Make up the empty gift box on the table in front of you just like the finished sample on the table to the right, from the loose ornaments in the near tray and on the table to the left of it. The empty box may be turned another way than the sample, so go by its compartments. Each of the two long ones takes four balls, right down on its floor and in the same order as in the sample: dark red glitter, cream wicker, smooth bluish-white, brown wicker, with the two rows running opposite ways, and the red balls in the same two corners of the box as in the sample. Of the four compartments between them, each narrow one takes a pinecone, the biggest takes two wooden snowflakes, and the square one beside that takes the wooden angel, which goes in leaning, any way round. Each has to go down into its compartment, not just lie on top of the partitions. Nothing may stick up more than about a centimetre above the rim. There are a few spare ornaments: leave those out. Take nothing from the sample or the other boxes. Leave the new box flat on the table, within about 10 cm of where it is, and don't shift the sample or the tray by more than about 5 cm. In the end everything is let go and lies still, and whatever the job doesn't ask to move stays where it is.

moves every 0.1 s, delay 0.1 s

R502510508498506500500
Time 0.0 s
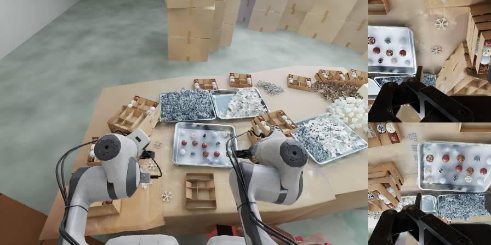C550 R568674352501586550400501500087e550634202 L453681352502589545400501501088e466633204

R503521515496511500500
R505531524494517500500
R509538531493521500500
R512541534492523500500
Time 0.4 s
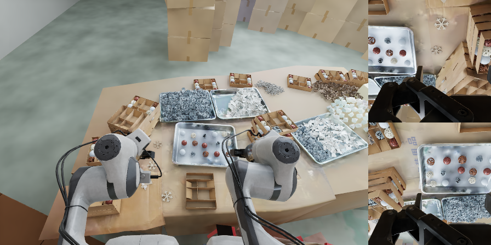C550 R567680356504588547401499511087e548629208 L453681352502589545400501501087e466633204

R514542536492524500500
R514541537492524500467
R513539538492524501467
R513536539493524502470
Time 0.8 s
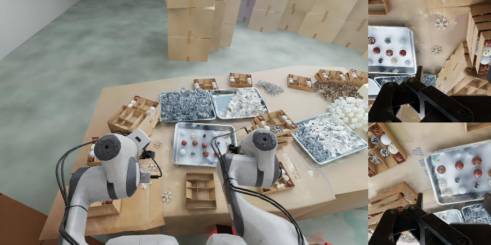C550 R569694364513592537406500533075e543618223 L453681352502589545400501501087e466633204

R512536540493524502480
R512536540493524503489
R512537541493524503500
R512537542494523503500
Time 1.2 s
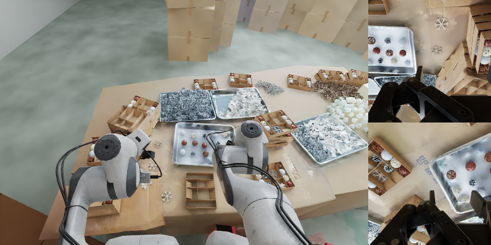C550 R571705372517595527416500554054e542610241 L453681352502589545400501501087e466633204

R512537542494523503500
R511538542495523504500
R511538543495523505500
R510538543495523505500
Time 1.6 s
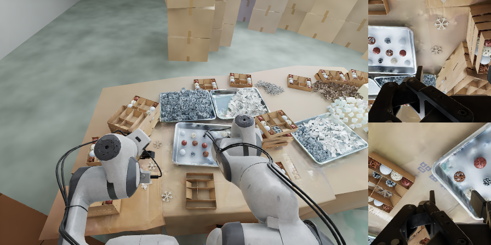C550 R572717381518597517430500571054e545607261 L453681352502589545400501501087e466633204

R510539543496523505500
R510539542496523506500
R509540541496523506500
R509540540496524506500
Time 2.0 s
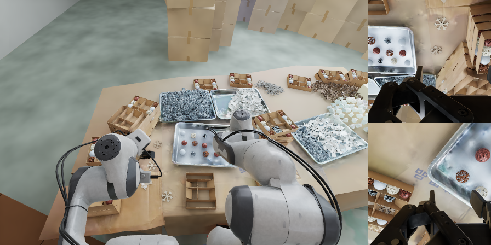C550 R574728390515598510447500585054e552608279 L453681352502589545400501501087e466633204

R509540540496524506500
R509540538496524507500
R509541536496523507500
R510541533496523507500
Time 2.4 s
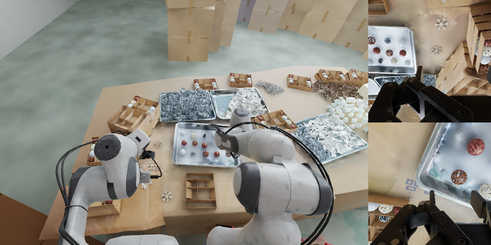C550 R575740400509599505468498595054e560613295 L453681352502589545400501501087e466633204

R510539530497522506500
R508530524497517505500
R506526520498515504500
R503521516499513504500
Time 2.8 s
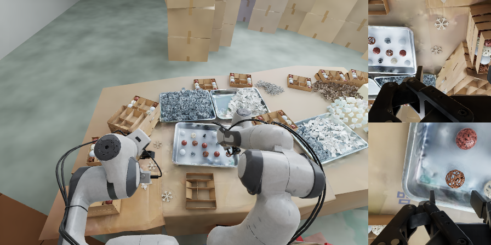C550 R577751406505600501485500599054e566620306 L453681352502589545400501501087e466633204

R502518514499513504500
R501516512500511503500
R501512512500509502500
R500510510500507502500
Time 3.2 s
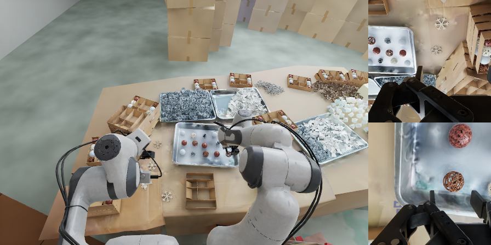C550 R578757407502600499495501600054e568623311 L453681352502589545400501501087e466633204

R500509509501505502500
R500509508501504501500
R501509507501504501500
R501509507501504501500
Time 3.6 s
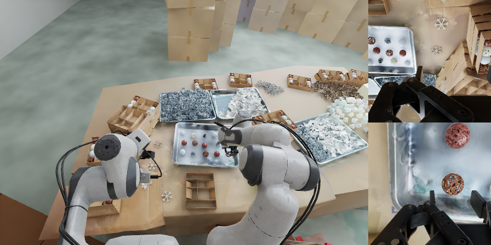C550 R578760408500600499498501600054e569625313 L453681352502589545400501501087e466633204

R501506507501503500500
R500503507
R500500507
R500499507
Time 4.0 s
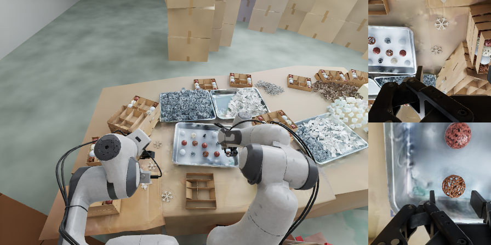C550 R577762408500600499499501600054e569626314 L453681352502589545400501501087e466633204

R501499506
R502499506
R502499505
R501500504
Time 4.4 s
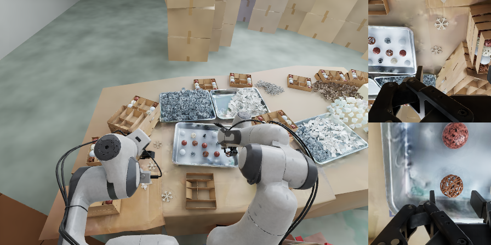C550 R578761409501600500500500600054e569626314 L453681352502589545400501501087e466633204

hold
hold
hold
hold
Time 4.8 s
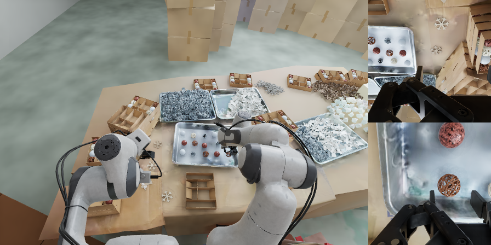C550 R578762410500600500500500600054e569627315 L453681352502589545400501501087e466633204

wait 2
R499507500
R498513500
R498516500
R499517500
R500516500
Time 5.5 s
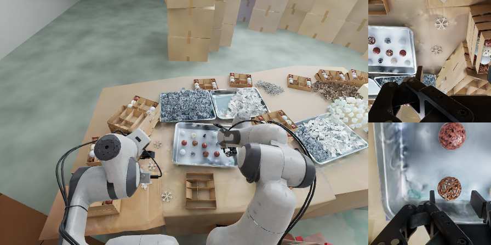C550 R577765410500600500501500600054e569628316 L453681352502589545400501501087e466633204

R501513500
R501511501
R501508501
R501508501
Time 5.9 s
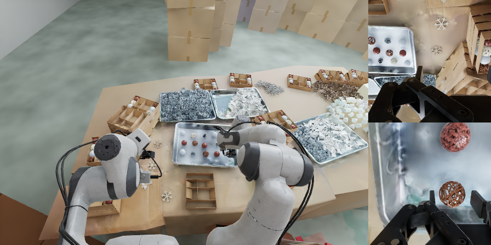C550 R577769410499600500501500600054e570630318 L453681352502589545400501501087e466633204

R502508501
R502508501
R502506501
R502504501
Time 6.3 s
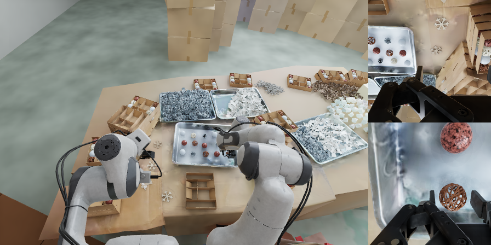C550 R577771410499600500501500600054e570631319 L453681352502589545400501501087e466633204

R502502501
R502500500
R502500500
hold
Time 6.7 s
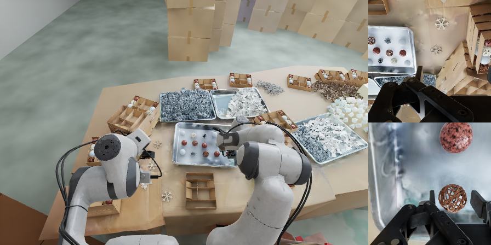C550 R577771410500600500501500600054e570631319 L453681352502589545400501501087e466633204

hold
R501500500500500500460
R500500500500500500460
R500500500500500501460
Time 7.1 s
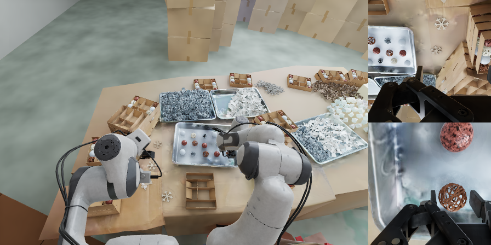C550 R577771410500600500500500600042e570631319 L453681352502589545400501501087e466633204

R500499500500500501460
R500500499500500501467
R500500499500500501468
R500500499500500501468
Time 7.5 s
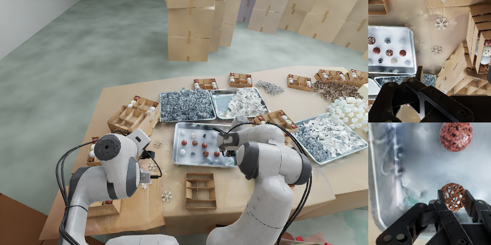C550 R577771410500600500500500600032e570631319 L453681352502589545400501501087e466633204

hold
R500488499
R500476499
R495463496
R490452492
R480451482
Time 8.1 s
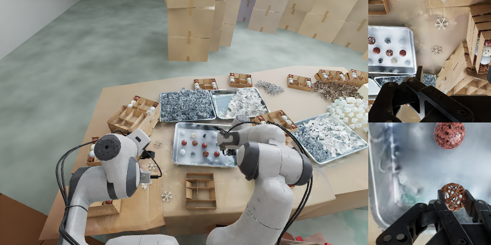C550 R578766412500600502502498600032e569629317 L453681352502589545400501501087e466633204

R472453474
R464463466497499501490
R460471460497499500490
R457479458497499500490
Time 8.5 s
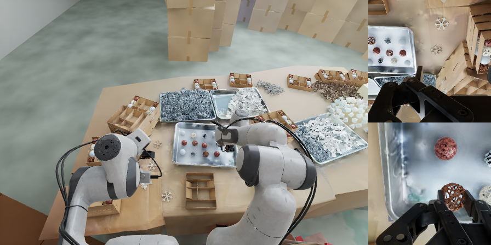C550 R570756409500600502501498600032e565623311 L453681352502589545400501501087e466633204

R455483457
R456487458
R457489459
R458491460
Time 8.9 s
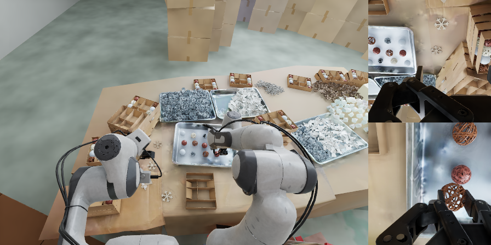C550 R558753401499600500499500600032e560618305 L453681352502589545400501501087e466633204

R458492461
R458492463
R458493463
R459493464
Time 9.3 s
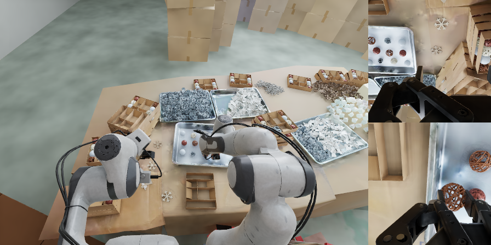C550 R545753392499600499499501600032e556615300 L453681352502589545400501501087e466633204

R460493464
R460493465
R461493465
R461495465
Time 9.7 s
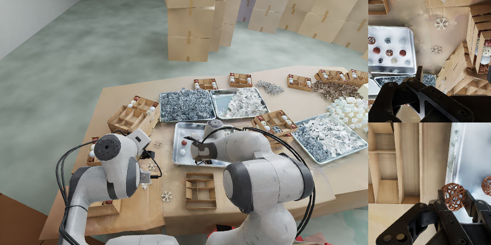C550 R533753385499600499499501600032e552613296 L453681352502589545400501501087e466633204

R461496465
R462498466
R465499468
R474498474
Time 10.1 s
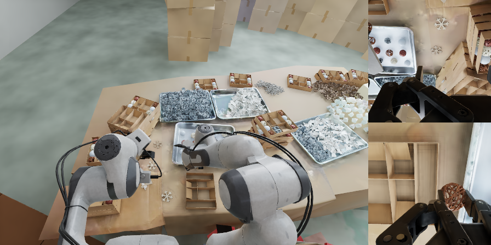C550 R521753377499600499499501600032e548612292 L453681352502589545400501501087e466633204

R479501477
R484502481
R486504482
R488504484
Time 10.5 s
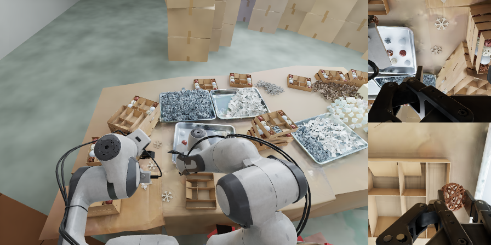C550 R515755372499600499499501600032e547611291 L453681352502589545400501501087e466633204

R489503486
R493504489
R495506491
R497508493
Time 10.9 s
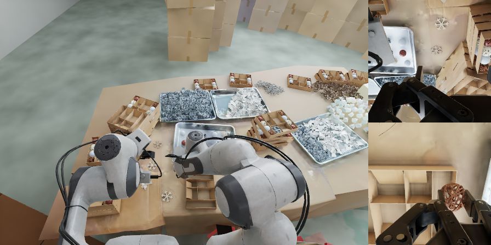C550 R513756370499600499500501600032e546611291 L453681352502589545400501501087e466633204

R498510494
R498510494
R498508495
R499505495
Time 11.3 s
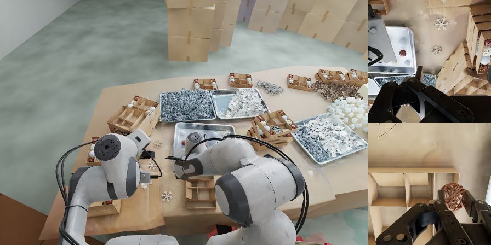C550 R512758370499600499500501600032e546612292 L453681352502589545400501501087e466633204

R499503496
R500501496
R500501497
R500501496
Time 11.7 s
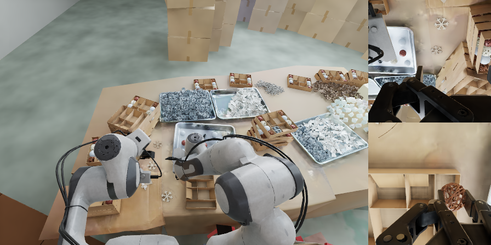C550 R512759370499600499500501600032e546612293 L453681352502589545400501501087e466633204

R500501496
R500501497
hold
hold
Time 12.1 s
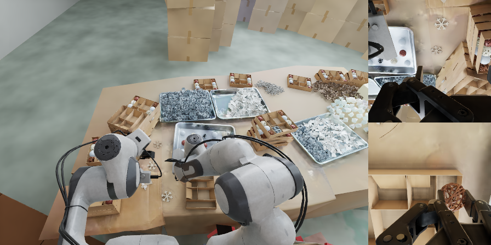C550 R512759369500600500500500600032e546612293 L453681352502589545400501501087e466633204

R502498500
R502498500
R502498500
R501498500
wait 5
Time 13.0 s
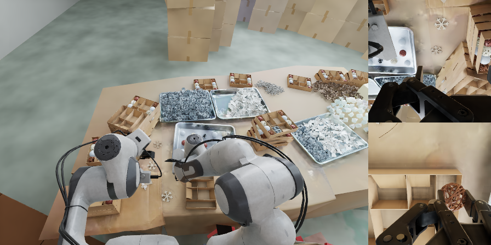C550 R512759369500600500500500600032e546612292 L453681352502589545400501501087e466633204

hold
R500505499
R499509499
R498511500
R497513501
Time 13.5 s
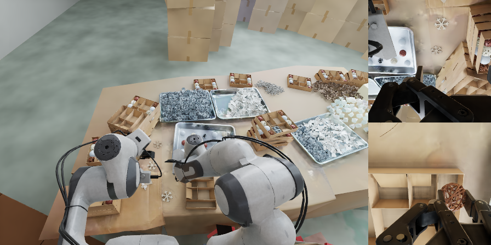C550 R513759368500600500500500600032e546612292 L453681352502589545400501501087e466633204

R497515502
R496516502
R497516502
R496515503
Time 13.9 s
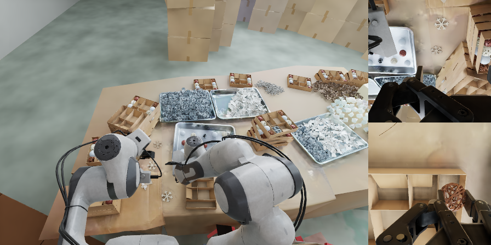C550 R513762368501600500500500600032e546612294 L453681352502589545400501501087e466633204

R496513503
R496510503
R496508503
R496507504
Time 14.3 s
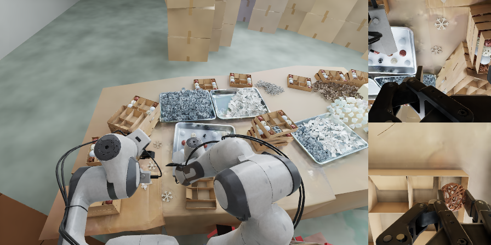C550 R513763367501600500500500600032e546613295 L453681352502589545400501501087e466633204

R496506504
R497506504
R497506504
R497505504
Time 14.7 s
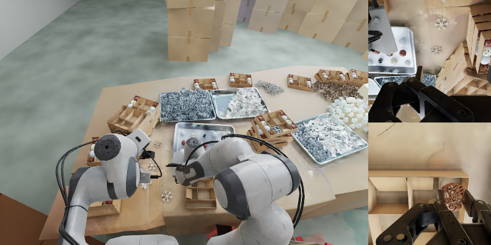C550 R512764367500600500500500600032e546613296 L453681352502589545400501501087e466633204

R498503504
R498501503
R499499502
hold
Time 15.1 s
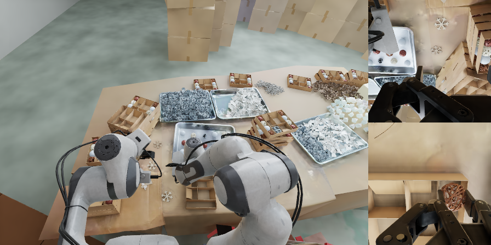C550 R512765369500600500500500600032e546614298 L453681352502589545400501501087e466633204

R501498499
R501499498
R501499498
R501499498
R501499498
R501499498
R501499498
R501499498
R501498498500500499517
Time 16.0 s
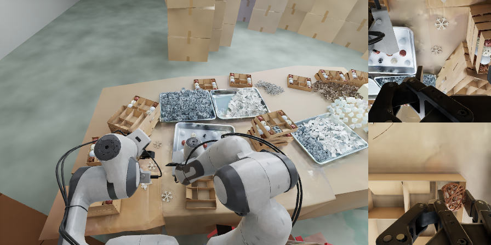C550 R511765369500600500500500600032e546614298 L453681352502589545400501501087e466633204

R501498498500500499517
R501498498500500500517
R501498498500500500511
R502498498
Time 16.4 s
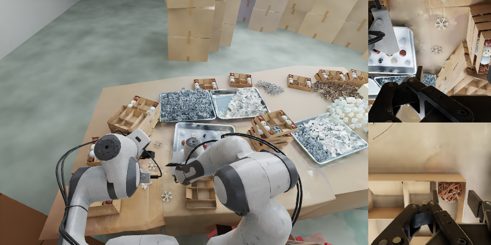C550 R511765369500600500500500600049e546614298 L453681352502589545400501501087e466633204

R501498498
R501498499
hold
hold
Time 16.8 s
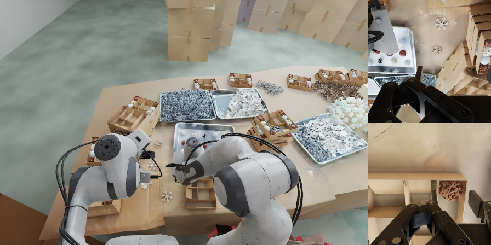C550 R512765369500600500500500600049e546614298 L453681352502589545400501501087e466633204

hold
hold
hold
R500488500
R500476500
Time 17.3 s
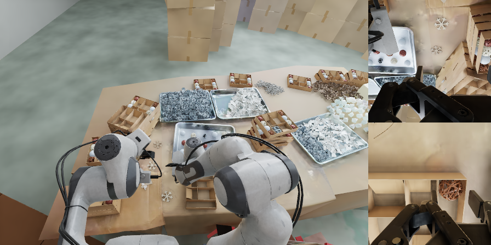C550 R512764368500600500501500600049e546613296 L453681352502589545400501501087e466633204

R505467509
R510463519
R517468531
R521476539
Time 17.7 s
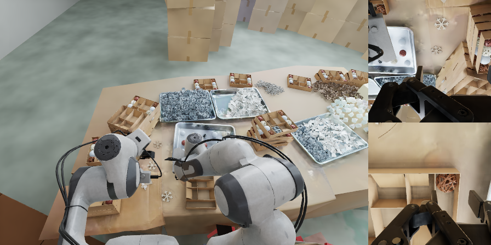C550 R514755371500600501501499600049e546611291 L453681352502589545400501501087e466633204

R523486544499499500506
R524494546498499501506
R524500549
R524505551
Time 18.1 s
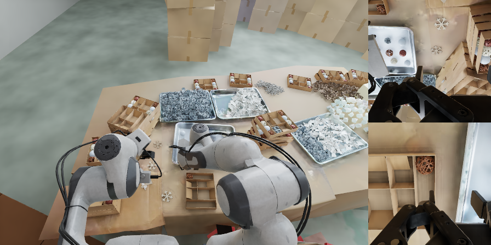C550 R520749382500600501502499600055e548612292 L453681352502589545400501501087e466633204

R524509552
R525511553
R525511553
R526511553
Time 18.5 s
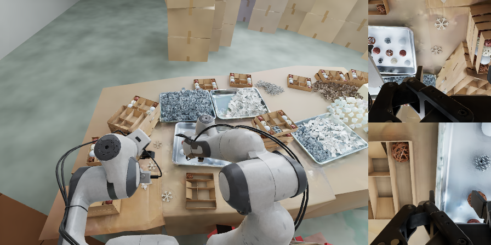C550 R527748394499600501502499600055e550615299 L453681352502589545400501501087e466633204

R526511554
R527511554
R527511554
R528511554
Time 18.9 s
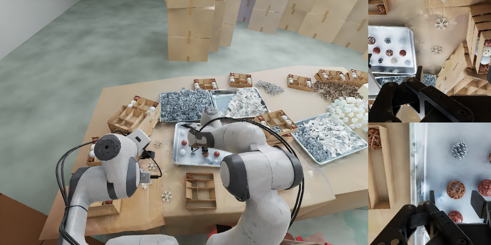C550 R533748406499600501502499600055e553619307 L453681352502589545400501501087e466633204

R528512554
R528512554
R529513554
R529513554
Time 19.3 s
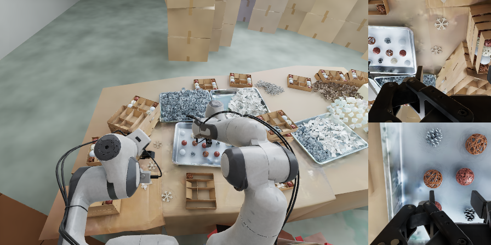C550 R540748419499600501502499600055e555625315 L453681352502589545400501501087e466633204

R530515554
R530516554
R531518553
R531520553
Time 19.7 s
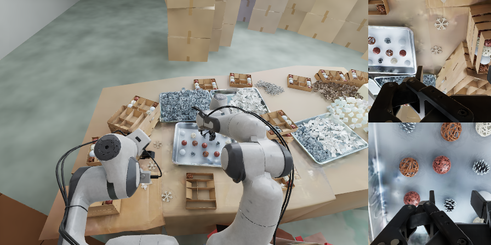C550 R547748431498600500502500600055e557632323 L453681352502589545400501501087e466633204

R531525552
R529527549
R524527540
R520530533
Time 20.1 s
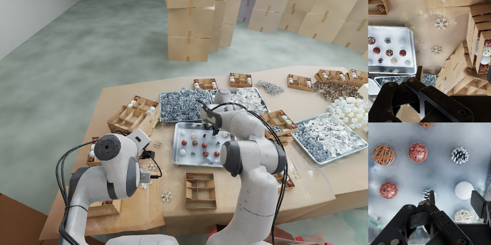C550 R553751443498600500502500600055e559641330 L453681352502589545400501501087e466633204

R517531526
R516530522499498497500
R515528519500498497500
R514525516500499497500
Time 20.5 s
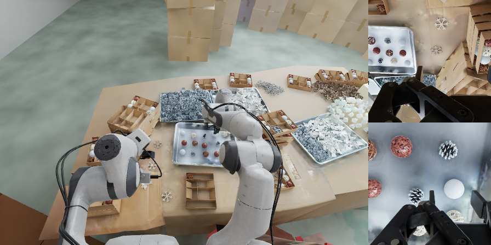C550 R555756448497600500501500600055e560648334 L453681352502589545400501501087e466633204

R512523512499499497500
R510523510499499497500
R509523508499498497500
R509523507499498497500
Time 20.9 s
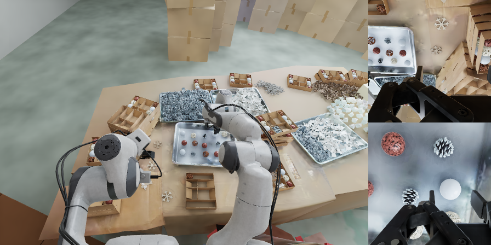C550 R556759450497600500502500600055e560651336 L453681352502589545400501501087e466633204

R509523506499498497500
R509520506500498497500
R509517506500499497500
R509515506500499496500
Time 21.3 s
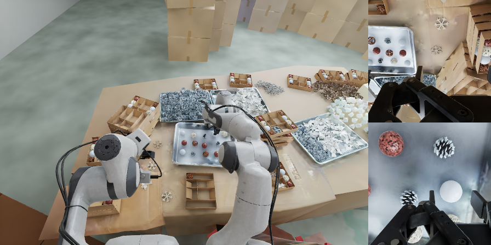C550 R556761449497600499501501600055e560653337 L453681352502589545400501501087e466633204

R509514506500499496500
R509514506500499496500
R509514506500499497500
R507513505
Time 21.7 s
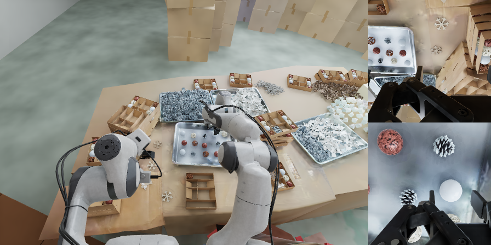C550 R557762450498600499501501600055e560654337 L453681352502589545400501501087e466633204

R505510504
R503505503
R501500502
R499497501
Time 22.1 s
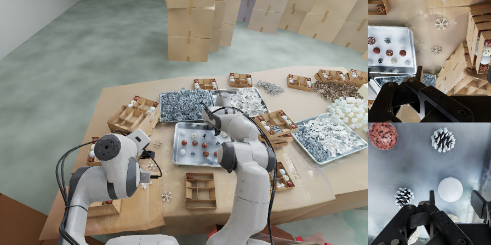C550 R558765451500600499500501600055e560657339 L453681352502589545400501501087e466633204

R499497500
R499498499
R500499498
R500499497
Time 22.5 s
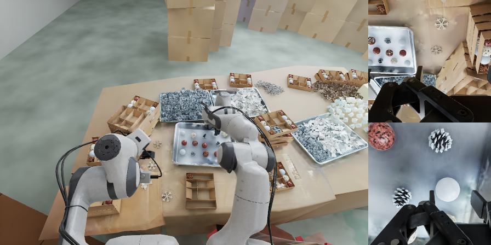C550 R558765452500600500500500600055e560657339 L453681352502589545400501501087e466633204

R500499497
R500499497
R500499497
R500499497
R500505497
R500509497
R500511497
R500513498
R499514500
R499515502
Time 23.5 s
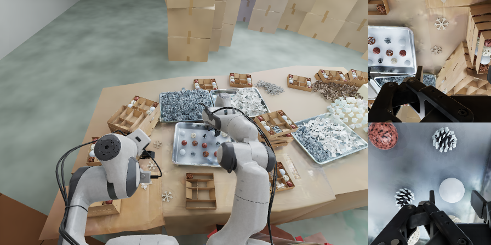C550 R558767450500600498500502600055e560657339 L453681352502589545400501501087e466633204

R499513503
R499513504
R499513505
R499510505
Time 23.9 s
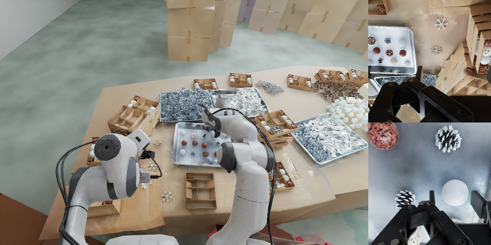C550 R558769449500600498500502600055e560658339 L453681352502589545400501501087e466633204

R498508505
R498506505
R498505506
R498505505
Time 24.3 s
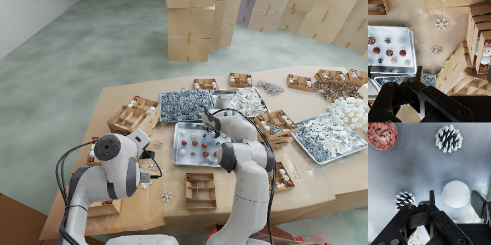C550 R558770449500600498500502600055e560659339 L453681352502589545400501501087e466633204

R499505505
R499505504
R499504503
R499502502
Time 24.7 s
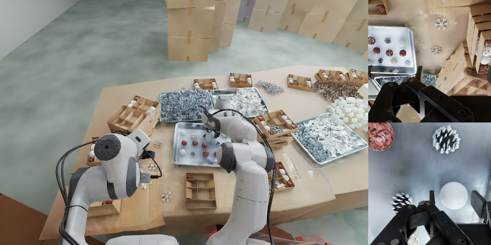C550 R558771450500600499500501600055e560659340 L453681352502589545400501501087e466633204

hold
hold
hold
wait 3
R500499501500500500460
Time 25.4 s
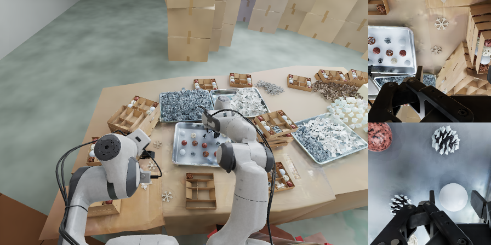C550 R558771451500600500500500600055e560660340 L453681352502589545400501501087e466633204

R500499500500500500460
R500499500500500500460
R500500499500500500460
R500500499500500500463
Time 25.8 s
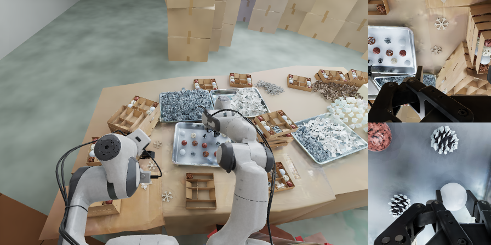C550 R558771451500600500500500600037e560660340 L453681352502589545400501501087e466633204

R500500499500500500463
R500500499500500500463
hold
R500487499
R500475499
R498463495
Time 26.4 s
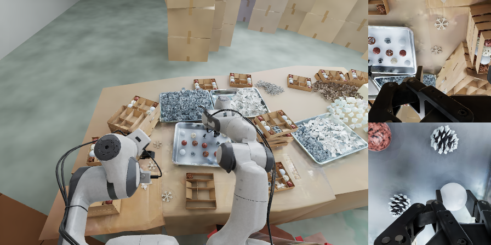C550 R558770451500600500500500600037e560658339 L453681352502589545400501501087e466633204

R496454489
R491455475
R488459462497499500490
R485468450496500500490
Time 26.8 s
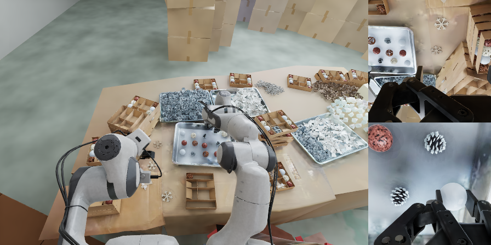C550 R556758452500600503500497600037e559651336 L453681352502589545400501501087e466633204

R483475443496500500490
R481482440497500499490
R480487440
R479491439
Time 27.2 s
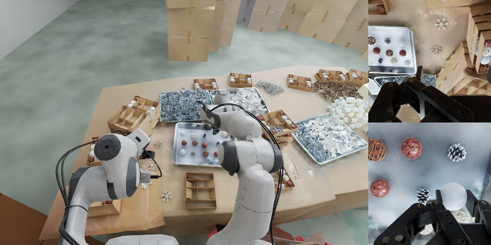C550 R552753440500600500498500600037e557640329 L453681352502589545400501501087e466633204

R479493439
R480495439
R480495440
R479495441
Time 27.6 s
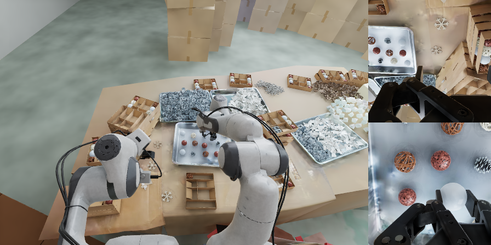C550 R546752426500600499498501600037e555630321 L453681352502589545400501501087e466633204

R478494442
R478494442
R477494443
R478494443
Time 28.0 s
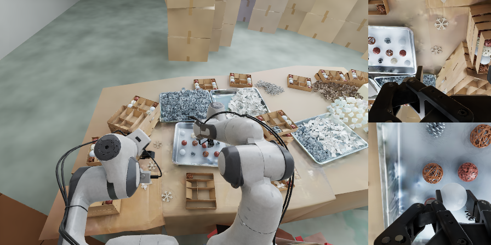C550 R541752413500600499498501600037e553623313 L453681352502589545400501501087e466633204

R478494444
R478494444
R478494445
R479495445
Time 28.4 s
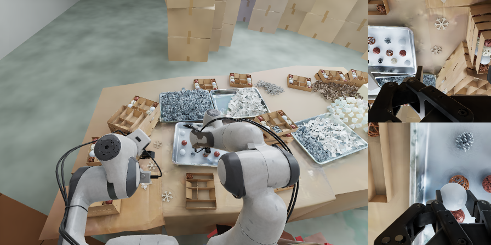C550 R535752400500600499499501600037e551618305 L453681352502589545400501501087e466633204

R479495445
R479497446
R479497446
R480500447
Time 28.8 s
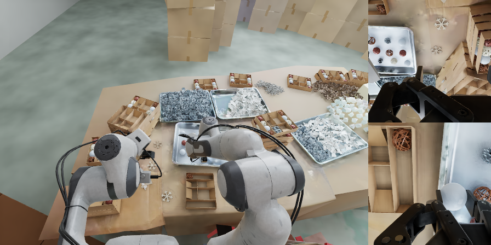C550 R529752387500600499499501600037e549614297 L453681352502589545400501501087e466633204

R482501451
R487501461
R489504468
R491505474
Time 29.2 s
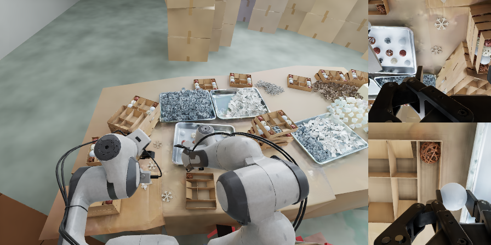C550 R524754376500600499499501600037e547611291 L453681352502589545400501501087e466633204

R492507477
R492507479
R493505483
R494505487
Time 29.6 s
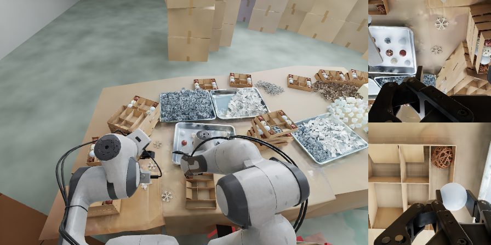C550 R523757371500600499499501600037e547611290 L453681352502589545400501501087e466633204

R495505490
R496506492
R496508493
R496509494
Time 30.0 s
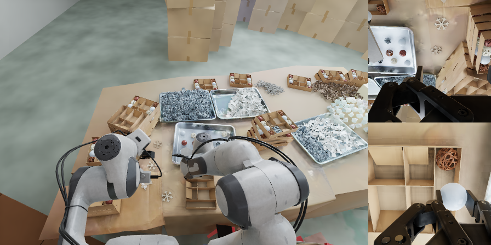C550 R523758370500600499499501600037e547611290 L453681352502589545400501501087e466633204

R496508495
R496506496
R496504497
R496503497
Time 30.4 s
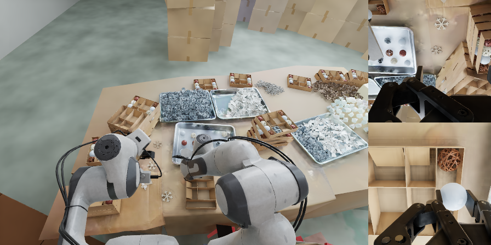C550 R523759369499600499500501600037e546611290 L453681352502589545400501501087e466633204

R496503497
R496503497
R497503497
R498502498
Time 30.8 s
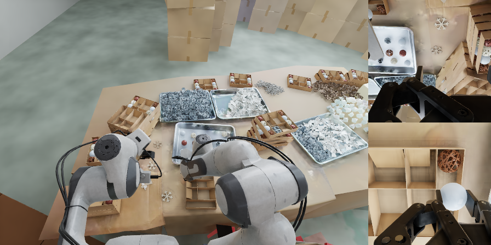C550 R522759369500600500500500600037e546611291 L453681352502589545400501501087e466633204

hold
hold
R502500501
R503500501
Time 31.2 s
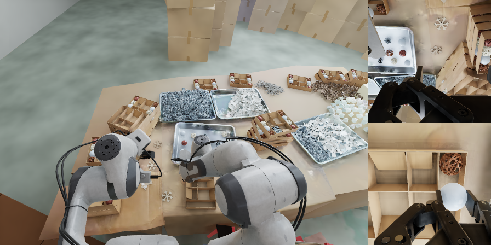C550 R521760368500600500500500600037e546611291 L453681352502589545400501501087e466633204

R502500501
hold
hold
hold
hold
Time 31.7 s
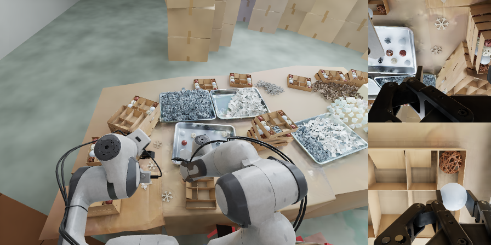C550 R522760368500600500500500600037e546611291 L453681352502589545400501501087e466633204

R500504500
R501507500
R501510500
R501511500
R501512500
R501511500
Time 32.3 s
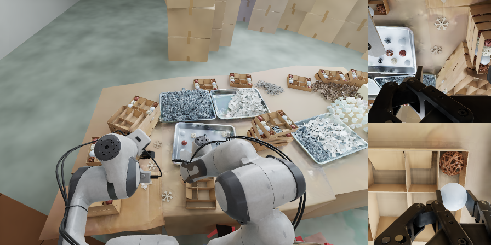C550 R521763368500600500499500600037e546612293 L453681352502589545400501501087e466633204

R501509500
R502506501
R502503501
R503501502
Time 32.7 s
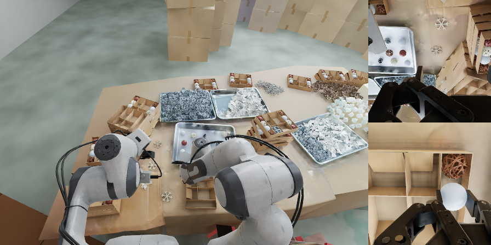C550 R521765368500600500499500600037e546613295 L453681352502589545400501501087e466633204

R503500502
R503500502
R503500502
R502500501
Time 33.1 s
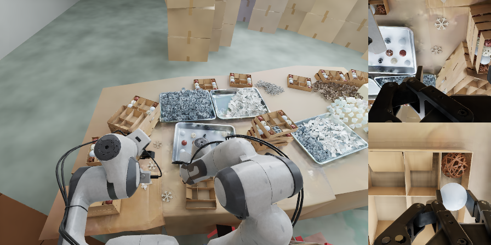C550 R522765368500600500500500600037e547613295 L453681352502589545400501501087e466633204

hold
hold
R497500500
R497500500
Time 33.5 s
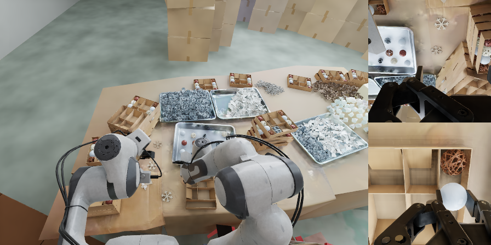C550 R522765368500600500500500600037e547613295 L453681352502589545400501501087e466633204

R498500500
hold
hold
hold
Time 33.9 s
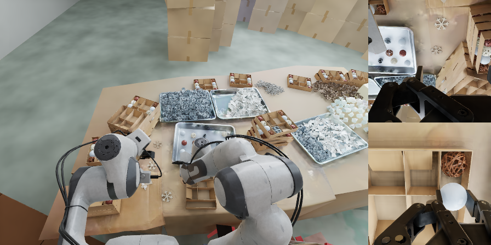C550 R522765368501600500500500600037e546613295 L453681352502589545400501501087e466633204

R500499501500501501514
R500499501500500501512
R499499501500500501512
R499499500500500501506
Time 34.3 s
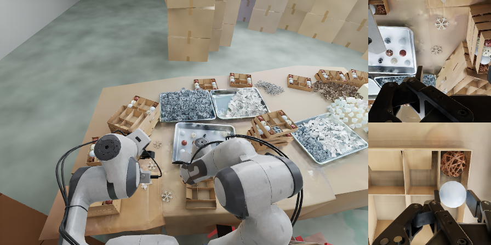C550 R522765368500600500500500600049e546613295 L453681352502589545400501501087e466633204

hold
hold
hold
hold
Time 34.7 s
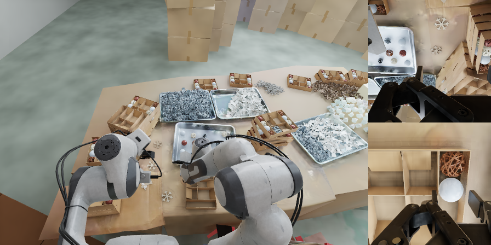C550 R522765368500600500501500600048e546613295 L453681352502589545400501501087e466633204

hold
R500487500
R500475500
R507466506
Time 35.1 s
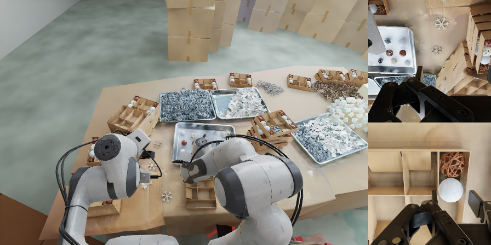C550 R521764369499600501500499600048e547612294 L453681352502589545400501501087e466633204

R515459511
R525463518
R531470523
R535479526497500498506
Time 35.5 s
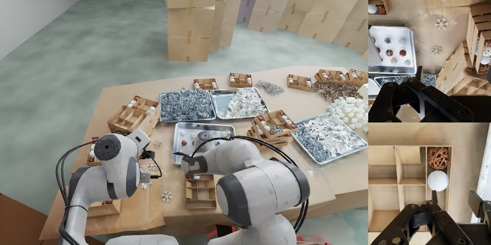C550 R525754375499600503500497600048e547611290 L453681352502589545400501501087e466633204

R537487528497501498506
R537493530497500499500
R536497532497500499500
R536501532496500499500
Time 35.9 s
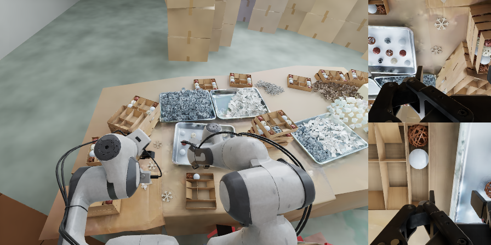C550 R535750384499600503500497600055e550611291 L453681352502589545400501501087e466633204

R536503533496500498500
R536504534496499498500
R536504535496499498500
R537504535496499498500
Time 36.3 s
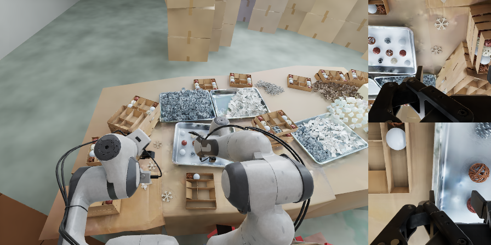C550 R544750394498600503501497600055e552614298 L453681352502589545400501501087e466633204

R537504535496499498500
R538503535496499498500
R538503535496499498500
R538503535496499498500
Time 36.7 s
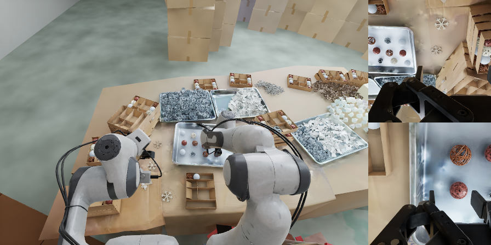C550 R554750405498600503501497600055e555618305 L453681352502589545400501501087e466633204

R537503535496499498500
R537504535496499498500
R537505535496499498500
R537507535497499498500
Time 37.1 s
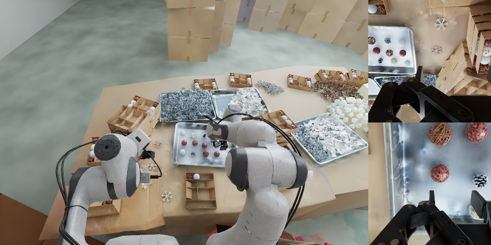C550 R563750415498600503501497600055e558622312 L453681352502589545400501501087e466633204

R538509535497499498500
R537513534496500498500
R534515531496500498500
R527514524496500498500
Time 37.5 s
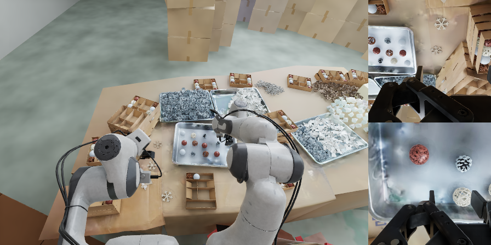C550 R572752425498600503501497600055e561628319 L453681352502589545400501501087e466633204

R521517519496499498500
R516518513496499498500
R514517510496499498500
R513515507496499498500
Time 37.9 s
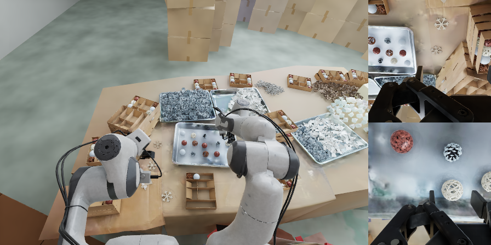C550 R576757430498600503501497600055e563634324 L453681352502589545400501501087e466633204

R513511505497500498500
R511510502497500498500
R509509500497500498500
R508509499497499498500
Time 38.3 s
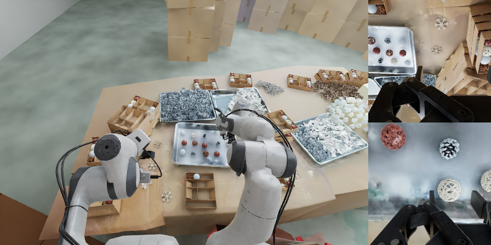C550 R578761432498600502501498600055e564637327 L453681352502589545400501501087e466633204

R507510499497499498500
R507509499497499498500
R507507499498500497500
R507504499498500497500
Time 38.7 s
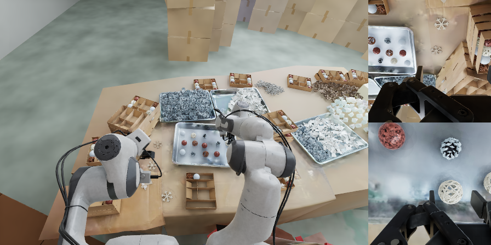C550 R578763432498600501500499600055e564639328 L453681352502589545400501501087e466633204

R507502500498500497500
R507501500498500497500
R507501500498500497500
R507501499498500497500
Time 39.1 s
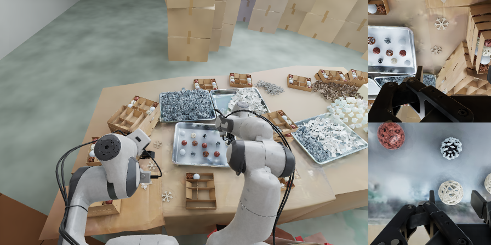C550 R578763432498600501500499600055e565639328 L453681352502589545400501501087e466633204

R506501499
R503501498
hold
hold
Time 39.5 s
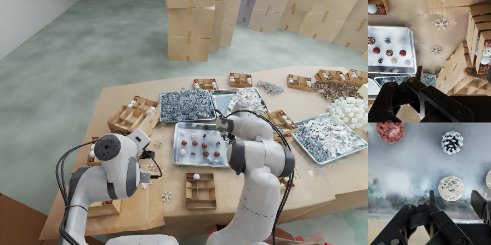C550 R580764432500600500500500600055e565640328 L453681352502589545400501501087e466633204

hold
hold
hold
hold
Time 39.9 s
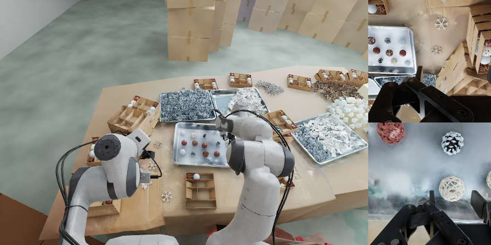C550 R579764432500600499500501600055e564640329 L453681352502589545400501501087e466633204

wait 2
R500505501
R500510502
R500512503
R500514504
R500513505
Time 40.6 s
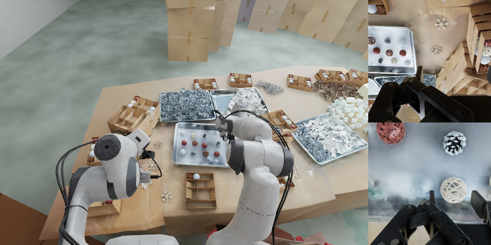C550 R579766431500600498501502600055e564641329 L453681352502589545400501501087e466633204

R500512505
R500510505
R500509506
R500510506
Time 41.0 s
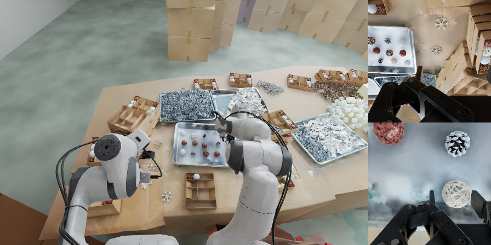C550 R579769431500600497501503600055e565643330 L453681352502589545400501501087e466633204

R500508507503500500500
R500506507503500500500
R501503507503500500500
R501502507504500500500
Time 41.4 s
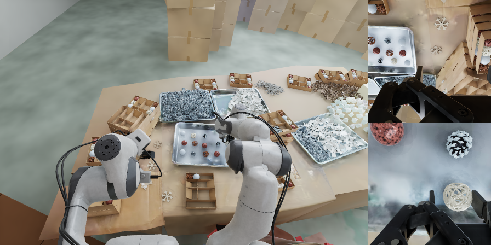C550 R579771431500600497501503600055e565644331 L453681352502589545400501501087e466633204

R501501507504500500500
R500502506503500500500
R500502504
R499502502
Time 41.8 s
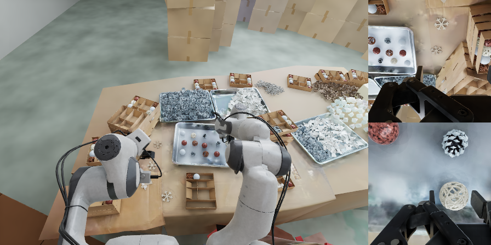C550 R579771432500600499501501600055e565644331 L453681352502589545400501501087e466633204

hold
hold
hold
hold
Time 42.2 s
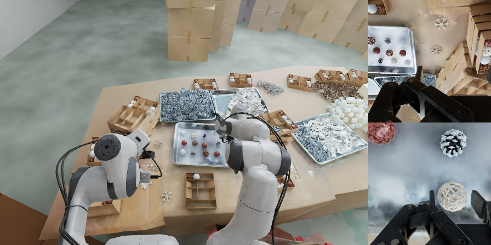C550 R579771433500600500501500600055e565644331 L453681352502589545400501501087e466633204

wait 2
R500499499500500500460
R500499499500500500460
R500499499500500500460
R500499499500500500460
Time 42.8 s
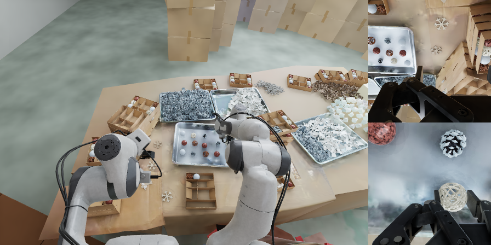C550 R579771433500600500500500600033e565644331 L453681352502589545400501501087e466633204

R500499499500500500467
R500499499500500500468
R500499499500500500468
R500499499500500500468
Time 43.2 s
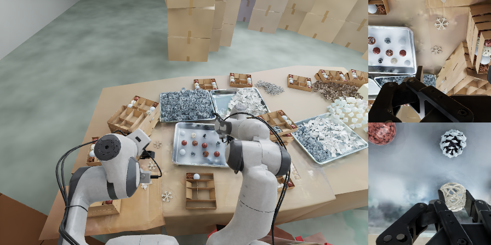C550 R579771433500600500501500600031e565644331 L453681352502589545400501501087e466633204

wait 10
R499486499
R499474499
R496462494
R493455488
R486457476
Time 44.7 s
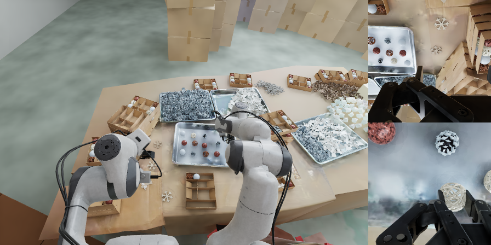C550 R579763434501600502501498600031e564640328 L453681352502589545400501501087e466633204

R480462467
R475471459497500501490
R472479454497500501490
R470485452
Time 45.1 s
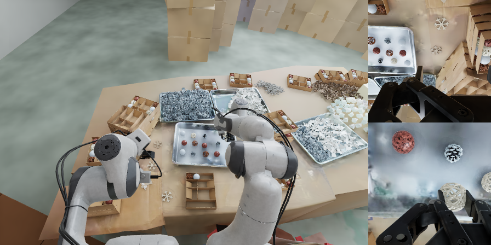C550 R573754426500600501500499600031e561631321 L453681352502589545400501501087e466633204

R470489452
R470493454
R469495456
R469496457
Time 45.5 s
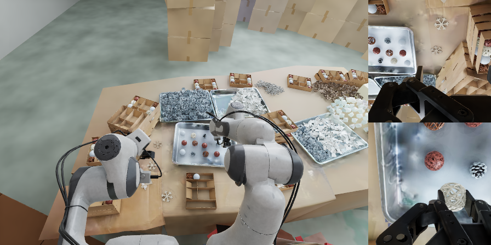C550 R565752413500600499500501600031e557623313 L453681352502589545400501501087e466633204

R469497458
R469496459
R468496459
R468495460
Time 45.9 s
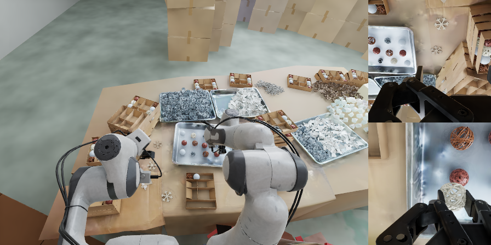C550 R556752401500600499500501600031e554617305 L453681352502589545400501501087e466633204

R468495461
R468495461
R469495462
R469496462
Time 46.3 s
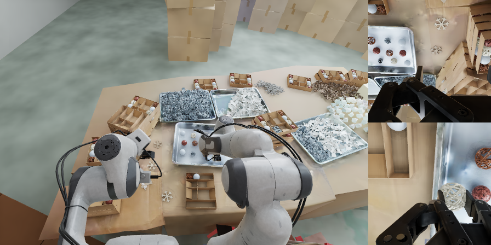C550 R547752388500600499500501600031e552613297 L453681352502589545400501501087e466633204

R469497463
R469499464
R471500467
R477500476
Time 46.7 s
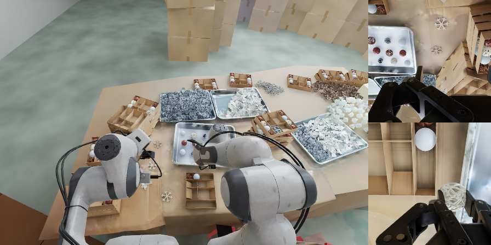C550 R539753376500600499500501600031e550611290 L453681352502589545400501501087e466633204

R481502482
R485504487
R486506490
R487506493
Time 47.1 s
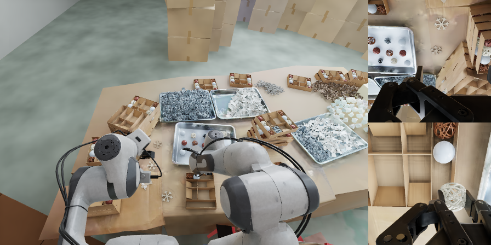C550 R535755370500600499500501600031e549609286 L453681352502589545400501501087e466633204

R488504496
R490504500
R491505503
R493506505
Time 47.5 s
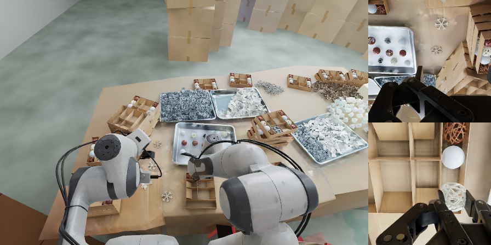C550 R534757367500600499500501600031e548609286 L453681352502589545400501501087e466633204

R493508506
R493509507
R493508508
R493506509
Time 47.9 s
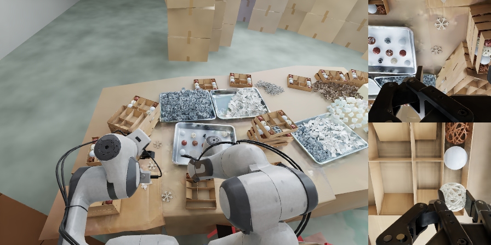C550 R534759366500600500501500600031e548610286 L453681352502589545400501501087e466633204

R493505509
R493503509
R493503509
R493503509
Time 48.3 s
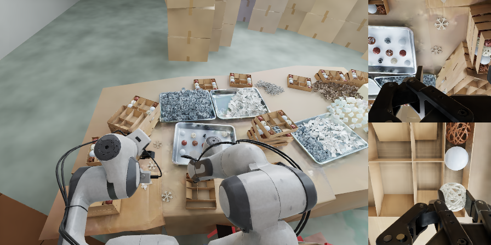C550 R533759366499600500501500600031e548610287 L453681352502589545400501501087e466633204

R494502509
R497502508
R499501507
R502501505
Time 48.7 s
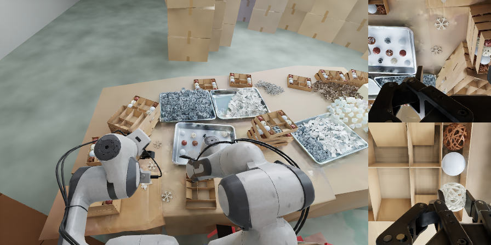C550 R531760368499600500500500600031e548610289 L453681352502589545400501501087e466633204

R503500502
R503500500
R503499499
R501499498
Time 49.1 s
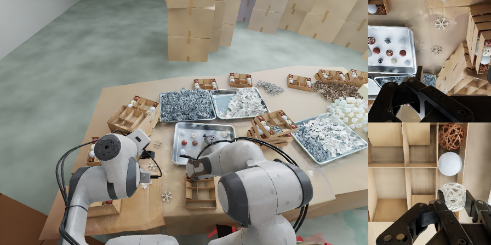C550 R532760369500600500500500600031e548611290 L453681352502589545400501501087e466633204

R500498498
R500499498
R500499498
R501499498
R501499498
R501499498
R501502498
R501506498
R501509498
R500511498
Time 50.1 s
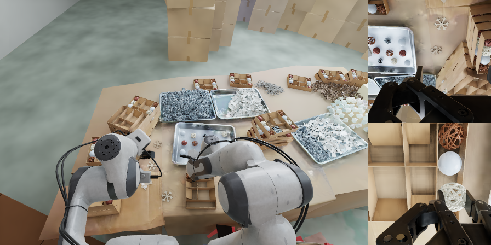C550 R532760369500600500500500600031e548611290 L453681352502589545400501501087e466633204

R500513499
R500514500
R500513502
R500510502
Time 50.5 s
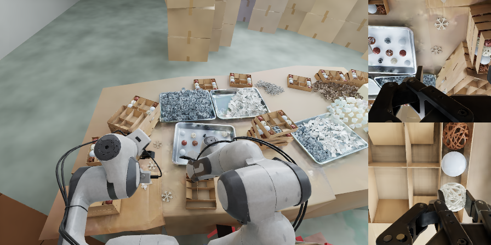C550 R532763368500600499500501600031e548611292 L453681352502589545400501501087e466633204

R500507503
R500505503
R500504504
R500504504
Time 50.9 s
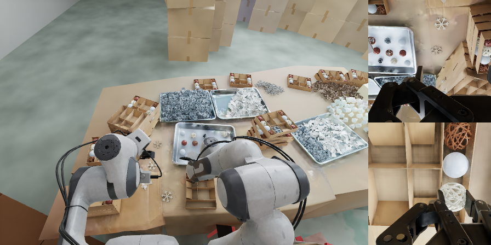C550 R532764368500600499500501600031e548612293 L453681352502589545400501501087e466633204

R501504503
R501503501
R501502501
hold
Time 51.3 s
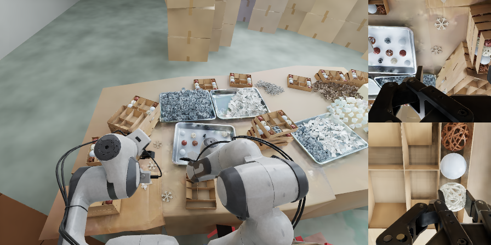C550 R532765368500600500500500600031e548612294 L453681352502589545400501501087e466633204

hold
hold
R500499500500500500517
R499498500500500500517
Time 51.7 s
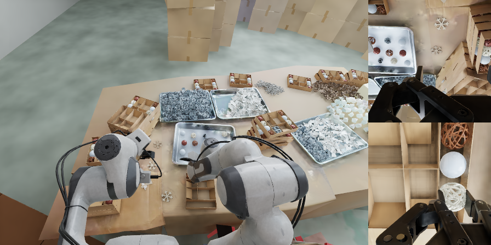C550 R532765368500600500500500600031e548612294 L453681352502589545400501501087e466633204

R499498500500500500517
R499498500500500500511
hold
hold
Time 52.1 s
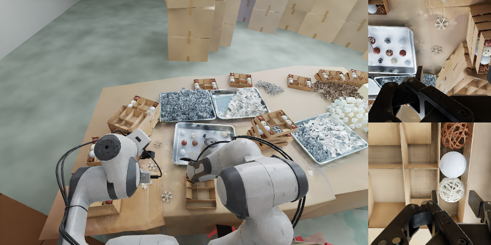C550 R532765368500600500500500600049e548612294 L453681352502589545400501501087e466633204

hold
hold
hold
hold
hold
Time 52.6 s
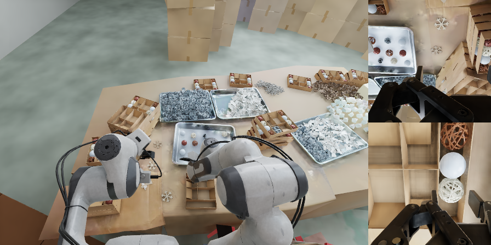C550 R532764369500600500500500600049e548612293 L453681352502589545400501501087e466633204

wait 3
R500500498
R500500498
R500489498
R500477498
R505467505
R509461512
R515466522
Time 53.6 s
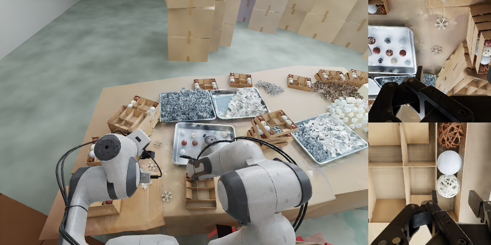C550 R532758370500600501502499600049e548611290 L453681352502589545400501501087e466633204

R520474530
R524485535499498500506
R527493538498498501506
R528500540497497501500
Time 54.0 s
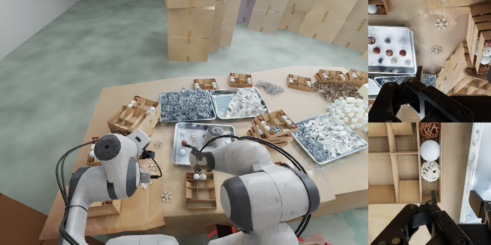C550 R538749379501600502502498600055e549610287 L453681352502589545400501501087e466633204

R528505542497497501500
R528510544497497501500
R527512545497498500500
R527515545497498500500
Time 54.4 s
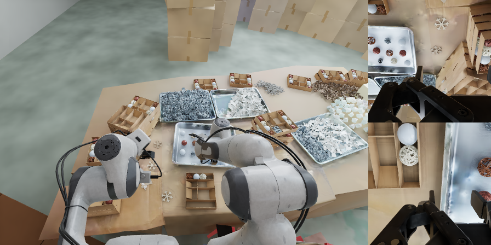C550 R545748389500600502502498600055e551612293 L453681352502589545400501501087e466633204

R527517545497497500500
R527521544497497500500
R526524540498497500500
R521523532498497500500
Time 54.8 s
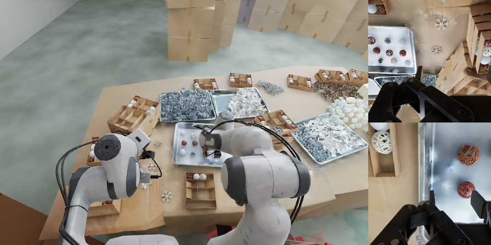C550 R552750401500600502503498600055e553616302 L453681352502589545400501501087e466633204

R516525525498497500500
R512526519498497500500
R510525516498497500500
R510524514498496500500
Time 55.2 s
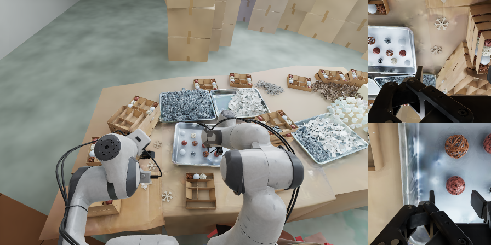C550 R555755406500600501503499600055e554620309 L453681352502589545400501501087e466633204

R510521512499496500500
R509519510499497500500
R508519508499497500500
R506519507500497500500
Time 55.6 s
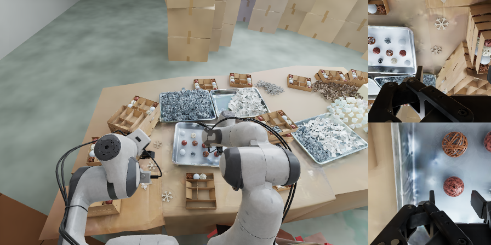C550 R556758407500600500503500600055e554622312 L453681352502589545400501501087e466633204

R506520507500497500500
R506519507500497500500
R506516508501497500500
R506513508501497500500
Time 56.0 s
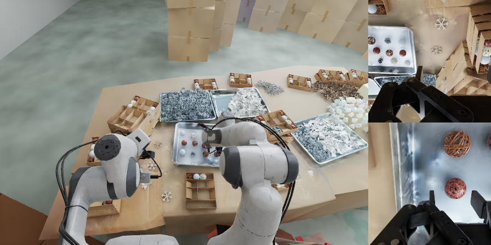C550 R556761407500600499503501600055e554623313 L453681352502589545400501501087e466633204

R506511508501497500500
R506510507501497500500
R506510507501497500500
R505510506
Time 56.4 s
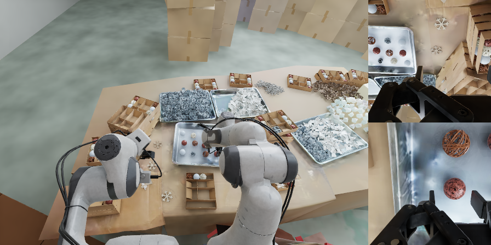C550 R557762408500600499502501600055e554624315 L453681352502589545400501501087e466633204

R503508505
R500504503
R497500502
R496498500
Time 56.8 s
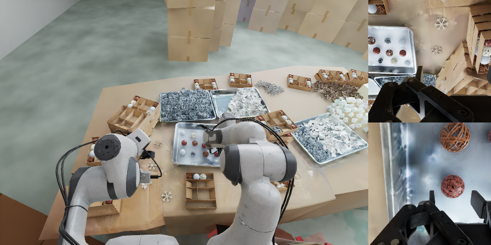C550 R558764409501600499500501600055e555626316 L453681352502589545400501501087e466633204

R497497499
R499497498
R500498498
R501498498
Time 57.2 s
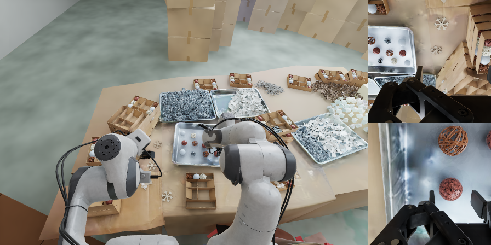C550 R557764410500600500500500600055e555626316 L453681352502589545400501501087e466633204

R501498498
R500498498
R500498498
R499498498
R499498498
R499498497
R500499497
R500500497
R500500496
R500500496
R500500497
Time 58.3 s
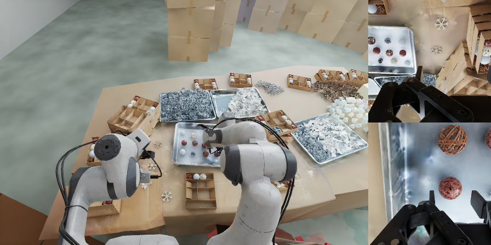C550 R557764409500600500500500600055e555626316 L453681352502589545400501501087e466633204

R499505500
R499509502
R499512503
R499514504
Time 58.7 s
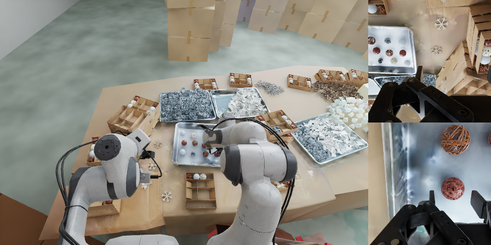C550 R557764408500600499500501600055e555626316 L453681352502589545400501501087e466633204

R499516505
R499518506
R499517507
R499517508
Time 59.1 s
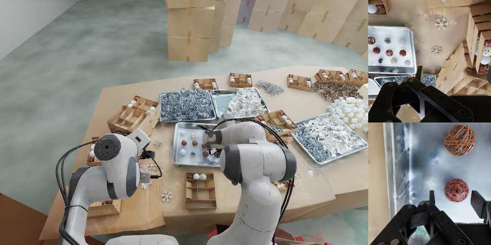C550 R557766407500600498500502600055e555626317 L453681352502589545400501501087e466633204

R499516509
R499514509
R499512510
R500510510
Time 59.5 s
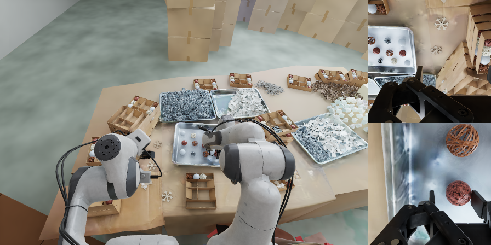C550 R557768407500600498500502600055e555627318 L453681352502589545400501501087e466633204

R500508510
R500508510
R500508510
R500507509
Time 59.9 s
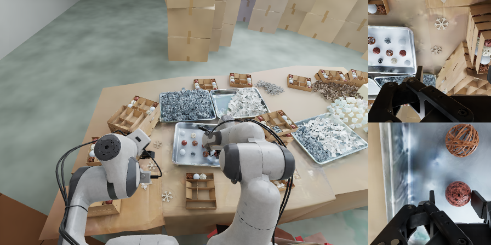C550 R557769408500600499500501600055e555628319 L453681352502589545400501501087e466633204

R500506507
R500504506
R500501504
hold
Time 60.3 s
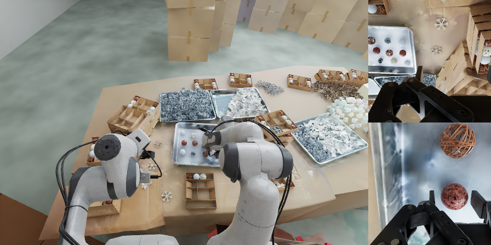C550 R557771410500600499500501600055e555629320 L453681352502589545400501501087e466633204

R501498500
R501498498
R501499497
R501499497
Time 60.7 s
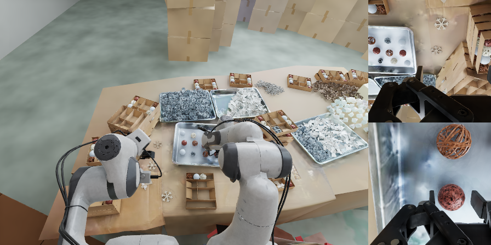C550 R557771410500600500500500600055e555629320 L453681352502589545400501501087e466633204

R501499497
R500499497
R500499497
R500499497
R500499497
R500498497500500500460
R500498497500500500460
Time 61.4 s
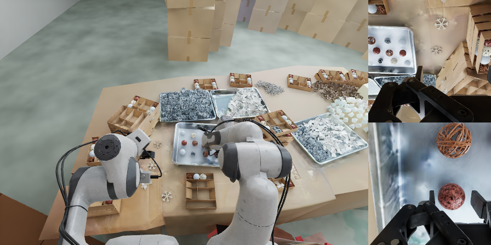C550 R557771410500600500500500600052e555629320 L453681352502589545400501501087e466633204

R500498497500500500460
R500498498500500500460
R500498498500500500463
R500498499500500500463
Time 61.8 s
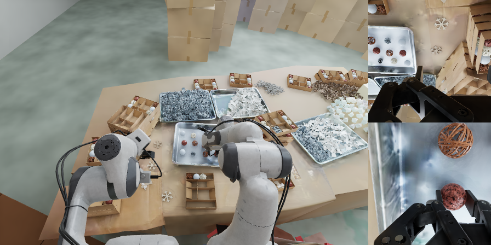C550 R557771410500600500500500600037e555629320 L453681352502589545400501501087e466633204

R500498499500500500463
hold
hold
hold
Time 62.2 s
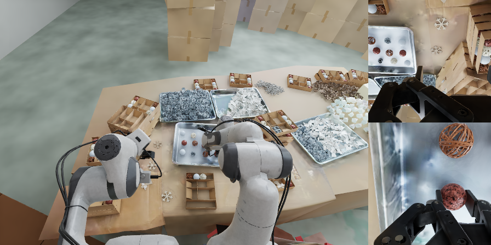C550 R557770410500600500500500600037e555628319 L453681352502589545400501501087e466633204

hold
R500489500
R500478501
R499465497
R497457492
R494457482
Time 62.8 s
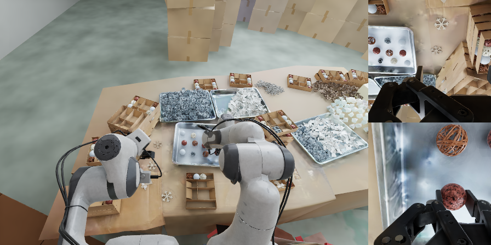C550 R557763410501600500500500600037e555625316 L453681352502589545400501501087e466633204

R490460474
R487469464
R484476458
R483484454
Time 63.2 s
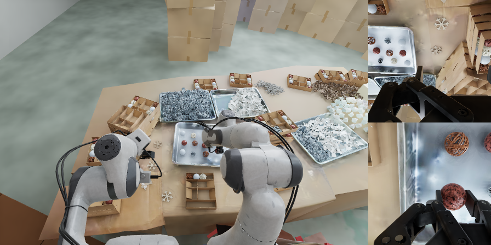C550 R555753403501600500500500600037e553619307 L453681352502589545400501501087e466633204

R482488452
R482493453
R481495454
R481498456
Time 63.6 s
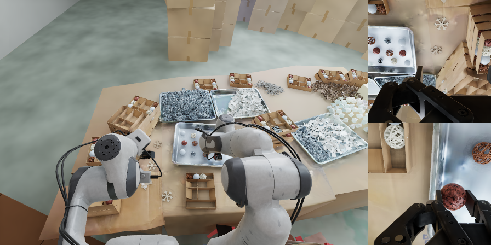C550 R551751389502600498500502600037e552613297 L453681352502589545400501501087e466633204

R480499458503500502490
R480502460503500502490
R481504464503501502490
R484503473503501502490
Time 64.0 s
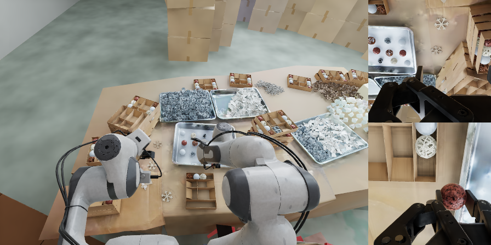C550 R546752376502600497499503600037e551610289 L453681352502589545400501501087e466633204

R487506481503501502490
R489508487503501502490
R490509491502501502490
R490509494
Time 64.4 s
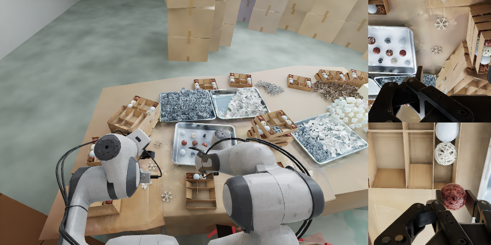C550 R544755369502600498499502600037e550609285 L453681352502589545400501501087e466633204

R490507497502501502490
R491507501503501502490
R492508504503501502490
R493509506502501502490
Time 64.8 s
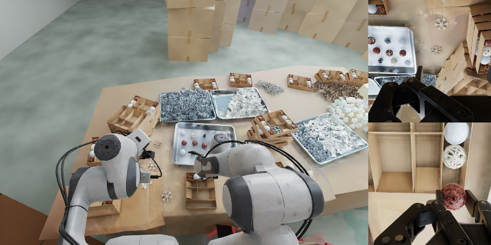C550 R544757367501600498499502600037e550609285 L453681352502589545400501501087e466633204

R493510507
R493510508
R493509508
R493508509
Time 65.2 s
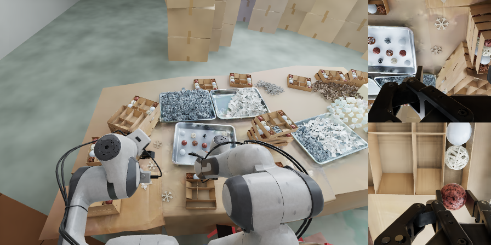C550 R543758366501600498499502600037e550609286 L453681352502589545400501501087e466633204

R494506509
R494505509
R494504509
R494504509
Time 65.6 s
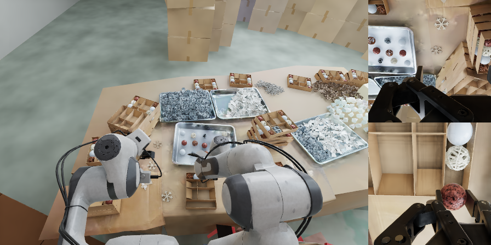C550 R543759366501600499499501600037e550610287 L453681352502589545400501501087e466633204

R494504508
R496503507
R499502506
R501500505
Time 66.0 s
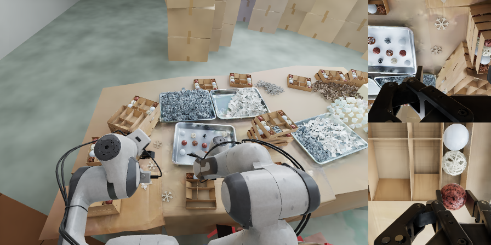C550 R541760367500600500500500600037e550610288 L453681352502589545400501501087e466633204

R502500503
R502499501
R502499499
R501499499
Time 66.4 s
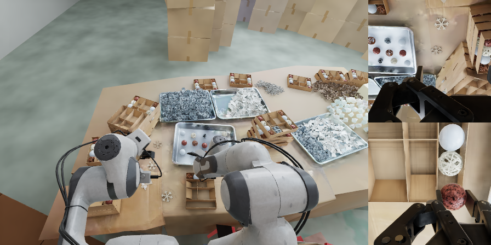C550 R542760369500600500501500600037e550610289 L453681352502589545400501501087e466633204

R501499498
hold
hold
hold
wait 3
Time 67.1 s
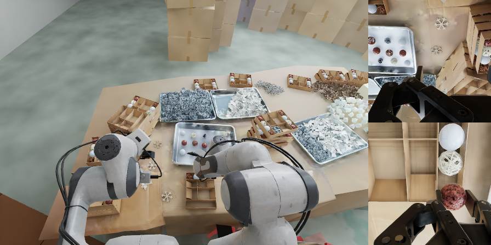C550 R542760369500600500500500600037e550610289 L453681352502589545400501501087e466633204

R501503498
R500506498
R500509498
R500512499
R500514499
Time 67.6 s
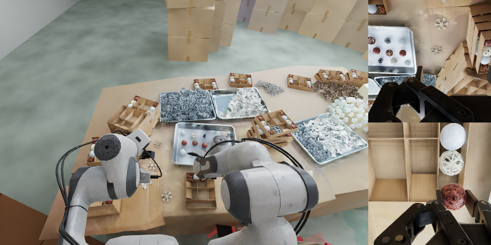C550 R542761368500600499500501600037e550611290 L453681352502589545400501501087e466633204

R500515501
R500513502
R500510502
R501507503
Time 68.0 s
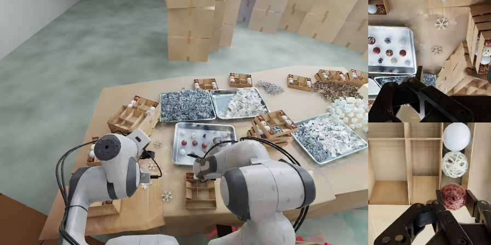C550 R542764367499600498500502600037e550611292 L453681352502589545400501501087e466633204

R501504503
R501504503
R501504503
R501504502
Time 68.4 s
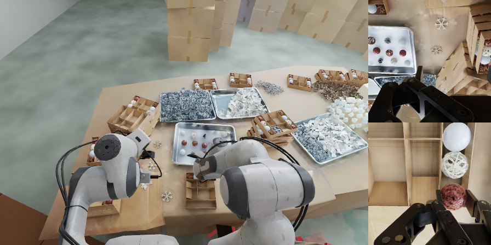C550 R542764368499600499500501600037e550612293 L453681352502589545400501501087e466633204

R501503501
hold
hold
hold
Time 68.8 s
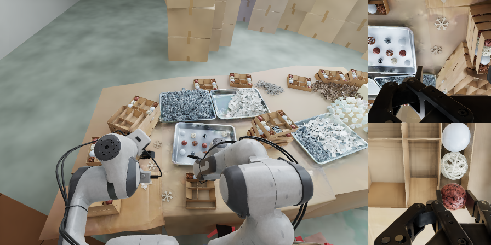C550 R541765368499600500499500600037e550612294 L453681352502589545400501501087e466633204

hold
hold
R501499500500501499514
R500498500500501499512
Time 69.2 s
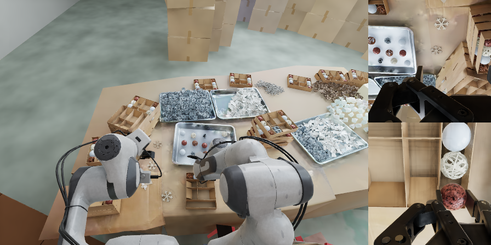C550 R542765368500600500499500600037e550612294 L453681352502589545400501501087e466633204

R500498500500501500512
R499498500500501500506
R499498500
R499498500
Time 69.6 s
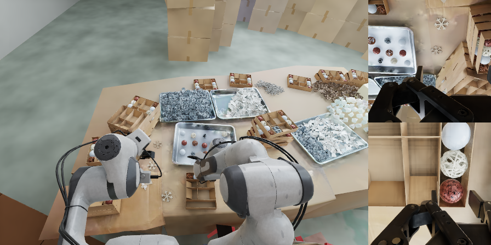C550 R542765368500600500500500600049e550612294 L453681352502589545400501501087e466633204

R498498500
R498498500
R498498500
R499498500
R499498500
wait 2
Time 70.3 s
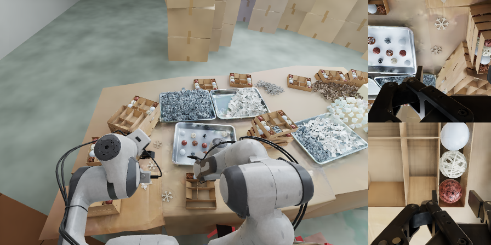C550 R542765368500600500500500600048e550612293 L453681352502589545400501501087e466633204

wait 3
R500488499
R500475499
R502466508
R505460518
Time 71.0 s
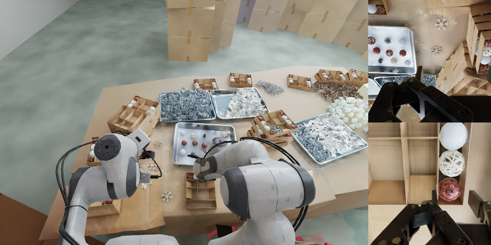C550 R542761369500600500501500600048e550611290 L453681352502589545400501501087e466633204

R509466529
R512475537
R515486542
R516494546498498501500
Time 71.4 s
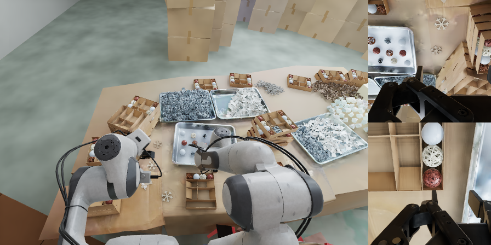C550 R544750378501600502502498600048e551610287 L453681352502589545400501501087e466633204

R517502549498497501500
R517507551498497501500
R518511552497498501500
R518512553497498501500
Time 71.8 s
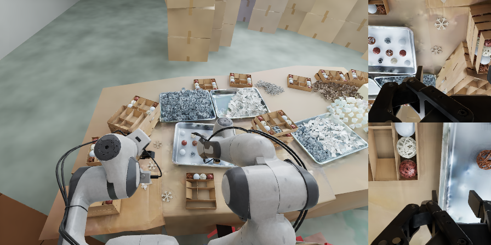C550 R548747391501600502502498600048e551612294 L453681352502589545400501501087e466633204

R518512553497498501500
R517512554497498501500
R517513554498497501500
R517514554498497501500
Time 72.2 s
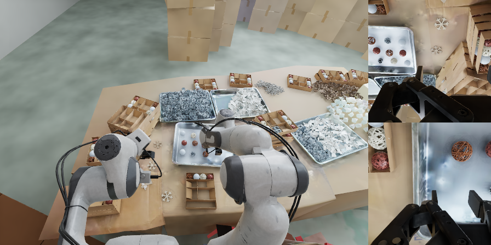C550 R553747404501600502502498600048e552617304 L453681352502589545400501501087e466633204

R517516554498498502500
R517519553497498502500
R517523552497498502500
R516526549498498502500
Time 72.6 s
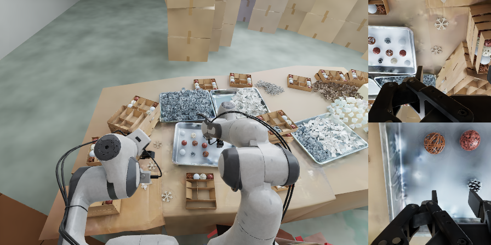C550 R557748418502600501502499600048e553623313 L453681352502589545400501501087e466633204

R512525539498498502500
R510529531498498502500
R507529524498498502500
R506528519498498502500
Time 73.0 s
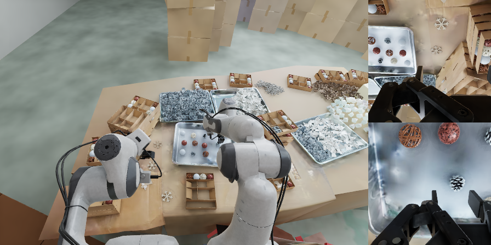C550 R560753427502600501502499600048e554630321 L453681352502589545400501501087e466633204

R506526516498498502500
R506523513498498502500
R505521510499498502500
R504520507499498502500
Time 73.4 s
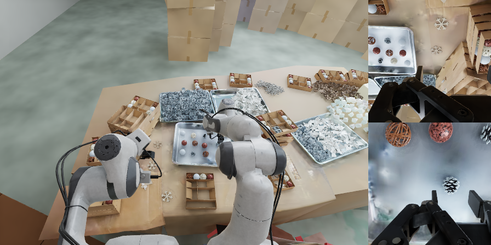C550 R560758430502600501502499600048e554634325 L453681352502589545400501501087e466633204

R504520505499498502500
R504520504499498502500
R504520505499498502500
R504518505500498502500
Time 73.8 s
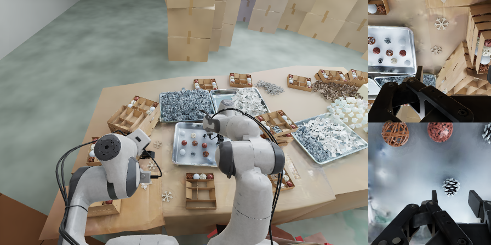C550 R560760430502600500502500600048e554636326 L453681352502589545400501501087e466633204

R503515505500498502500
R503513505500498502500
R503511505500498502500
R503511505500498502500
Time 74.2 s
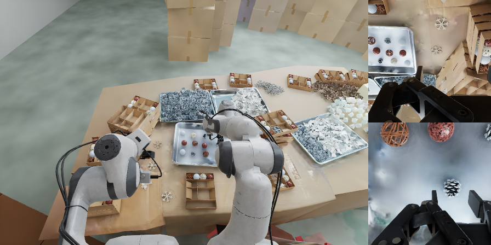C550 R560761430502600499502501600048e554637327 L453681352502589545400501501087e466633204

R503511505500498502500
R503511504
R502509504
R500505503
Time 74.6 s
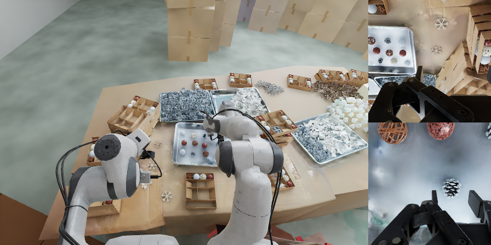C550 R562764431501600499501501600048e555638328 L453681352502589545400501501087e466633204

R498501503
R497498502
R497497501
R498498499
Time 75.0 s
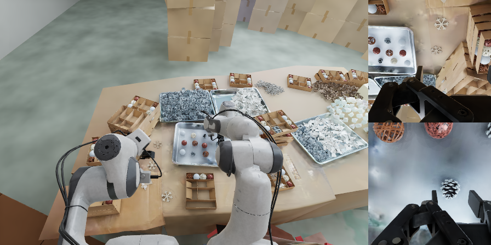C550 R561764432500600499500501600048e555639329 L453681352502589545400501501087e466633204

R500498498
R501499498
R501499497
R500499497
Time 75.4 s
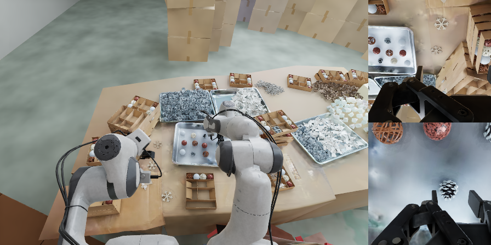C550 R561764432500600499500501600048e555639329 L453681352502589545400501501087e466633204

R500499497
R499499497
R500499497
R500505497
R500509497
R500511498
R500513499
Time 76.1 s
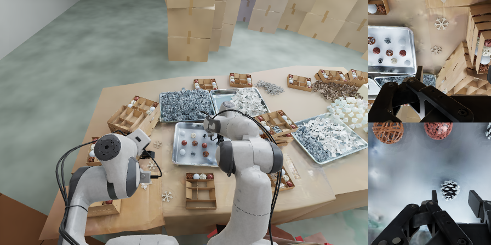C550 R561765431500600499500501600048e555639329 L453681352502589545400501501087e466633204

R500514500
R500515502
R500514502
R500514503
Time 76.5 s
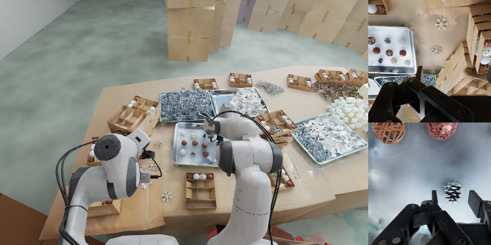C550 R561768431500600499500501600048e555640330 L453681352502589545400501501087e466633204

R500514503
R500511503
R500509503
R500506503
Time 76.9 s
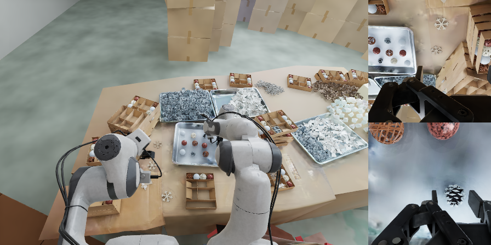C550 R561770431500600499500501600048e555641330 L453681352502589545400501501087e466633204

R500505504
R500505504
R500505504
R500504504
R500502504
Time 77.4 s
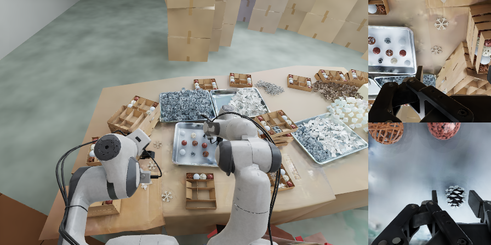C550 R561771431500600499500501600048e555641331 L453681352502589545400501501087e466633204

R500500504
R500499503
hold
hold
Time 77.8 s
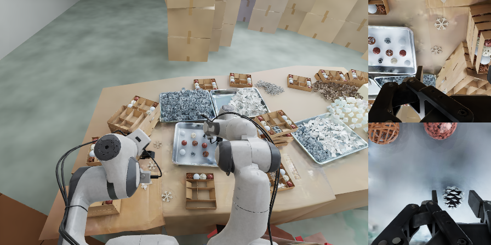C550 R561771432500600500500500600048e555642331 L453681352502589545400501501087e466633204

hold
R500500498
R500500498
R500500498
R500500498
R500500498
R500500498
R500499498500500500460
R501499498500500500460
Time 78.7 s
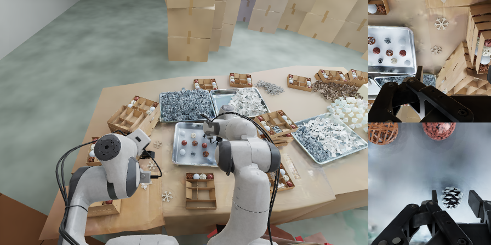C550 R561771432500600500500500600045e555642331 L453681352502589545400501501087e466633204

R501499498500500500460
R501499498500500500464
R501499498500500500468
R501499498500500500468
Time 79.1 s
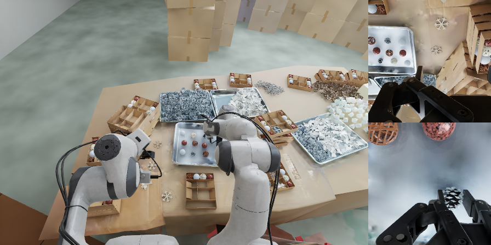C550 R561771432500600500500500600032e555642331 L453681352502589545400501501087e466633204

R501499498500500500468
R500499498
R500499498
R500499498
R500499498
R500499498
R500499498
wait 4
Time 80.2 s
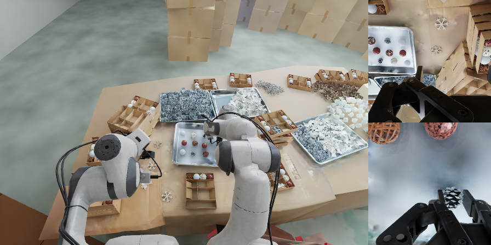C550 R561772431500600499501501600032e555642331 L453681352502589545400501501087e466633204

hold
R500499502
R500486502
R500474502
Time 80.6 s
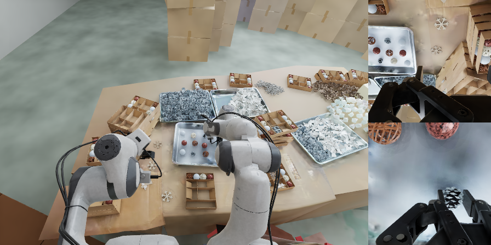C550 R561771431500600500501500600032e555641330 L453681352502589545400501501087e466633204

R497462497
R495454489
R491456476
R487460466
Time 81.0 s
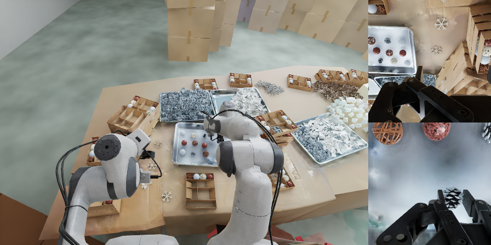C550 R560760431500600502500498600032e555636326 L453681352502589545400501501087e466633204

R484470457
R482478451
R481485448
R481489448
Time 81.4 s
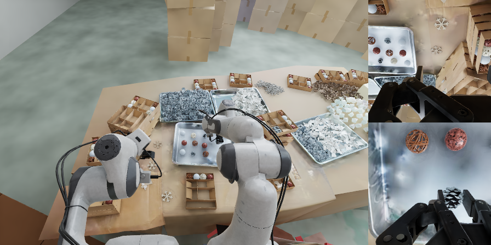C550 R555752419499600499499501600032e553626317 L453681352502589545400501501087e466633204

R481493450
R482495452
R482496453
R482497454
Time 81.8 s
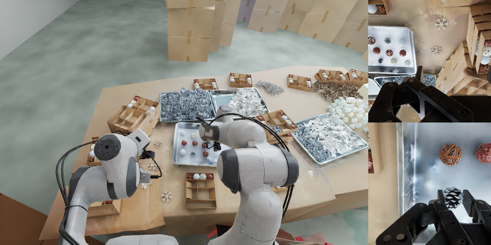C550 R550751405499600498499502600032e551619307 L453681352502589545400501501087e466633204

R481496454
R480496455
R480495456
R480495456
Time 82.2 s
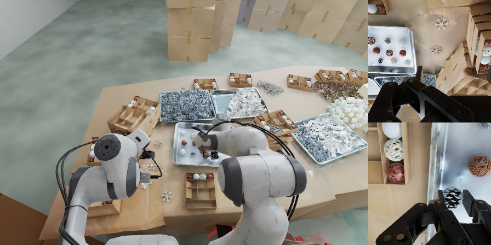C550 R545751390499600497499503600032e550614298 L453681352502589545400501501087e466633204

R479495457
R479495457503501499490
R479496458503501499490
R479497459503501499490
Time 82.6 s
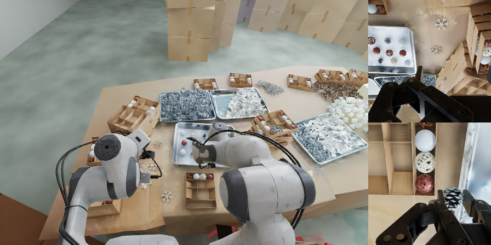C550 R539752376499600497499503600032e549610289 L453681352502589545400501501087e466633204

R479499460503501499490
R480500464503501499490
R485500474503501499490
R487503481503501500490
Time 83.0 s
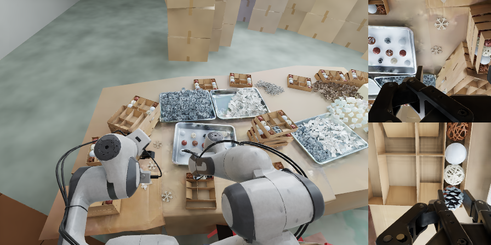C550 R534753363500600497499503600032e549608281 L453681352502589545400501501087e466633204

R489505487503501500490
R490506491503501500490
R490506494503501500490
R490504497503502500490
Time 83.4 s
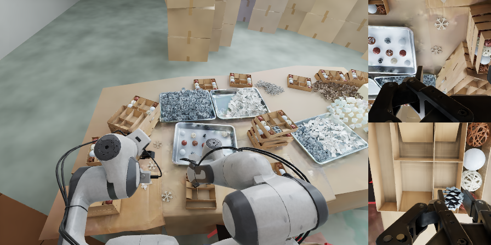C550 R532756357500600497499503600032e549608278 L453681352502589545400501501087e466633204

R491504502503502500490
R492504505503501500490
R493505507503501500490
R493507508
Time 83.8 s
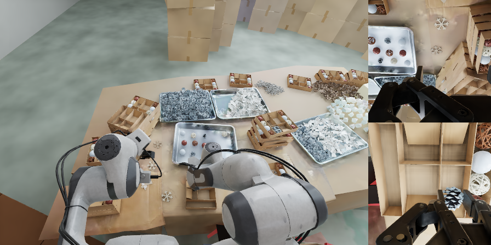C550 R532757355500600498499502600032e549608278 L453681352502589545400501501087e466633204

R493509509
R493508510
R493506510
R493504511
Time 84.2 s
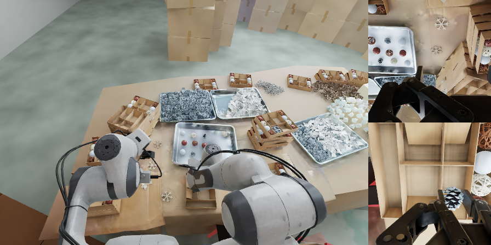C550 R532759354500600498499502600032e548608278 L453681352502589545400501501087e466633204

R493503511
R493502511
R493502511
R494502510
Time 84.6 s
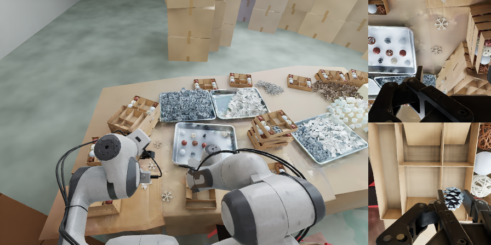C550 R531759355500600499500501600032e548608279 L453681352502589545400501501087e466633204

R496502509
R499501508
R501501505
R503500503
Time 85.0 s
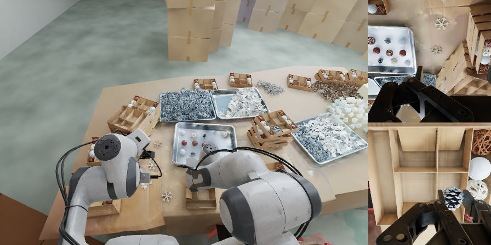C550 R529760357499600500500500600032e548608281 L453681352502589545400501501087e466633204

R503500501
R503499499
R502499499
R501499498
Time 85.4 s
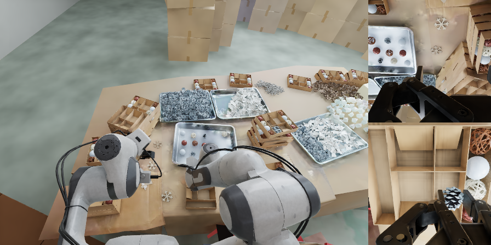C550 R530760358500600500500500600032e548608282 L453681352502589545400501501087e466633204

R501499498
R500499498
R500499498
R500499498
R501499498
R501499498
R501499498
R501499498
R501503498
R501506498
R500509499
R500511500
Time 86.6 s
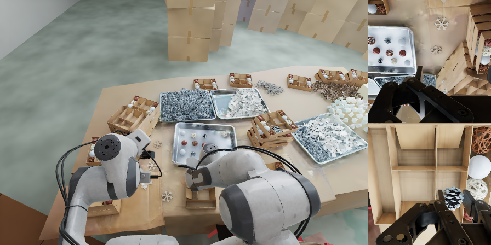C550 R530760357500600499500501600032e547609282 L453681352502589545400501501087e466633204

R499513502
R499515502
R499514503
R499511503
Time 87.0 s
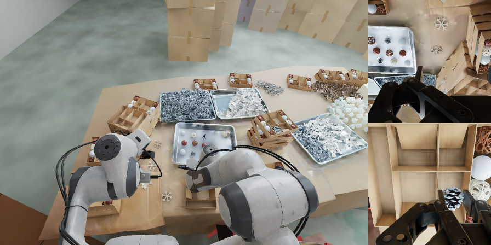C550 R530763356500600500500500600032e547609284 L453681352502589545400501501087e466633204

R499508503
R499506504
R499505504
R499504504
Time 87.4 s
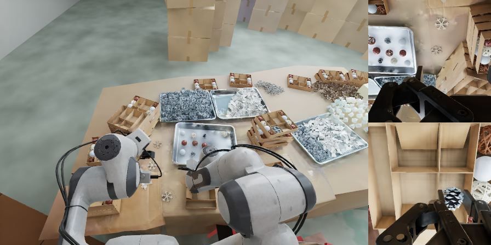C550 R530764356500600500500500600032e547609285 L453681352502589545400501501087e466633204

R500504503
R500503503
R500502502
R500501502
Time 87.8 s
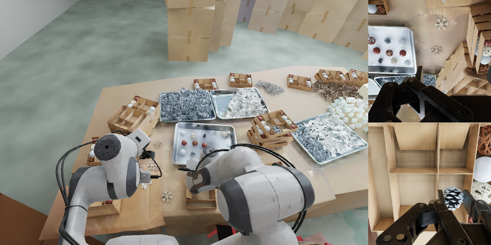C550 R530765356500600500500500600032e547610286 L453681352502589545400501501087e466633204

R500500502
R500499502
hold
hold
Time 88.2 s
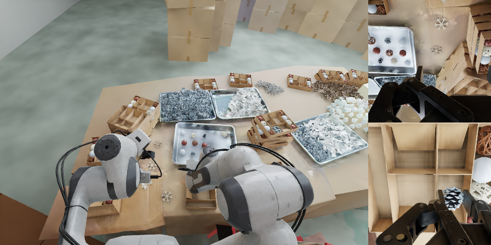C550 R530765357500600500500500600032e547610287 L453681352502589545400501501087e466633204

hold
R501499499499500500517
R501499499499500500517
R501499499499500500517
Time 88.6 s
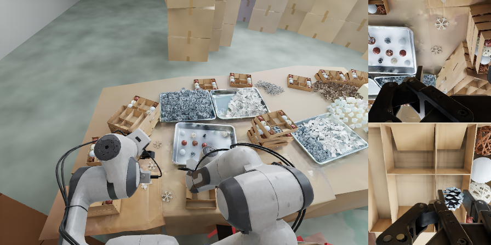C550 R530765357500600500500500600038e547610287 L453681352502589545400501501087e466633204

R500499499499500500511
hold
hold
hold
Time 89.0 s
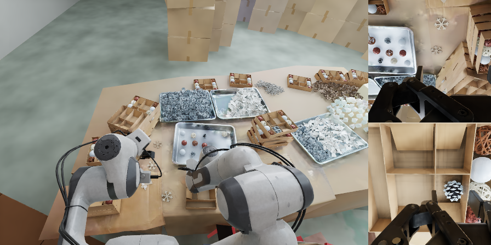C550 R530765357500600500500500600049e547610287 L453681352502589545400501501087e466633204

hold
hold
hold
hold
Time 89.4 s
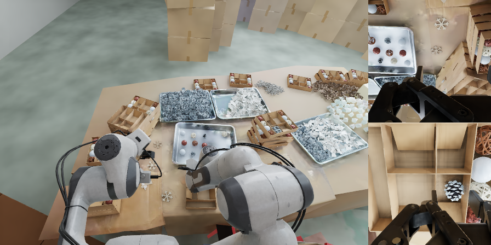C550 R530765357500600499500501600049e547610287 L453681352502589545400501501087e466633204

R500488500
R500476500
R498466508
R496459516
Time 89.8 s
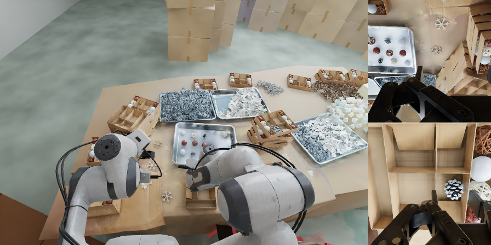C550 R530762358500600498501502600049e547609285 L453681352502589545400501501087e466633204

R493463526
R490470534
R488481539
R487489542
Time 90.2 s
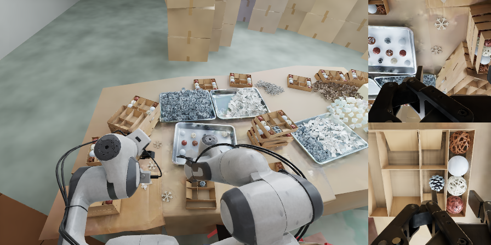C550 R528751367500600500501500600049e548608281 L453681352502589545400501501087e466633204

R487497544
R486503546
R486507548
R486508549
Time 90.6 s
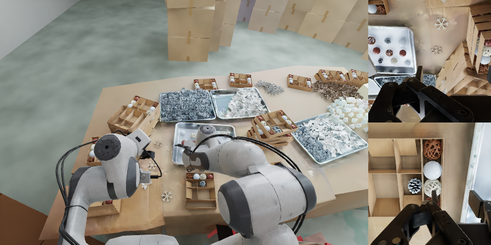C550 R525748379500600501501499600049e547610287 L453681352502589545400501501087e466633204

R487509550
R487510550
R487512550
R488514550
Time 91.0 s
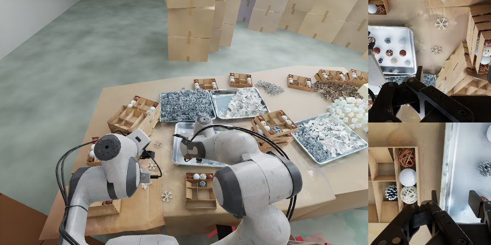C550 R522749392499600500501500600049e545614298 L453681352502589545400501501087e466633204

R488519549
R489522545
R491520535
R492523527
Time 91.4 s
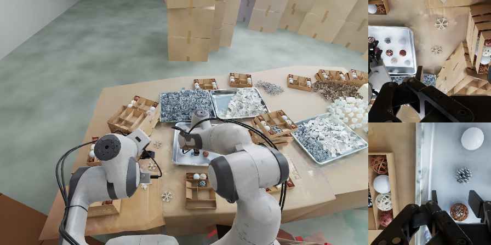C550 R519752404498600500501500600049e544620308 L453681352502589545400501501087e466633204

R493522521
R494521516
R494519514
R495516511
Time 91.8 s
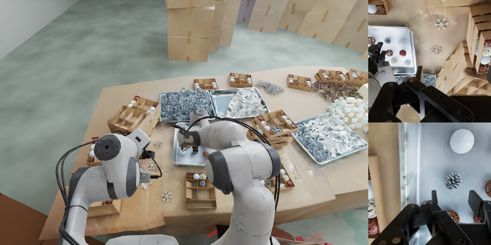C550 R518757408498600499500501600049e543624314 L453681352502589545400501501087e466633204

R495515509
R496514507
R496514506
R496514505
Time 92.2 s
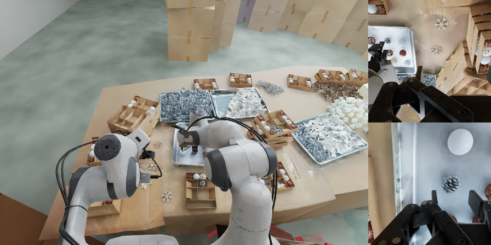C550 R518760409498600498500502600049e543626316 L453681352502589545400501501087e466633204

R496514505502500498500
R496511505503500498500
R495508506503500498500
R495506507503500499500
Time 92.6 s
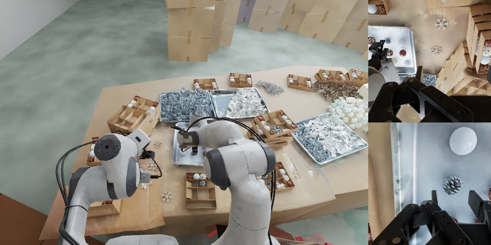C550 R518763409499600497500503600049e542627317 L453681352502589545400501501087e466633204

R495505507503500499500
R496505506503500499500
R496506506503500499500
R496505505503500499500
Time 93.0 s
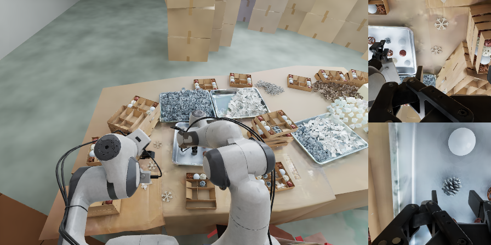C550 R518763410499600498500502600049e542628318 L453681352502589545400501501087e466633204

R497504503
R498502501
hold
hold
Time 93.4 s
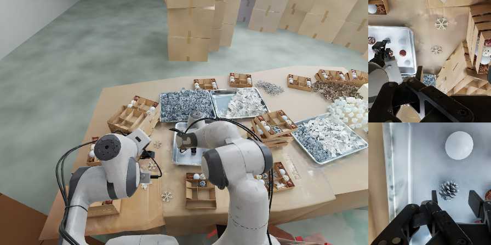C550 R517764410500600500500500600049e541628318 L453681352502589545400501501087e466633204

R502499500
hold
hold
hold
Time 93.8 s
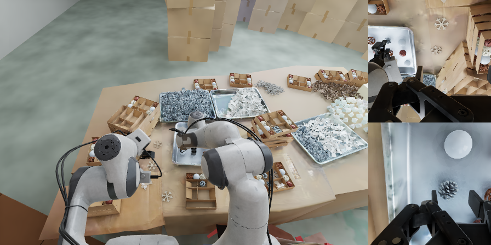C550 R517764411500600500500500600049e541629319 L453681352502589545400501501087e466633204

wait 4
R501505498
R502509497
R502512497
R502515497
R502515497
R502515498
R502513498
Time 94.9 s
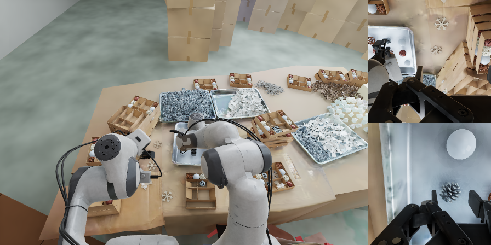C550 R517767410500600500500500600049e541629320 L453681352502589545400501501087e466633204

R502512499
R502512499
R502510499
R502508499
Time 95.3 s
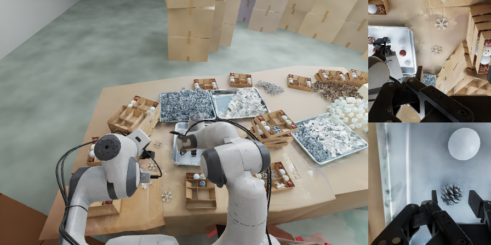C550 R517770410500600500500500600049e540631321 L453681352502589545400501501087e466633204

R502506499
R502504499
R501503499
R501502499
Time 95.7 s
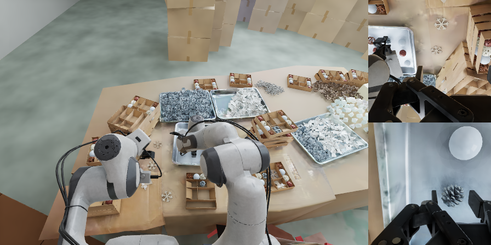C550 R518771410500600500500500600049e540631321 L453681352502589545400501501087e466633204

hold
hold
R500500500500500500460
R500499500500500500460
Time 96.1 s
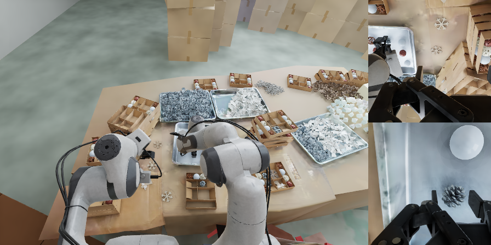C550 R518771410500600500500500600045e540631321 L453681352502589545400501501087e466633204

R500499500500500500460
R500499500500500500464
R500499500500500500467
R500499500500500500467
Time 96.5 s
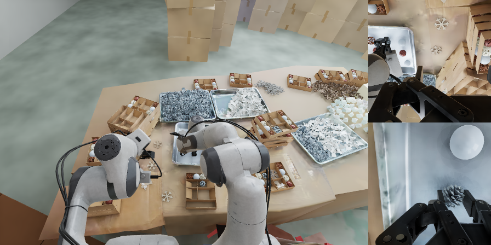C550 R518771410500600500500500600033e540631321 L453681352502589545400501501087e466633204

R500499500500500500467
hold
R500487500
R500475500
R500463496
R500453490
R500452476
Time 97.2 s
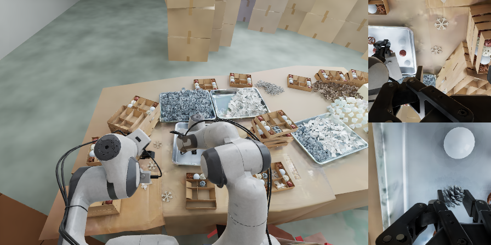C550 R518765412500600502500498600033e541628318 L453681352502589545400501501087e466633204

R500455465
R499463453497500500490
R499470446497500500490
R498478441497500500490
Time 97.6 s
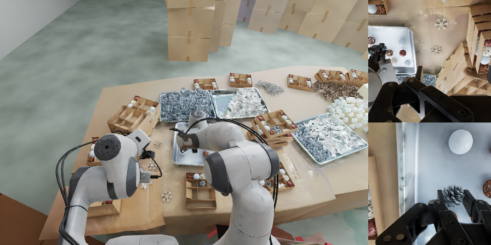C550 R518755405501600502499498600033e542621309 L453681352502589545400501501087e466633204

R498482439497501501490
R498487440498502501490
R497489441498502501490
R496492443499503502490
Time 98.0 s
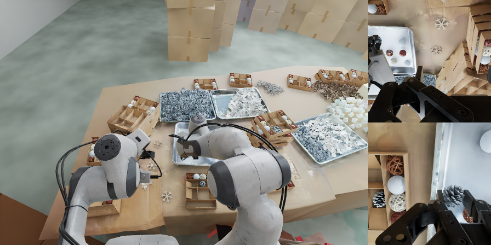C550 R519752390502600500498500600033e543615299 L453681352502589545400501501087e466633204

R495493444500503502490
R495495446501503502490
R495496446501502502490
R495499447
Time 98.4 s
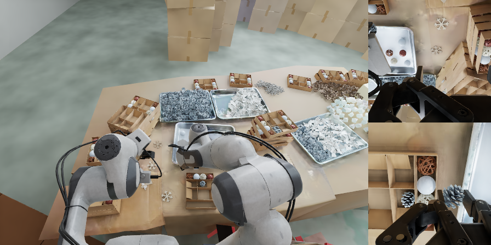C550 R518752375501600499498501600033e544611290 L453681352502589545400501501087e466633204

R495500451501503501490
R496499461501503501490
R496502469501503501490
R496504476501503501490
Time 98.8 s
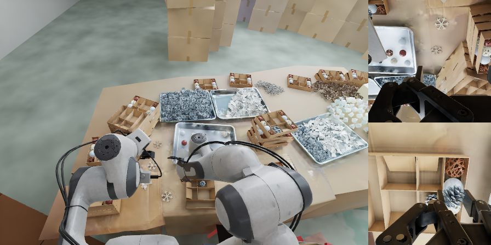C550 R518754364501600499498501600033e545609283 L453681352502589545400501501087e466633204

R496506480501503502490
R496506483501503502490
R495504486
R495504491
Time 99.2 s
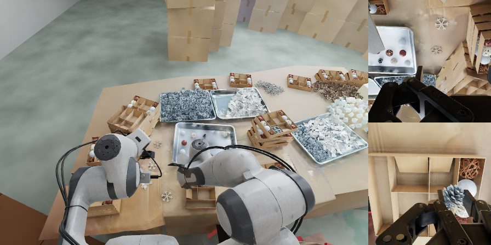C550 R519757359501600500498500600033e546609282 L453681352502589545400501501087e466633204

R495504494
R494505496
R494507497
R494507498
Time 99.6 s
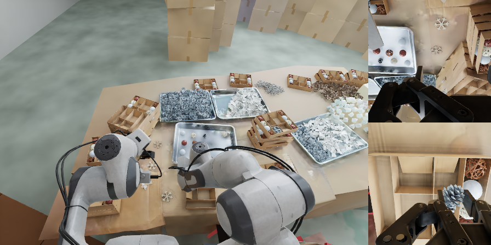C550 R519758357501600500498500600033e545609282 L453681352502589545400501501087e466633204

R494506498
R494505499
R494503500
R494502500
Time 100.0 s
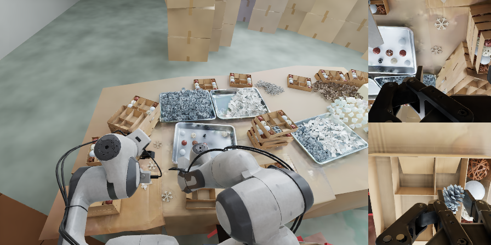C550 R519759357500600500498500600033e545609282 L453681352502589545400501501087e466633204

R494502500
R494501500
R494501500
R496501500
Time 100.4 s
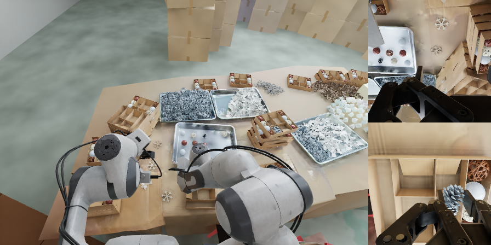C550 R518759357500600500500500600033e545609283 L453681352502589545400501501087e466633204

R498501501
hold
hold
R500500502
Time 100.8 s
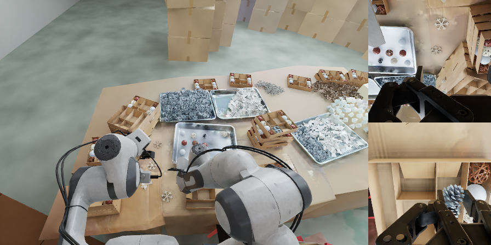C550 R517760357500600500501500600033e545609283 L453681352502589545400501501087e466633204

R500499502
R500499502
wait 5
R502504499
R502507499
R502510500
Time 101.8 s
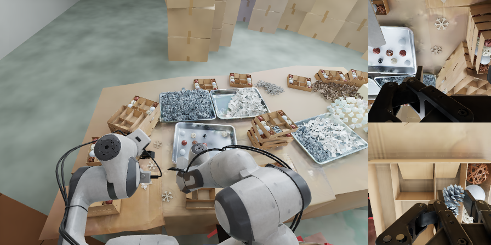C550 R517760357500600500501500600033e545609284 L453681352502589545400501501087e466633204

R502511501
R502511502
R502511502
R502509502
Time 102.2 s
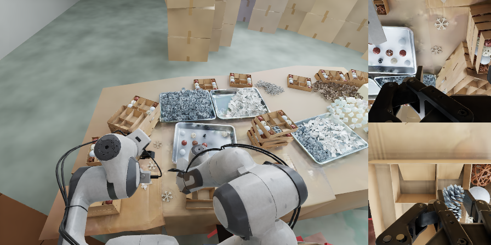C550 R517763356499600499501501600033e544610286 L453681352502589545400501501087e466633204

R502506503
R502503503
R502501503
R502500503
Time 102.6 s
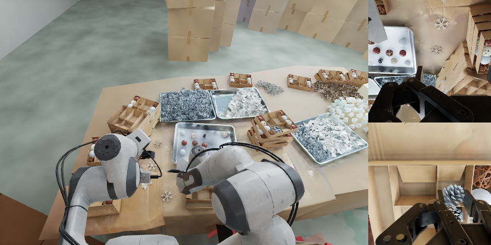C550 R517765356499600499501501600033e544610288 L453681352502589545400501501087e466633204

R503500502
R503500502
R503501501
R502501500
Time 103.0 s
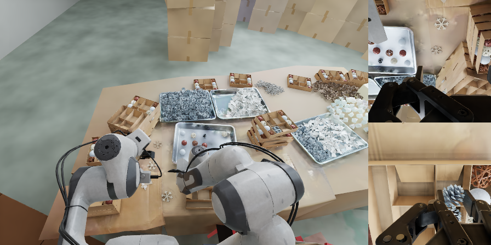C550 R517764357499600500501500600033e544611288 L453681352502589545400501501087e466633204

hold
R501500499500499499516
R501499499500500499516
R501499499500500500516
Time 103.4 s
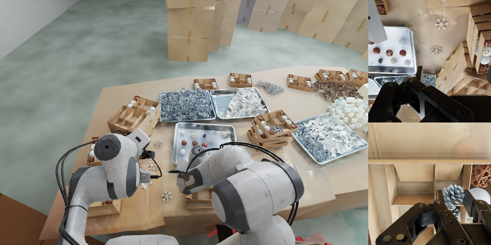C550 R518765357500600500500500600038e544611288 L453681352502589545400501501087e466633204

R501499499499500500510
hold
hold
hold
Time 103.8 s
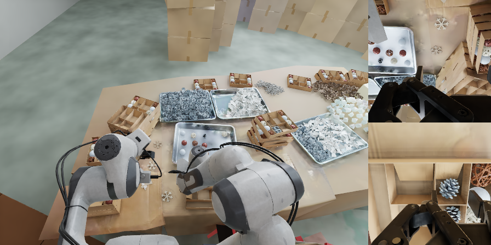C550 R518765357500600500501500600048e544611289 L453681352502589545400501501087e466633204

hold
hold
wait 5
R499499501
R499498501
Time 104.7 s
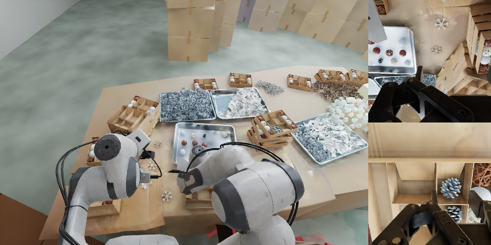C550 R518765357500600499500501600048e544611289 L453681352502589545400501501087e466633204

R499499501
hold
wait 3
R499487499 L506508509499505500500
R499475499 L511515517497509500500
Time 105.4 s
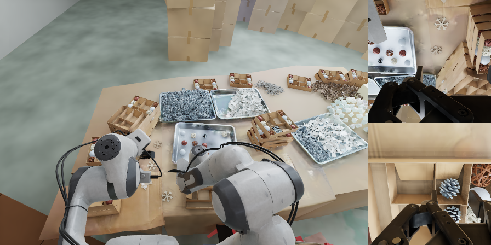C550 R518764357500600499500501600048e544610287 L453681352502589545400501501087e466632205

R503462500501498500500 L517523527496514500500
R508453499501495500500 L521529535495517500500
R518454497502492500500 L523531540494519500500
R528457495501490500500 L524531542494520500500
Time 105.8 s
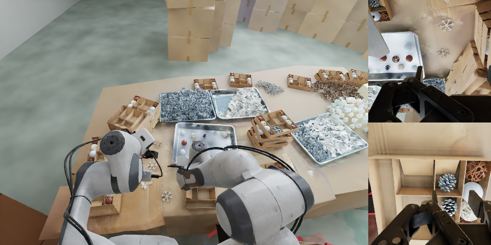C550 R519754358500600499496501600048e546608279 L458688358506591541401500515087e461626212

R537465493501489500500 L523530544494520500467
R544472490501489500500 L523529544494519500467
R548479489501488500500 L522529544495519501470
R551482489501488500500 L522529544495519501480
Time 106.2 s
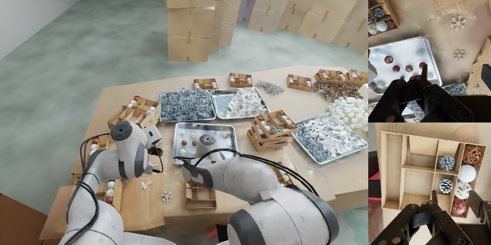C550 R528744357499600499485501599048e551606267 L464696368512594533406500533065e456616228

R552484489501488499500 L522529543495519501489
R553485490502487499500 L522530543495519501500
R554486490502487498500 L522530544495519502500
R554487490502487498500 L522530544496519502500
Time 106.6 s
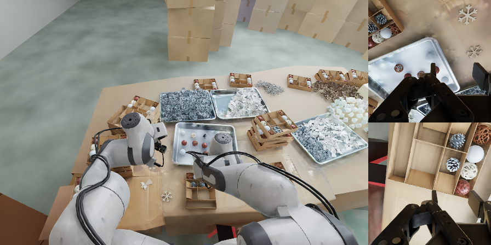C550 R541739355498600499472501596048e554607259 L471705377516595526413501550054e455610246

R554488490502487498500 L522530544496519503500
R553488490501487497500 L521531544496519503500
R553488490501488497500 L521531544497518503500
R553487490501488497500 L520531545497518503500
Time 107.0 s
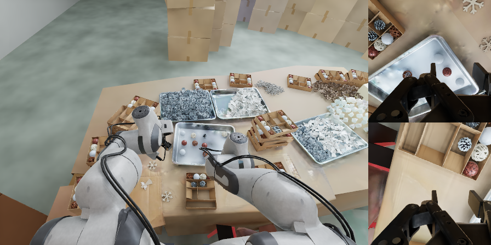C550 R555735353498600499460500592048e557607252 L477713387517597518424501565054e459607264

R553487491501488498500 L520531544497518504500
R553487492501487498500 L520531544497519504500
R554486493501487497500 L521532544497519504500
R554486494501487497500 L521532543497519504500
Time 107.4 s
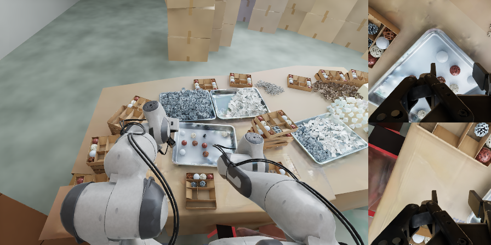C550 R568731351497600499449499586048e559608247 L483722398516598513437500578054e467608281

R555485494501488497500 L520532541496519505500
R555485494501488497500 L521531539496519505500
R556485494500488496500 L522530539496519504500
R556486494500487496500 L523530539496519504500
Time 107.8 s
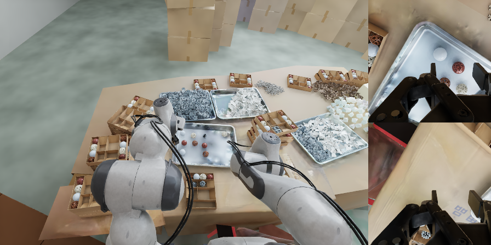C550 R582727349497600500439498579048e560609244 L489731408512599508452498588054e475613296

R556486495500487496500 L523531538496519504500
R556486495500488496500 L522532538496519504500
R555486494499488496500 L521533537496519504500
R555487494499488496500 L519534537496519504500
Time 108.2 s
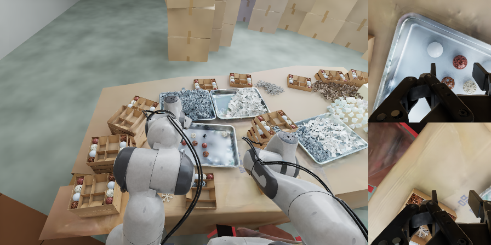C550 R595722348497600501429497570048e561609243 L495740418507600504469498595054e482621308

R549490495499490496500 L517535536496519504500
R542493496499492496500 L514534533497518504500
R532497498498495496500 L509527526497514503500
R524500499497497495500 L504524521498512503500
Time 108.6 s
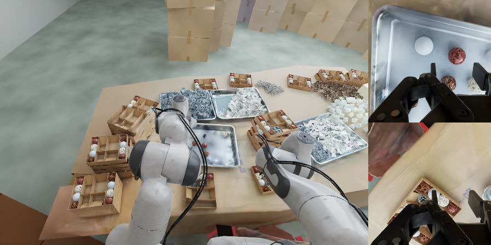C550 R604719347496600502423495563048e562610243 L501750426504600502486499599054e487630318

R518502500497499495500 L501520516498511503500
R516503500497499495500 L499517513498510503500
R514503499498500495500 L499515511498509503500
R514503500498500496500 L499512509498507503500
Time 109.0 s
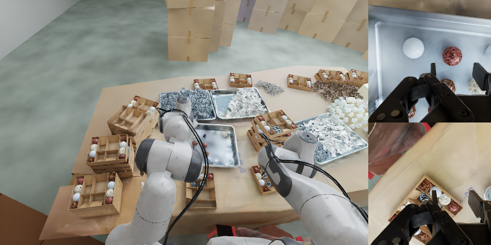C550 R605719347496600501422496563048e562609244 L503756430502600501494499600054e489635323

R514502500498500496500 L498510507499506502500
R513502500498500496500 L497509505499504501500
R510502500499500497500 L496508504499504501500
R505501501 L496508504499503501500
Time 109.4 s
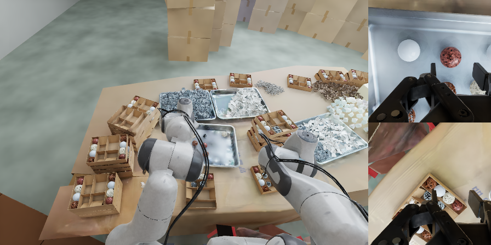C550 R608719346499600499422500562048e562609245 L503759430501600500497500600054e490638325

R501501502 L496508504499503501500
R499500502 L496506504
R499499502 L496504504
R499499502 L496501504
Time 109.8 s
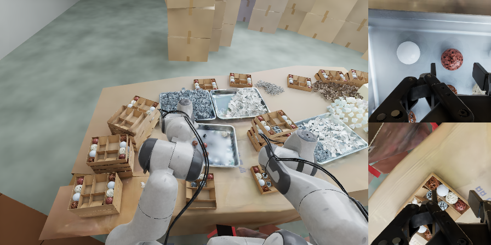C550 R609719346500600499422501562048e562609246 L503761430501600500498500600054e490639325

L496500504
L497499504
L498500502
hold
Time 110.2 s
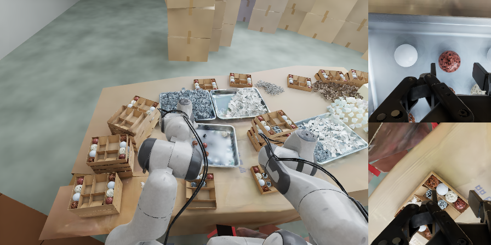C550 R609719347500600500422501562048e562609246 L502761432500600500500500600054e490640326

hold
R498501499 L501500498
R498501499
R498501499
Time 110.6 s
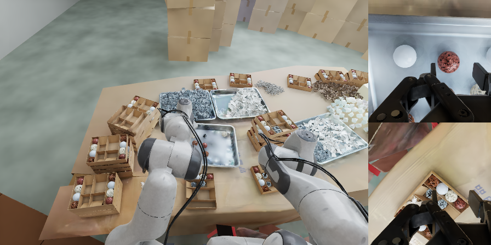C550 R609719347500600500422500562048e562609246 L503761432500600500500500600054e489640326

R498501499
R498501499
hold
hold
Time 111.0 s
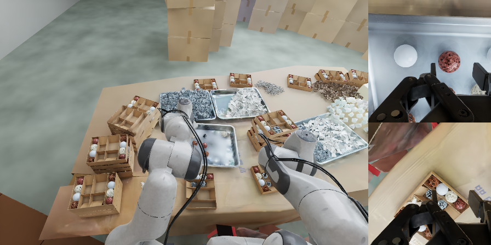C550 R609720347500600500422500562048e562609246 L503761431500600500500500600054e489640326

hold
hold
hold
hold
hold
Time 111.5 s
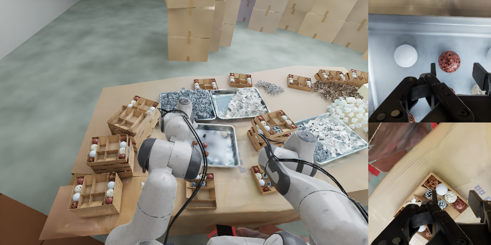C550 R609719346500600500422500562048e562609245 L503761431500600500500500600054e489640326

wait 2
L502507499
L503513499
L504516499
L504519500
L505518501
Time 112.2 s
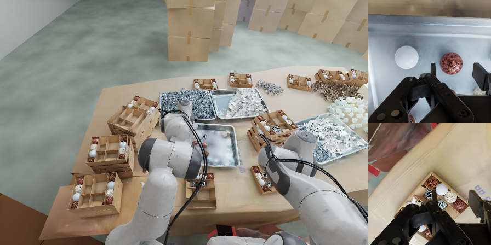C550 R609719346500600500422500562048e562609245 L502764430500600498500502600054e490641327

L506517503
L506515505
L506512507503500499500
L505512508503499499500
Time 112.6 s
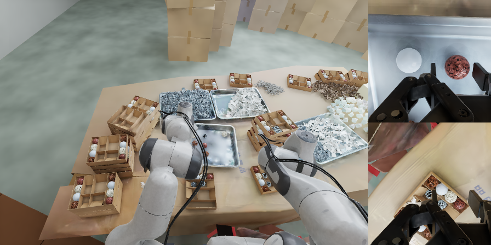C550 R609719346500600500422500562048e562609245 L503767429499600497501503600054e490642328

L505513508504499499500
L505513508504499499500
L505511507503499499500
L505508507503499499500
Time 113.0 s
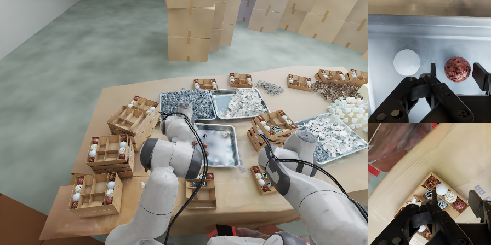C550 R609719346500600500422500562048e562609245 L503769429499600497501503600054e490643329

L505506507503499499500
L505504507503499499500
L505504507503499499500
L504504506503499499500
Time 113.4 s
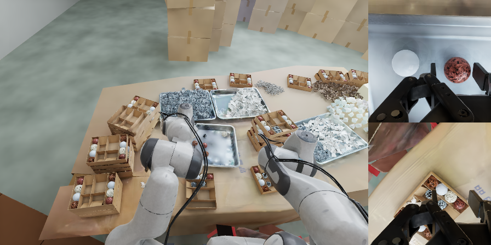C550 R609719346500600500422500562048e562609245 L503770430499600498501502600054e491644329

L503504504
L502503502
hold
hold
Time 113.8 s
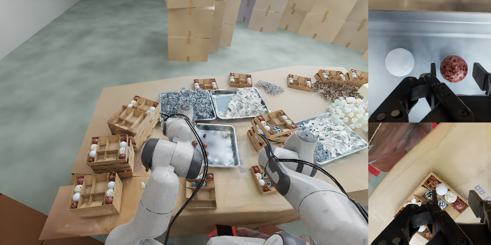C550 R609719346500600500422500562048e562609245 L504771431499600500501500600054e491645329

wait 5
L501498499
hold
hold
L500499499500500499460
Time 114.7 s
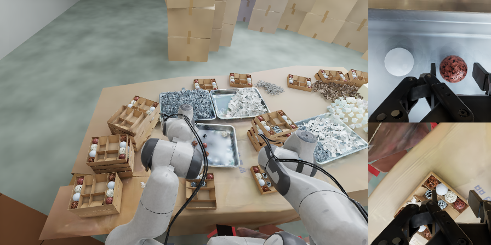C550 R609719346500600500422500562048e562609245 L504771431499600500500500600054e491645329

L500499499500500499460
L500498499500500500460
L500498499500501500460
L500498499500501500463
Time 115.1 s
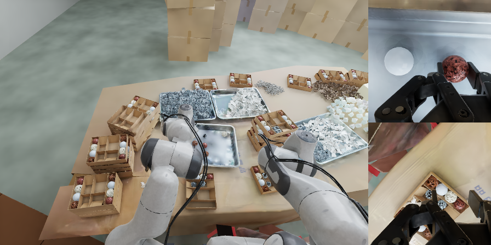C550 R609720346500600500422500562048e562609245 L504771431500600500499500600037e491645329

L500499499500501500463
L499499499500501500463
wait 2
L499500498
L499500498
L499500498
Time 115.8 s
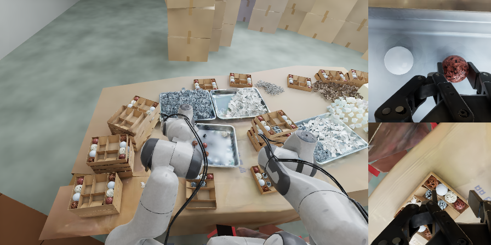C550 R609720346500600500422500562048e562609245 L504771432500600500500500600037e491645329

L499500498
L499500498
L499500498
hold
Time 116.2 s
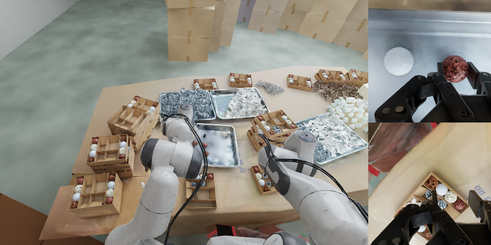C550 R608720346500600500422500562048e562609245 L504771431500600500500500600037e491645329

hold
L500487499
L500474500
L500462494
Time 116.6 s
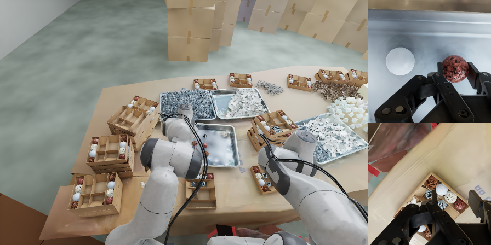C550 R608720346500600500422500562048e562609245 L504769432500600501500499600037e490643328

L500455487
L499457472
L499462461497500502490
L500471451497500503490
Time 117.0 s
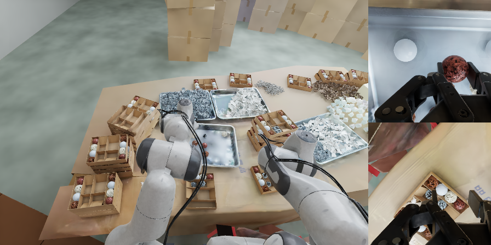C550 R608720346500600500422500562048e562609245 L505757429503600503501497600037e488635323

L501479445497499503490
L501485443497498503490
L500489443499498503490
L499493446500498503490
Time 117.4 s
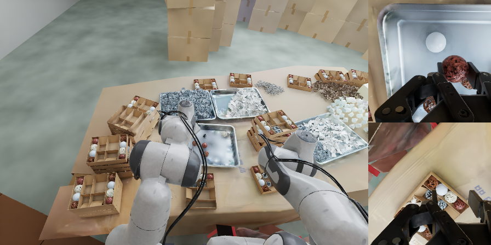C550 R608720346500600500422500562048e562609245 L506752414503600499502501600037e486626314

L499495447501497503490
L499496447501497503490
L499496448501497503490
L500496449502497502490
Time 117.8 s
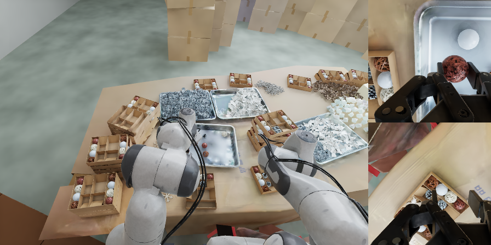C550 R608720346500600500422500562048e562609245 L507751399502600498502502600037e484619304

L501496450502497502490
L501496450502497502490
L501495450502497502490
L501495451502497502490
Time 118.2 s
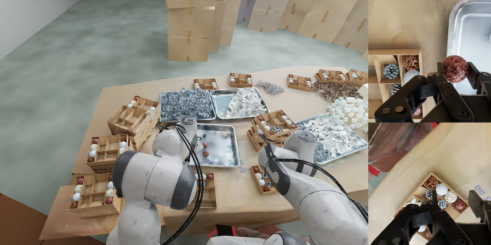C550 R609720346500600500422500562048e562609245 L508752384501600498503502600037e481614295

L502495452502497501490
L502494453502497501490
L502494453502497501490
L502494453502497501490
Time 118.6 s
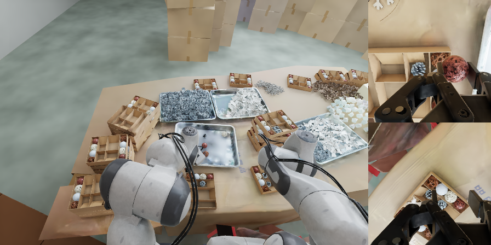C550 R609719346500600500422500562048e562609245 L509752369501600498503502600037e477610286

L503494453502497501490
L504494454502497501490
L504494454502497500490
L504495455502497500490
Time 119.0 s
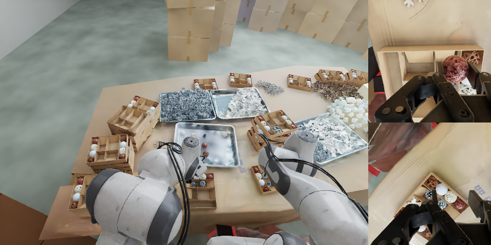C550 R609720346500600500422500562048e562609245 L510752354500600498503502600037e472608277

L504496455503497500490
L505497456503497500490
L505498459503497500490
L505498470502497500490
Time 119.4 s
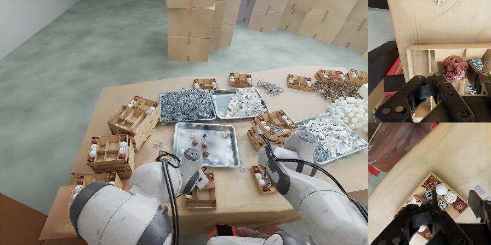C550 R609720346500600500422500562048e562609245 L510753340500600498503502600037e468606269

L505500476502497500490
L505501482502496500490
L506503485502496500490
L507503488502497500490
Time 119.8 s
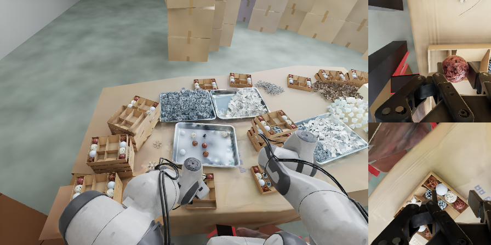C550 R609720346500600500422500562048e562609245 L510754332500600498503502600037e465606264

L507502492502497500490
L507502496502497500490
L507503500501497499490
L508505502501497499490
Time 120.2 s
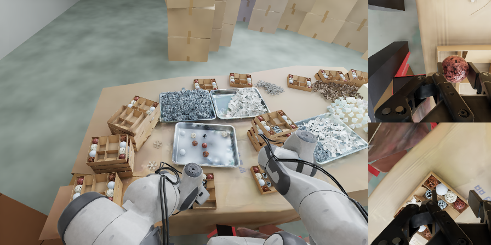C550 R609720346500600500422500562048e562609245 L510756328500600499503501600037e465606263

L508506503501497500490
L508507503501497500490
L508507504500497500490
L508505505500497500490
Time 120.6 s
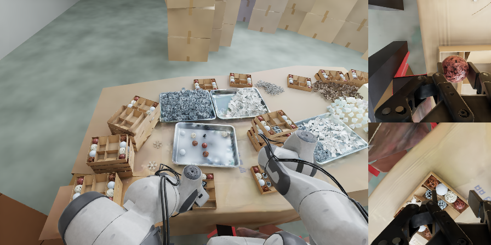C550 R609720346500600500422500562048e562609245 L510757328500600500503500600037e465606263

L508504505500496500490
L508503506500496500490
L508502506500496500490
L508502506500497500490
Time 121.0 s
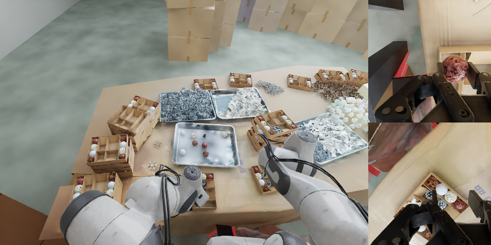C550 R609720346500600500422500562048e562609245 L510757328500600500502500600037e466606264

L507502506
L506501506
L504501506
L502500504
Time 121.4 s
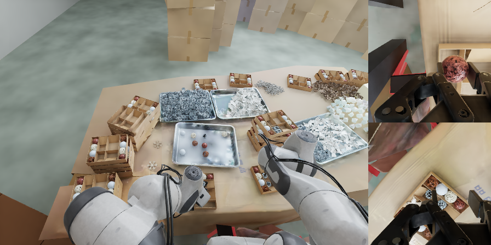C550 R609720346500600500422500562048e562609245 L512758328500600500500500600037e467606266

L500500502
hold
hold
L499499499
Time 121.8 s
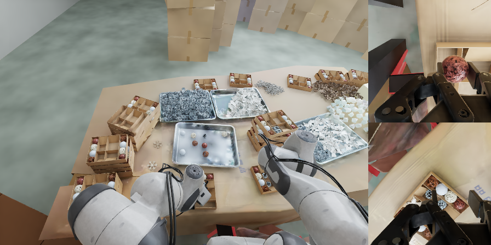C550 R609720346500600500422500562048e562609245 L512758329500600500500500600037e467606267

L499499499
L499499499
L499499499
L499499499
L499499499
L499499499
L500504498
L501509498
L501511497
L501514497
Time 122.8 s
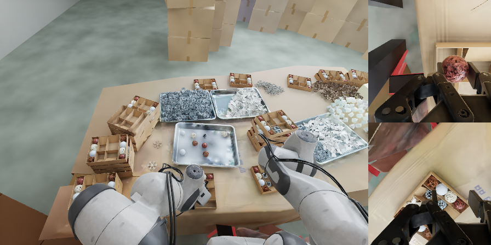C550 R609720346500600500422500562048e562609245 L512759329500600500501500600037e468606268

L501515497
L501516498
L502514498
L501513499
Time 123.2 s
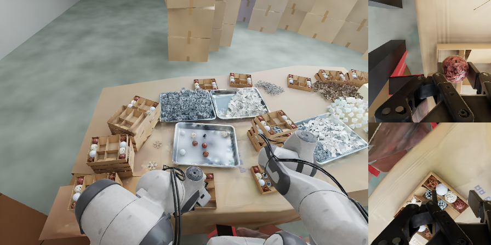C550 R609720346500600500422500562048e562609245 L512762329500600500501500600037e470607271

L502513499
L502510500
L502508500
L502506500
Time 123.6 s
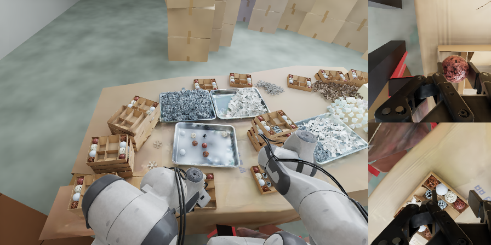C550 R609720346500600500422500562048e562609245 L512764329500600500501500600037e472607273

L502504500
L502504500
L502503500
L502503500
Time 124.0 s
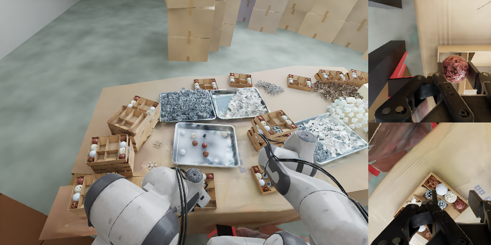C550 R609720346500600500422500562048e562609245 L512764329500600500501500600037e473607274

L501502500
hold
hold
hold
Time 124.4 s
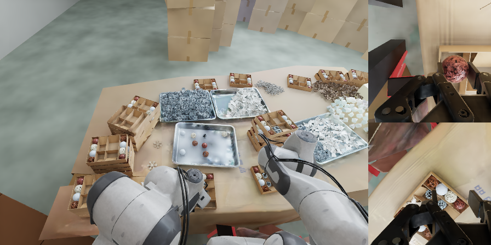C550 R609720346500600500422500562048e562609245 L512765328500600500500500600037e474607275

hold
hold
L500499500500501500514
L500499500500501500512
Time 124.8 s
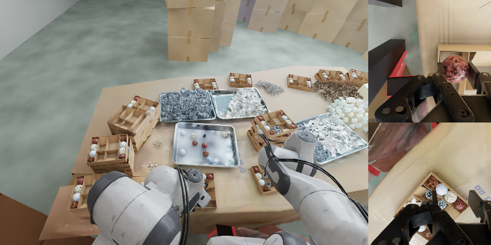C550 R609720346500600500422500562048e562609245 L513765329500600500500500600037e474607275

L499499500500501500512
L499499500500500500507
hold
hold
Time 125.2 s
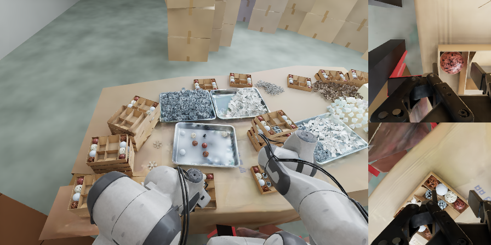C550 R609720346500600500422500562048e562609245 L513765329500600500500500600049e474607274

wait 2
L499486500
L499473500
L500464510
L500457520
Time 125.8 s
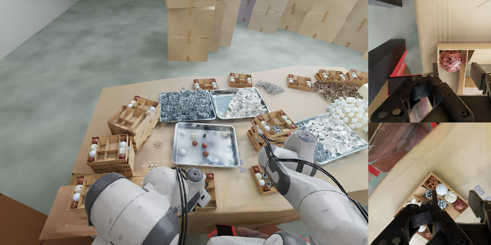C550 R609720346500600500422500562048e562609245 L514762329501600500500500600049e471607272

L499462532
L497470540
L495480545499501502506
L495488547499501503506
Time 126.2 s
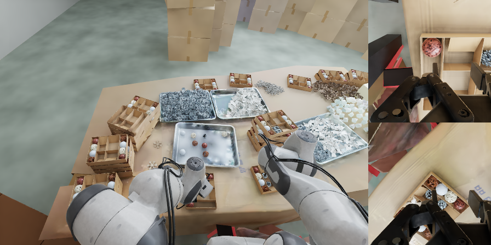C550 R609720346500600500422500562048e562609245 L515752339503600501499499600051e468606268

L496495549498501504500
L497501551498502504500
L498505552498502504500
L498507553498501504500
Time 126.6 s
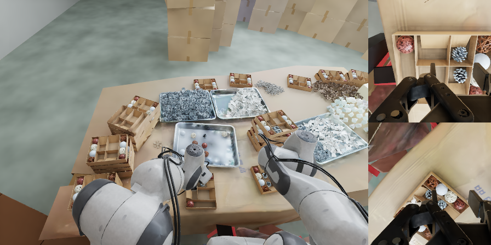C550 R609720346500600500422500562048e562609245 L515748353503600502500498600055e471607274

L499507553497501504500
L500507552497501503500
L501506552497500503500
L501506552497500502500
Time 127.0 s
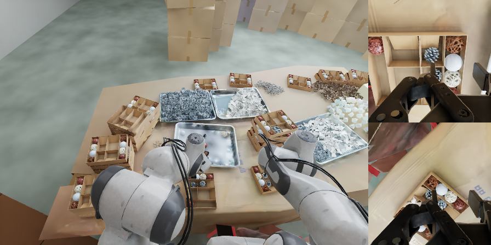C550 R609720346500600500422500562048e562609245 L516749368502600503500497600055e476609284

L501506552497500502500
L501506552497500502500
L501506553497500502500
L502506553497500502500
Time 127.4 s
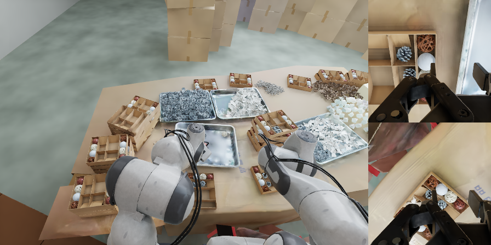C550 R609720346500600500422500562048e562609245 L517749383502600502500498600055e481613293

L502506553497501502500
L502506553497501502500
L502506553497500502500
L502506553497500501500
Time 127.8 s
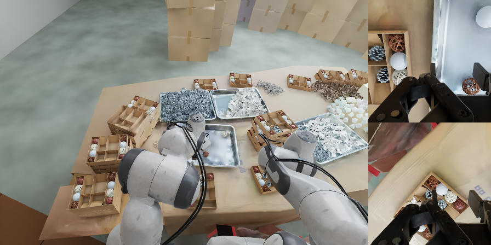C550 R609720346500600500422500562048e562609245 L517749397501600502500498600055e485618302

L502506553497500501500
L503506553497500501500
L503507553497500501500
L504507554497500501500
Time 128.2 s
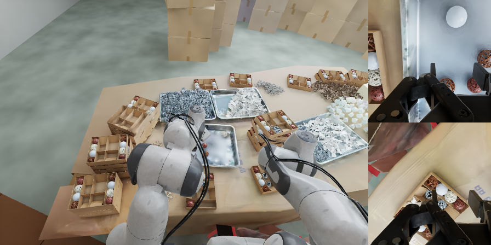C550 R609720346500600500422500562048e562609245 L518749412500600502500498600055e488624311

L505508554497500501500
L505508554
L505510554
L504512555
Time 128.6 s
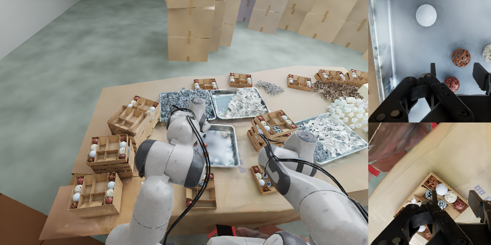C550 R609720346500600500422500562048e562609245 L519749426500600502500498600055e490633320

L504516554
L503518551
L502518540
L502520533
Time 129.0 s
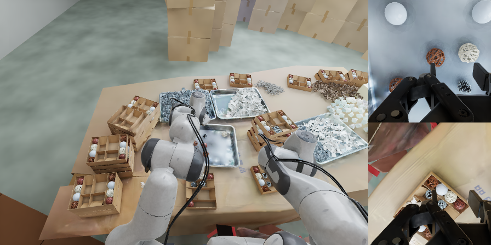C550 R609720346500600500422500562048e562609245 L520752439500600502500498600055e492644328

L501521526
L501520521
L500518518
L499515514
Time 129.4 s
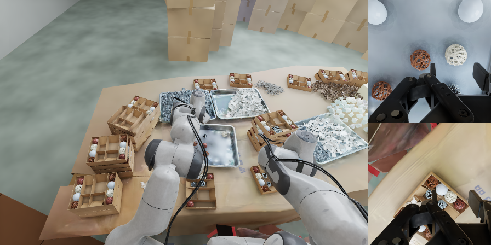C550 R609720346500600500422500562048e562609245 L521757445499600501501499600055e492652333

L499513510
L498512507
L498512504
L497512503
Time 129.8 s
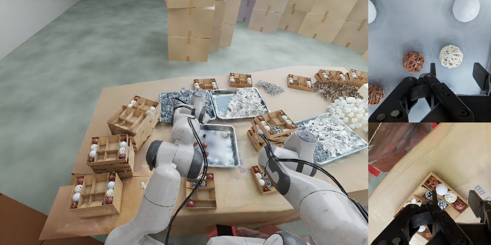C550 R609720346500600500422500562048e562609245 L521760447499600501501499600055e493657335

L497512503
L497509503
L497506503
L497504503
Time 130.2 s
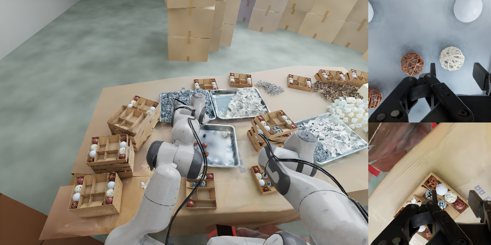C550 R609720346500600500422500562048e562609245 L521763447499600501501499600055e493658336

L497503502
L497503502
L497503502
L497503502
L498502501
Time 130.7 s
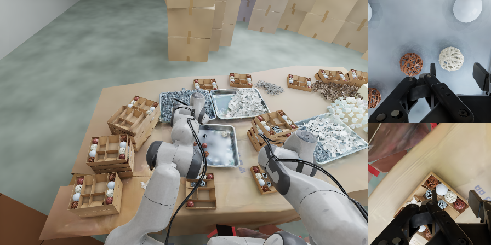C550 R609720346500600500422500562048e562609245 L521763447500600500500500600055e492659336

hold
hold
hold
hold
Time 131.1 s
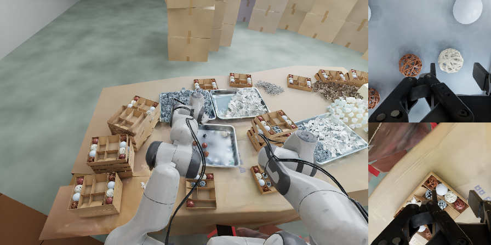C550 R609720346500600500422500562048e562609245 L521763447501600499500501600055e492660337

hold
L498500500
L498500500
L498500500
L498500500
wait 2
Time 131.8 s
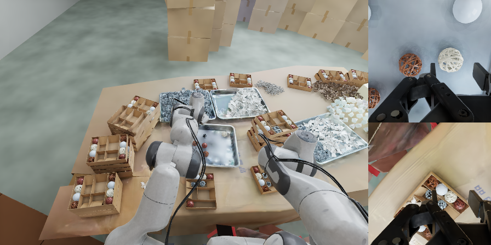C550 R609720346500600500422500562048e562609245 L520763448500600500500500600055e492660337

hold
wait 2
L499506499
L499510499
L499513499
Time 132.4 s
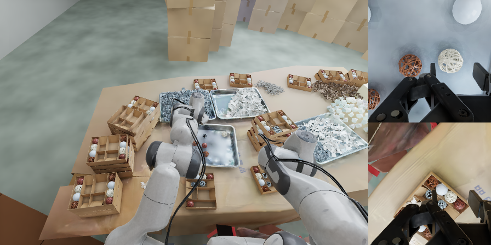C550 R609720346500600500422500562048e562609245 L520764447500600499501501600055e492660337

L499514500
L500513502
L501512503
L501509505
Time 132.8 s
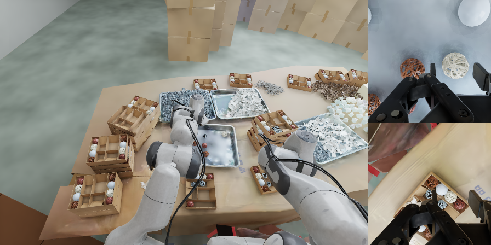C550 R609720346500600500422500562048e562609245 L520768446499600497501503600055e492662337

L501509506
L502509507503500499500
L502507508503500499500
L502506508503500499500
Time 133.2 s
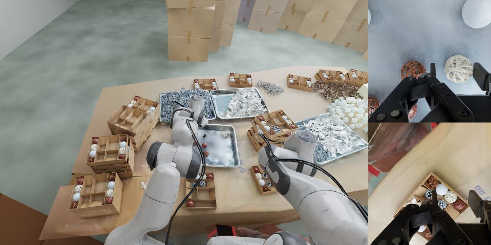C550 R609720346500600500422500562048e562609245 L519770445499600497501503600055e492663338

L503504508503500499500
L503502508504500499500
L502501508504500499500
L502501506
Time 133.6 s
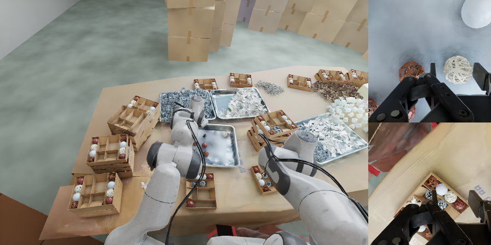C550 R609720346500600500422500562048e562609245 L520770447499600499501501600055e492663338

L501502503
hold
hold
hold
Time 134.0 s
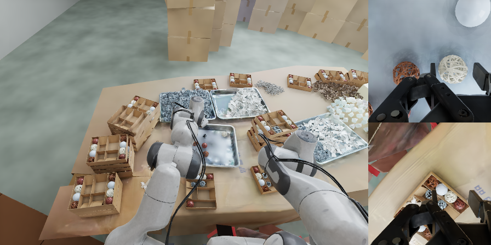C550 R609720346500600500422500562048e562609245 L520771448499600500501500600055e492664338

hold
hold
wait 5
L500499498499500499460
L500499499499500499460
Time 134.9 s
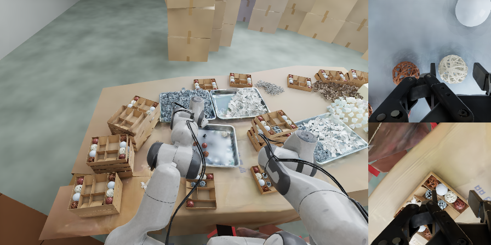C550 R609720346500600500422500562048e562609245 L520771448499600500501500600052e492664338

L500498499499500500460
L500498499500500500460
L500498499500500500467
L500498499500500500469
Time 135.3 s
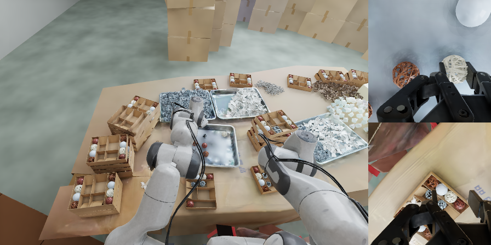C550 R609720346500600500422500562048e562609245 L520771448500600500500500600031e492664338

L500498499500500500469
L500498499500500500469
L500498499
L500498499
L500499499
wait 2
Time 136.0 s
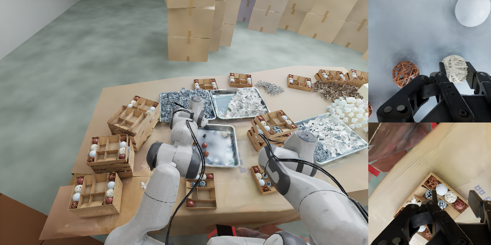C550 R609720346500600500422500562048e562609245 L520771448500600500500500600031e492663338

hold
hold
L500488499
L501475499
L501463494
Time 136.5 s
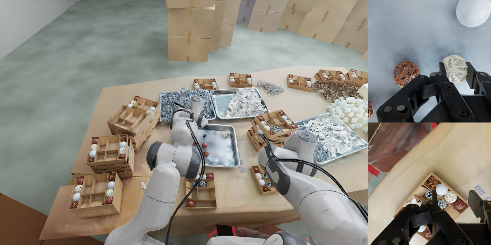C550 R609720346500600500422500562048e562609245 L520769448500600501500499600031e492661337

L500456488
L499458474
L498463463497500501490
L498472453497500502490
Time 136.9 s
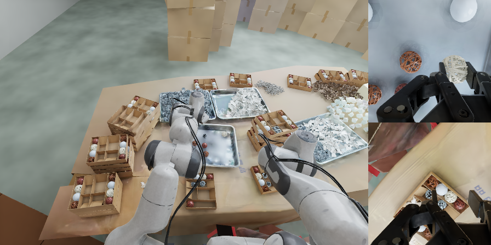C550 R609720346500600500422500562048e562609245 L521757446501600502501498600031e491653333

L498479448497500502490
L497486446
L497490446
L496494446
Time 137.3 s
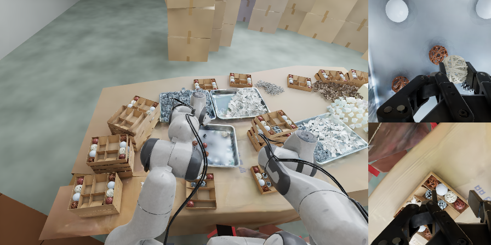C550 R609720346500600500422500562048e562609245 L521752432500600499503501600031e490640326

L496495447
L496496448502497500490
L496496449502497500490
L496496450502497500490
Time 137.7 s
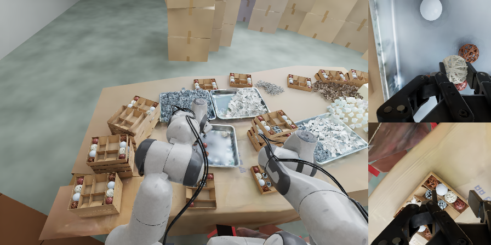C550 R609720346500600500422500562048e562609245 L522752417500600498503502600031e489630317

L496496451502497501490
L497495452502497501490
L498495453502497501490
L498494454502497500490
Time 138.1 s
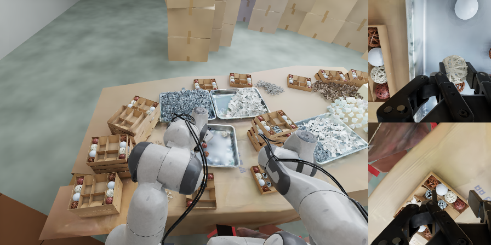C550 R609720346500600500422500562048e562609245 L522752401500600498503502600031e487622308

L498494455502497500490
L497494456502497500490
L497494457502497500490
L498494457503497500490
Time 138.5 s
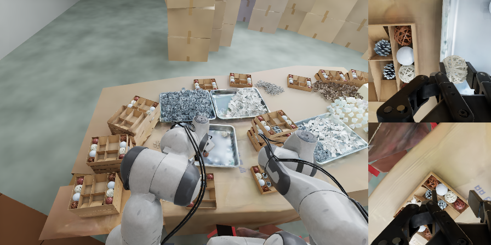C550 R609720346500600500422500562048e562609245 L521752386500600497503503600031e484617300

L499494458503497500490
L499493458503497500490
L500493458502497500490
L500493459502497499490
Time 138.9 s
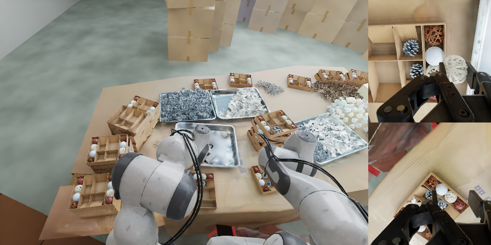C550 R609720346500600500422500562048e562609245 L521752372499600498503502600031e481612291

L500493460503497499490
L500493460503497499490
L501492460503496499490
L502492460503496499490
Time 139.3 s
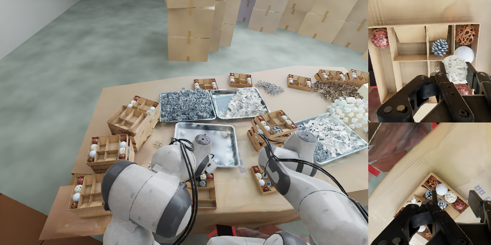C550 R609720346500600500422500562048e562609245 L521752357499600497503503600031e478609283

L502492461503497499490
L503494461503497499490
L503495461503497499490
L504497462503496499490
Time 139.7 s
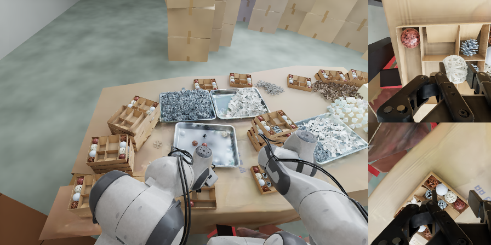C550 R609720346500600500422500562048e562609245 L521753343498600498503502600031e474607274

L505498466502496498490
L506498476502496498490
L507500483502496498490
L508502488502496497490
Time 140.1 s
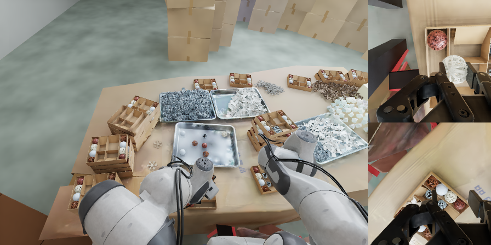C550 R609720346500600500422500562048e562609245 L520754332497600499504502600031e471606268

L510504491502496497490
L510504493501496497490
L511503496501496497490
L512503500501496497490
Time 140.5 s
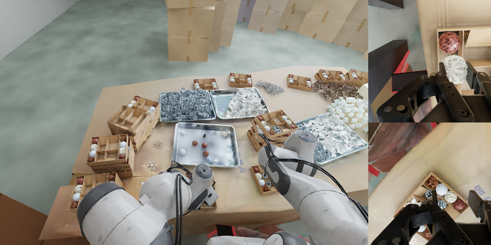C550 R609720346500600500422500562048e562609245 L519757328497600499504501600031e471606267

L513503504501495497490
L513505505500495497490
L513507506500495497490
L513507507500495498490
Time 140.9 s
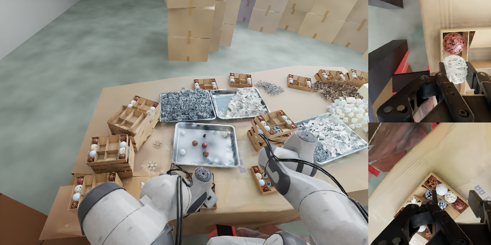C550 R609720346500600500422500562048e562609245 L519758327498600501504500600031e471606267

L514506507499495498490
L514504507499496498490
L514502508499496498490
L515501509500496498490
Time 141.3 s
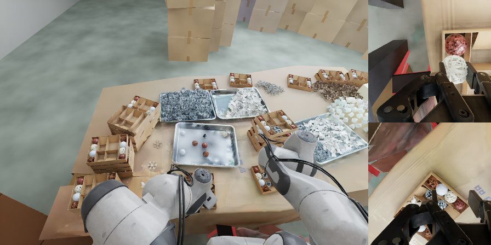C550 R609720346500600500422500562048e562609245 L518760326498600500504500600031e472607268

L515500509500496498490
L514500509500496498490
L511501507499497499490
L506501505
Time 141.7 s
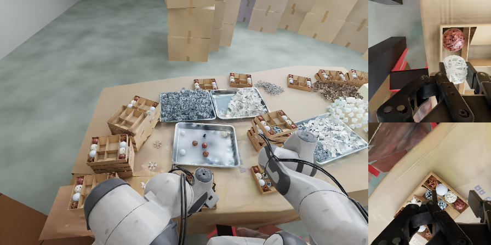C550 R609720346500600500422500562048e562609245 L521760328500600501501499600031e473607270

L502501502
hold
L498499500
L498498499
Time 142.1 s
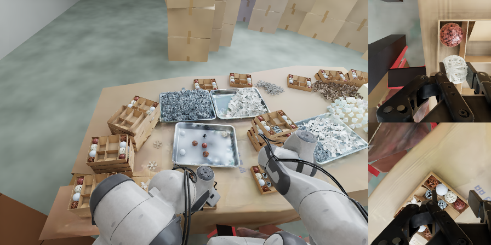C550 R609720346500600500422500562048e562609245 L523760329500600500500500600031e475607272

L498498500
L498498499
L498498499
L498498499
L498498499
L498498499
L499503499
L499506499
L499509500
L499512500
L499513500
L500514501
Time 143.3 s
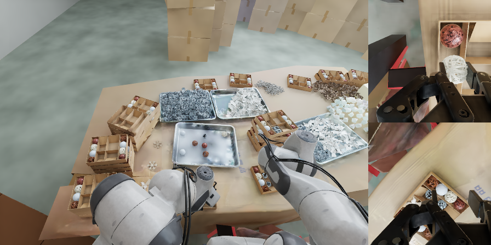C550 R609720346500600500422500562048e562609245 L522761328499600499500501600031e475607273

L500515501
L500515502
L500513502
L500511502
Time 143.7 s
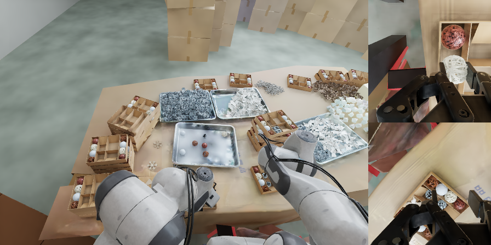C550 R609720346500600500422500562048e562609245 L522763328499600499500501600031e477608274

L501508502
L501507503
L501506503
L501506503
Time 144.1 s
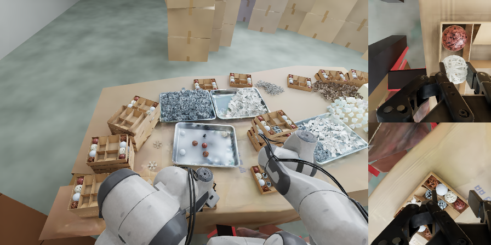C550 R609720346500600500422500562048e562609245 L522764328499600499500501600031e478608276

L500505502
L500504501
L500502501
hold
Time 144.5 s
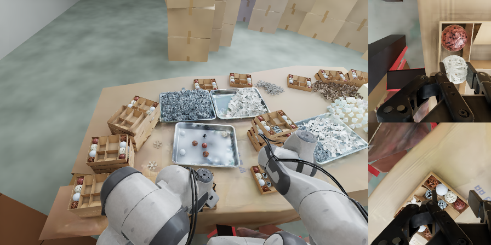C550 R609720346500600500422500562048e562609245 L522766328500600499500501600031e479608277

hold
L500499502
L500499502
L500499502
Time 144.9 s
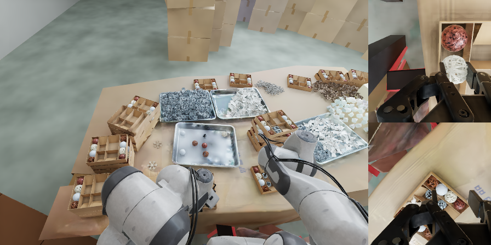C550 R609720346500600500422500562048e562609245 L522766328500600500500500600031e479608277

hold
L499499501500500500518
L499499500500500500518
L498499500500500500518
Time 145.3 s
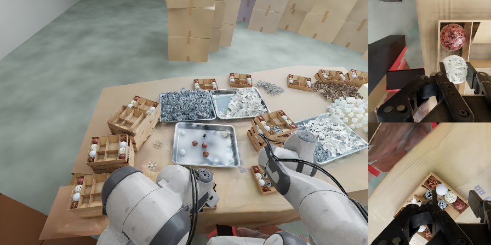C550 R609720346500600500422500562048e562609245 L522766329500600500500500600038e479608277

L499499500500500500511
hold
hold
hold
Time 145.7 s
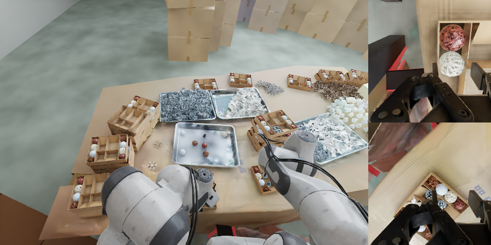C550 R609720346500600500422500562048e562609245 L522765329500600500500500600049e478608276

L499487500
L499474500
L497464508
L494457516
L490461527
L487468534
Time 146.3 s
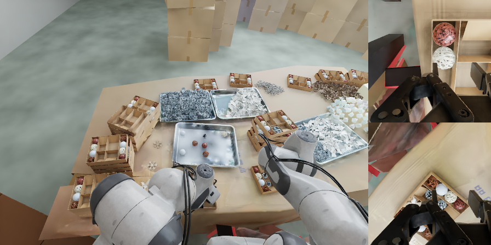C550 R609720346500600500422500562048e562609245 L522757334500600501499499600049e474607272

L485478539499501500506
L486486541498501501506
L487492542498502501500
L489497543497502501500
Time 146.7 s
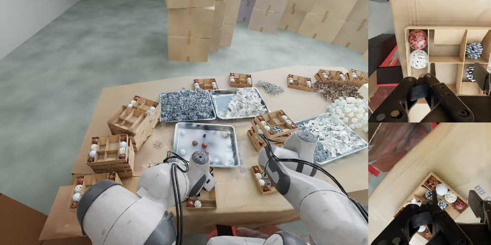C550 R609720346500600500422500562048e562609245 L518750346501600503498497600055e471607271

L490501544497502502500
L490504545496502502500
L491506545496502502500
L491506546496502501500
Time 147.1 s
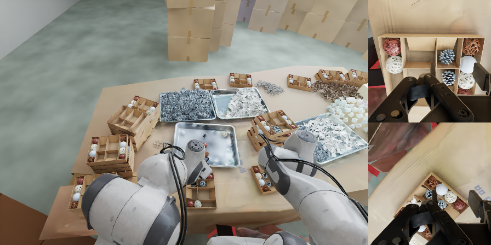C550 R609720346500600500422500562048e562609245 L514749359501600503498497600055e473608277

L491506546497502501500
L492506546497502501500
L492506546496502501500
L493506546496502501500
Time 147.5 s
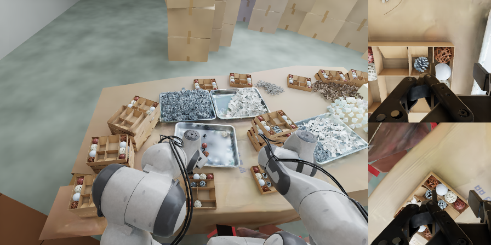C550 R609720346500600500422500562048e562609245 L509749373500600503499497600055e476610286

L494505547496502501500
L495506547496502500500
L495507547496502500500
L495508546496501499500
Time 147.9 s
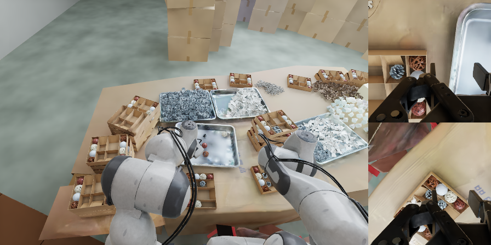C550 R609720346500600500422500562048e562609245 L505749387499600503499497600055e478613295

L496510546496501499500
L498511546496501498500
L499515545496501498500
L501518541496501498500
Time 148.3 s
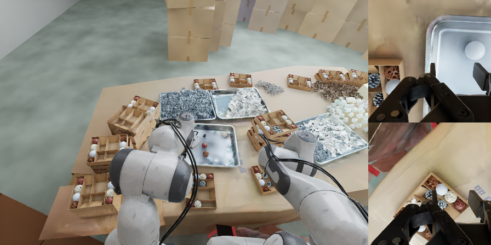C550 R609720346500600500422500562048e562609245 L501750401498600503499497600055e480618303

L504517531496501498500
L506520524496501498500
L508521517496501497500
L508520513496501497500
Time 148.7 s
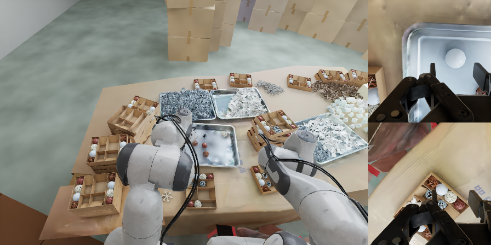C550 R609720346500600500422500562048e562609245 L499755409497600503499497600055e481623311

L508518510497501497500
L509515508497501497500
L510513505497501497500
L511513504498501497500
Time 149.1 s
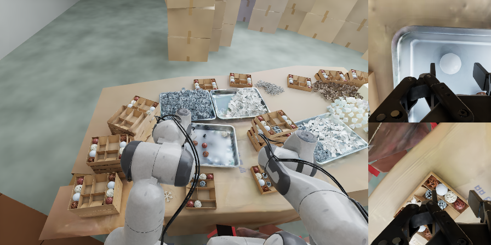C550 R609720346500600500422500562048e562609245 L498759412497600502499498600055e482626315

L511513502498501497500
L511514501498501496500
L511513501498501496500
L512510502499501496500
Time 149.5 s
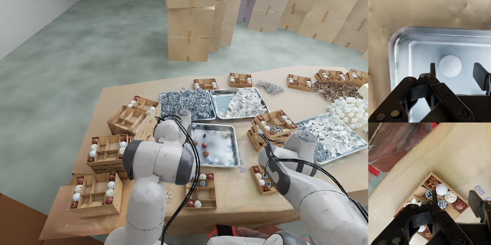C550 R609720346500600500422500562048e562609245 L498761412497600501499499600055e482627316

L512508502499501496500
L513505502499501496500
L513504502500501496500
L513504502500501496500
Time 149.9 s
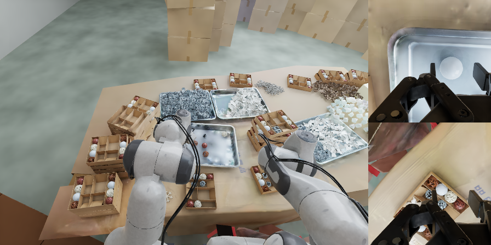C550 R609720346500600500422500562048e562609245 L498762412497600500499500600055e482628317

L512504502500501496500
L510504502500501497500
L506504502
L503503501
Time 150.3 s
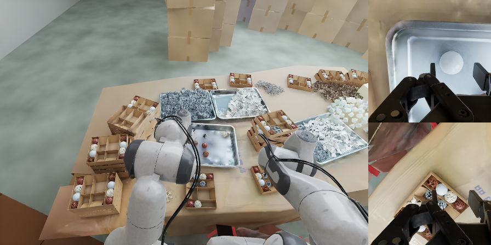C550 R609720346500600500422500562048e562609245 L501763412500600500500500600055e483628318

hold
hold
hold
hold
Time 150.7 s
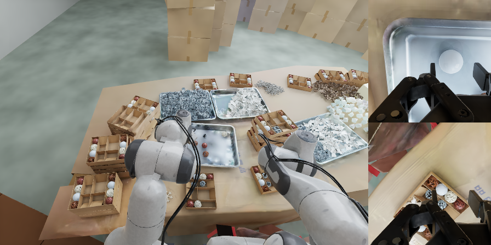C550 R609720346500600500422500562048e562609245 L501764413500600500500500600055e483629318

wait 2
L500505499
L500509499
L500512499
L499514499
L499514499
L499513500
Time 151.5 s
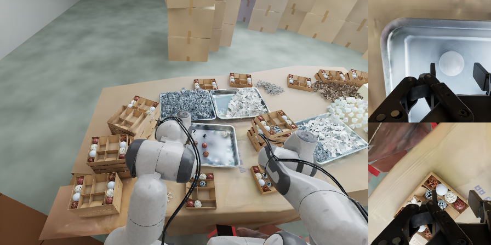C550 R609720346500600500422500562048e562609245 L501767412500600500500500600055e483630319

L500510500
L500510500
L501509500
L501507501
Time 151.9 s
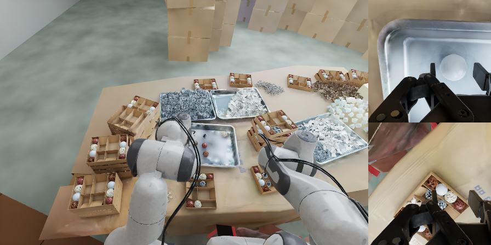C550 R609720346500600500422500562048e562609245 L501769412500600500500500600055e483631320

L500505501
L500503501
L500502501
hold
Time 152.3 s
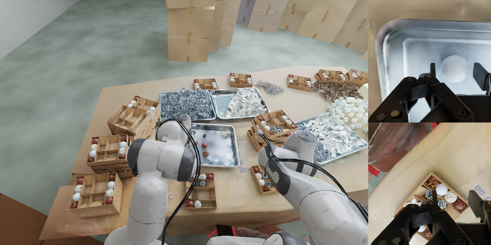C550 R609720346500600500422500562048e562609245 L501770412500600500500500600055e484632321

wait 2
L500501501500500500460
L500501501500500500460
L500500500500500500460
L500500500500500500460
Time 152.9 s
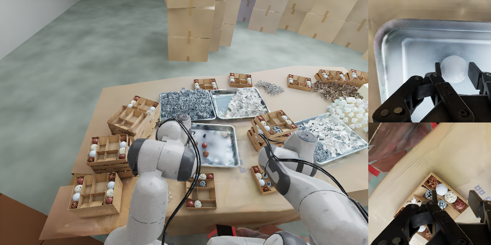C550 R609720346500600500422500562048e562609245 L501771413500600500500500600037e484632321

L500499500500500500463
L500499500500500500463
L500499500500500500463
hold
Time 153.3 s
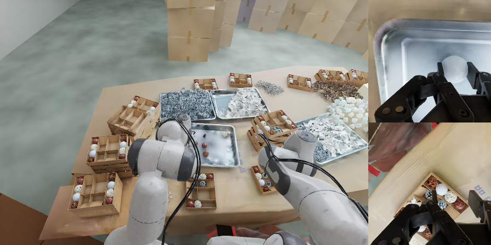C550 R609720346500600500422500562048e562609245 L501770413500600500500500600037e483632321

L500488499
L500475499
L501463494
L502453487
L505451473
L507454461497500501490
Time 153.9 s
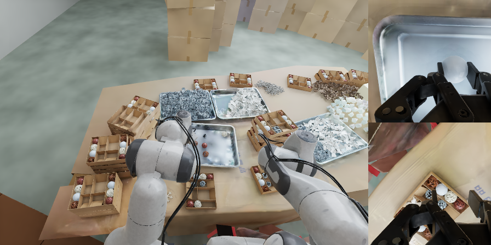C550 R609720346500600500422500562048e562609245 L502762415501600503501497600037e483628317

L509463448497499502490
L509471441497499502490
L510479436497498503490
L509483435497498503490
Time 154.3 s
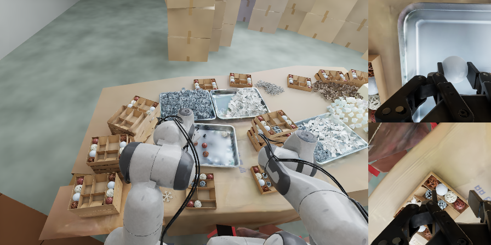C550 R609720346500600500422500562048e562609245 L507754405503600501502499600037e482622309

L508487436498498504490
L508489438499498504490
L507491439500498504490
L508492441501498503490
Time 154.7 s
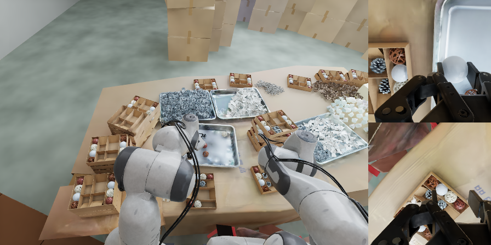C550 R609720346500600500422500562048e562609245 L512752390502600498501502600037e481617301

L508493442502499503490
L507493443502499503490
L507493443502498503490
L507493443502498503490
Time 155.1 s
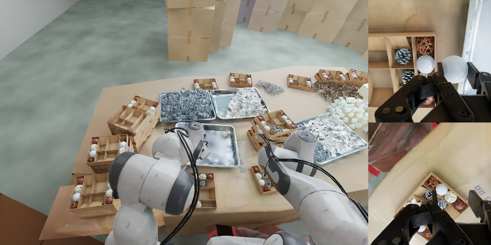C550 R609720346500600500422500562048e562609245 L517752377502600497502502600037e480613293

L507493444503498503490
L507494444503499503490
L507494444503499502490
L507494444503498502490
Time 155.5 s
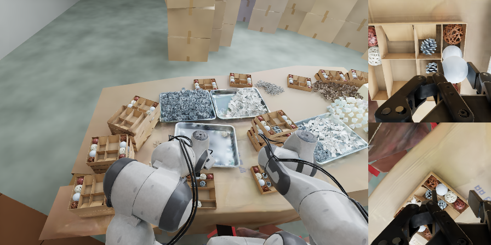C550 R609720346500600500422500562048e562609245 L522752363502600498502502600037e479610286

L507494445503498502490
L507495445502498502490
L508496446502498502490
L508498447502498501490
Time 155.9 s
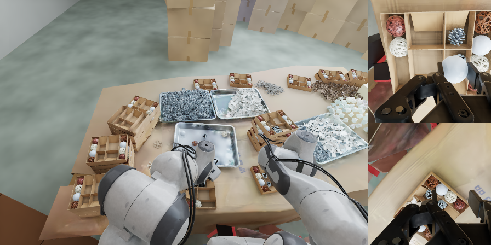C550 R609720346500600500422500562048e562609245 L527752350501600498502502600037e478608279

L508501448502498501490
L507503451502497501490
L504503460502497500490
L502506466502497500490
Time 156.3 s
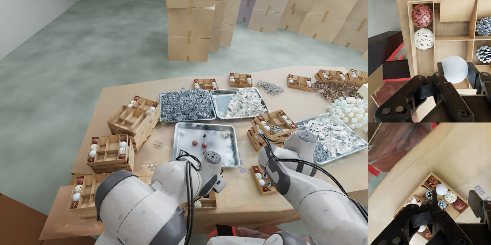C550 R609720346500600500422500562048e562609245 L531753338500600498503502600037e477607274

L500507472502497500490
L499509476502497500490
L499508478501497500490
L499507481501497500490
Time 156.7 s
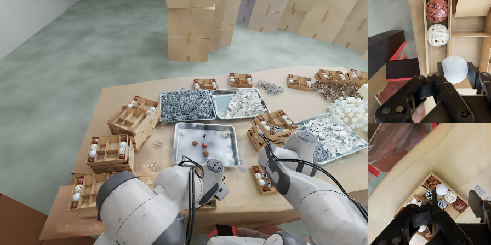C550 R609720346500600500422500562048e562609245 L532756333500600499503501600037e477607273

L499508485501497500490
L498509488501497500490
L498511489500497500490
L498513490
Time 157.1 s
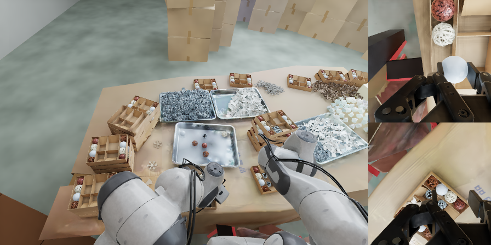C550 R609720346500600500422500562048e562609245 L532757331500600500503500600037e478608273

L498513490
L498510491
L498507491
L498504492
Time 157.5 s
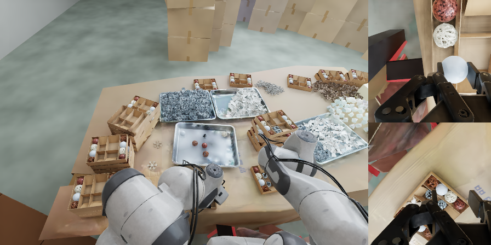C550 R609720346500600500422500562048e562609245 L532760331500600499503501600037e479608275

L498502492
L498502492
L498502493
L498501495
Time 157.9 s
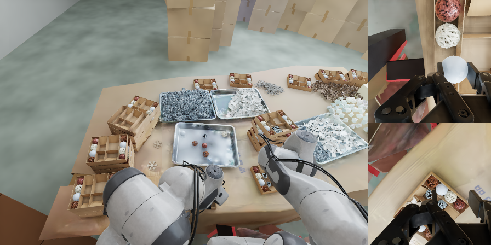C550 R609720346500600500422500562048e562609245 L532761329500600499501501600037e480608275

L498500498
L498499500
L498498501
L499498501
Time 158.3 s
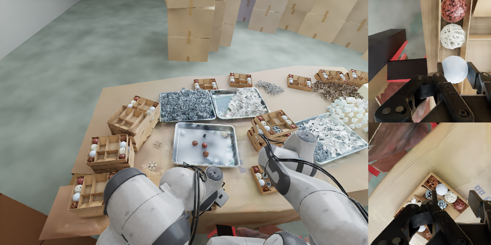C550 R609720346500600500422500562048e562609245 L532761328500600499500501600037e480608275

L499498501
L500498501
L500498501
L500498501
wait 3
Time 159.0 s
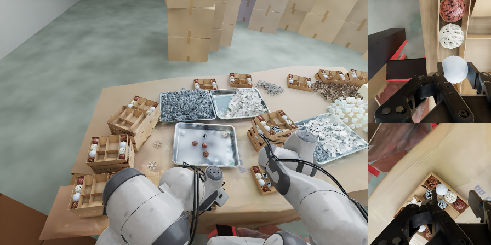C550 R609720346500600500422500562048e562609245 L532760329501600500500500600037e479608275

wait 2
L499504499
L499507499
L500510499
L501512500
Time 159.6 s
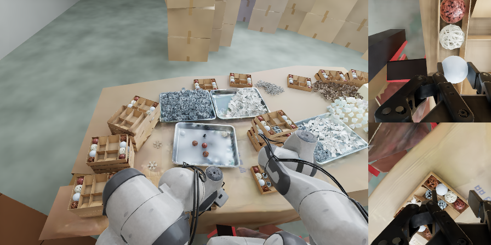C550 R609720346500600500422500562048e562609245 L532761328500600500500500600037e479608275

L502514501
L503516501
L503516502
L503513502
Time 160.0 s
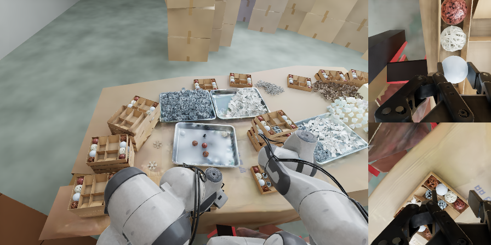C550 R609720346500600500422500562048e562609245 L532763328500600500501500600037e480608276

L503511502
L503508503
L503507503
L504507503
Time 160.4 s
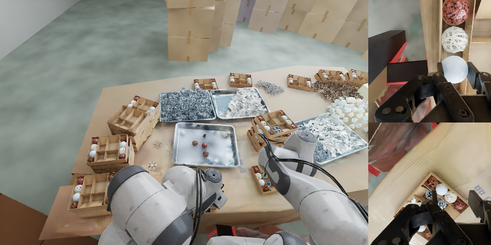C550 R609720346500600500422500562048e562609245 L531764328500600500501500600037e481609278

L503506503
L503505503
L503503503
L502501502
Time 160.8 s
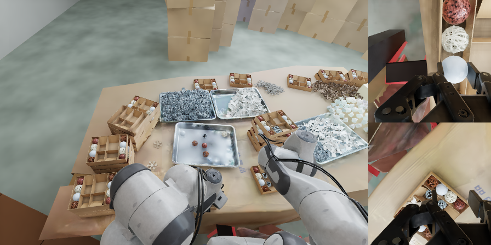C550 R609720346500600500422500562048e562609245 L532765328500600500500500600037e482609279

L501500502
hold
hold
L499498500
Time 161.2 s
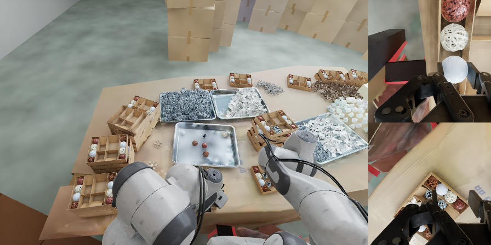C550 R609720346500600500422500562048e562609245 L533766329500600500500500600037e483609280

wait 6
L499498500500500500514
L499498500500500500512
L499498500500500500512
L499498499500500500507
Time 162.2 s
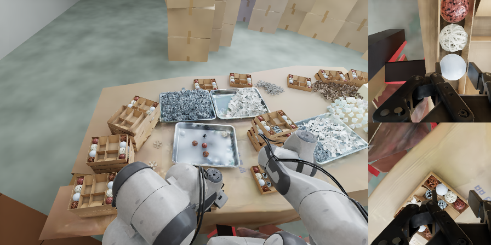C550 R609720346500600500422500562048e562609245 L532766329500600500500500600049e483609280

L500498499
L500499498
L499499498
L498500498
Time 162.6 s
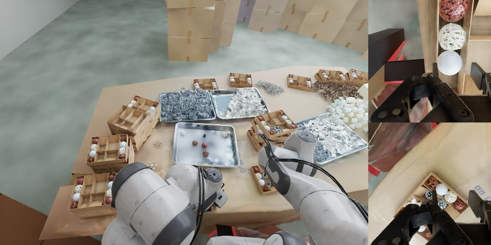C550 R609720346500600500422500562048e562609245 L533765329500600500500500600049e483609280

L498500498
L498500498
L498500498
L498500498
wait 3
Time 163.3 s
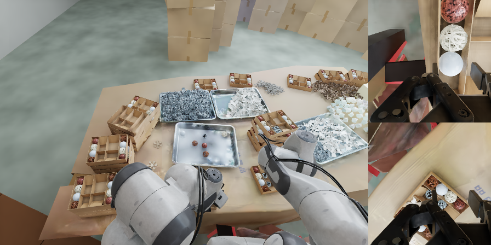C550 R609720346500600500422500562048e562609245 L532765329500600500500500600049e482609279

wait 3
L501488500
L501475501
L502465510
L504459520
L506464532
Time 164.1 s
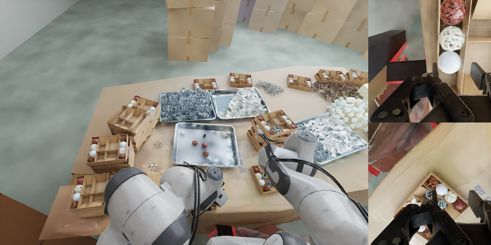C550 R609720346500600500422500562048e562609245 L532758330499600500499500600049e479608275

L507472542
L507483548500501499506
L508491552499501500506
L508499554
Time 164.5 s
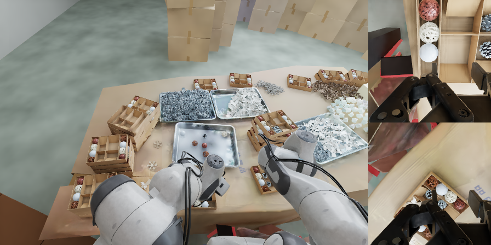C550 R609720346500600500422500562048e562609245 L533749341501600501498499600055e476607272

L509504556
L509509558498502502500
L509512559498503502500
L509513560498503502500
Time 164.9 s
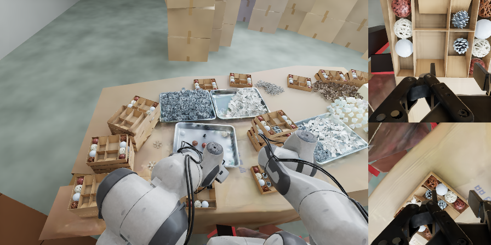C550 R609720346500600500422500562048e562609245 L534747354501600501498499600055e478609279

L509513560499502502500
L508513560
L508513561499502502500
L508513561499503502500
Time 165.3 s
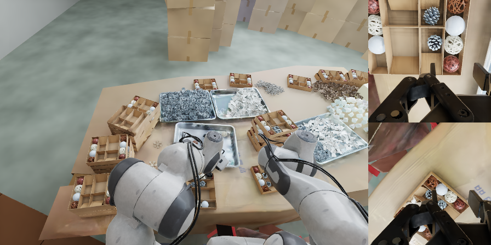C550 R609720346500600500422500562048e562609245 L535747368501600501498499600055e482611288

L508514561499503502500
L507515561499502502500
L507516561499502502500
L507518561499502502500
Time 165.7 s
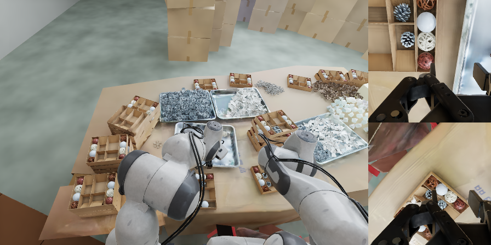C550 R609720346500600500422500562048e562609245 L537747383502600501498499600055e485616297

L507520562499502502500
L507525561499503502500
L506528557499503502500
L505528546499503503500
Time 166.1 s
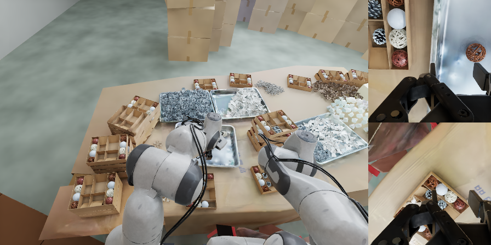C550 R609720346500600500422500562048e562609245 L538748397502600500498500600055e488621306

L504531538499502503500
L504532531500502503500
L503532527500502502500
L501530524500502502500
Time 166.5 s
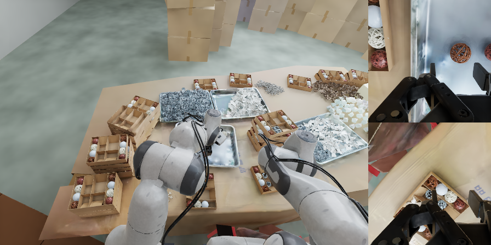C550 R609720346500600500422500562048e562609245 L539753404502600500498500600055e490626313

L500527522500502502500
L500525518500503502500
L500524515501503502500
L500525513501503502500
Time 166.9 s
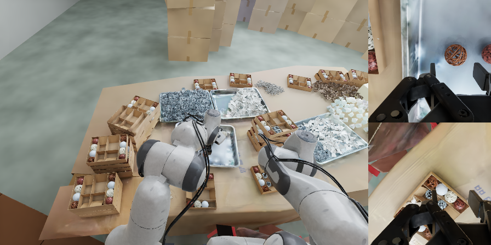C550 R609720346500600500422500562048e562609245 L539756406502600499498501600055e491629316

L500525512501502502500
L500525512501502502500
L500523513501502502500
L500520513502502502500
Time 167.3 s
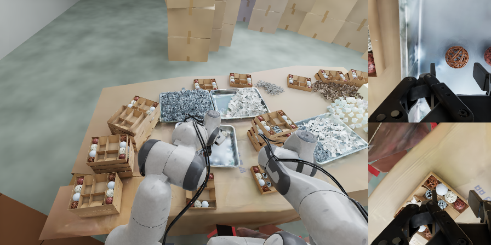C550 R609720346500600500422500562048e562609245 L539759406501600498498502600055e491631317

L500518513502502501500
L500516513502502501500
L500516513502502501500
L500516512502502501500
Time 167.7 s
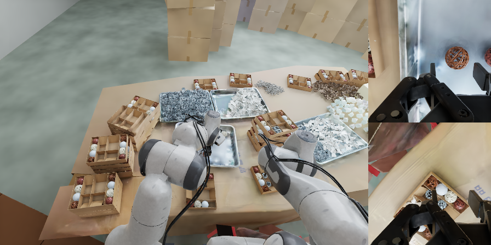C550 R609720346500600500422500562048e562609245 L539759406501600498499502600055e492632318

L500515511502502501500
L501512508
L502507505
L502501503
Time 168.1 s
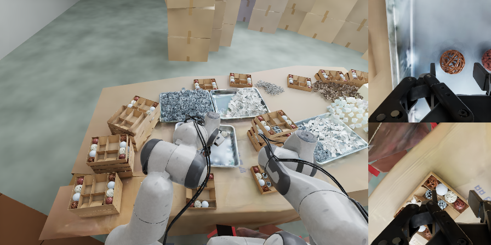C550 R609720346500600500422500562048e562609245 L539764409500600499500501600055e493634320

L501497501
L500496499
L500496497
L499497496
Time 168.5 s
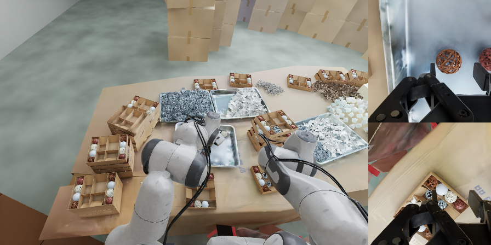C550 R609720346500600500422500562048e562609245 L540764410500600500500500600055e493635321

L499498496
L498498497
L498498497
L498498497
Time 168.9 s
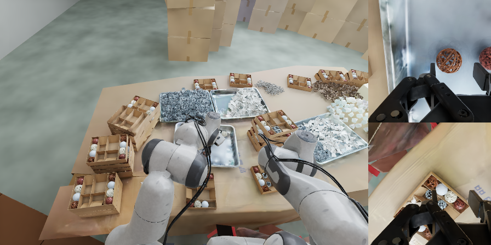C550 R609720346500600500422500562048e562609245 L540764410500600500500500600055e493635320

L498498497
L499498496
L499498496
L499499496
L499500497
L499500498
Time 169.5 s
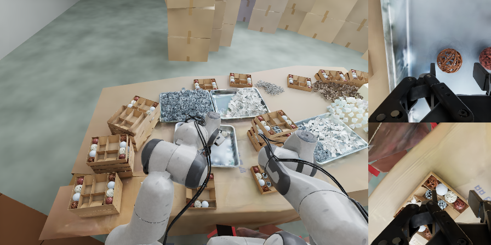C550 R609720346500600500422500562048e562609245 L540763409500600500501500600055e493634320

hold
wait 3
L500506500
L500511500
L500513500
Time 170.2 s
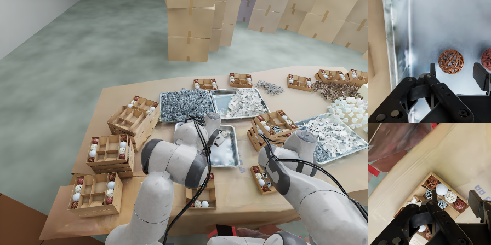C550 R609720346500600500422500562048e562609245 L539764409500600500501500600055e493634320

L501515502
L502516504
L503517505
L504517506
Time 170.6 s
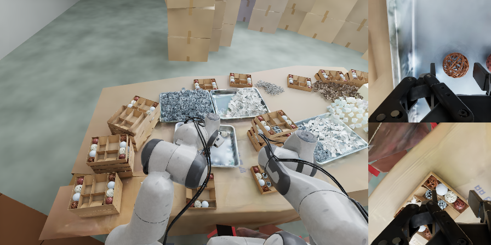C550 R609720346500600500422500562048e562609245 L538765407499600499501501600055e493634320

L504517506
L504517507
L504515507
L504513507
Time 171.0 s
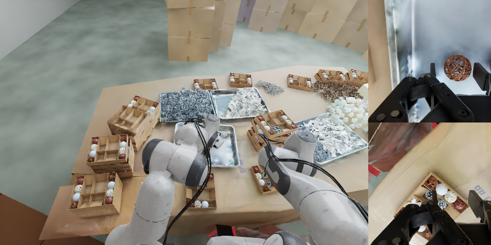C550 R609720346500600500422500562048e562609245 L538768407499600499501501600055e493635321

L504510507
L504509508
L504508508
L504508507
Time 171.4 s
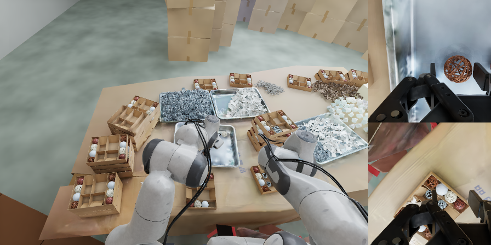C550 R609720346500600500422500562048e562609245 L539769408500600499501501600055e494636321

L503506506
L503503505
L502500504
L501499503
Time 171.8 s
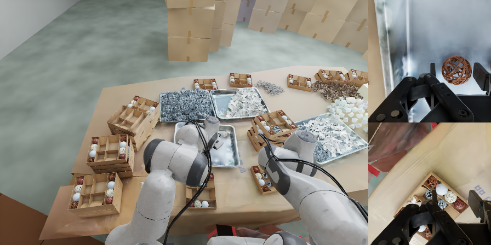C550 R609720346500600500422500562048e562609245 L539771409500600500500500600055e494637322

L500498501
hold
hold
L499500498
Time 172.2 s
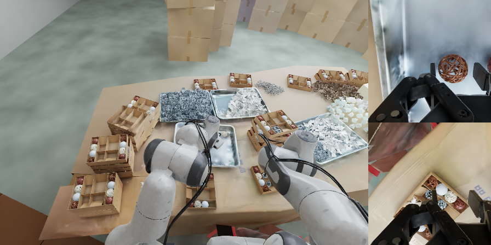C550 R609720346500600500422500562048e562609245 L539771410500600500500500600055e494638323

L499500498
L499500498
L499500498
L499500498
L499500498
L499500498
L499500498499500500460
L499500498499500500460
L500499498499500500460
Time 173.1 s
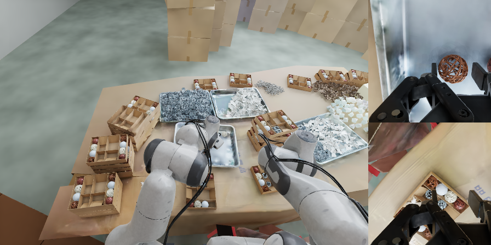C550 R609720346500600500422500562048e562609245 L539771409500600500500500600043e494638323

L500499499500500500460
L500499499500500500466
L500499499500500500469
L500499499500500500469
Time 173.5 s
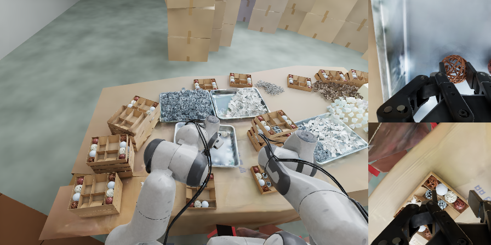C550 R609720346500600500422500562048e562609245 L539771409500600500500500600031e494637322

L500499499500500500469
L500486499
L500473499
L500460493
L500450488
L500451476
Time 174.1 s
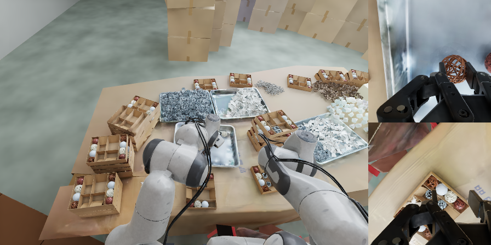C550 R609720346500600500422500562048e562609245 L540764409500600500500500600031e493634320

L498457464
L497468452
L496476445
L496483442
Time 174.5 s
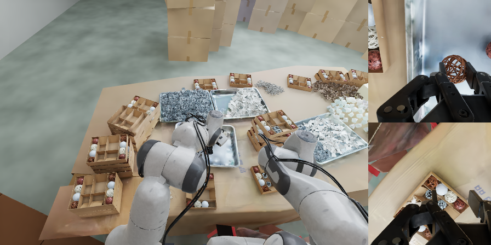C550 R609720346500600500422500562048e562609245 L541754400500600499500501600031e491627312

L497487442
L497490443
L498492445503500499490
L498494446503500498490
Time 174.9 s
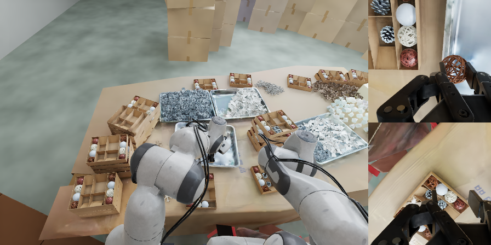C550 R609720346500600500422500562048e562609245 L541752384498600497500503600031e488620304

L498494447504500498490
L498494447504500498490
L499494447504499498490
L499494447504499498490
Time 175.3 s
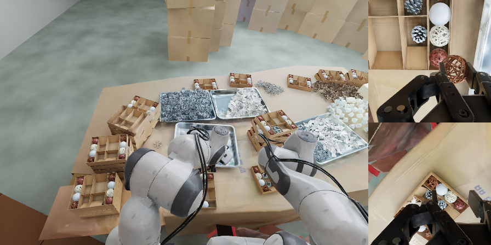C550 R609720346500600500422500562048e562609245 L541752369497600497501503600031e486615295

L500493447504499497490
L500494448504499497490
L500494448503499497490
L500495448503499496490
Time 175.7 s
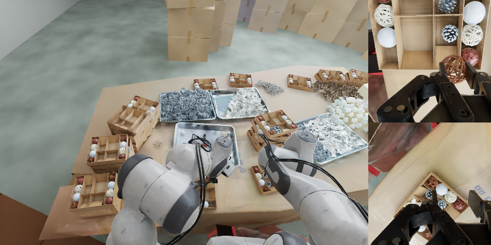C550 R609720346500600500422500562048e562609245 L541752354496600497501503600031e484612287

L501496448503499496490
L501499449503498496490
L502501452503498496490
L502501463502498495490
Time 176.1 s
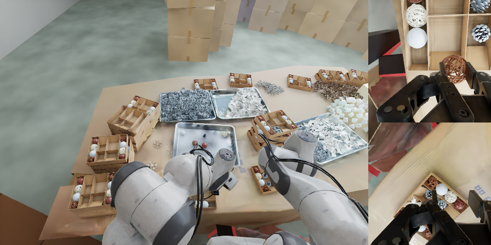C550 R609720346500600500422500562048e562609245 L541753340495600498502502600031e482609280

L502504471502498495490
L502506477502498495490
L503507481502498495490
L504507483502498495490
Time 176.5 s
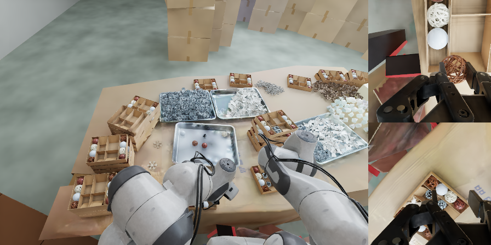C550 R609720346500600500422500562048e562609245 L541755332496600498502502600031e481609277

L504505486502498495490
L505505491502498496490
L505505494502498496490
L505506496501498496490
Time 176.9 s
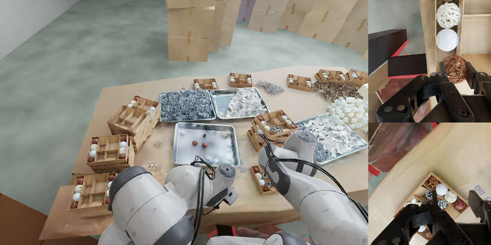C550 R609720346500600500422500562048e562609245 L541757329496600499502501600031e482609276

L505509498501498496490
L506511498501498496490
L506509499501499496490
L506507499501499496490
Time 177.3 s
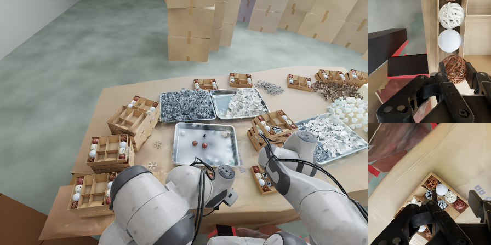C550 R609720346500600500422500562048e562609245 L541759328497600499501501600031e482609277

L506504500501499496490
L506503500502499496490
L506502500502499497490
L506502500502499497490
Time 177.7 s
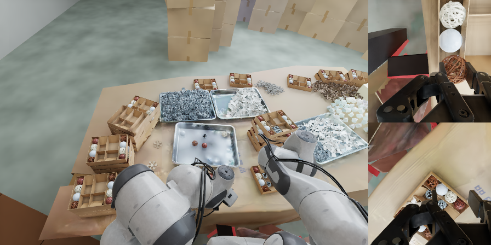C550 R609720346500600500422500562048e562609245 L541760329498600499501501600031e483609278

L504502499
L503501499
hold
hold
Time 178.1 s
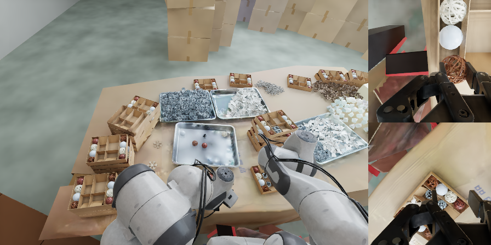C550 R609720346500600500422500562048e562609245 L542760328499600500501500600031e483609278

hold
hold
hold
L500504501
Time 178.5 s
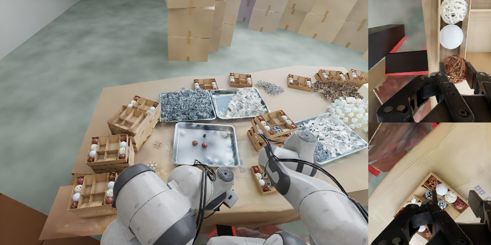C550 R609720346500600500422500562048e562609245 L542760328500600500500500600031e483609278

L500507501
L501510501
L501512500
L501510500
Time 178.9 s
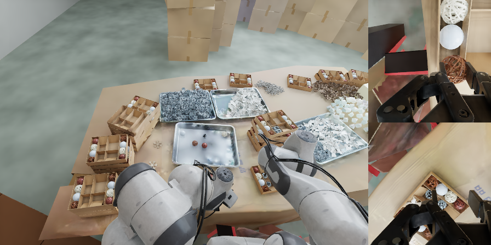C550 R609720346500600500422500562048e562609245 L542762328500600500500500600031e484610279

L501509501
L500509502
L500508503
L500506503
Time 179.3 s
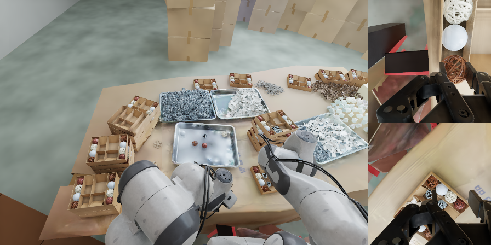C550 R609720346500600500422500562048e562609245 L542764328500600499499501600031e486610281

L500504503
L501502503
L501501503
L501500503
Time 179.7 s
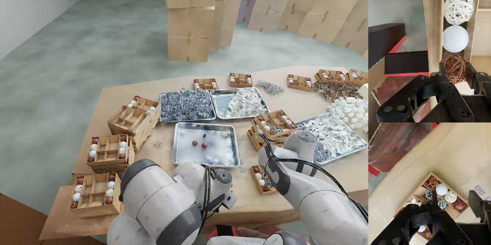C550 R609720346500600500422500562048e562609245 L542765328500600500500500600031e486611282

L501500503
L501500502
L501500502
hold
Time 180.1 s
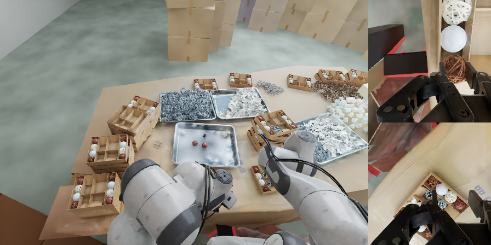C550 R609720346500600500422500562048e562609245 L542765328500600501500499600031e486611283

L500500501499500500518
L500499500499500500518
L499499500499500500518
L499499500499500500511
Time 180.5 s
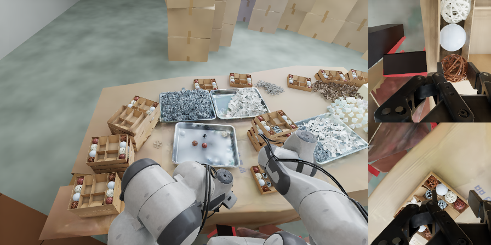C550 R609720346500600500422500562048e562609245 L543765329500600501500499600046e486611283

hold
hold
hold
hold
hold
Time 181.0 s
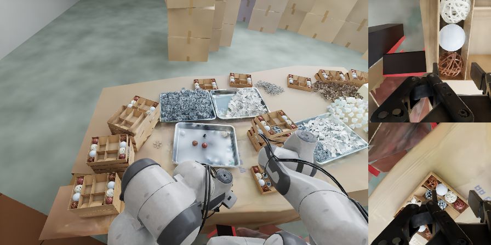C550 R609720346500600500422500562048e562609245 L543765329500600500500500600049e486611283

hold
hold
hold
hold
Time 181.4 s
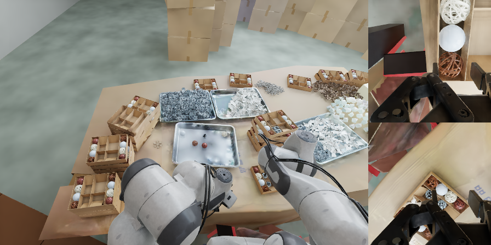C550 R609720346500600500422500562048e562609245 L542765329500600500500500600049e486611283

hold
hold
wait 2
L499487500
L499474500
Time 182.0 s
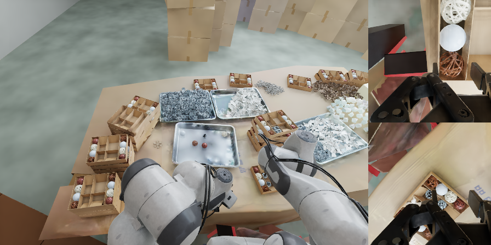C550 R609720346500600500422500562048e562609245 L542765328500600499500501600049e486610282

L491464506501496500500
L483457512502492500500
L472462519502487500500
L464469523502484500500
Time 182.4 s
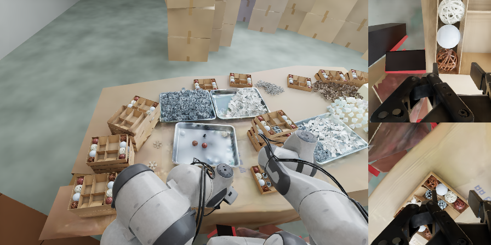C550 R609720346500600500422500562048e562609245 L541756331500600498494502600049e481609277

L457479526502482500510
L454487526501480500510
L454493525501479500508
L455496524501478500500
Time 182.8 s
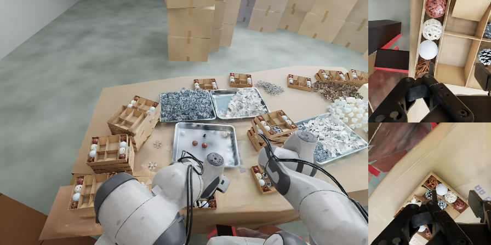C550 R609720346500600500422500562048e562609245 L529751341500600499478501598059e476607272

L457498523501478500500
L457498523501478501500
L458498524501478501500
L458498524501478501500
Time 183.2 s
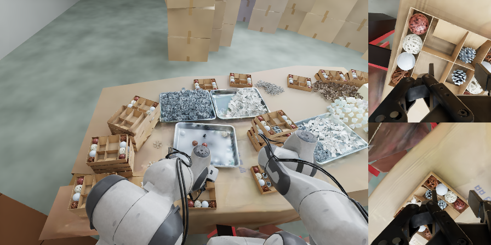C550 R609720346500600500422500562048e562609245 L517751349501600499459502591059e474607273

L458498526501478501500
L458498528501478501500
L459499530501479502500
L459500531501479502500
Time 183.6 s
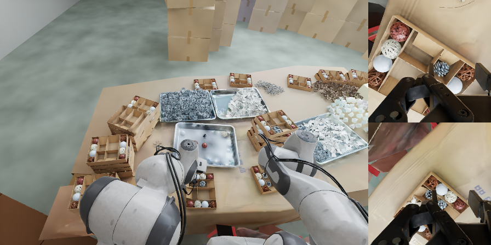C550 R609720346500600500422500562048e562609245 L505750356502600499441502581059e472607275

L459502531501479502500
L459504532500479503500
L458505532500479503500
L458505533500479503500
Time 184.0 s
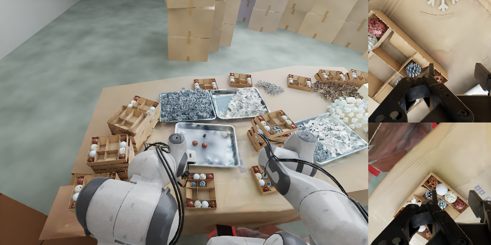C550 R609720346500600500422500562048e562609245 L494749364503600500426502568059e471607277

L458505534499479503500
L458505534499479503500
L458506534499479504500
L457506534499479504500
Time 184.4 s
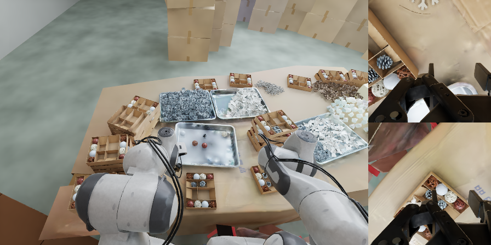C550 R609720346500600500422500562048e562609245 L482749373503600500415502552059e469608283

L457507534499479504500
L456507534499479503500
L456510534499479503500
L457512534499479503500
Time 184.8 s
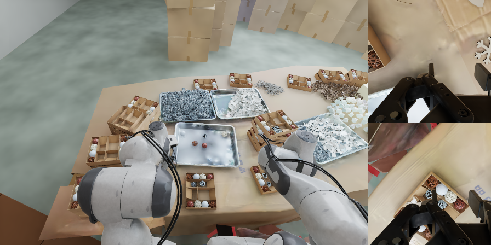C550 R609720346500600500422500562048e562609245 L470749382502600501406502535059e468610289

L459517533499478503500
L461521532499478502500
L465529530499478502500
L469533527499479502500
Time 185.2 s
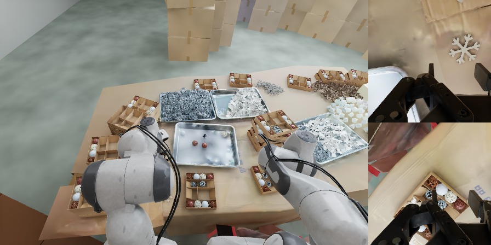C550 R609720346500600500422500562048e562609245 L459752389502600500401502516059e467613297

L477530522499483502500
L483531519500485502500
L488529516501487502500
L490527515502488502500
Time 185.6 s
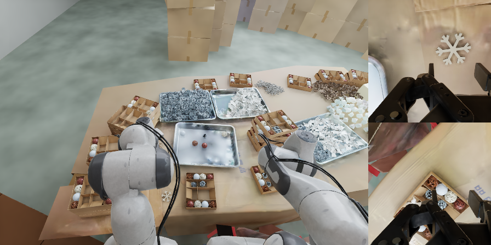C550 R609720346500600500422500562048e562609245 L454760393502600498400502503059e466618306

L490524513502489503500
L490520512503490503500
L491518511503492503500
L492516509503494502500
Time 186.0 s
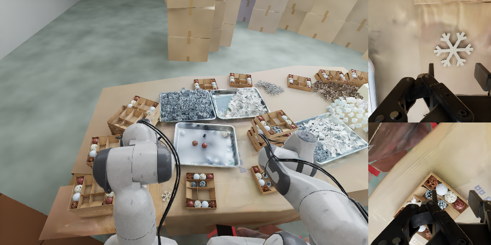C550 R609720346500600500422500562048e562609245 L453765394502600497400502496059e466620310

L493516508503495502500
L493515508503495502500
L494515508503496503500
L494512508503496503500
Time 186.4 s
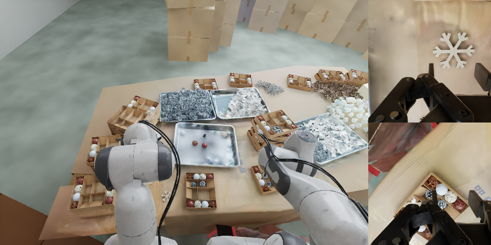C550 R609720346500600500422500562048e562609245 L453767394502600497400502494059e467622312

L495510508503496503500
L495507508503497502500
L496506508503497502500
L496505508503497502500
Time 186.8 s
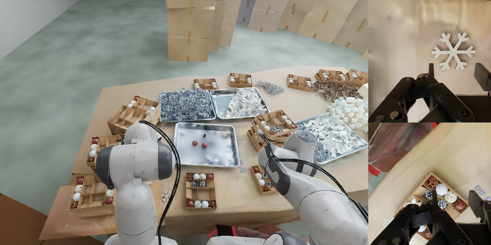C550 R609720346500600500422500562048e562609245 L452768394502600497400502493059e467622313

L496505507503497502500
L496505506502497502500
L497505504
L498503502
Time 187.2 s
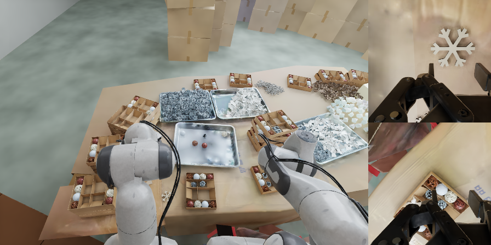C550 R609720346500600500422500562048e562609245 L452770396501600500400501490059e467623314

hold
hold
L500498500
L500498499
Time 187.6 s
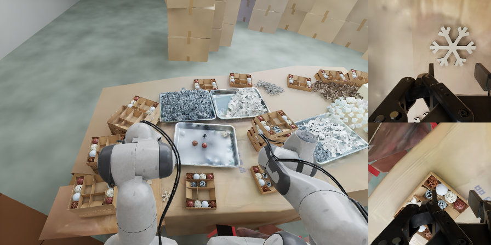C550 R609720346500600500422500562048e562609245 L452770396501600500401501490059e467624314

L500498499
L500498498
L499499498
L499499498
L499499498
L499499498
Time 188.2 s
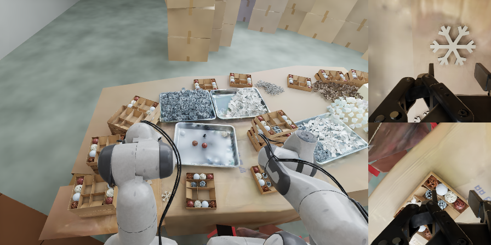C550 R609720346500600500422500562048e562609245 L451770396500600500400500490059e467624314

L500499498
L500499498
L501503498
L501507498
L501508497
L501510497
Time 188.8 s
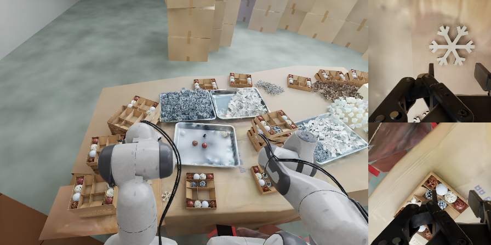C550 R609720346500600500422500562048e562609245 L451770396500600500400500490059e467624315

L501513498
L501514499
L501514500
L501514501
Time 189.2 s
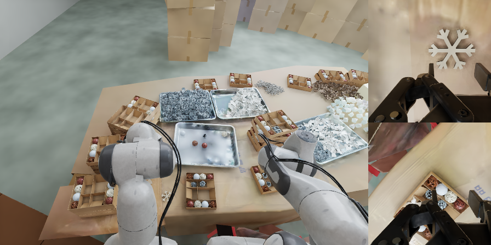C550 R609720346500600500422500562048e562609245 L451773395500600499400499490059e467625316

L502511502
L502509502
L503507503
L503505503
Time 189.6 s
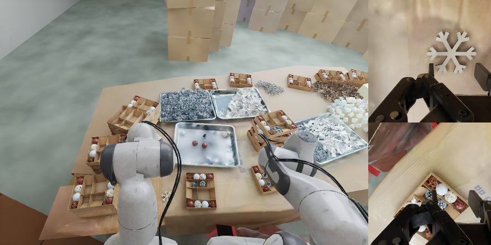C550 R609720346500600500422500562048e562609245 L451774395499600498400499490059e467625317

L503505503
L503505503
L502505503
L501504502
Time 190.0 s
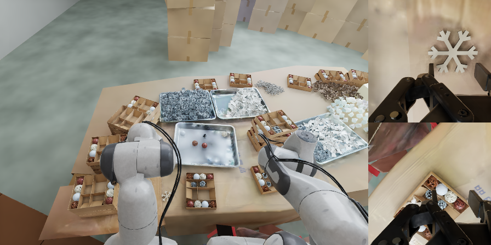C550 R609720346500600500422500562048e562609245 L451775395499600499400499491059e467626317

L500502501
hold
hold
hold
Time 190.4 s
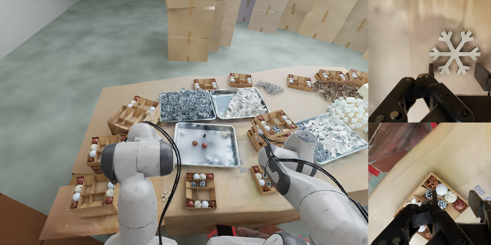C550 R609720346500600500422500562048e562609245 L451776395500600500401500490059e467626318

L500499501
L501499501
hold
L500499500500502500460
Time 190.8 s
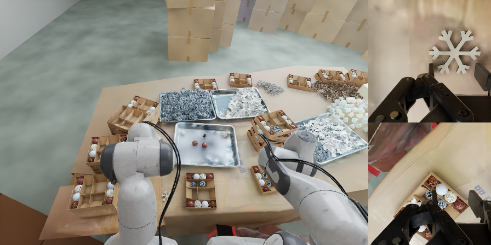C550 R609720346500600500422500562048e562609245 L451776396500600500401500490059e467626318

L500499500500501500460
L500499500500501500460
L500499500500500500460
L500499499500500500460
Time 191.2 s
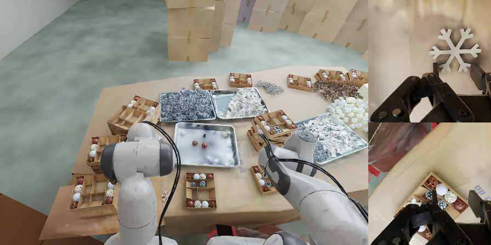C550 R609720346500600500422500562048e562609245 L451776396500600500400500491049e467626318

L500499499500500500460
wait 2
L500497499
L500495499
L500483499
L500471499
L503458497501500500490
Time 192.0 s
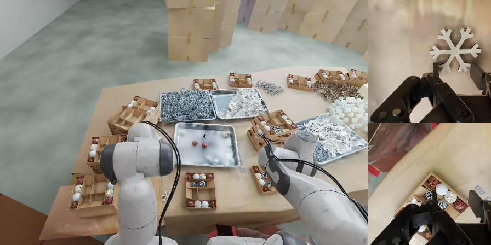C550 R609720346500600500422500562048e562609245 L451774397500600501400500491049e467625316

L505450492501500500490
L511449484502501501490
L517451476503501502490
L525459468503501502490
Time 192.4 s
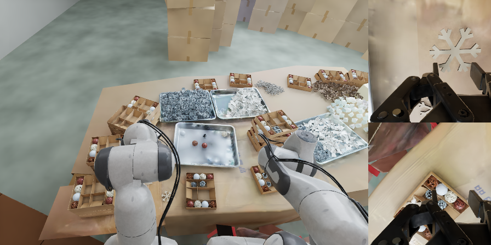C550 R609720346500600500422500562048e562609245 L454761399501600506400502492049e467620308

L531465464503500502490
L535473462504500502490
L537479462506500503490
L538485463507499503490
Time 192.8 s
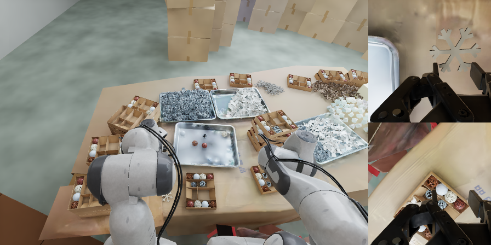C550 R609720346500600500422500562048e562609245 L463753392501600510400502494049e468614297

L540489463507499502490
L541492464507499502490
L541494465508500501490
L541495466508500501490
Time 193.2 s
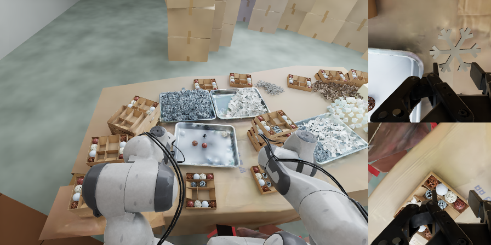C550 R609720346500600500422500562048e562609245 L475751385499599516400500495049e470610289

L541496466508500501490
L541496466508499501490
L542496467508499500490
L542496467508499499490
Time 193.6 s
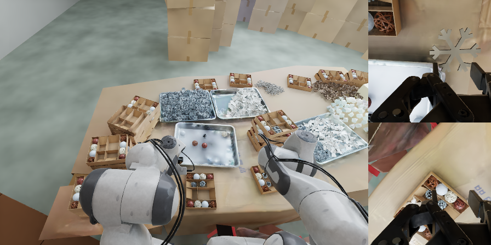C550 R609720346500600500422500562048e562609245 L487751377498597523400499497049e470609284

L542496467508499499490
L541496467508499499490
L540495468508499499490
L538495470508499499490
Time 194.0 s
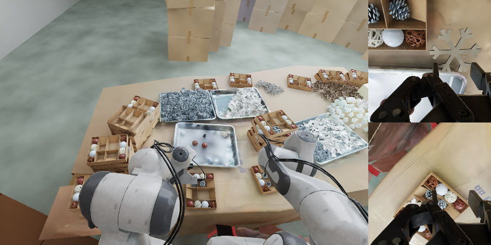C550 R609720346500600500422500562048e562609245 L500751370498595530400499498049e471608281

L538496470508499499490
L538496471508499499490
L538497471508499498490
L537497472509499499490
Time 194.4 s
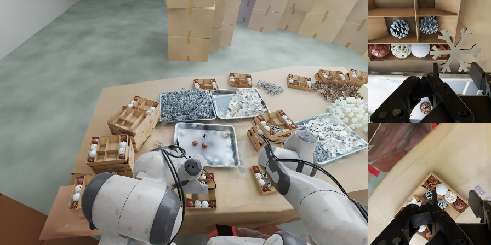C550 R609720346500600500422500562048e562609245 L512751362499593536400499500049e473608278

L536497474509499499490
L535497477509499500490
L533497482509498500490
L526497487508498500490
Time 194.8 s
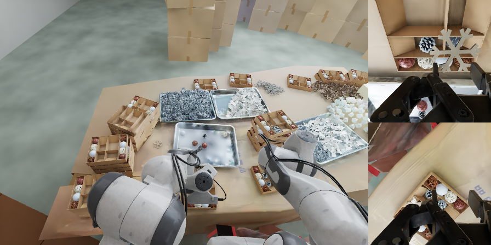C550 R609720346500600500422500562048e562609245 L523752353500591541400500501049e476608276

L523499490508499500490
L520501492507499500490
L518502493506499500490
L517504494505499500490
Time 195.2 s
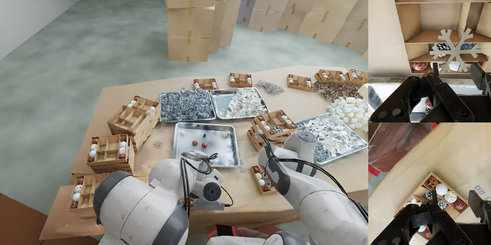C550 R609720346500600500422500562048e562609245 L529752350500589546400500500049e477608275

L515505495504499500490
L512508496503499499490
L509510498
L507512499
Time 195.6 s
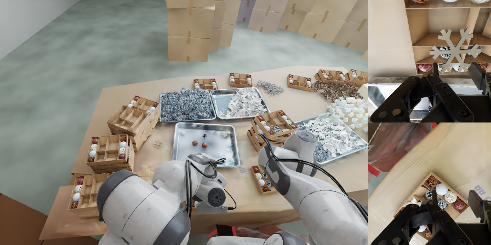C550 R609720346500600500422500562048e562609245 L532752349500588548400500500049e479608276

L507513500
L507511500
L507509500
L507506500
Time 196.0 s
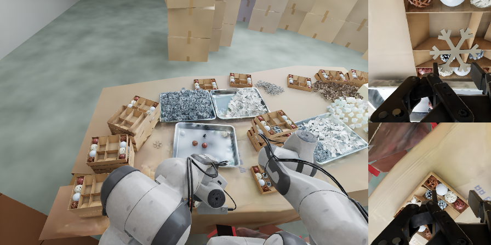C550 R609720346500600500422500562048e562609245 L532755348500588548400500500048e479609279

L507504500
L506503500
L506502500
L505502499
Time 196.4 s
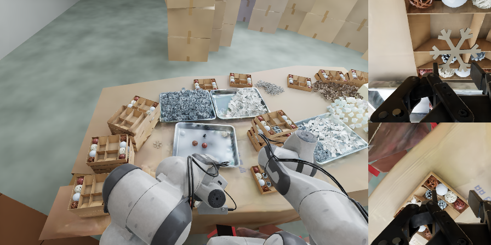C550 R609720346500600500422500562048e562609245 L533756349500587548400499500048e480609280

L503502500
hold
hold
hold
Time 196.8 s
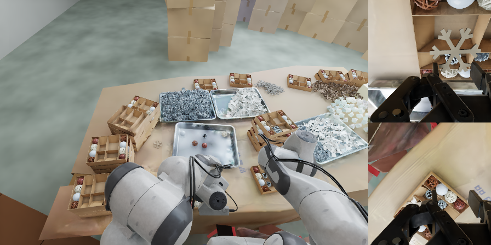C550 R609720346500600500422500562048e562609245 L534756348500587549400500500048e480609281

hold
hold
hold
hold
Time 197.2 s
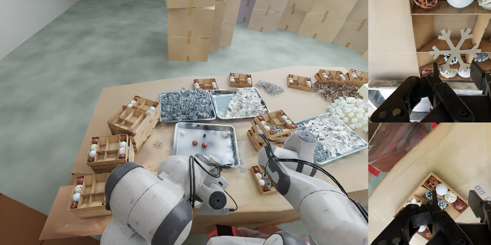C550 R609720346500600500422500562048e562609245 L533756349500587549400500499048e480609281

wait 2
L500506498
L499512498
L499518498500501500490
L500521499
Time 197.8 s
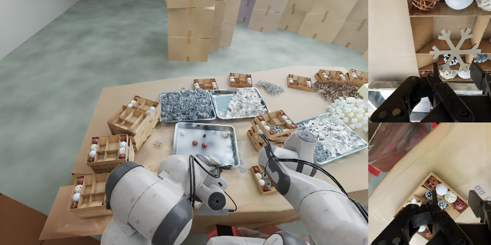C550 R609720346500600500422500562048e562609245 L533758348501587550400500501048e480610283

L501518500
L503516500
L503514501
L503512500
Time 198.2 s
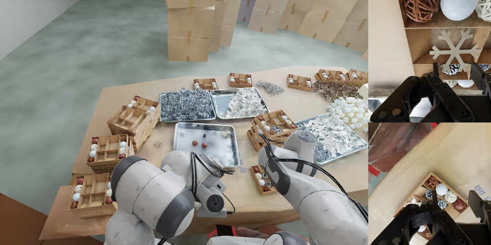C550 R609720346500600500422500562048e562609245 L533763348500587549400500501048e482611288

L502511500
L502511499
L502511499
L502509499
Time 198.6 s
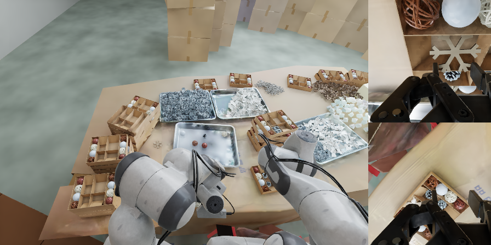C550 R609720346500600500422500562048e562609245 L533766347500587549400500501048e483613291

L502506499
L502503499
L502501500
hold
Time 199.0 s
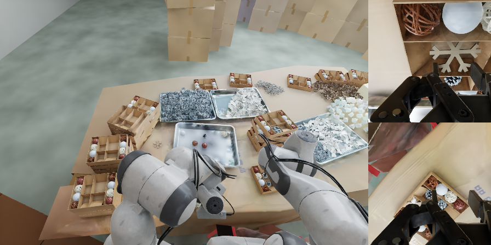C550 R609720346500600500422500562048e562609245 L533767347500587549400500501048e483613293

hold
L501500500501499500514
L501500500501500500507
L501500499500500500507
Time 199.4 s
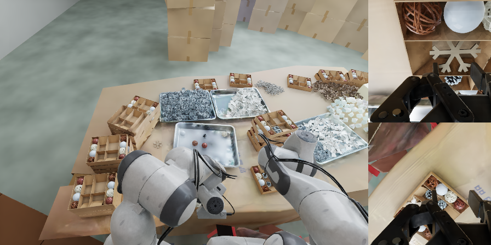C550 R609720346500600500422500562048e562609245 L533767347500587550400500500054e483613293

hold
hold
hold
L500488500
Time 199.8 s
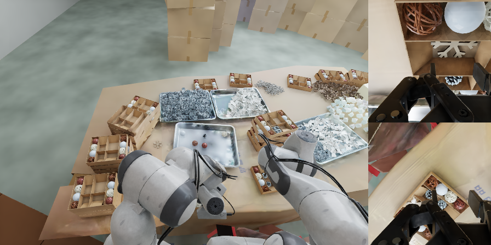C550 R609720346500600500422500562048e562609245 L533767347500587550400500500055e483613292

L500475500
L492463499498501500500
L484453499495502500500
L468453498493504500500
L454457498491504500500
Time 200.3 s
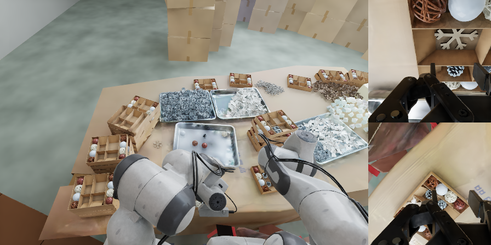C550 R609720346500600500422500562048e562609245 L533760348500589546400500501055e480611285

L444467497490505500500
L442474496490505500500
L442481495490506499500
L445484494491506499500
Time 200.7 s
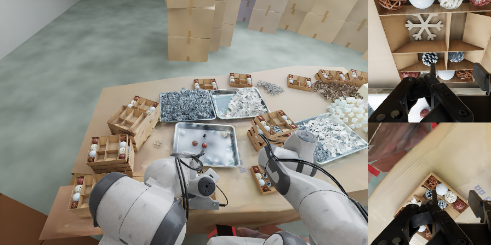C550 R609720346500600500422500562048e562609245 L518753349499594535400498503055e474607274

L448488493491507498500
L451490492491507498500
L452493492490507498500
L452496491490507499500
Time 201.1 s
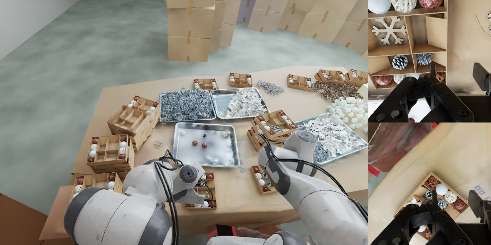C550 R609720346500600500422500562048e562609245 L502752349500597524400498508055e466606269

L455502492489507499500
L457506492489506499500
L461515492489506499500
L467519493489506499500
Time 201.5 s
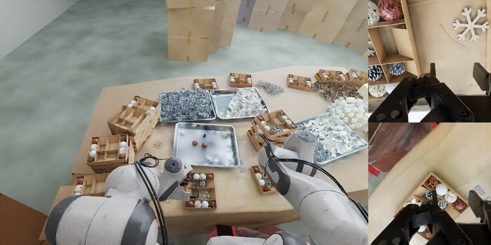C550 R609720346500600500422500562048e562609245 L488755349500599514401498513055e460607269

L477518495491505499500
L485521498492504500500
L491521501493504500500
L493521503494504501500
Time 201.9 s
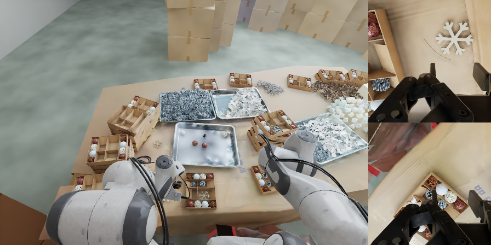C550 R609720346500600500422500562048e562609245 L482760346501600505401500516055e461607274

L493519504495504501500
L493516505497503501500
L494513506
L495511506
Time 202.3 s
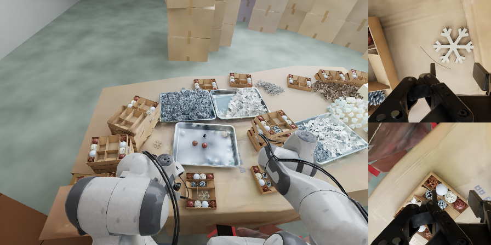C550 R609720346500600500422500562048e562609245 L481765346499600500402499518055e466608281

L496510506
L496510506
L496510506501501499500
L496507506
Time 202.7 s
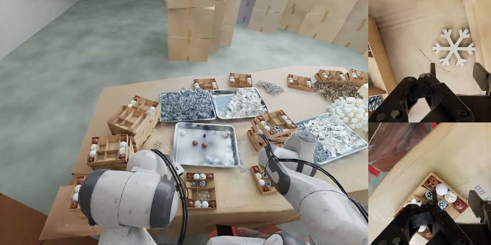C550 R609720346500600500422500562048e562609245 L481768346499600499402500518055e471609284

L497504506
L498502506
L499500505
L499499505
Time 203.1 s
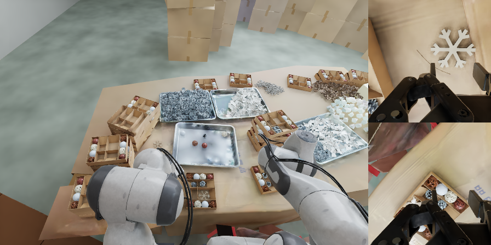C550 R609720346500600500422500562048e562609245 L480770346499600498402499518055e473610286

L499499504
L499499503
hold
hold
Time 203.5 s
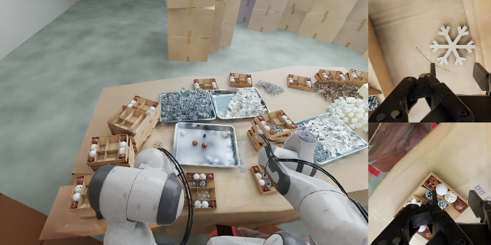C550 R609720346500600500422500562048e562609245 L480769347500600500402500519055e473610286

hold
hold
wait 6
L500505498
L501508498
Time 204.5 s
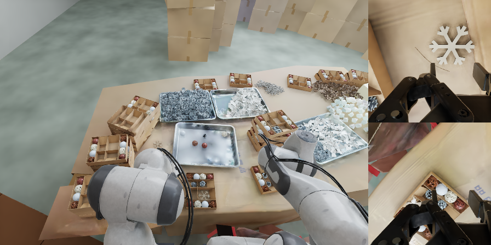C550 R609720346500600500422500562048e562609245 L480770347500600500402500519055e474610287

L500509498
L498510499
L497510501
L496510502
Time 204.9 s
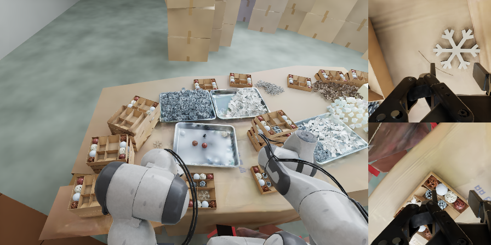C550 R609720346500600500422500562048e562609245 L481772346500600500402500519055e477611288

L496507504
L497507506
L498507507
L498506508
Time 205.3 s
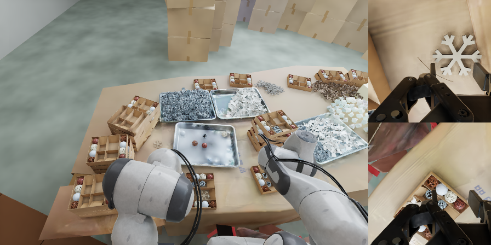C550 R609720346500600500422500562048e562609245 L481774345500600500402500519055e480612290

L498504508
L498502508
L498502508
L498502507
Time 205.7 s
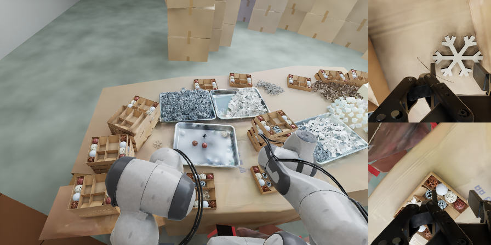C550 R609720346500600500422500562048e562609245 L481775345500600500402500519055e481612291

L498502507
L498502507
L498502506
L499502504
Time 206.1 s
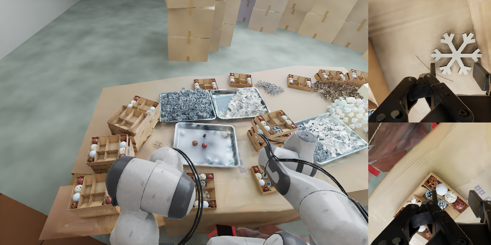C550 R609720346500600500422500562048e562609245 L480775346500600501402500519055e481613292

hold
L502499499
L502498498
L502498497
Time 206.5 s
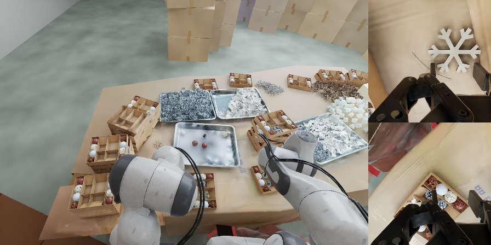C550 R609720346500600500422500562048e562609245 L480776347499600501402499519055e482613294

L502498497
L502498497
L502498497
L502498497
L502498497
L501498498
L501497499500501499460
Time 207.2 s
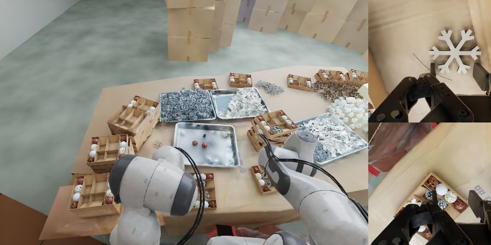C550 R609720346500600500422500562048e562609245 L480776347499600500402499519055e482613293

L501496499500501499460
L500496500500501500460
L499497499500501500460
L499498498500501501460
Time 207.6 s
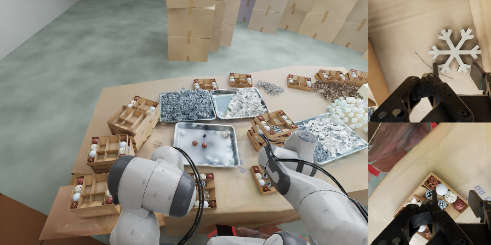C550 R609720346500600500422500562048e562609245 L480775347500600500402500519049e481613293

L500499498500501501460
L500500497
L501500497
L501500498
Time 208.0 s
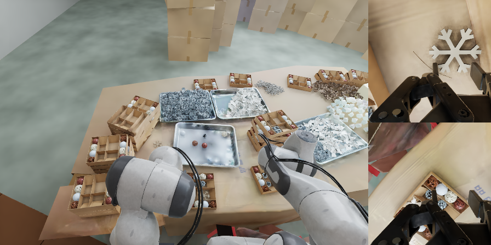C550 R609720346500600500422500562048e562609245 L480775347500600500402500520049e481613292

hold
hold
hold
hold
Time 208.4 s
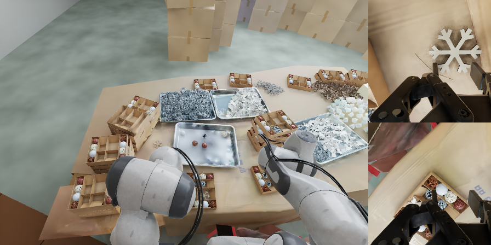C550 R609720346500600500422500562048e562609245 L481775346500600499402500520049e481612292

hold
L499498501
L499496501
L500484500
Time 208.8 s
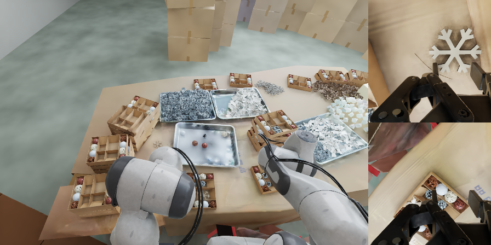C550 R609720346500600500422500562048e562609245 L480775347499600500402499520049e479612291

L501473500
L504462499
L508454498500498497490
L514451500500498496490
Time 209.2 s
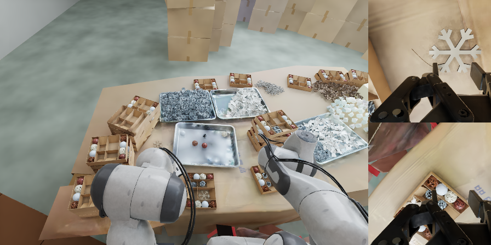C550 R609720346500600500422500562048e562609245 L480768347496600500402496521049e471609284

L518450503500498496490
L523455508500498497490
L528461513
L533471518502499500490
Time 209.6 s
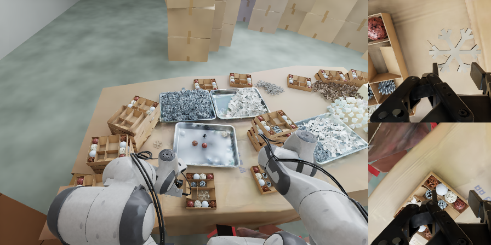C550 R609720346500600500422500562048e562609245 L487755348501600500402501520049e458607273

L536480522503499501490
L540490522507497500490
L543496522510495500490
L546500522513494499490
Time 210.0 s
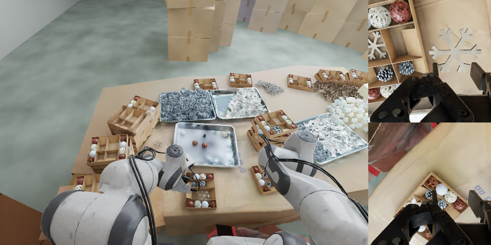C550 R609720346500600500422500562048e562609245 L497749352503600506402501518049e457607271

L546504521514494500490
L546506515515494500490
L545508511515494500490
L544508504515494499490
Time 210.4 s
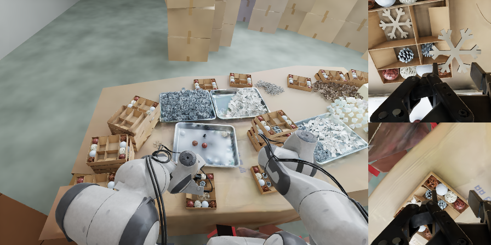C550 R609720346500600500422500562048e562609245 L511748355503598522401500512049e463607272

L543508499515494499490
L543508494515494498490
L542508493514494498490
L537507495511495497490
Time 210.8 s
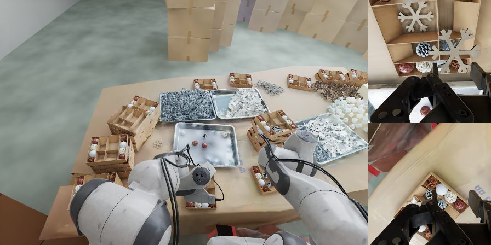C550 R609720346500600500422500562048e562609245 L521749351501593537400498507049e469607273

L533511496509495498490
L527513499507496499490
L523514501506496500490
L521514501505497500490
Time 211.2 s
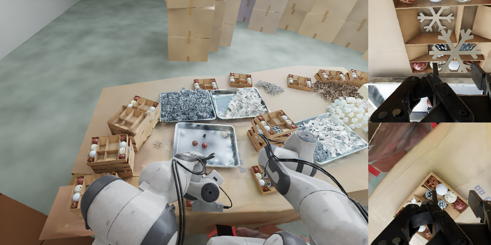C550 R609720346500600500422500562048e562609245 L528750348502589546400500502049e472607273

L520513501503498501490
L517514501
L515516502501500501490
L513517503
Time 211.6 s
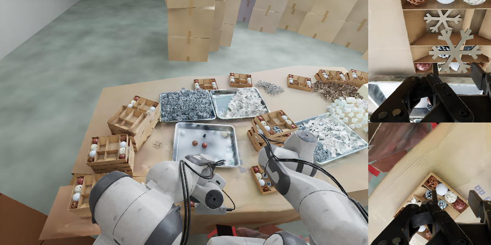C550 R609720346500600500422500562048e562609245 L530751348501587549400500500049e475607275

L512519503
L513518502
L513515502
L513512502
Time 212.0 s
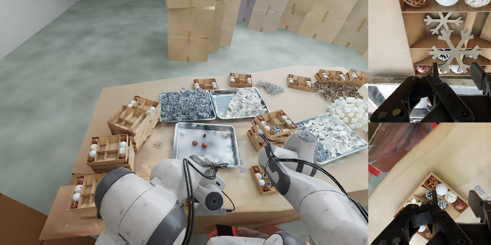C550 R609720346500600500422500562048e562609245 L530754348500587550400500500049e477608277

L512510502
L512509502
L511509501
L510509501
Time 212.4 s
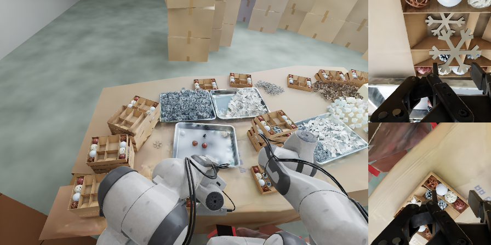C550 R609720346500600500422500562048e562609245 L531754348500587550400500500049e478608279

L507507501
L504505501
L501502501
hold
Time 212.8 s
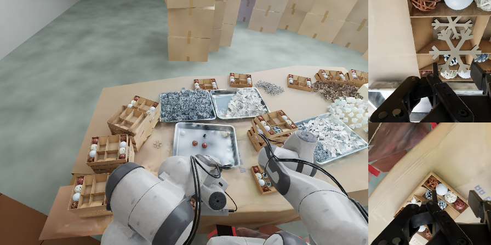C550 R609720346500600500422500562048e562609245 L534757348500587549400499501049e481609281

L498497500
L498497499
L498497499
L498497499
L498497499
L498497499
L498497499
L498497499
L498497499
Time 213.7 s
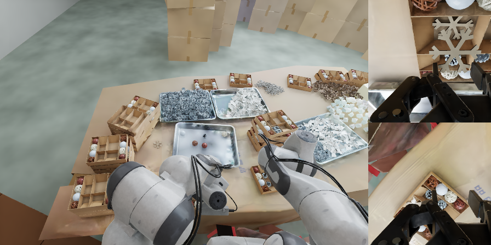C550 R609720346500600500422500562048e562609245 L534757349500587549400500501049e481609281

L497498498
L497499498
L497500499
L498501500
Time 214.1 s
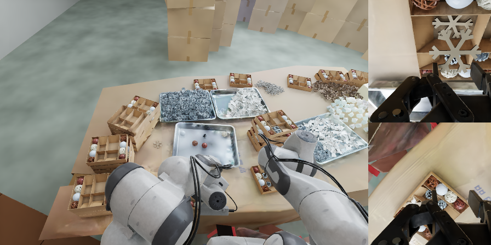C550 R609720346500600500422500562048e562609245 L533756348500587549400500501049e480609281

hold
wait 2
L500507501500499500490
L500513500
L501519500
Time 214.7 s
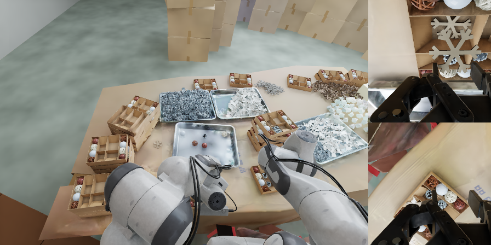C550 R609720346500600500422500562048e562609245 L533756348500587550400500501049e480609281

L501524499
L503523500
L505522501
L508520503
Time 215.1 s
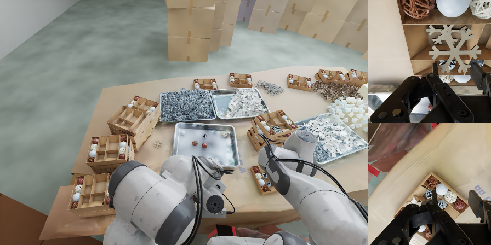C550 R609720346500600500422500562048e562609245 L531760347500586550400500500049e482610283

L509519503
L509518502
L510518501
L510518500
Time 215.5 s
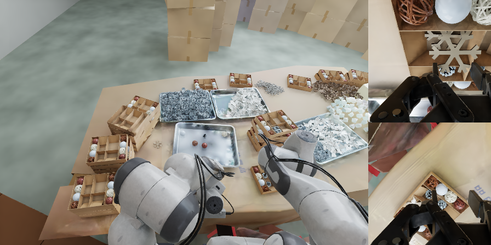C550 R609720346500600500422500562048e562609245 L531763347500587550400500500049e484611286

L510516500
L509515499
L508514499
L508512500
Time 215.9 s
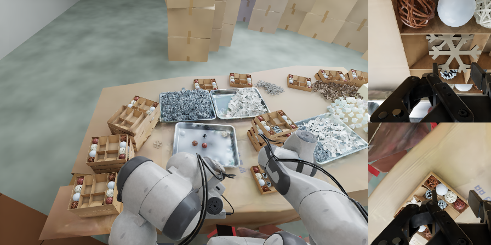C550 R609720346500600500422500562048e562609245 L531765347500587550400500500049e486612287

L508509500
L506506501
L504503501
hold
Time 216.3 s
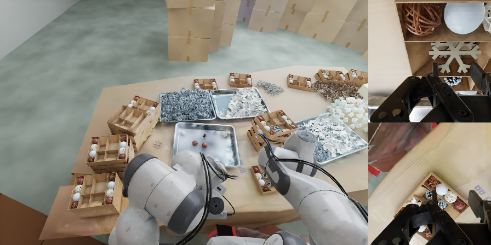C550 R609720346500600500422500562048e562609245 L533768347500587549400500500049e488613290

L500498500
L499497499
L499497499
L499497499
L499497499
L498497499
L498497500
L498497500
L498497500
L498497499501500500514
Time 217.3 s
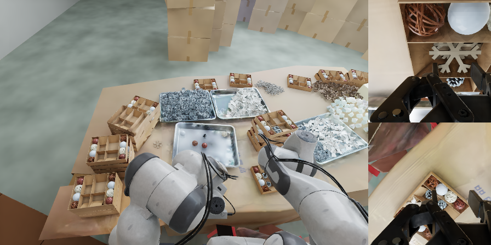C550 R609720346500600500422500562048e562609245 L534768347500587549400500500049e488614290

L498497499501500500508
L497498498500500500508
L498499498
hold
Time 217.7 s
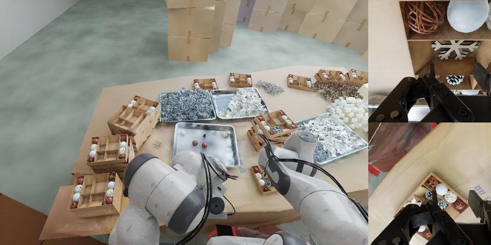C550 R609720346500600500422500562048e562609245 L533767347500587550400500500057e488613290

hold
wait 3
L500488500
L500476500
L494467500499495500500
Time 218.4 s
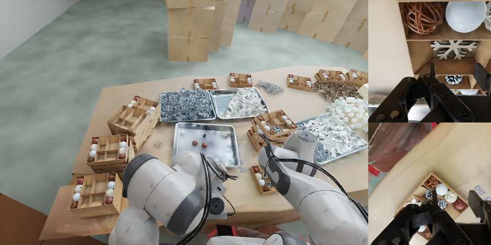C550 R609720346500600500422500562048e562609245 L533765347500587550400500500057e486612287

L489461500497490500500
L481465500495484500500
L474470500494479500500
L468478500494477500516
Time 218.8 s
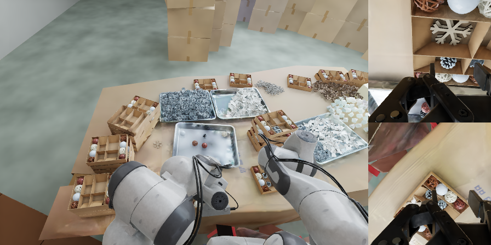C550 R609720346500600500422500562048e562609245 L531756348494588547401501485057e480609280

L465483500493476500516
L464488500493475499513
L464491501493475499500
L464493502493475498500
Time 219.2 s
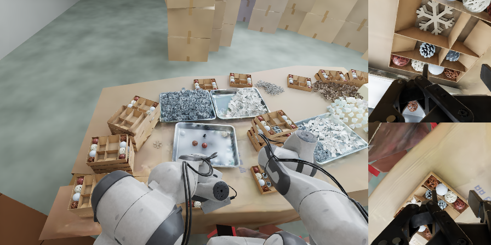C550 R609720346500600500422500562048e562609245 L522752348484591539409501459073e474607274

L464494502493475497500
L464496503493474497500
L464496503493474497500
L465497503493474496500
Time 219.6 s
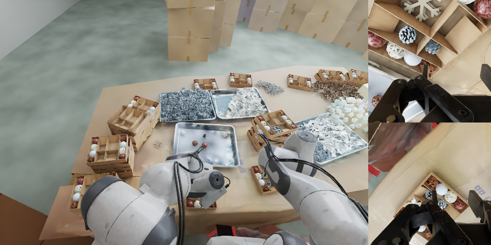C550 R609720346500600500422500562048e562609245 L512751349478593528423501436073e471607272

L466497503494474496500
L466498503494475495500
L466498503495474495500
L467498502495473494500
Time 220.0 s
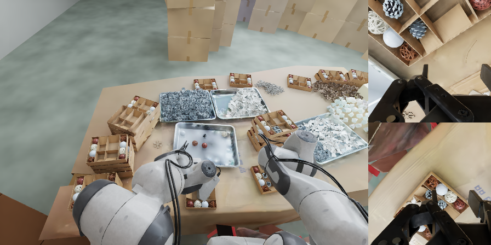C550 R609720346500600500422500562048e562609245 L502751349476595518443501418073e469607271

L467498502496473494500
L468498502496472494500
L468498502497472494500
L468498502497472493500
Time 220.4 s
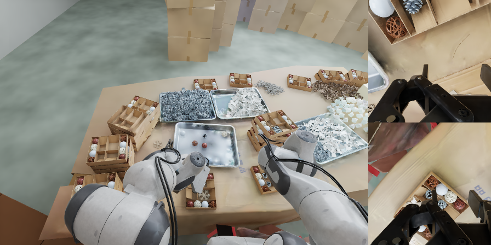C550 R609720346500600500422500562048e562609245 L493751350478597508466501406073e466606270

L468498502498471493500
L468498502498471493500
L468498502499471493500
L469497502499472493500
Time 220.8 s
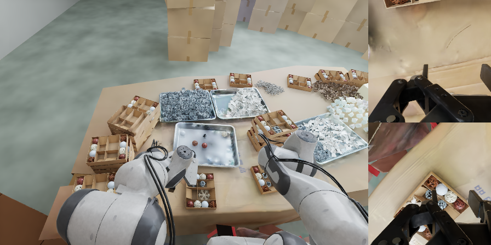C550 R609720346500600500422500562048e562609245 L483751351483598502493501400073e464606269

L469497503500472493500
L469497503500471492500
L469498504501471492500
L469498504502471492500
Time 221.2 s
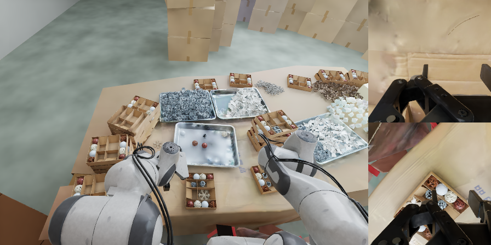C550 R609720346500600500422500562048e562609245 L474751351489599498521500402073e462607268

L470498505502472492500
L470499506503472492500
L470500507504471493500
L467502508505476494500
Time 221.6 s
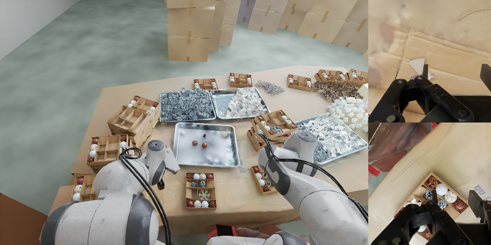C550 R609720346500600500422500562048e562609245 L465751351496600496547499412073e460607267

L463505509505482495500
L459510509504488496500
L456515510503493498500
L456524511502497499500
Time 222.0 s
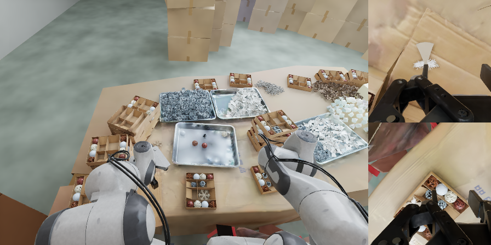C550 R609720346500600500422500562048e562609245 L455752352500600499560500420073e459607268

L460530511
L467528511
L473529511
L478527512
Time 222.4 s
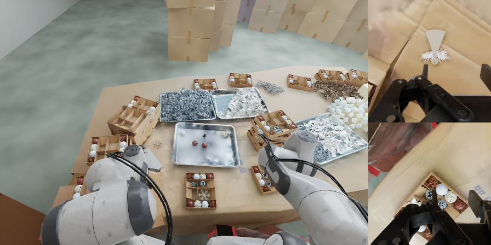C550 R609720346500600500422500562048e562609245 L448758351501600500561499421073e459607275

L480525513
L482523513
L484520513
L487518513
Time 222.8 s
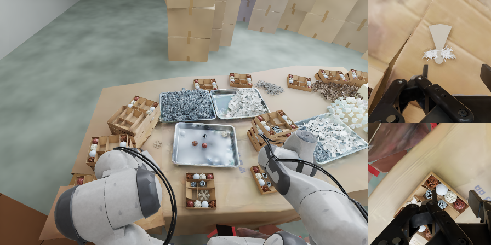C550 R609720346500600500422500562048e562609245 L445764351502600500562499421073e461609283

L490516513
L491516513
L491516513
L490515512
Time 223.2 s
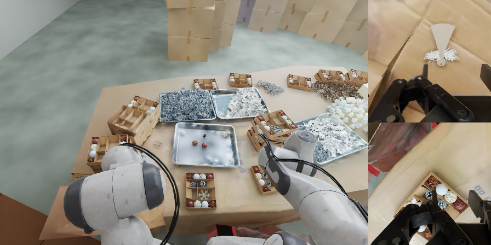C550 R609720346500600500422500562048e562609245 L445767352502600500561499421073e463610287

L489512512
L488509511
L488507511
L488505511
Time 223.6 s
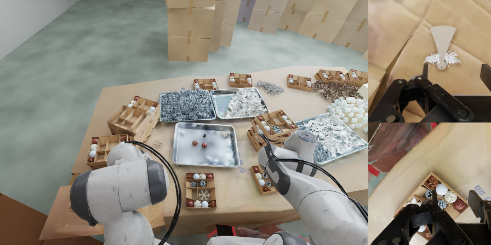C550 R609720346500600500422500562048e562609245 L445769352501600499561499421073e464611290

L489505511
L489505510
L490505508
L492504505
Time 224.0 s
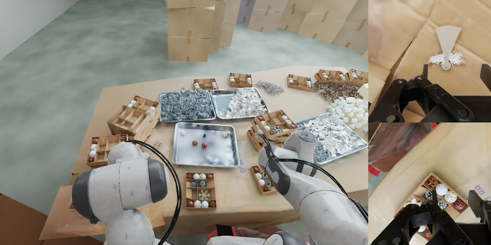C550 R609720346500600500422500562048e562609245 L443769354500600500561500421073e464611292

L496503503
L499501502
hold
L501498500
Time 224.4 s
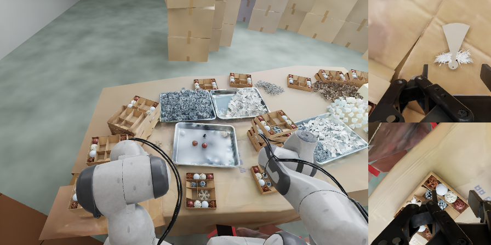C550 R609720346500600500422500562048e562609245 L442770355499600500560500420073e465612294

L501498499
L501498499
L501498499
L501498499
L501498499
L501498499
L501498499
L501502498
L501506498
L502507498
L501510498
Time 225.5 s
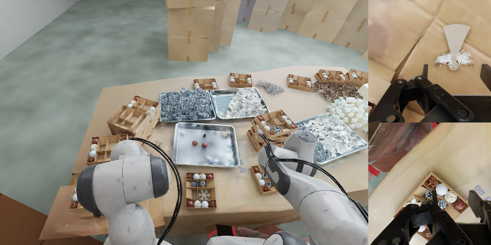C550 R609720346500600500422500562048e562609245 L442770355500600501561500421073e465612295

L500513497
L499515497
L499516497
L498516497
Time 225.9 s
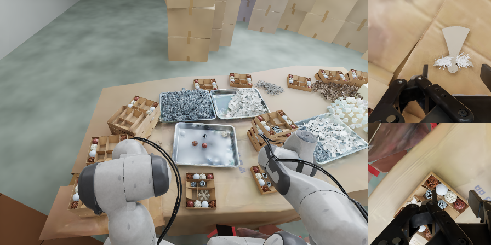C550 R609720346500600500422500562048e562609245 L443772355501600501561501421073e465613296

L498513498
L498510499
L498508500
L498507501
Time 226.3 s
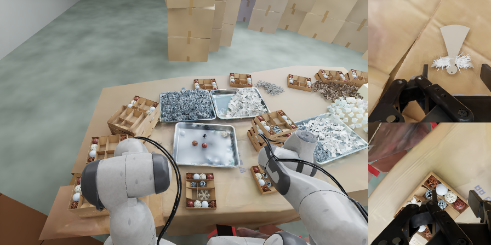C550 R609720346500600500422500562048e562609245 L443774354501600501561500421073e465614298

L499506501
L499506501
L499506501
L499505502
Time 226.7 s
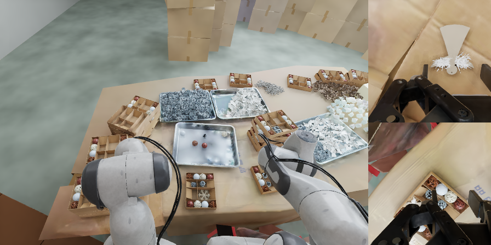C550 R609720346500600500422500562048e562609245 L443775354500600501561500420073e466614299

L499503502
L499501502
hold
hold
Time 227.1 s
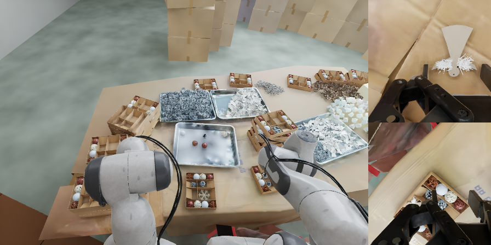C550 R609720346500600500422500562048e562609245 L442776355500600500560500420073e466615301

hold
hold
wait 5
L500498499500500499460
L500498499500500499460
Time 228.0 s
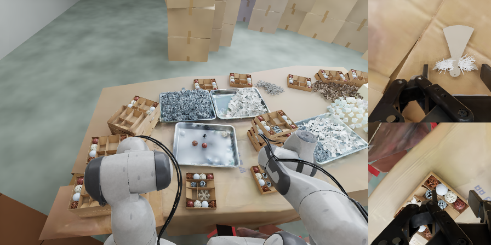C550 R609720346500600500422500562048e562609245 L442776355500600500560500420070e466615301

L501498499500500499460
L501498499500500500460
L502499498499500500460
L503499498499500500460
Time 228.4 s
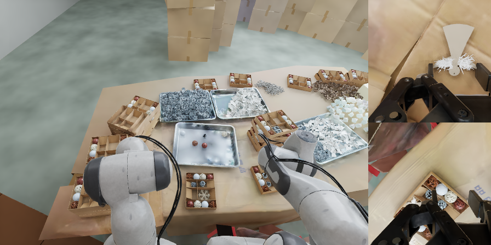C550 R609720346500600500422500562048e562609245 L442776355500600501561501420061e466615301

L503499499
L503499498
L502499498
L502499498
L501499498
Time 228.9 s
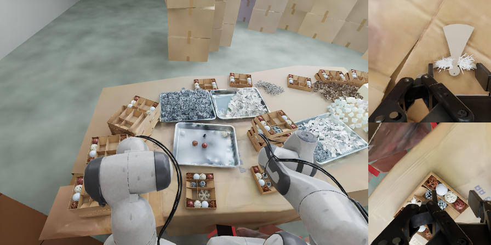C550 R609720346500600500422500562048e562609245 L442776355500600500560500420061e466615301

hold
hold
hold
L500498499
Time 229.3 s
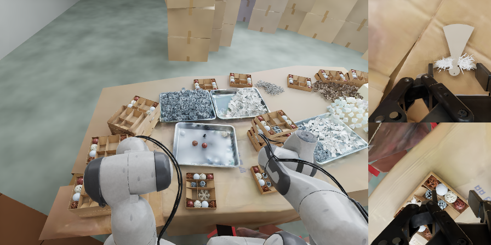C550 R609720346500600500422500562048e562609245 L442775354500600500560500420061e466615300

L500496500
L500484500
L501473500
L504462500
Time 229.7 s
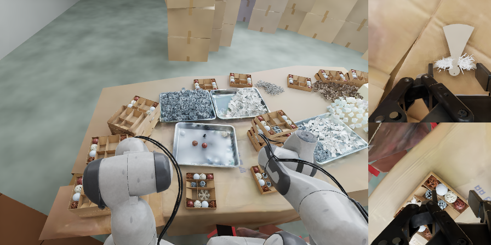C550 R609720346500600500422500562048e562609245 L442773354499600499560500420061e465613296

L508455500
L517454498502499498490
L524455496502499498490
L532461494502500498490
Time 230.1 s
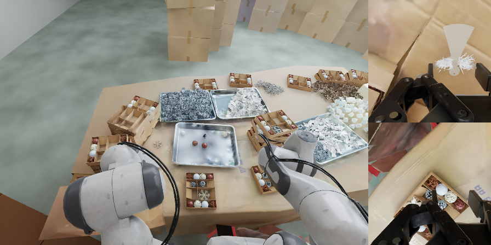C550 R609720346500600500422500562048e562609245 L444761354498600498560500420061e461609282

L537466493
L542474493501503500490
L545480492499506502490
L546486493498510505490
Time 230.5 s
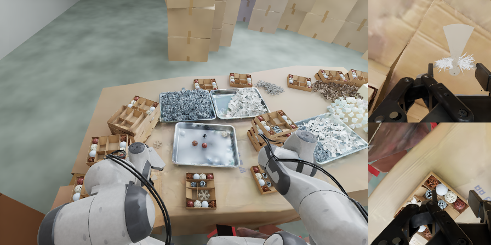C550 R609720346500600500422500562048e562609245 L455753351499600498559499419061e458607269

L546490493496513507490
L546494494496515509490
L545496494496516510490
L545498495496516510490
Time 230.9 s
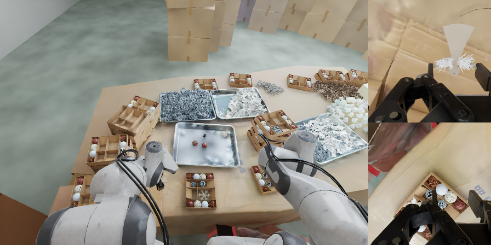C550 R609720346500600500422500562048e562609245 L469751348491599495547500412061e460607265

L545498496496516510490
L544498498496516511490
L545499500496516511490
L546501501497517512490
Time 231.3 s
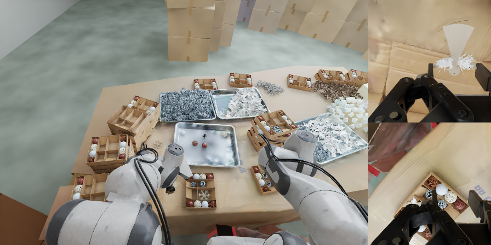C550 R609720346500600500422500562048e562609245 L481750344481598494533500405061e463606266

L547504502497517512490
L547507502497517512490
L546509502497515511490
L537509503497512509490
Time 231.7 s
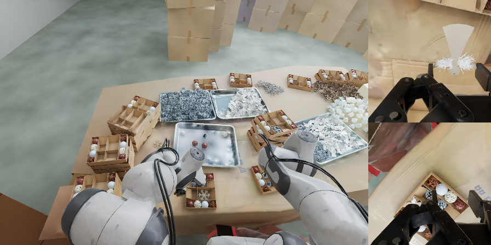C550 R609720346500600500422500562048e562609245 L493749342470595497517502401061e468606269

L533511504497510508490
L528512504497509507490
L526512504497508506490
L525512503498507505490
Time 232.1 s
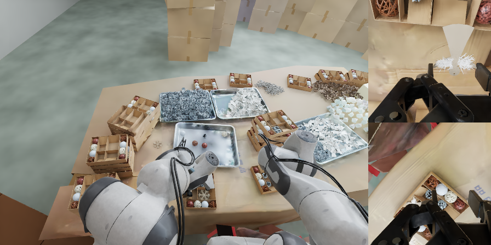C550 R609720346500600500422500562048e562609245 L500750341463593499508502400061e472607273

L522512503498506504490
L519513503498504503490
L515515503498503503490
L513516503498502502490
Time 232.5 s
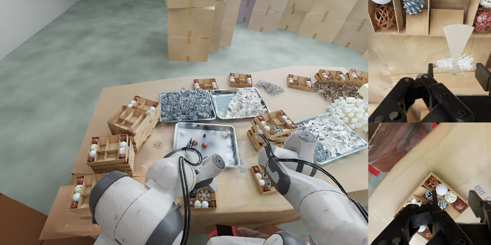C550 R609720346500600500422500562048e562609245 L503752341461592500504502400061e475607275

L513517503498502502490
L513516503498502501490
L514513504
L514511504
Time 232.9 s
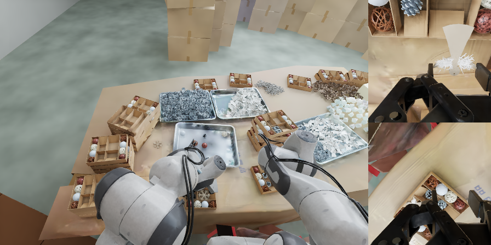C550 R609720346500600500422500562048e562609245 L503754341459591500503501400061e477608277

L514510504
L514509504
L514509503
L512509503
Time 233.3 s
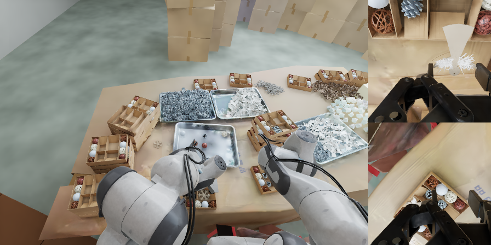C550 R609720346500600500422500562048e562609245 L504754341459591500502501400061e478608279

L509508502
L505506502
L502503501
hold
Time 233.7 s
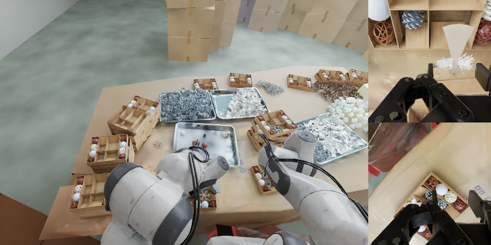C550 R609720346500600500422500562048e562609245 L506757342458591499501500400061e480609282

L499498500
L498497500
L498497499
L498497499
L498497499
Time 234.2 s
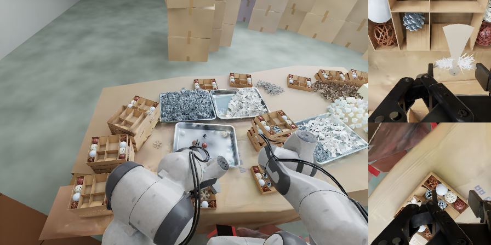C550 R609720346500600500422500562048e562609245 L506757342459591499502500400061e480609282

L499497498
L499498498
L499498498
L499499497
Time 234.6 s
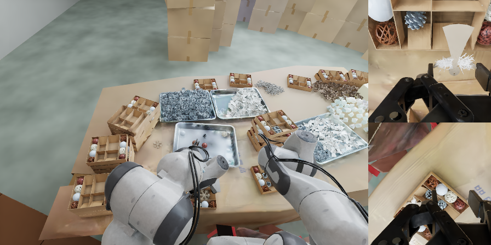C550 R609720346500600500422500562048e562609245 L506756343459591500502500400061e480609282

L499500496
L499500496
L499500497
hold
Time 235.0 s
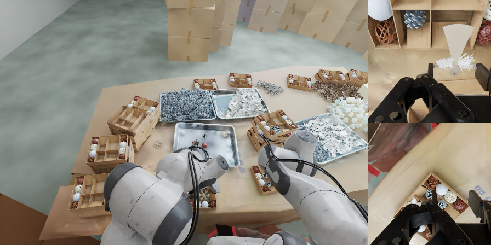C550 R609720346500600500422500562048e562609245 L506756342459591499502500400061e480609281

L500507500
L501513501
L501514501
L501517502
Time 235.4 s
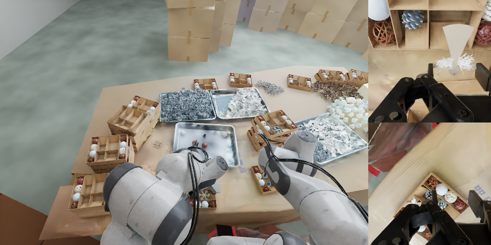C550 R609720346500600500422500562048e562609245 L506757341460592499502500400061e480609282

L501518503
L501519504
L501519505
L502518506
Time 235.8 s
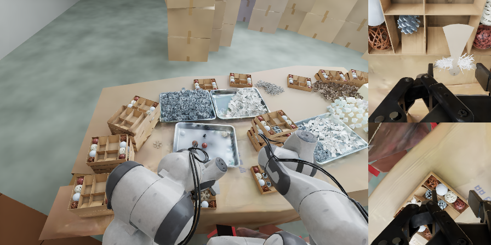C550 R609720346500600500422500562048e562609245 L506760340461592498502499400061e481610283

L502518507
L502516508
L502513509
L501511510502501502490
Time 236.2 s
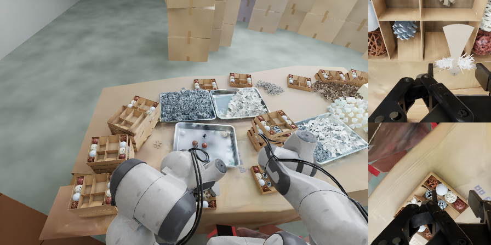C550 R609720346500600500422500562048e562609245 L507763340461592498502498400061e482610285

L501509511502501502490
L501508511502501502490
L501507511502501502490
L501507510502501503490
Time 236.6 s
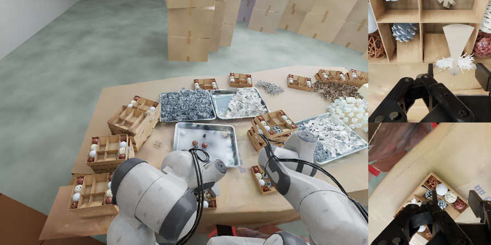C550 R609720346500600500422500562048e562609245 L507763340461592498502499400061e483611286

L501507509
L501506507
L501504504
L500501502
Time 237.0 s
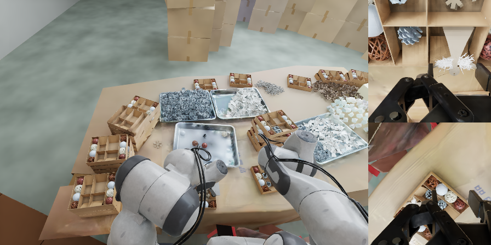C550 R609720346500600500422500562048e562609245 L507765342459591500501500400061e484612288

hold
L499497500
L498496499
L498497498
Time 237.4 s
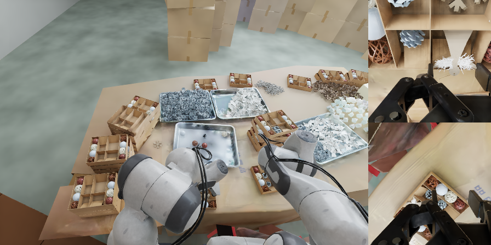C550 R609720346500600500422500562048e562609245 L507766343459591499501500400061e485612289

L499497498
L499497498
L499497498
L499497498
L499497498
L499497498500500500514
L498497498500500500511
L498498497500500500511
L498498497499500500506
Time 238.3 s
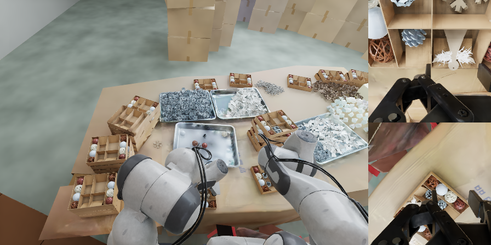C550 R609720346500600500422500562048e562609245 L508765343459591500501501400072e485612289

L498499497
L499499498
hold
hold
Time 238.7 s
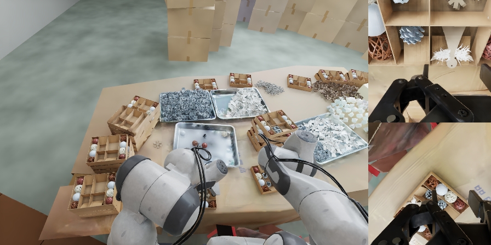C550 R609720346500600500422500562048e562609245 L507765342459591500501500400072e484612288

hold
L501489500
L501477500
L499464501500502498500
L498455502500504495500
L490453504500507493500
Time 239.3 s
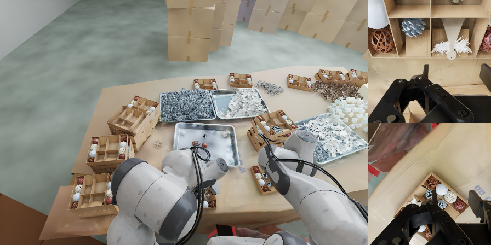C550 R609720346500600500422500562048e562609245 L507758343459591500500500400072e480610282

L482455505500509491500
L473459507499511489500
L468464509499511488500
L465467511498512488500
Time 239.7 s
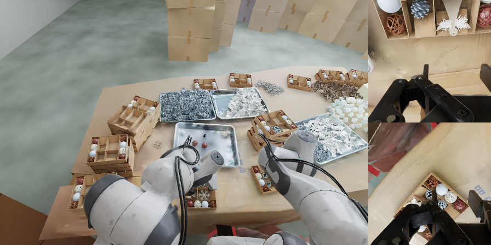C550 R609720346500600500422500562048e562609245 L501745346467594503489499401072e470607270

L465470513499512488500
L466473514499512487500
L467475515499512487500
L467476516499512487500
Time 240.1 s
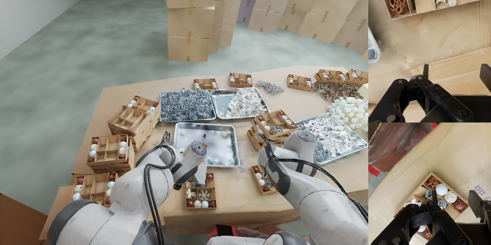C550 R609720346500600500422500562048e562609245 L490736349477597503478498403072e461607259

L466477518499512487500
L466477519499512488500
L465477519498512488500
L465476519498512489500
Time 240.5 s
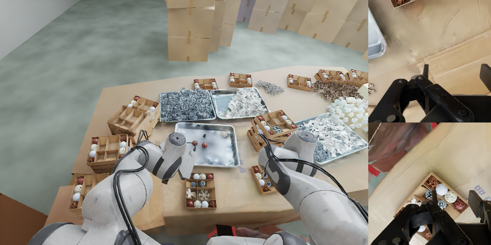C550 R609720346500600500422500562048e562609245 L480730353489599503465499406072e454608253

L464474520497511490500
L469476520497509492500
L473478519498508494500
L482485515499505497500
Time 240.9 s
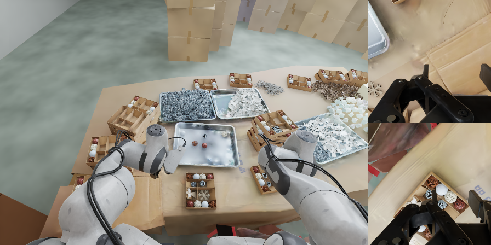C550 R609720346500600500422500562048e562609245 L471724357499600501455500411072e449609250

L489490512
L494494509
L496496508
L496496508
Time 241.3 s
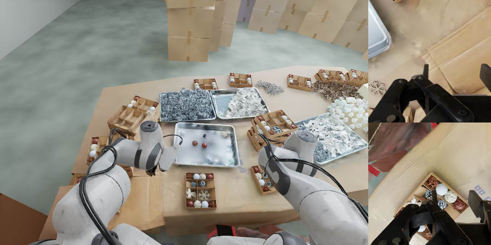C550 R609720346500600500422500562048e562609245 L469723358500600500453500412072e448610250

L496496508
L496496507
L496498506
L496501504
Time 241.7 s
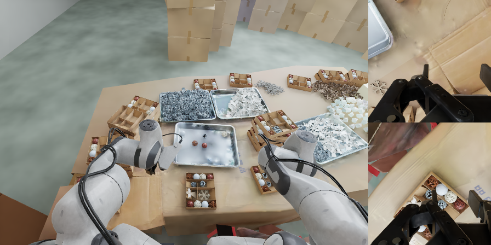C550 R609720346500600500422500562048e562609245 L469722359501600501453501412072e449610250

L498502503
L499503501
hold
hold
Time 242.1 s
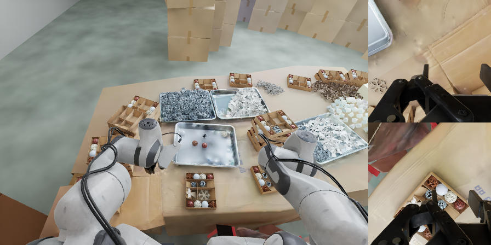C550 R609720346500600500422500562048e562609245 L468722359500600500453500412072e450609251

hold
hold
hold
hold
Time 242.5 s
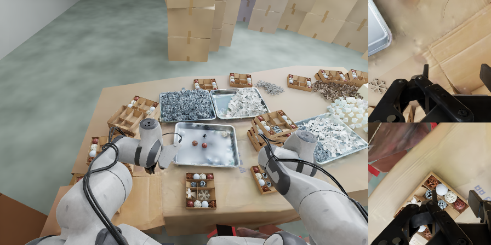C550 R609720346500600500422500562048e562609245 L468722359500600500453499412072e450609251

hold
hold
hold
hold
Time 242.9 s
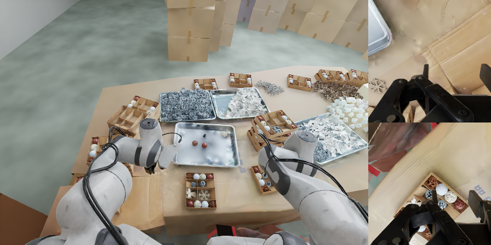C550 R609720346500600500422500562048e562609245 L468722359500600500453499412072e450609251

hold
hold
hold
hold
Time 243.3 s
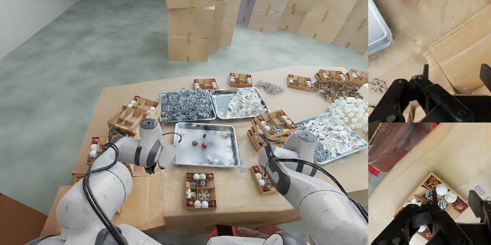C550 R609720346500600500422500562048e562609245 L468722359500600500453500412072e450609251

hold
hold
hold
hold
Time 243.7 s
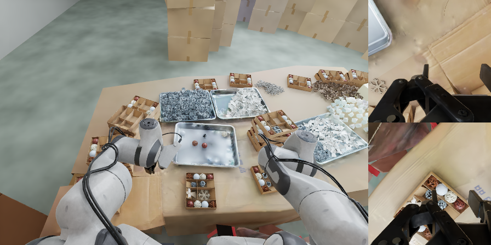C550 R609720346500600500422500562048e562609245 L468722360500600500453500412072e450609251

done
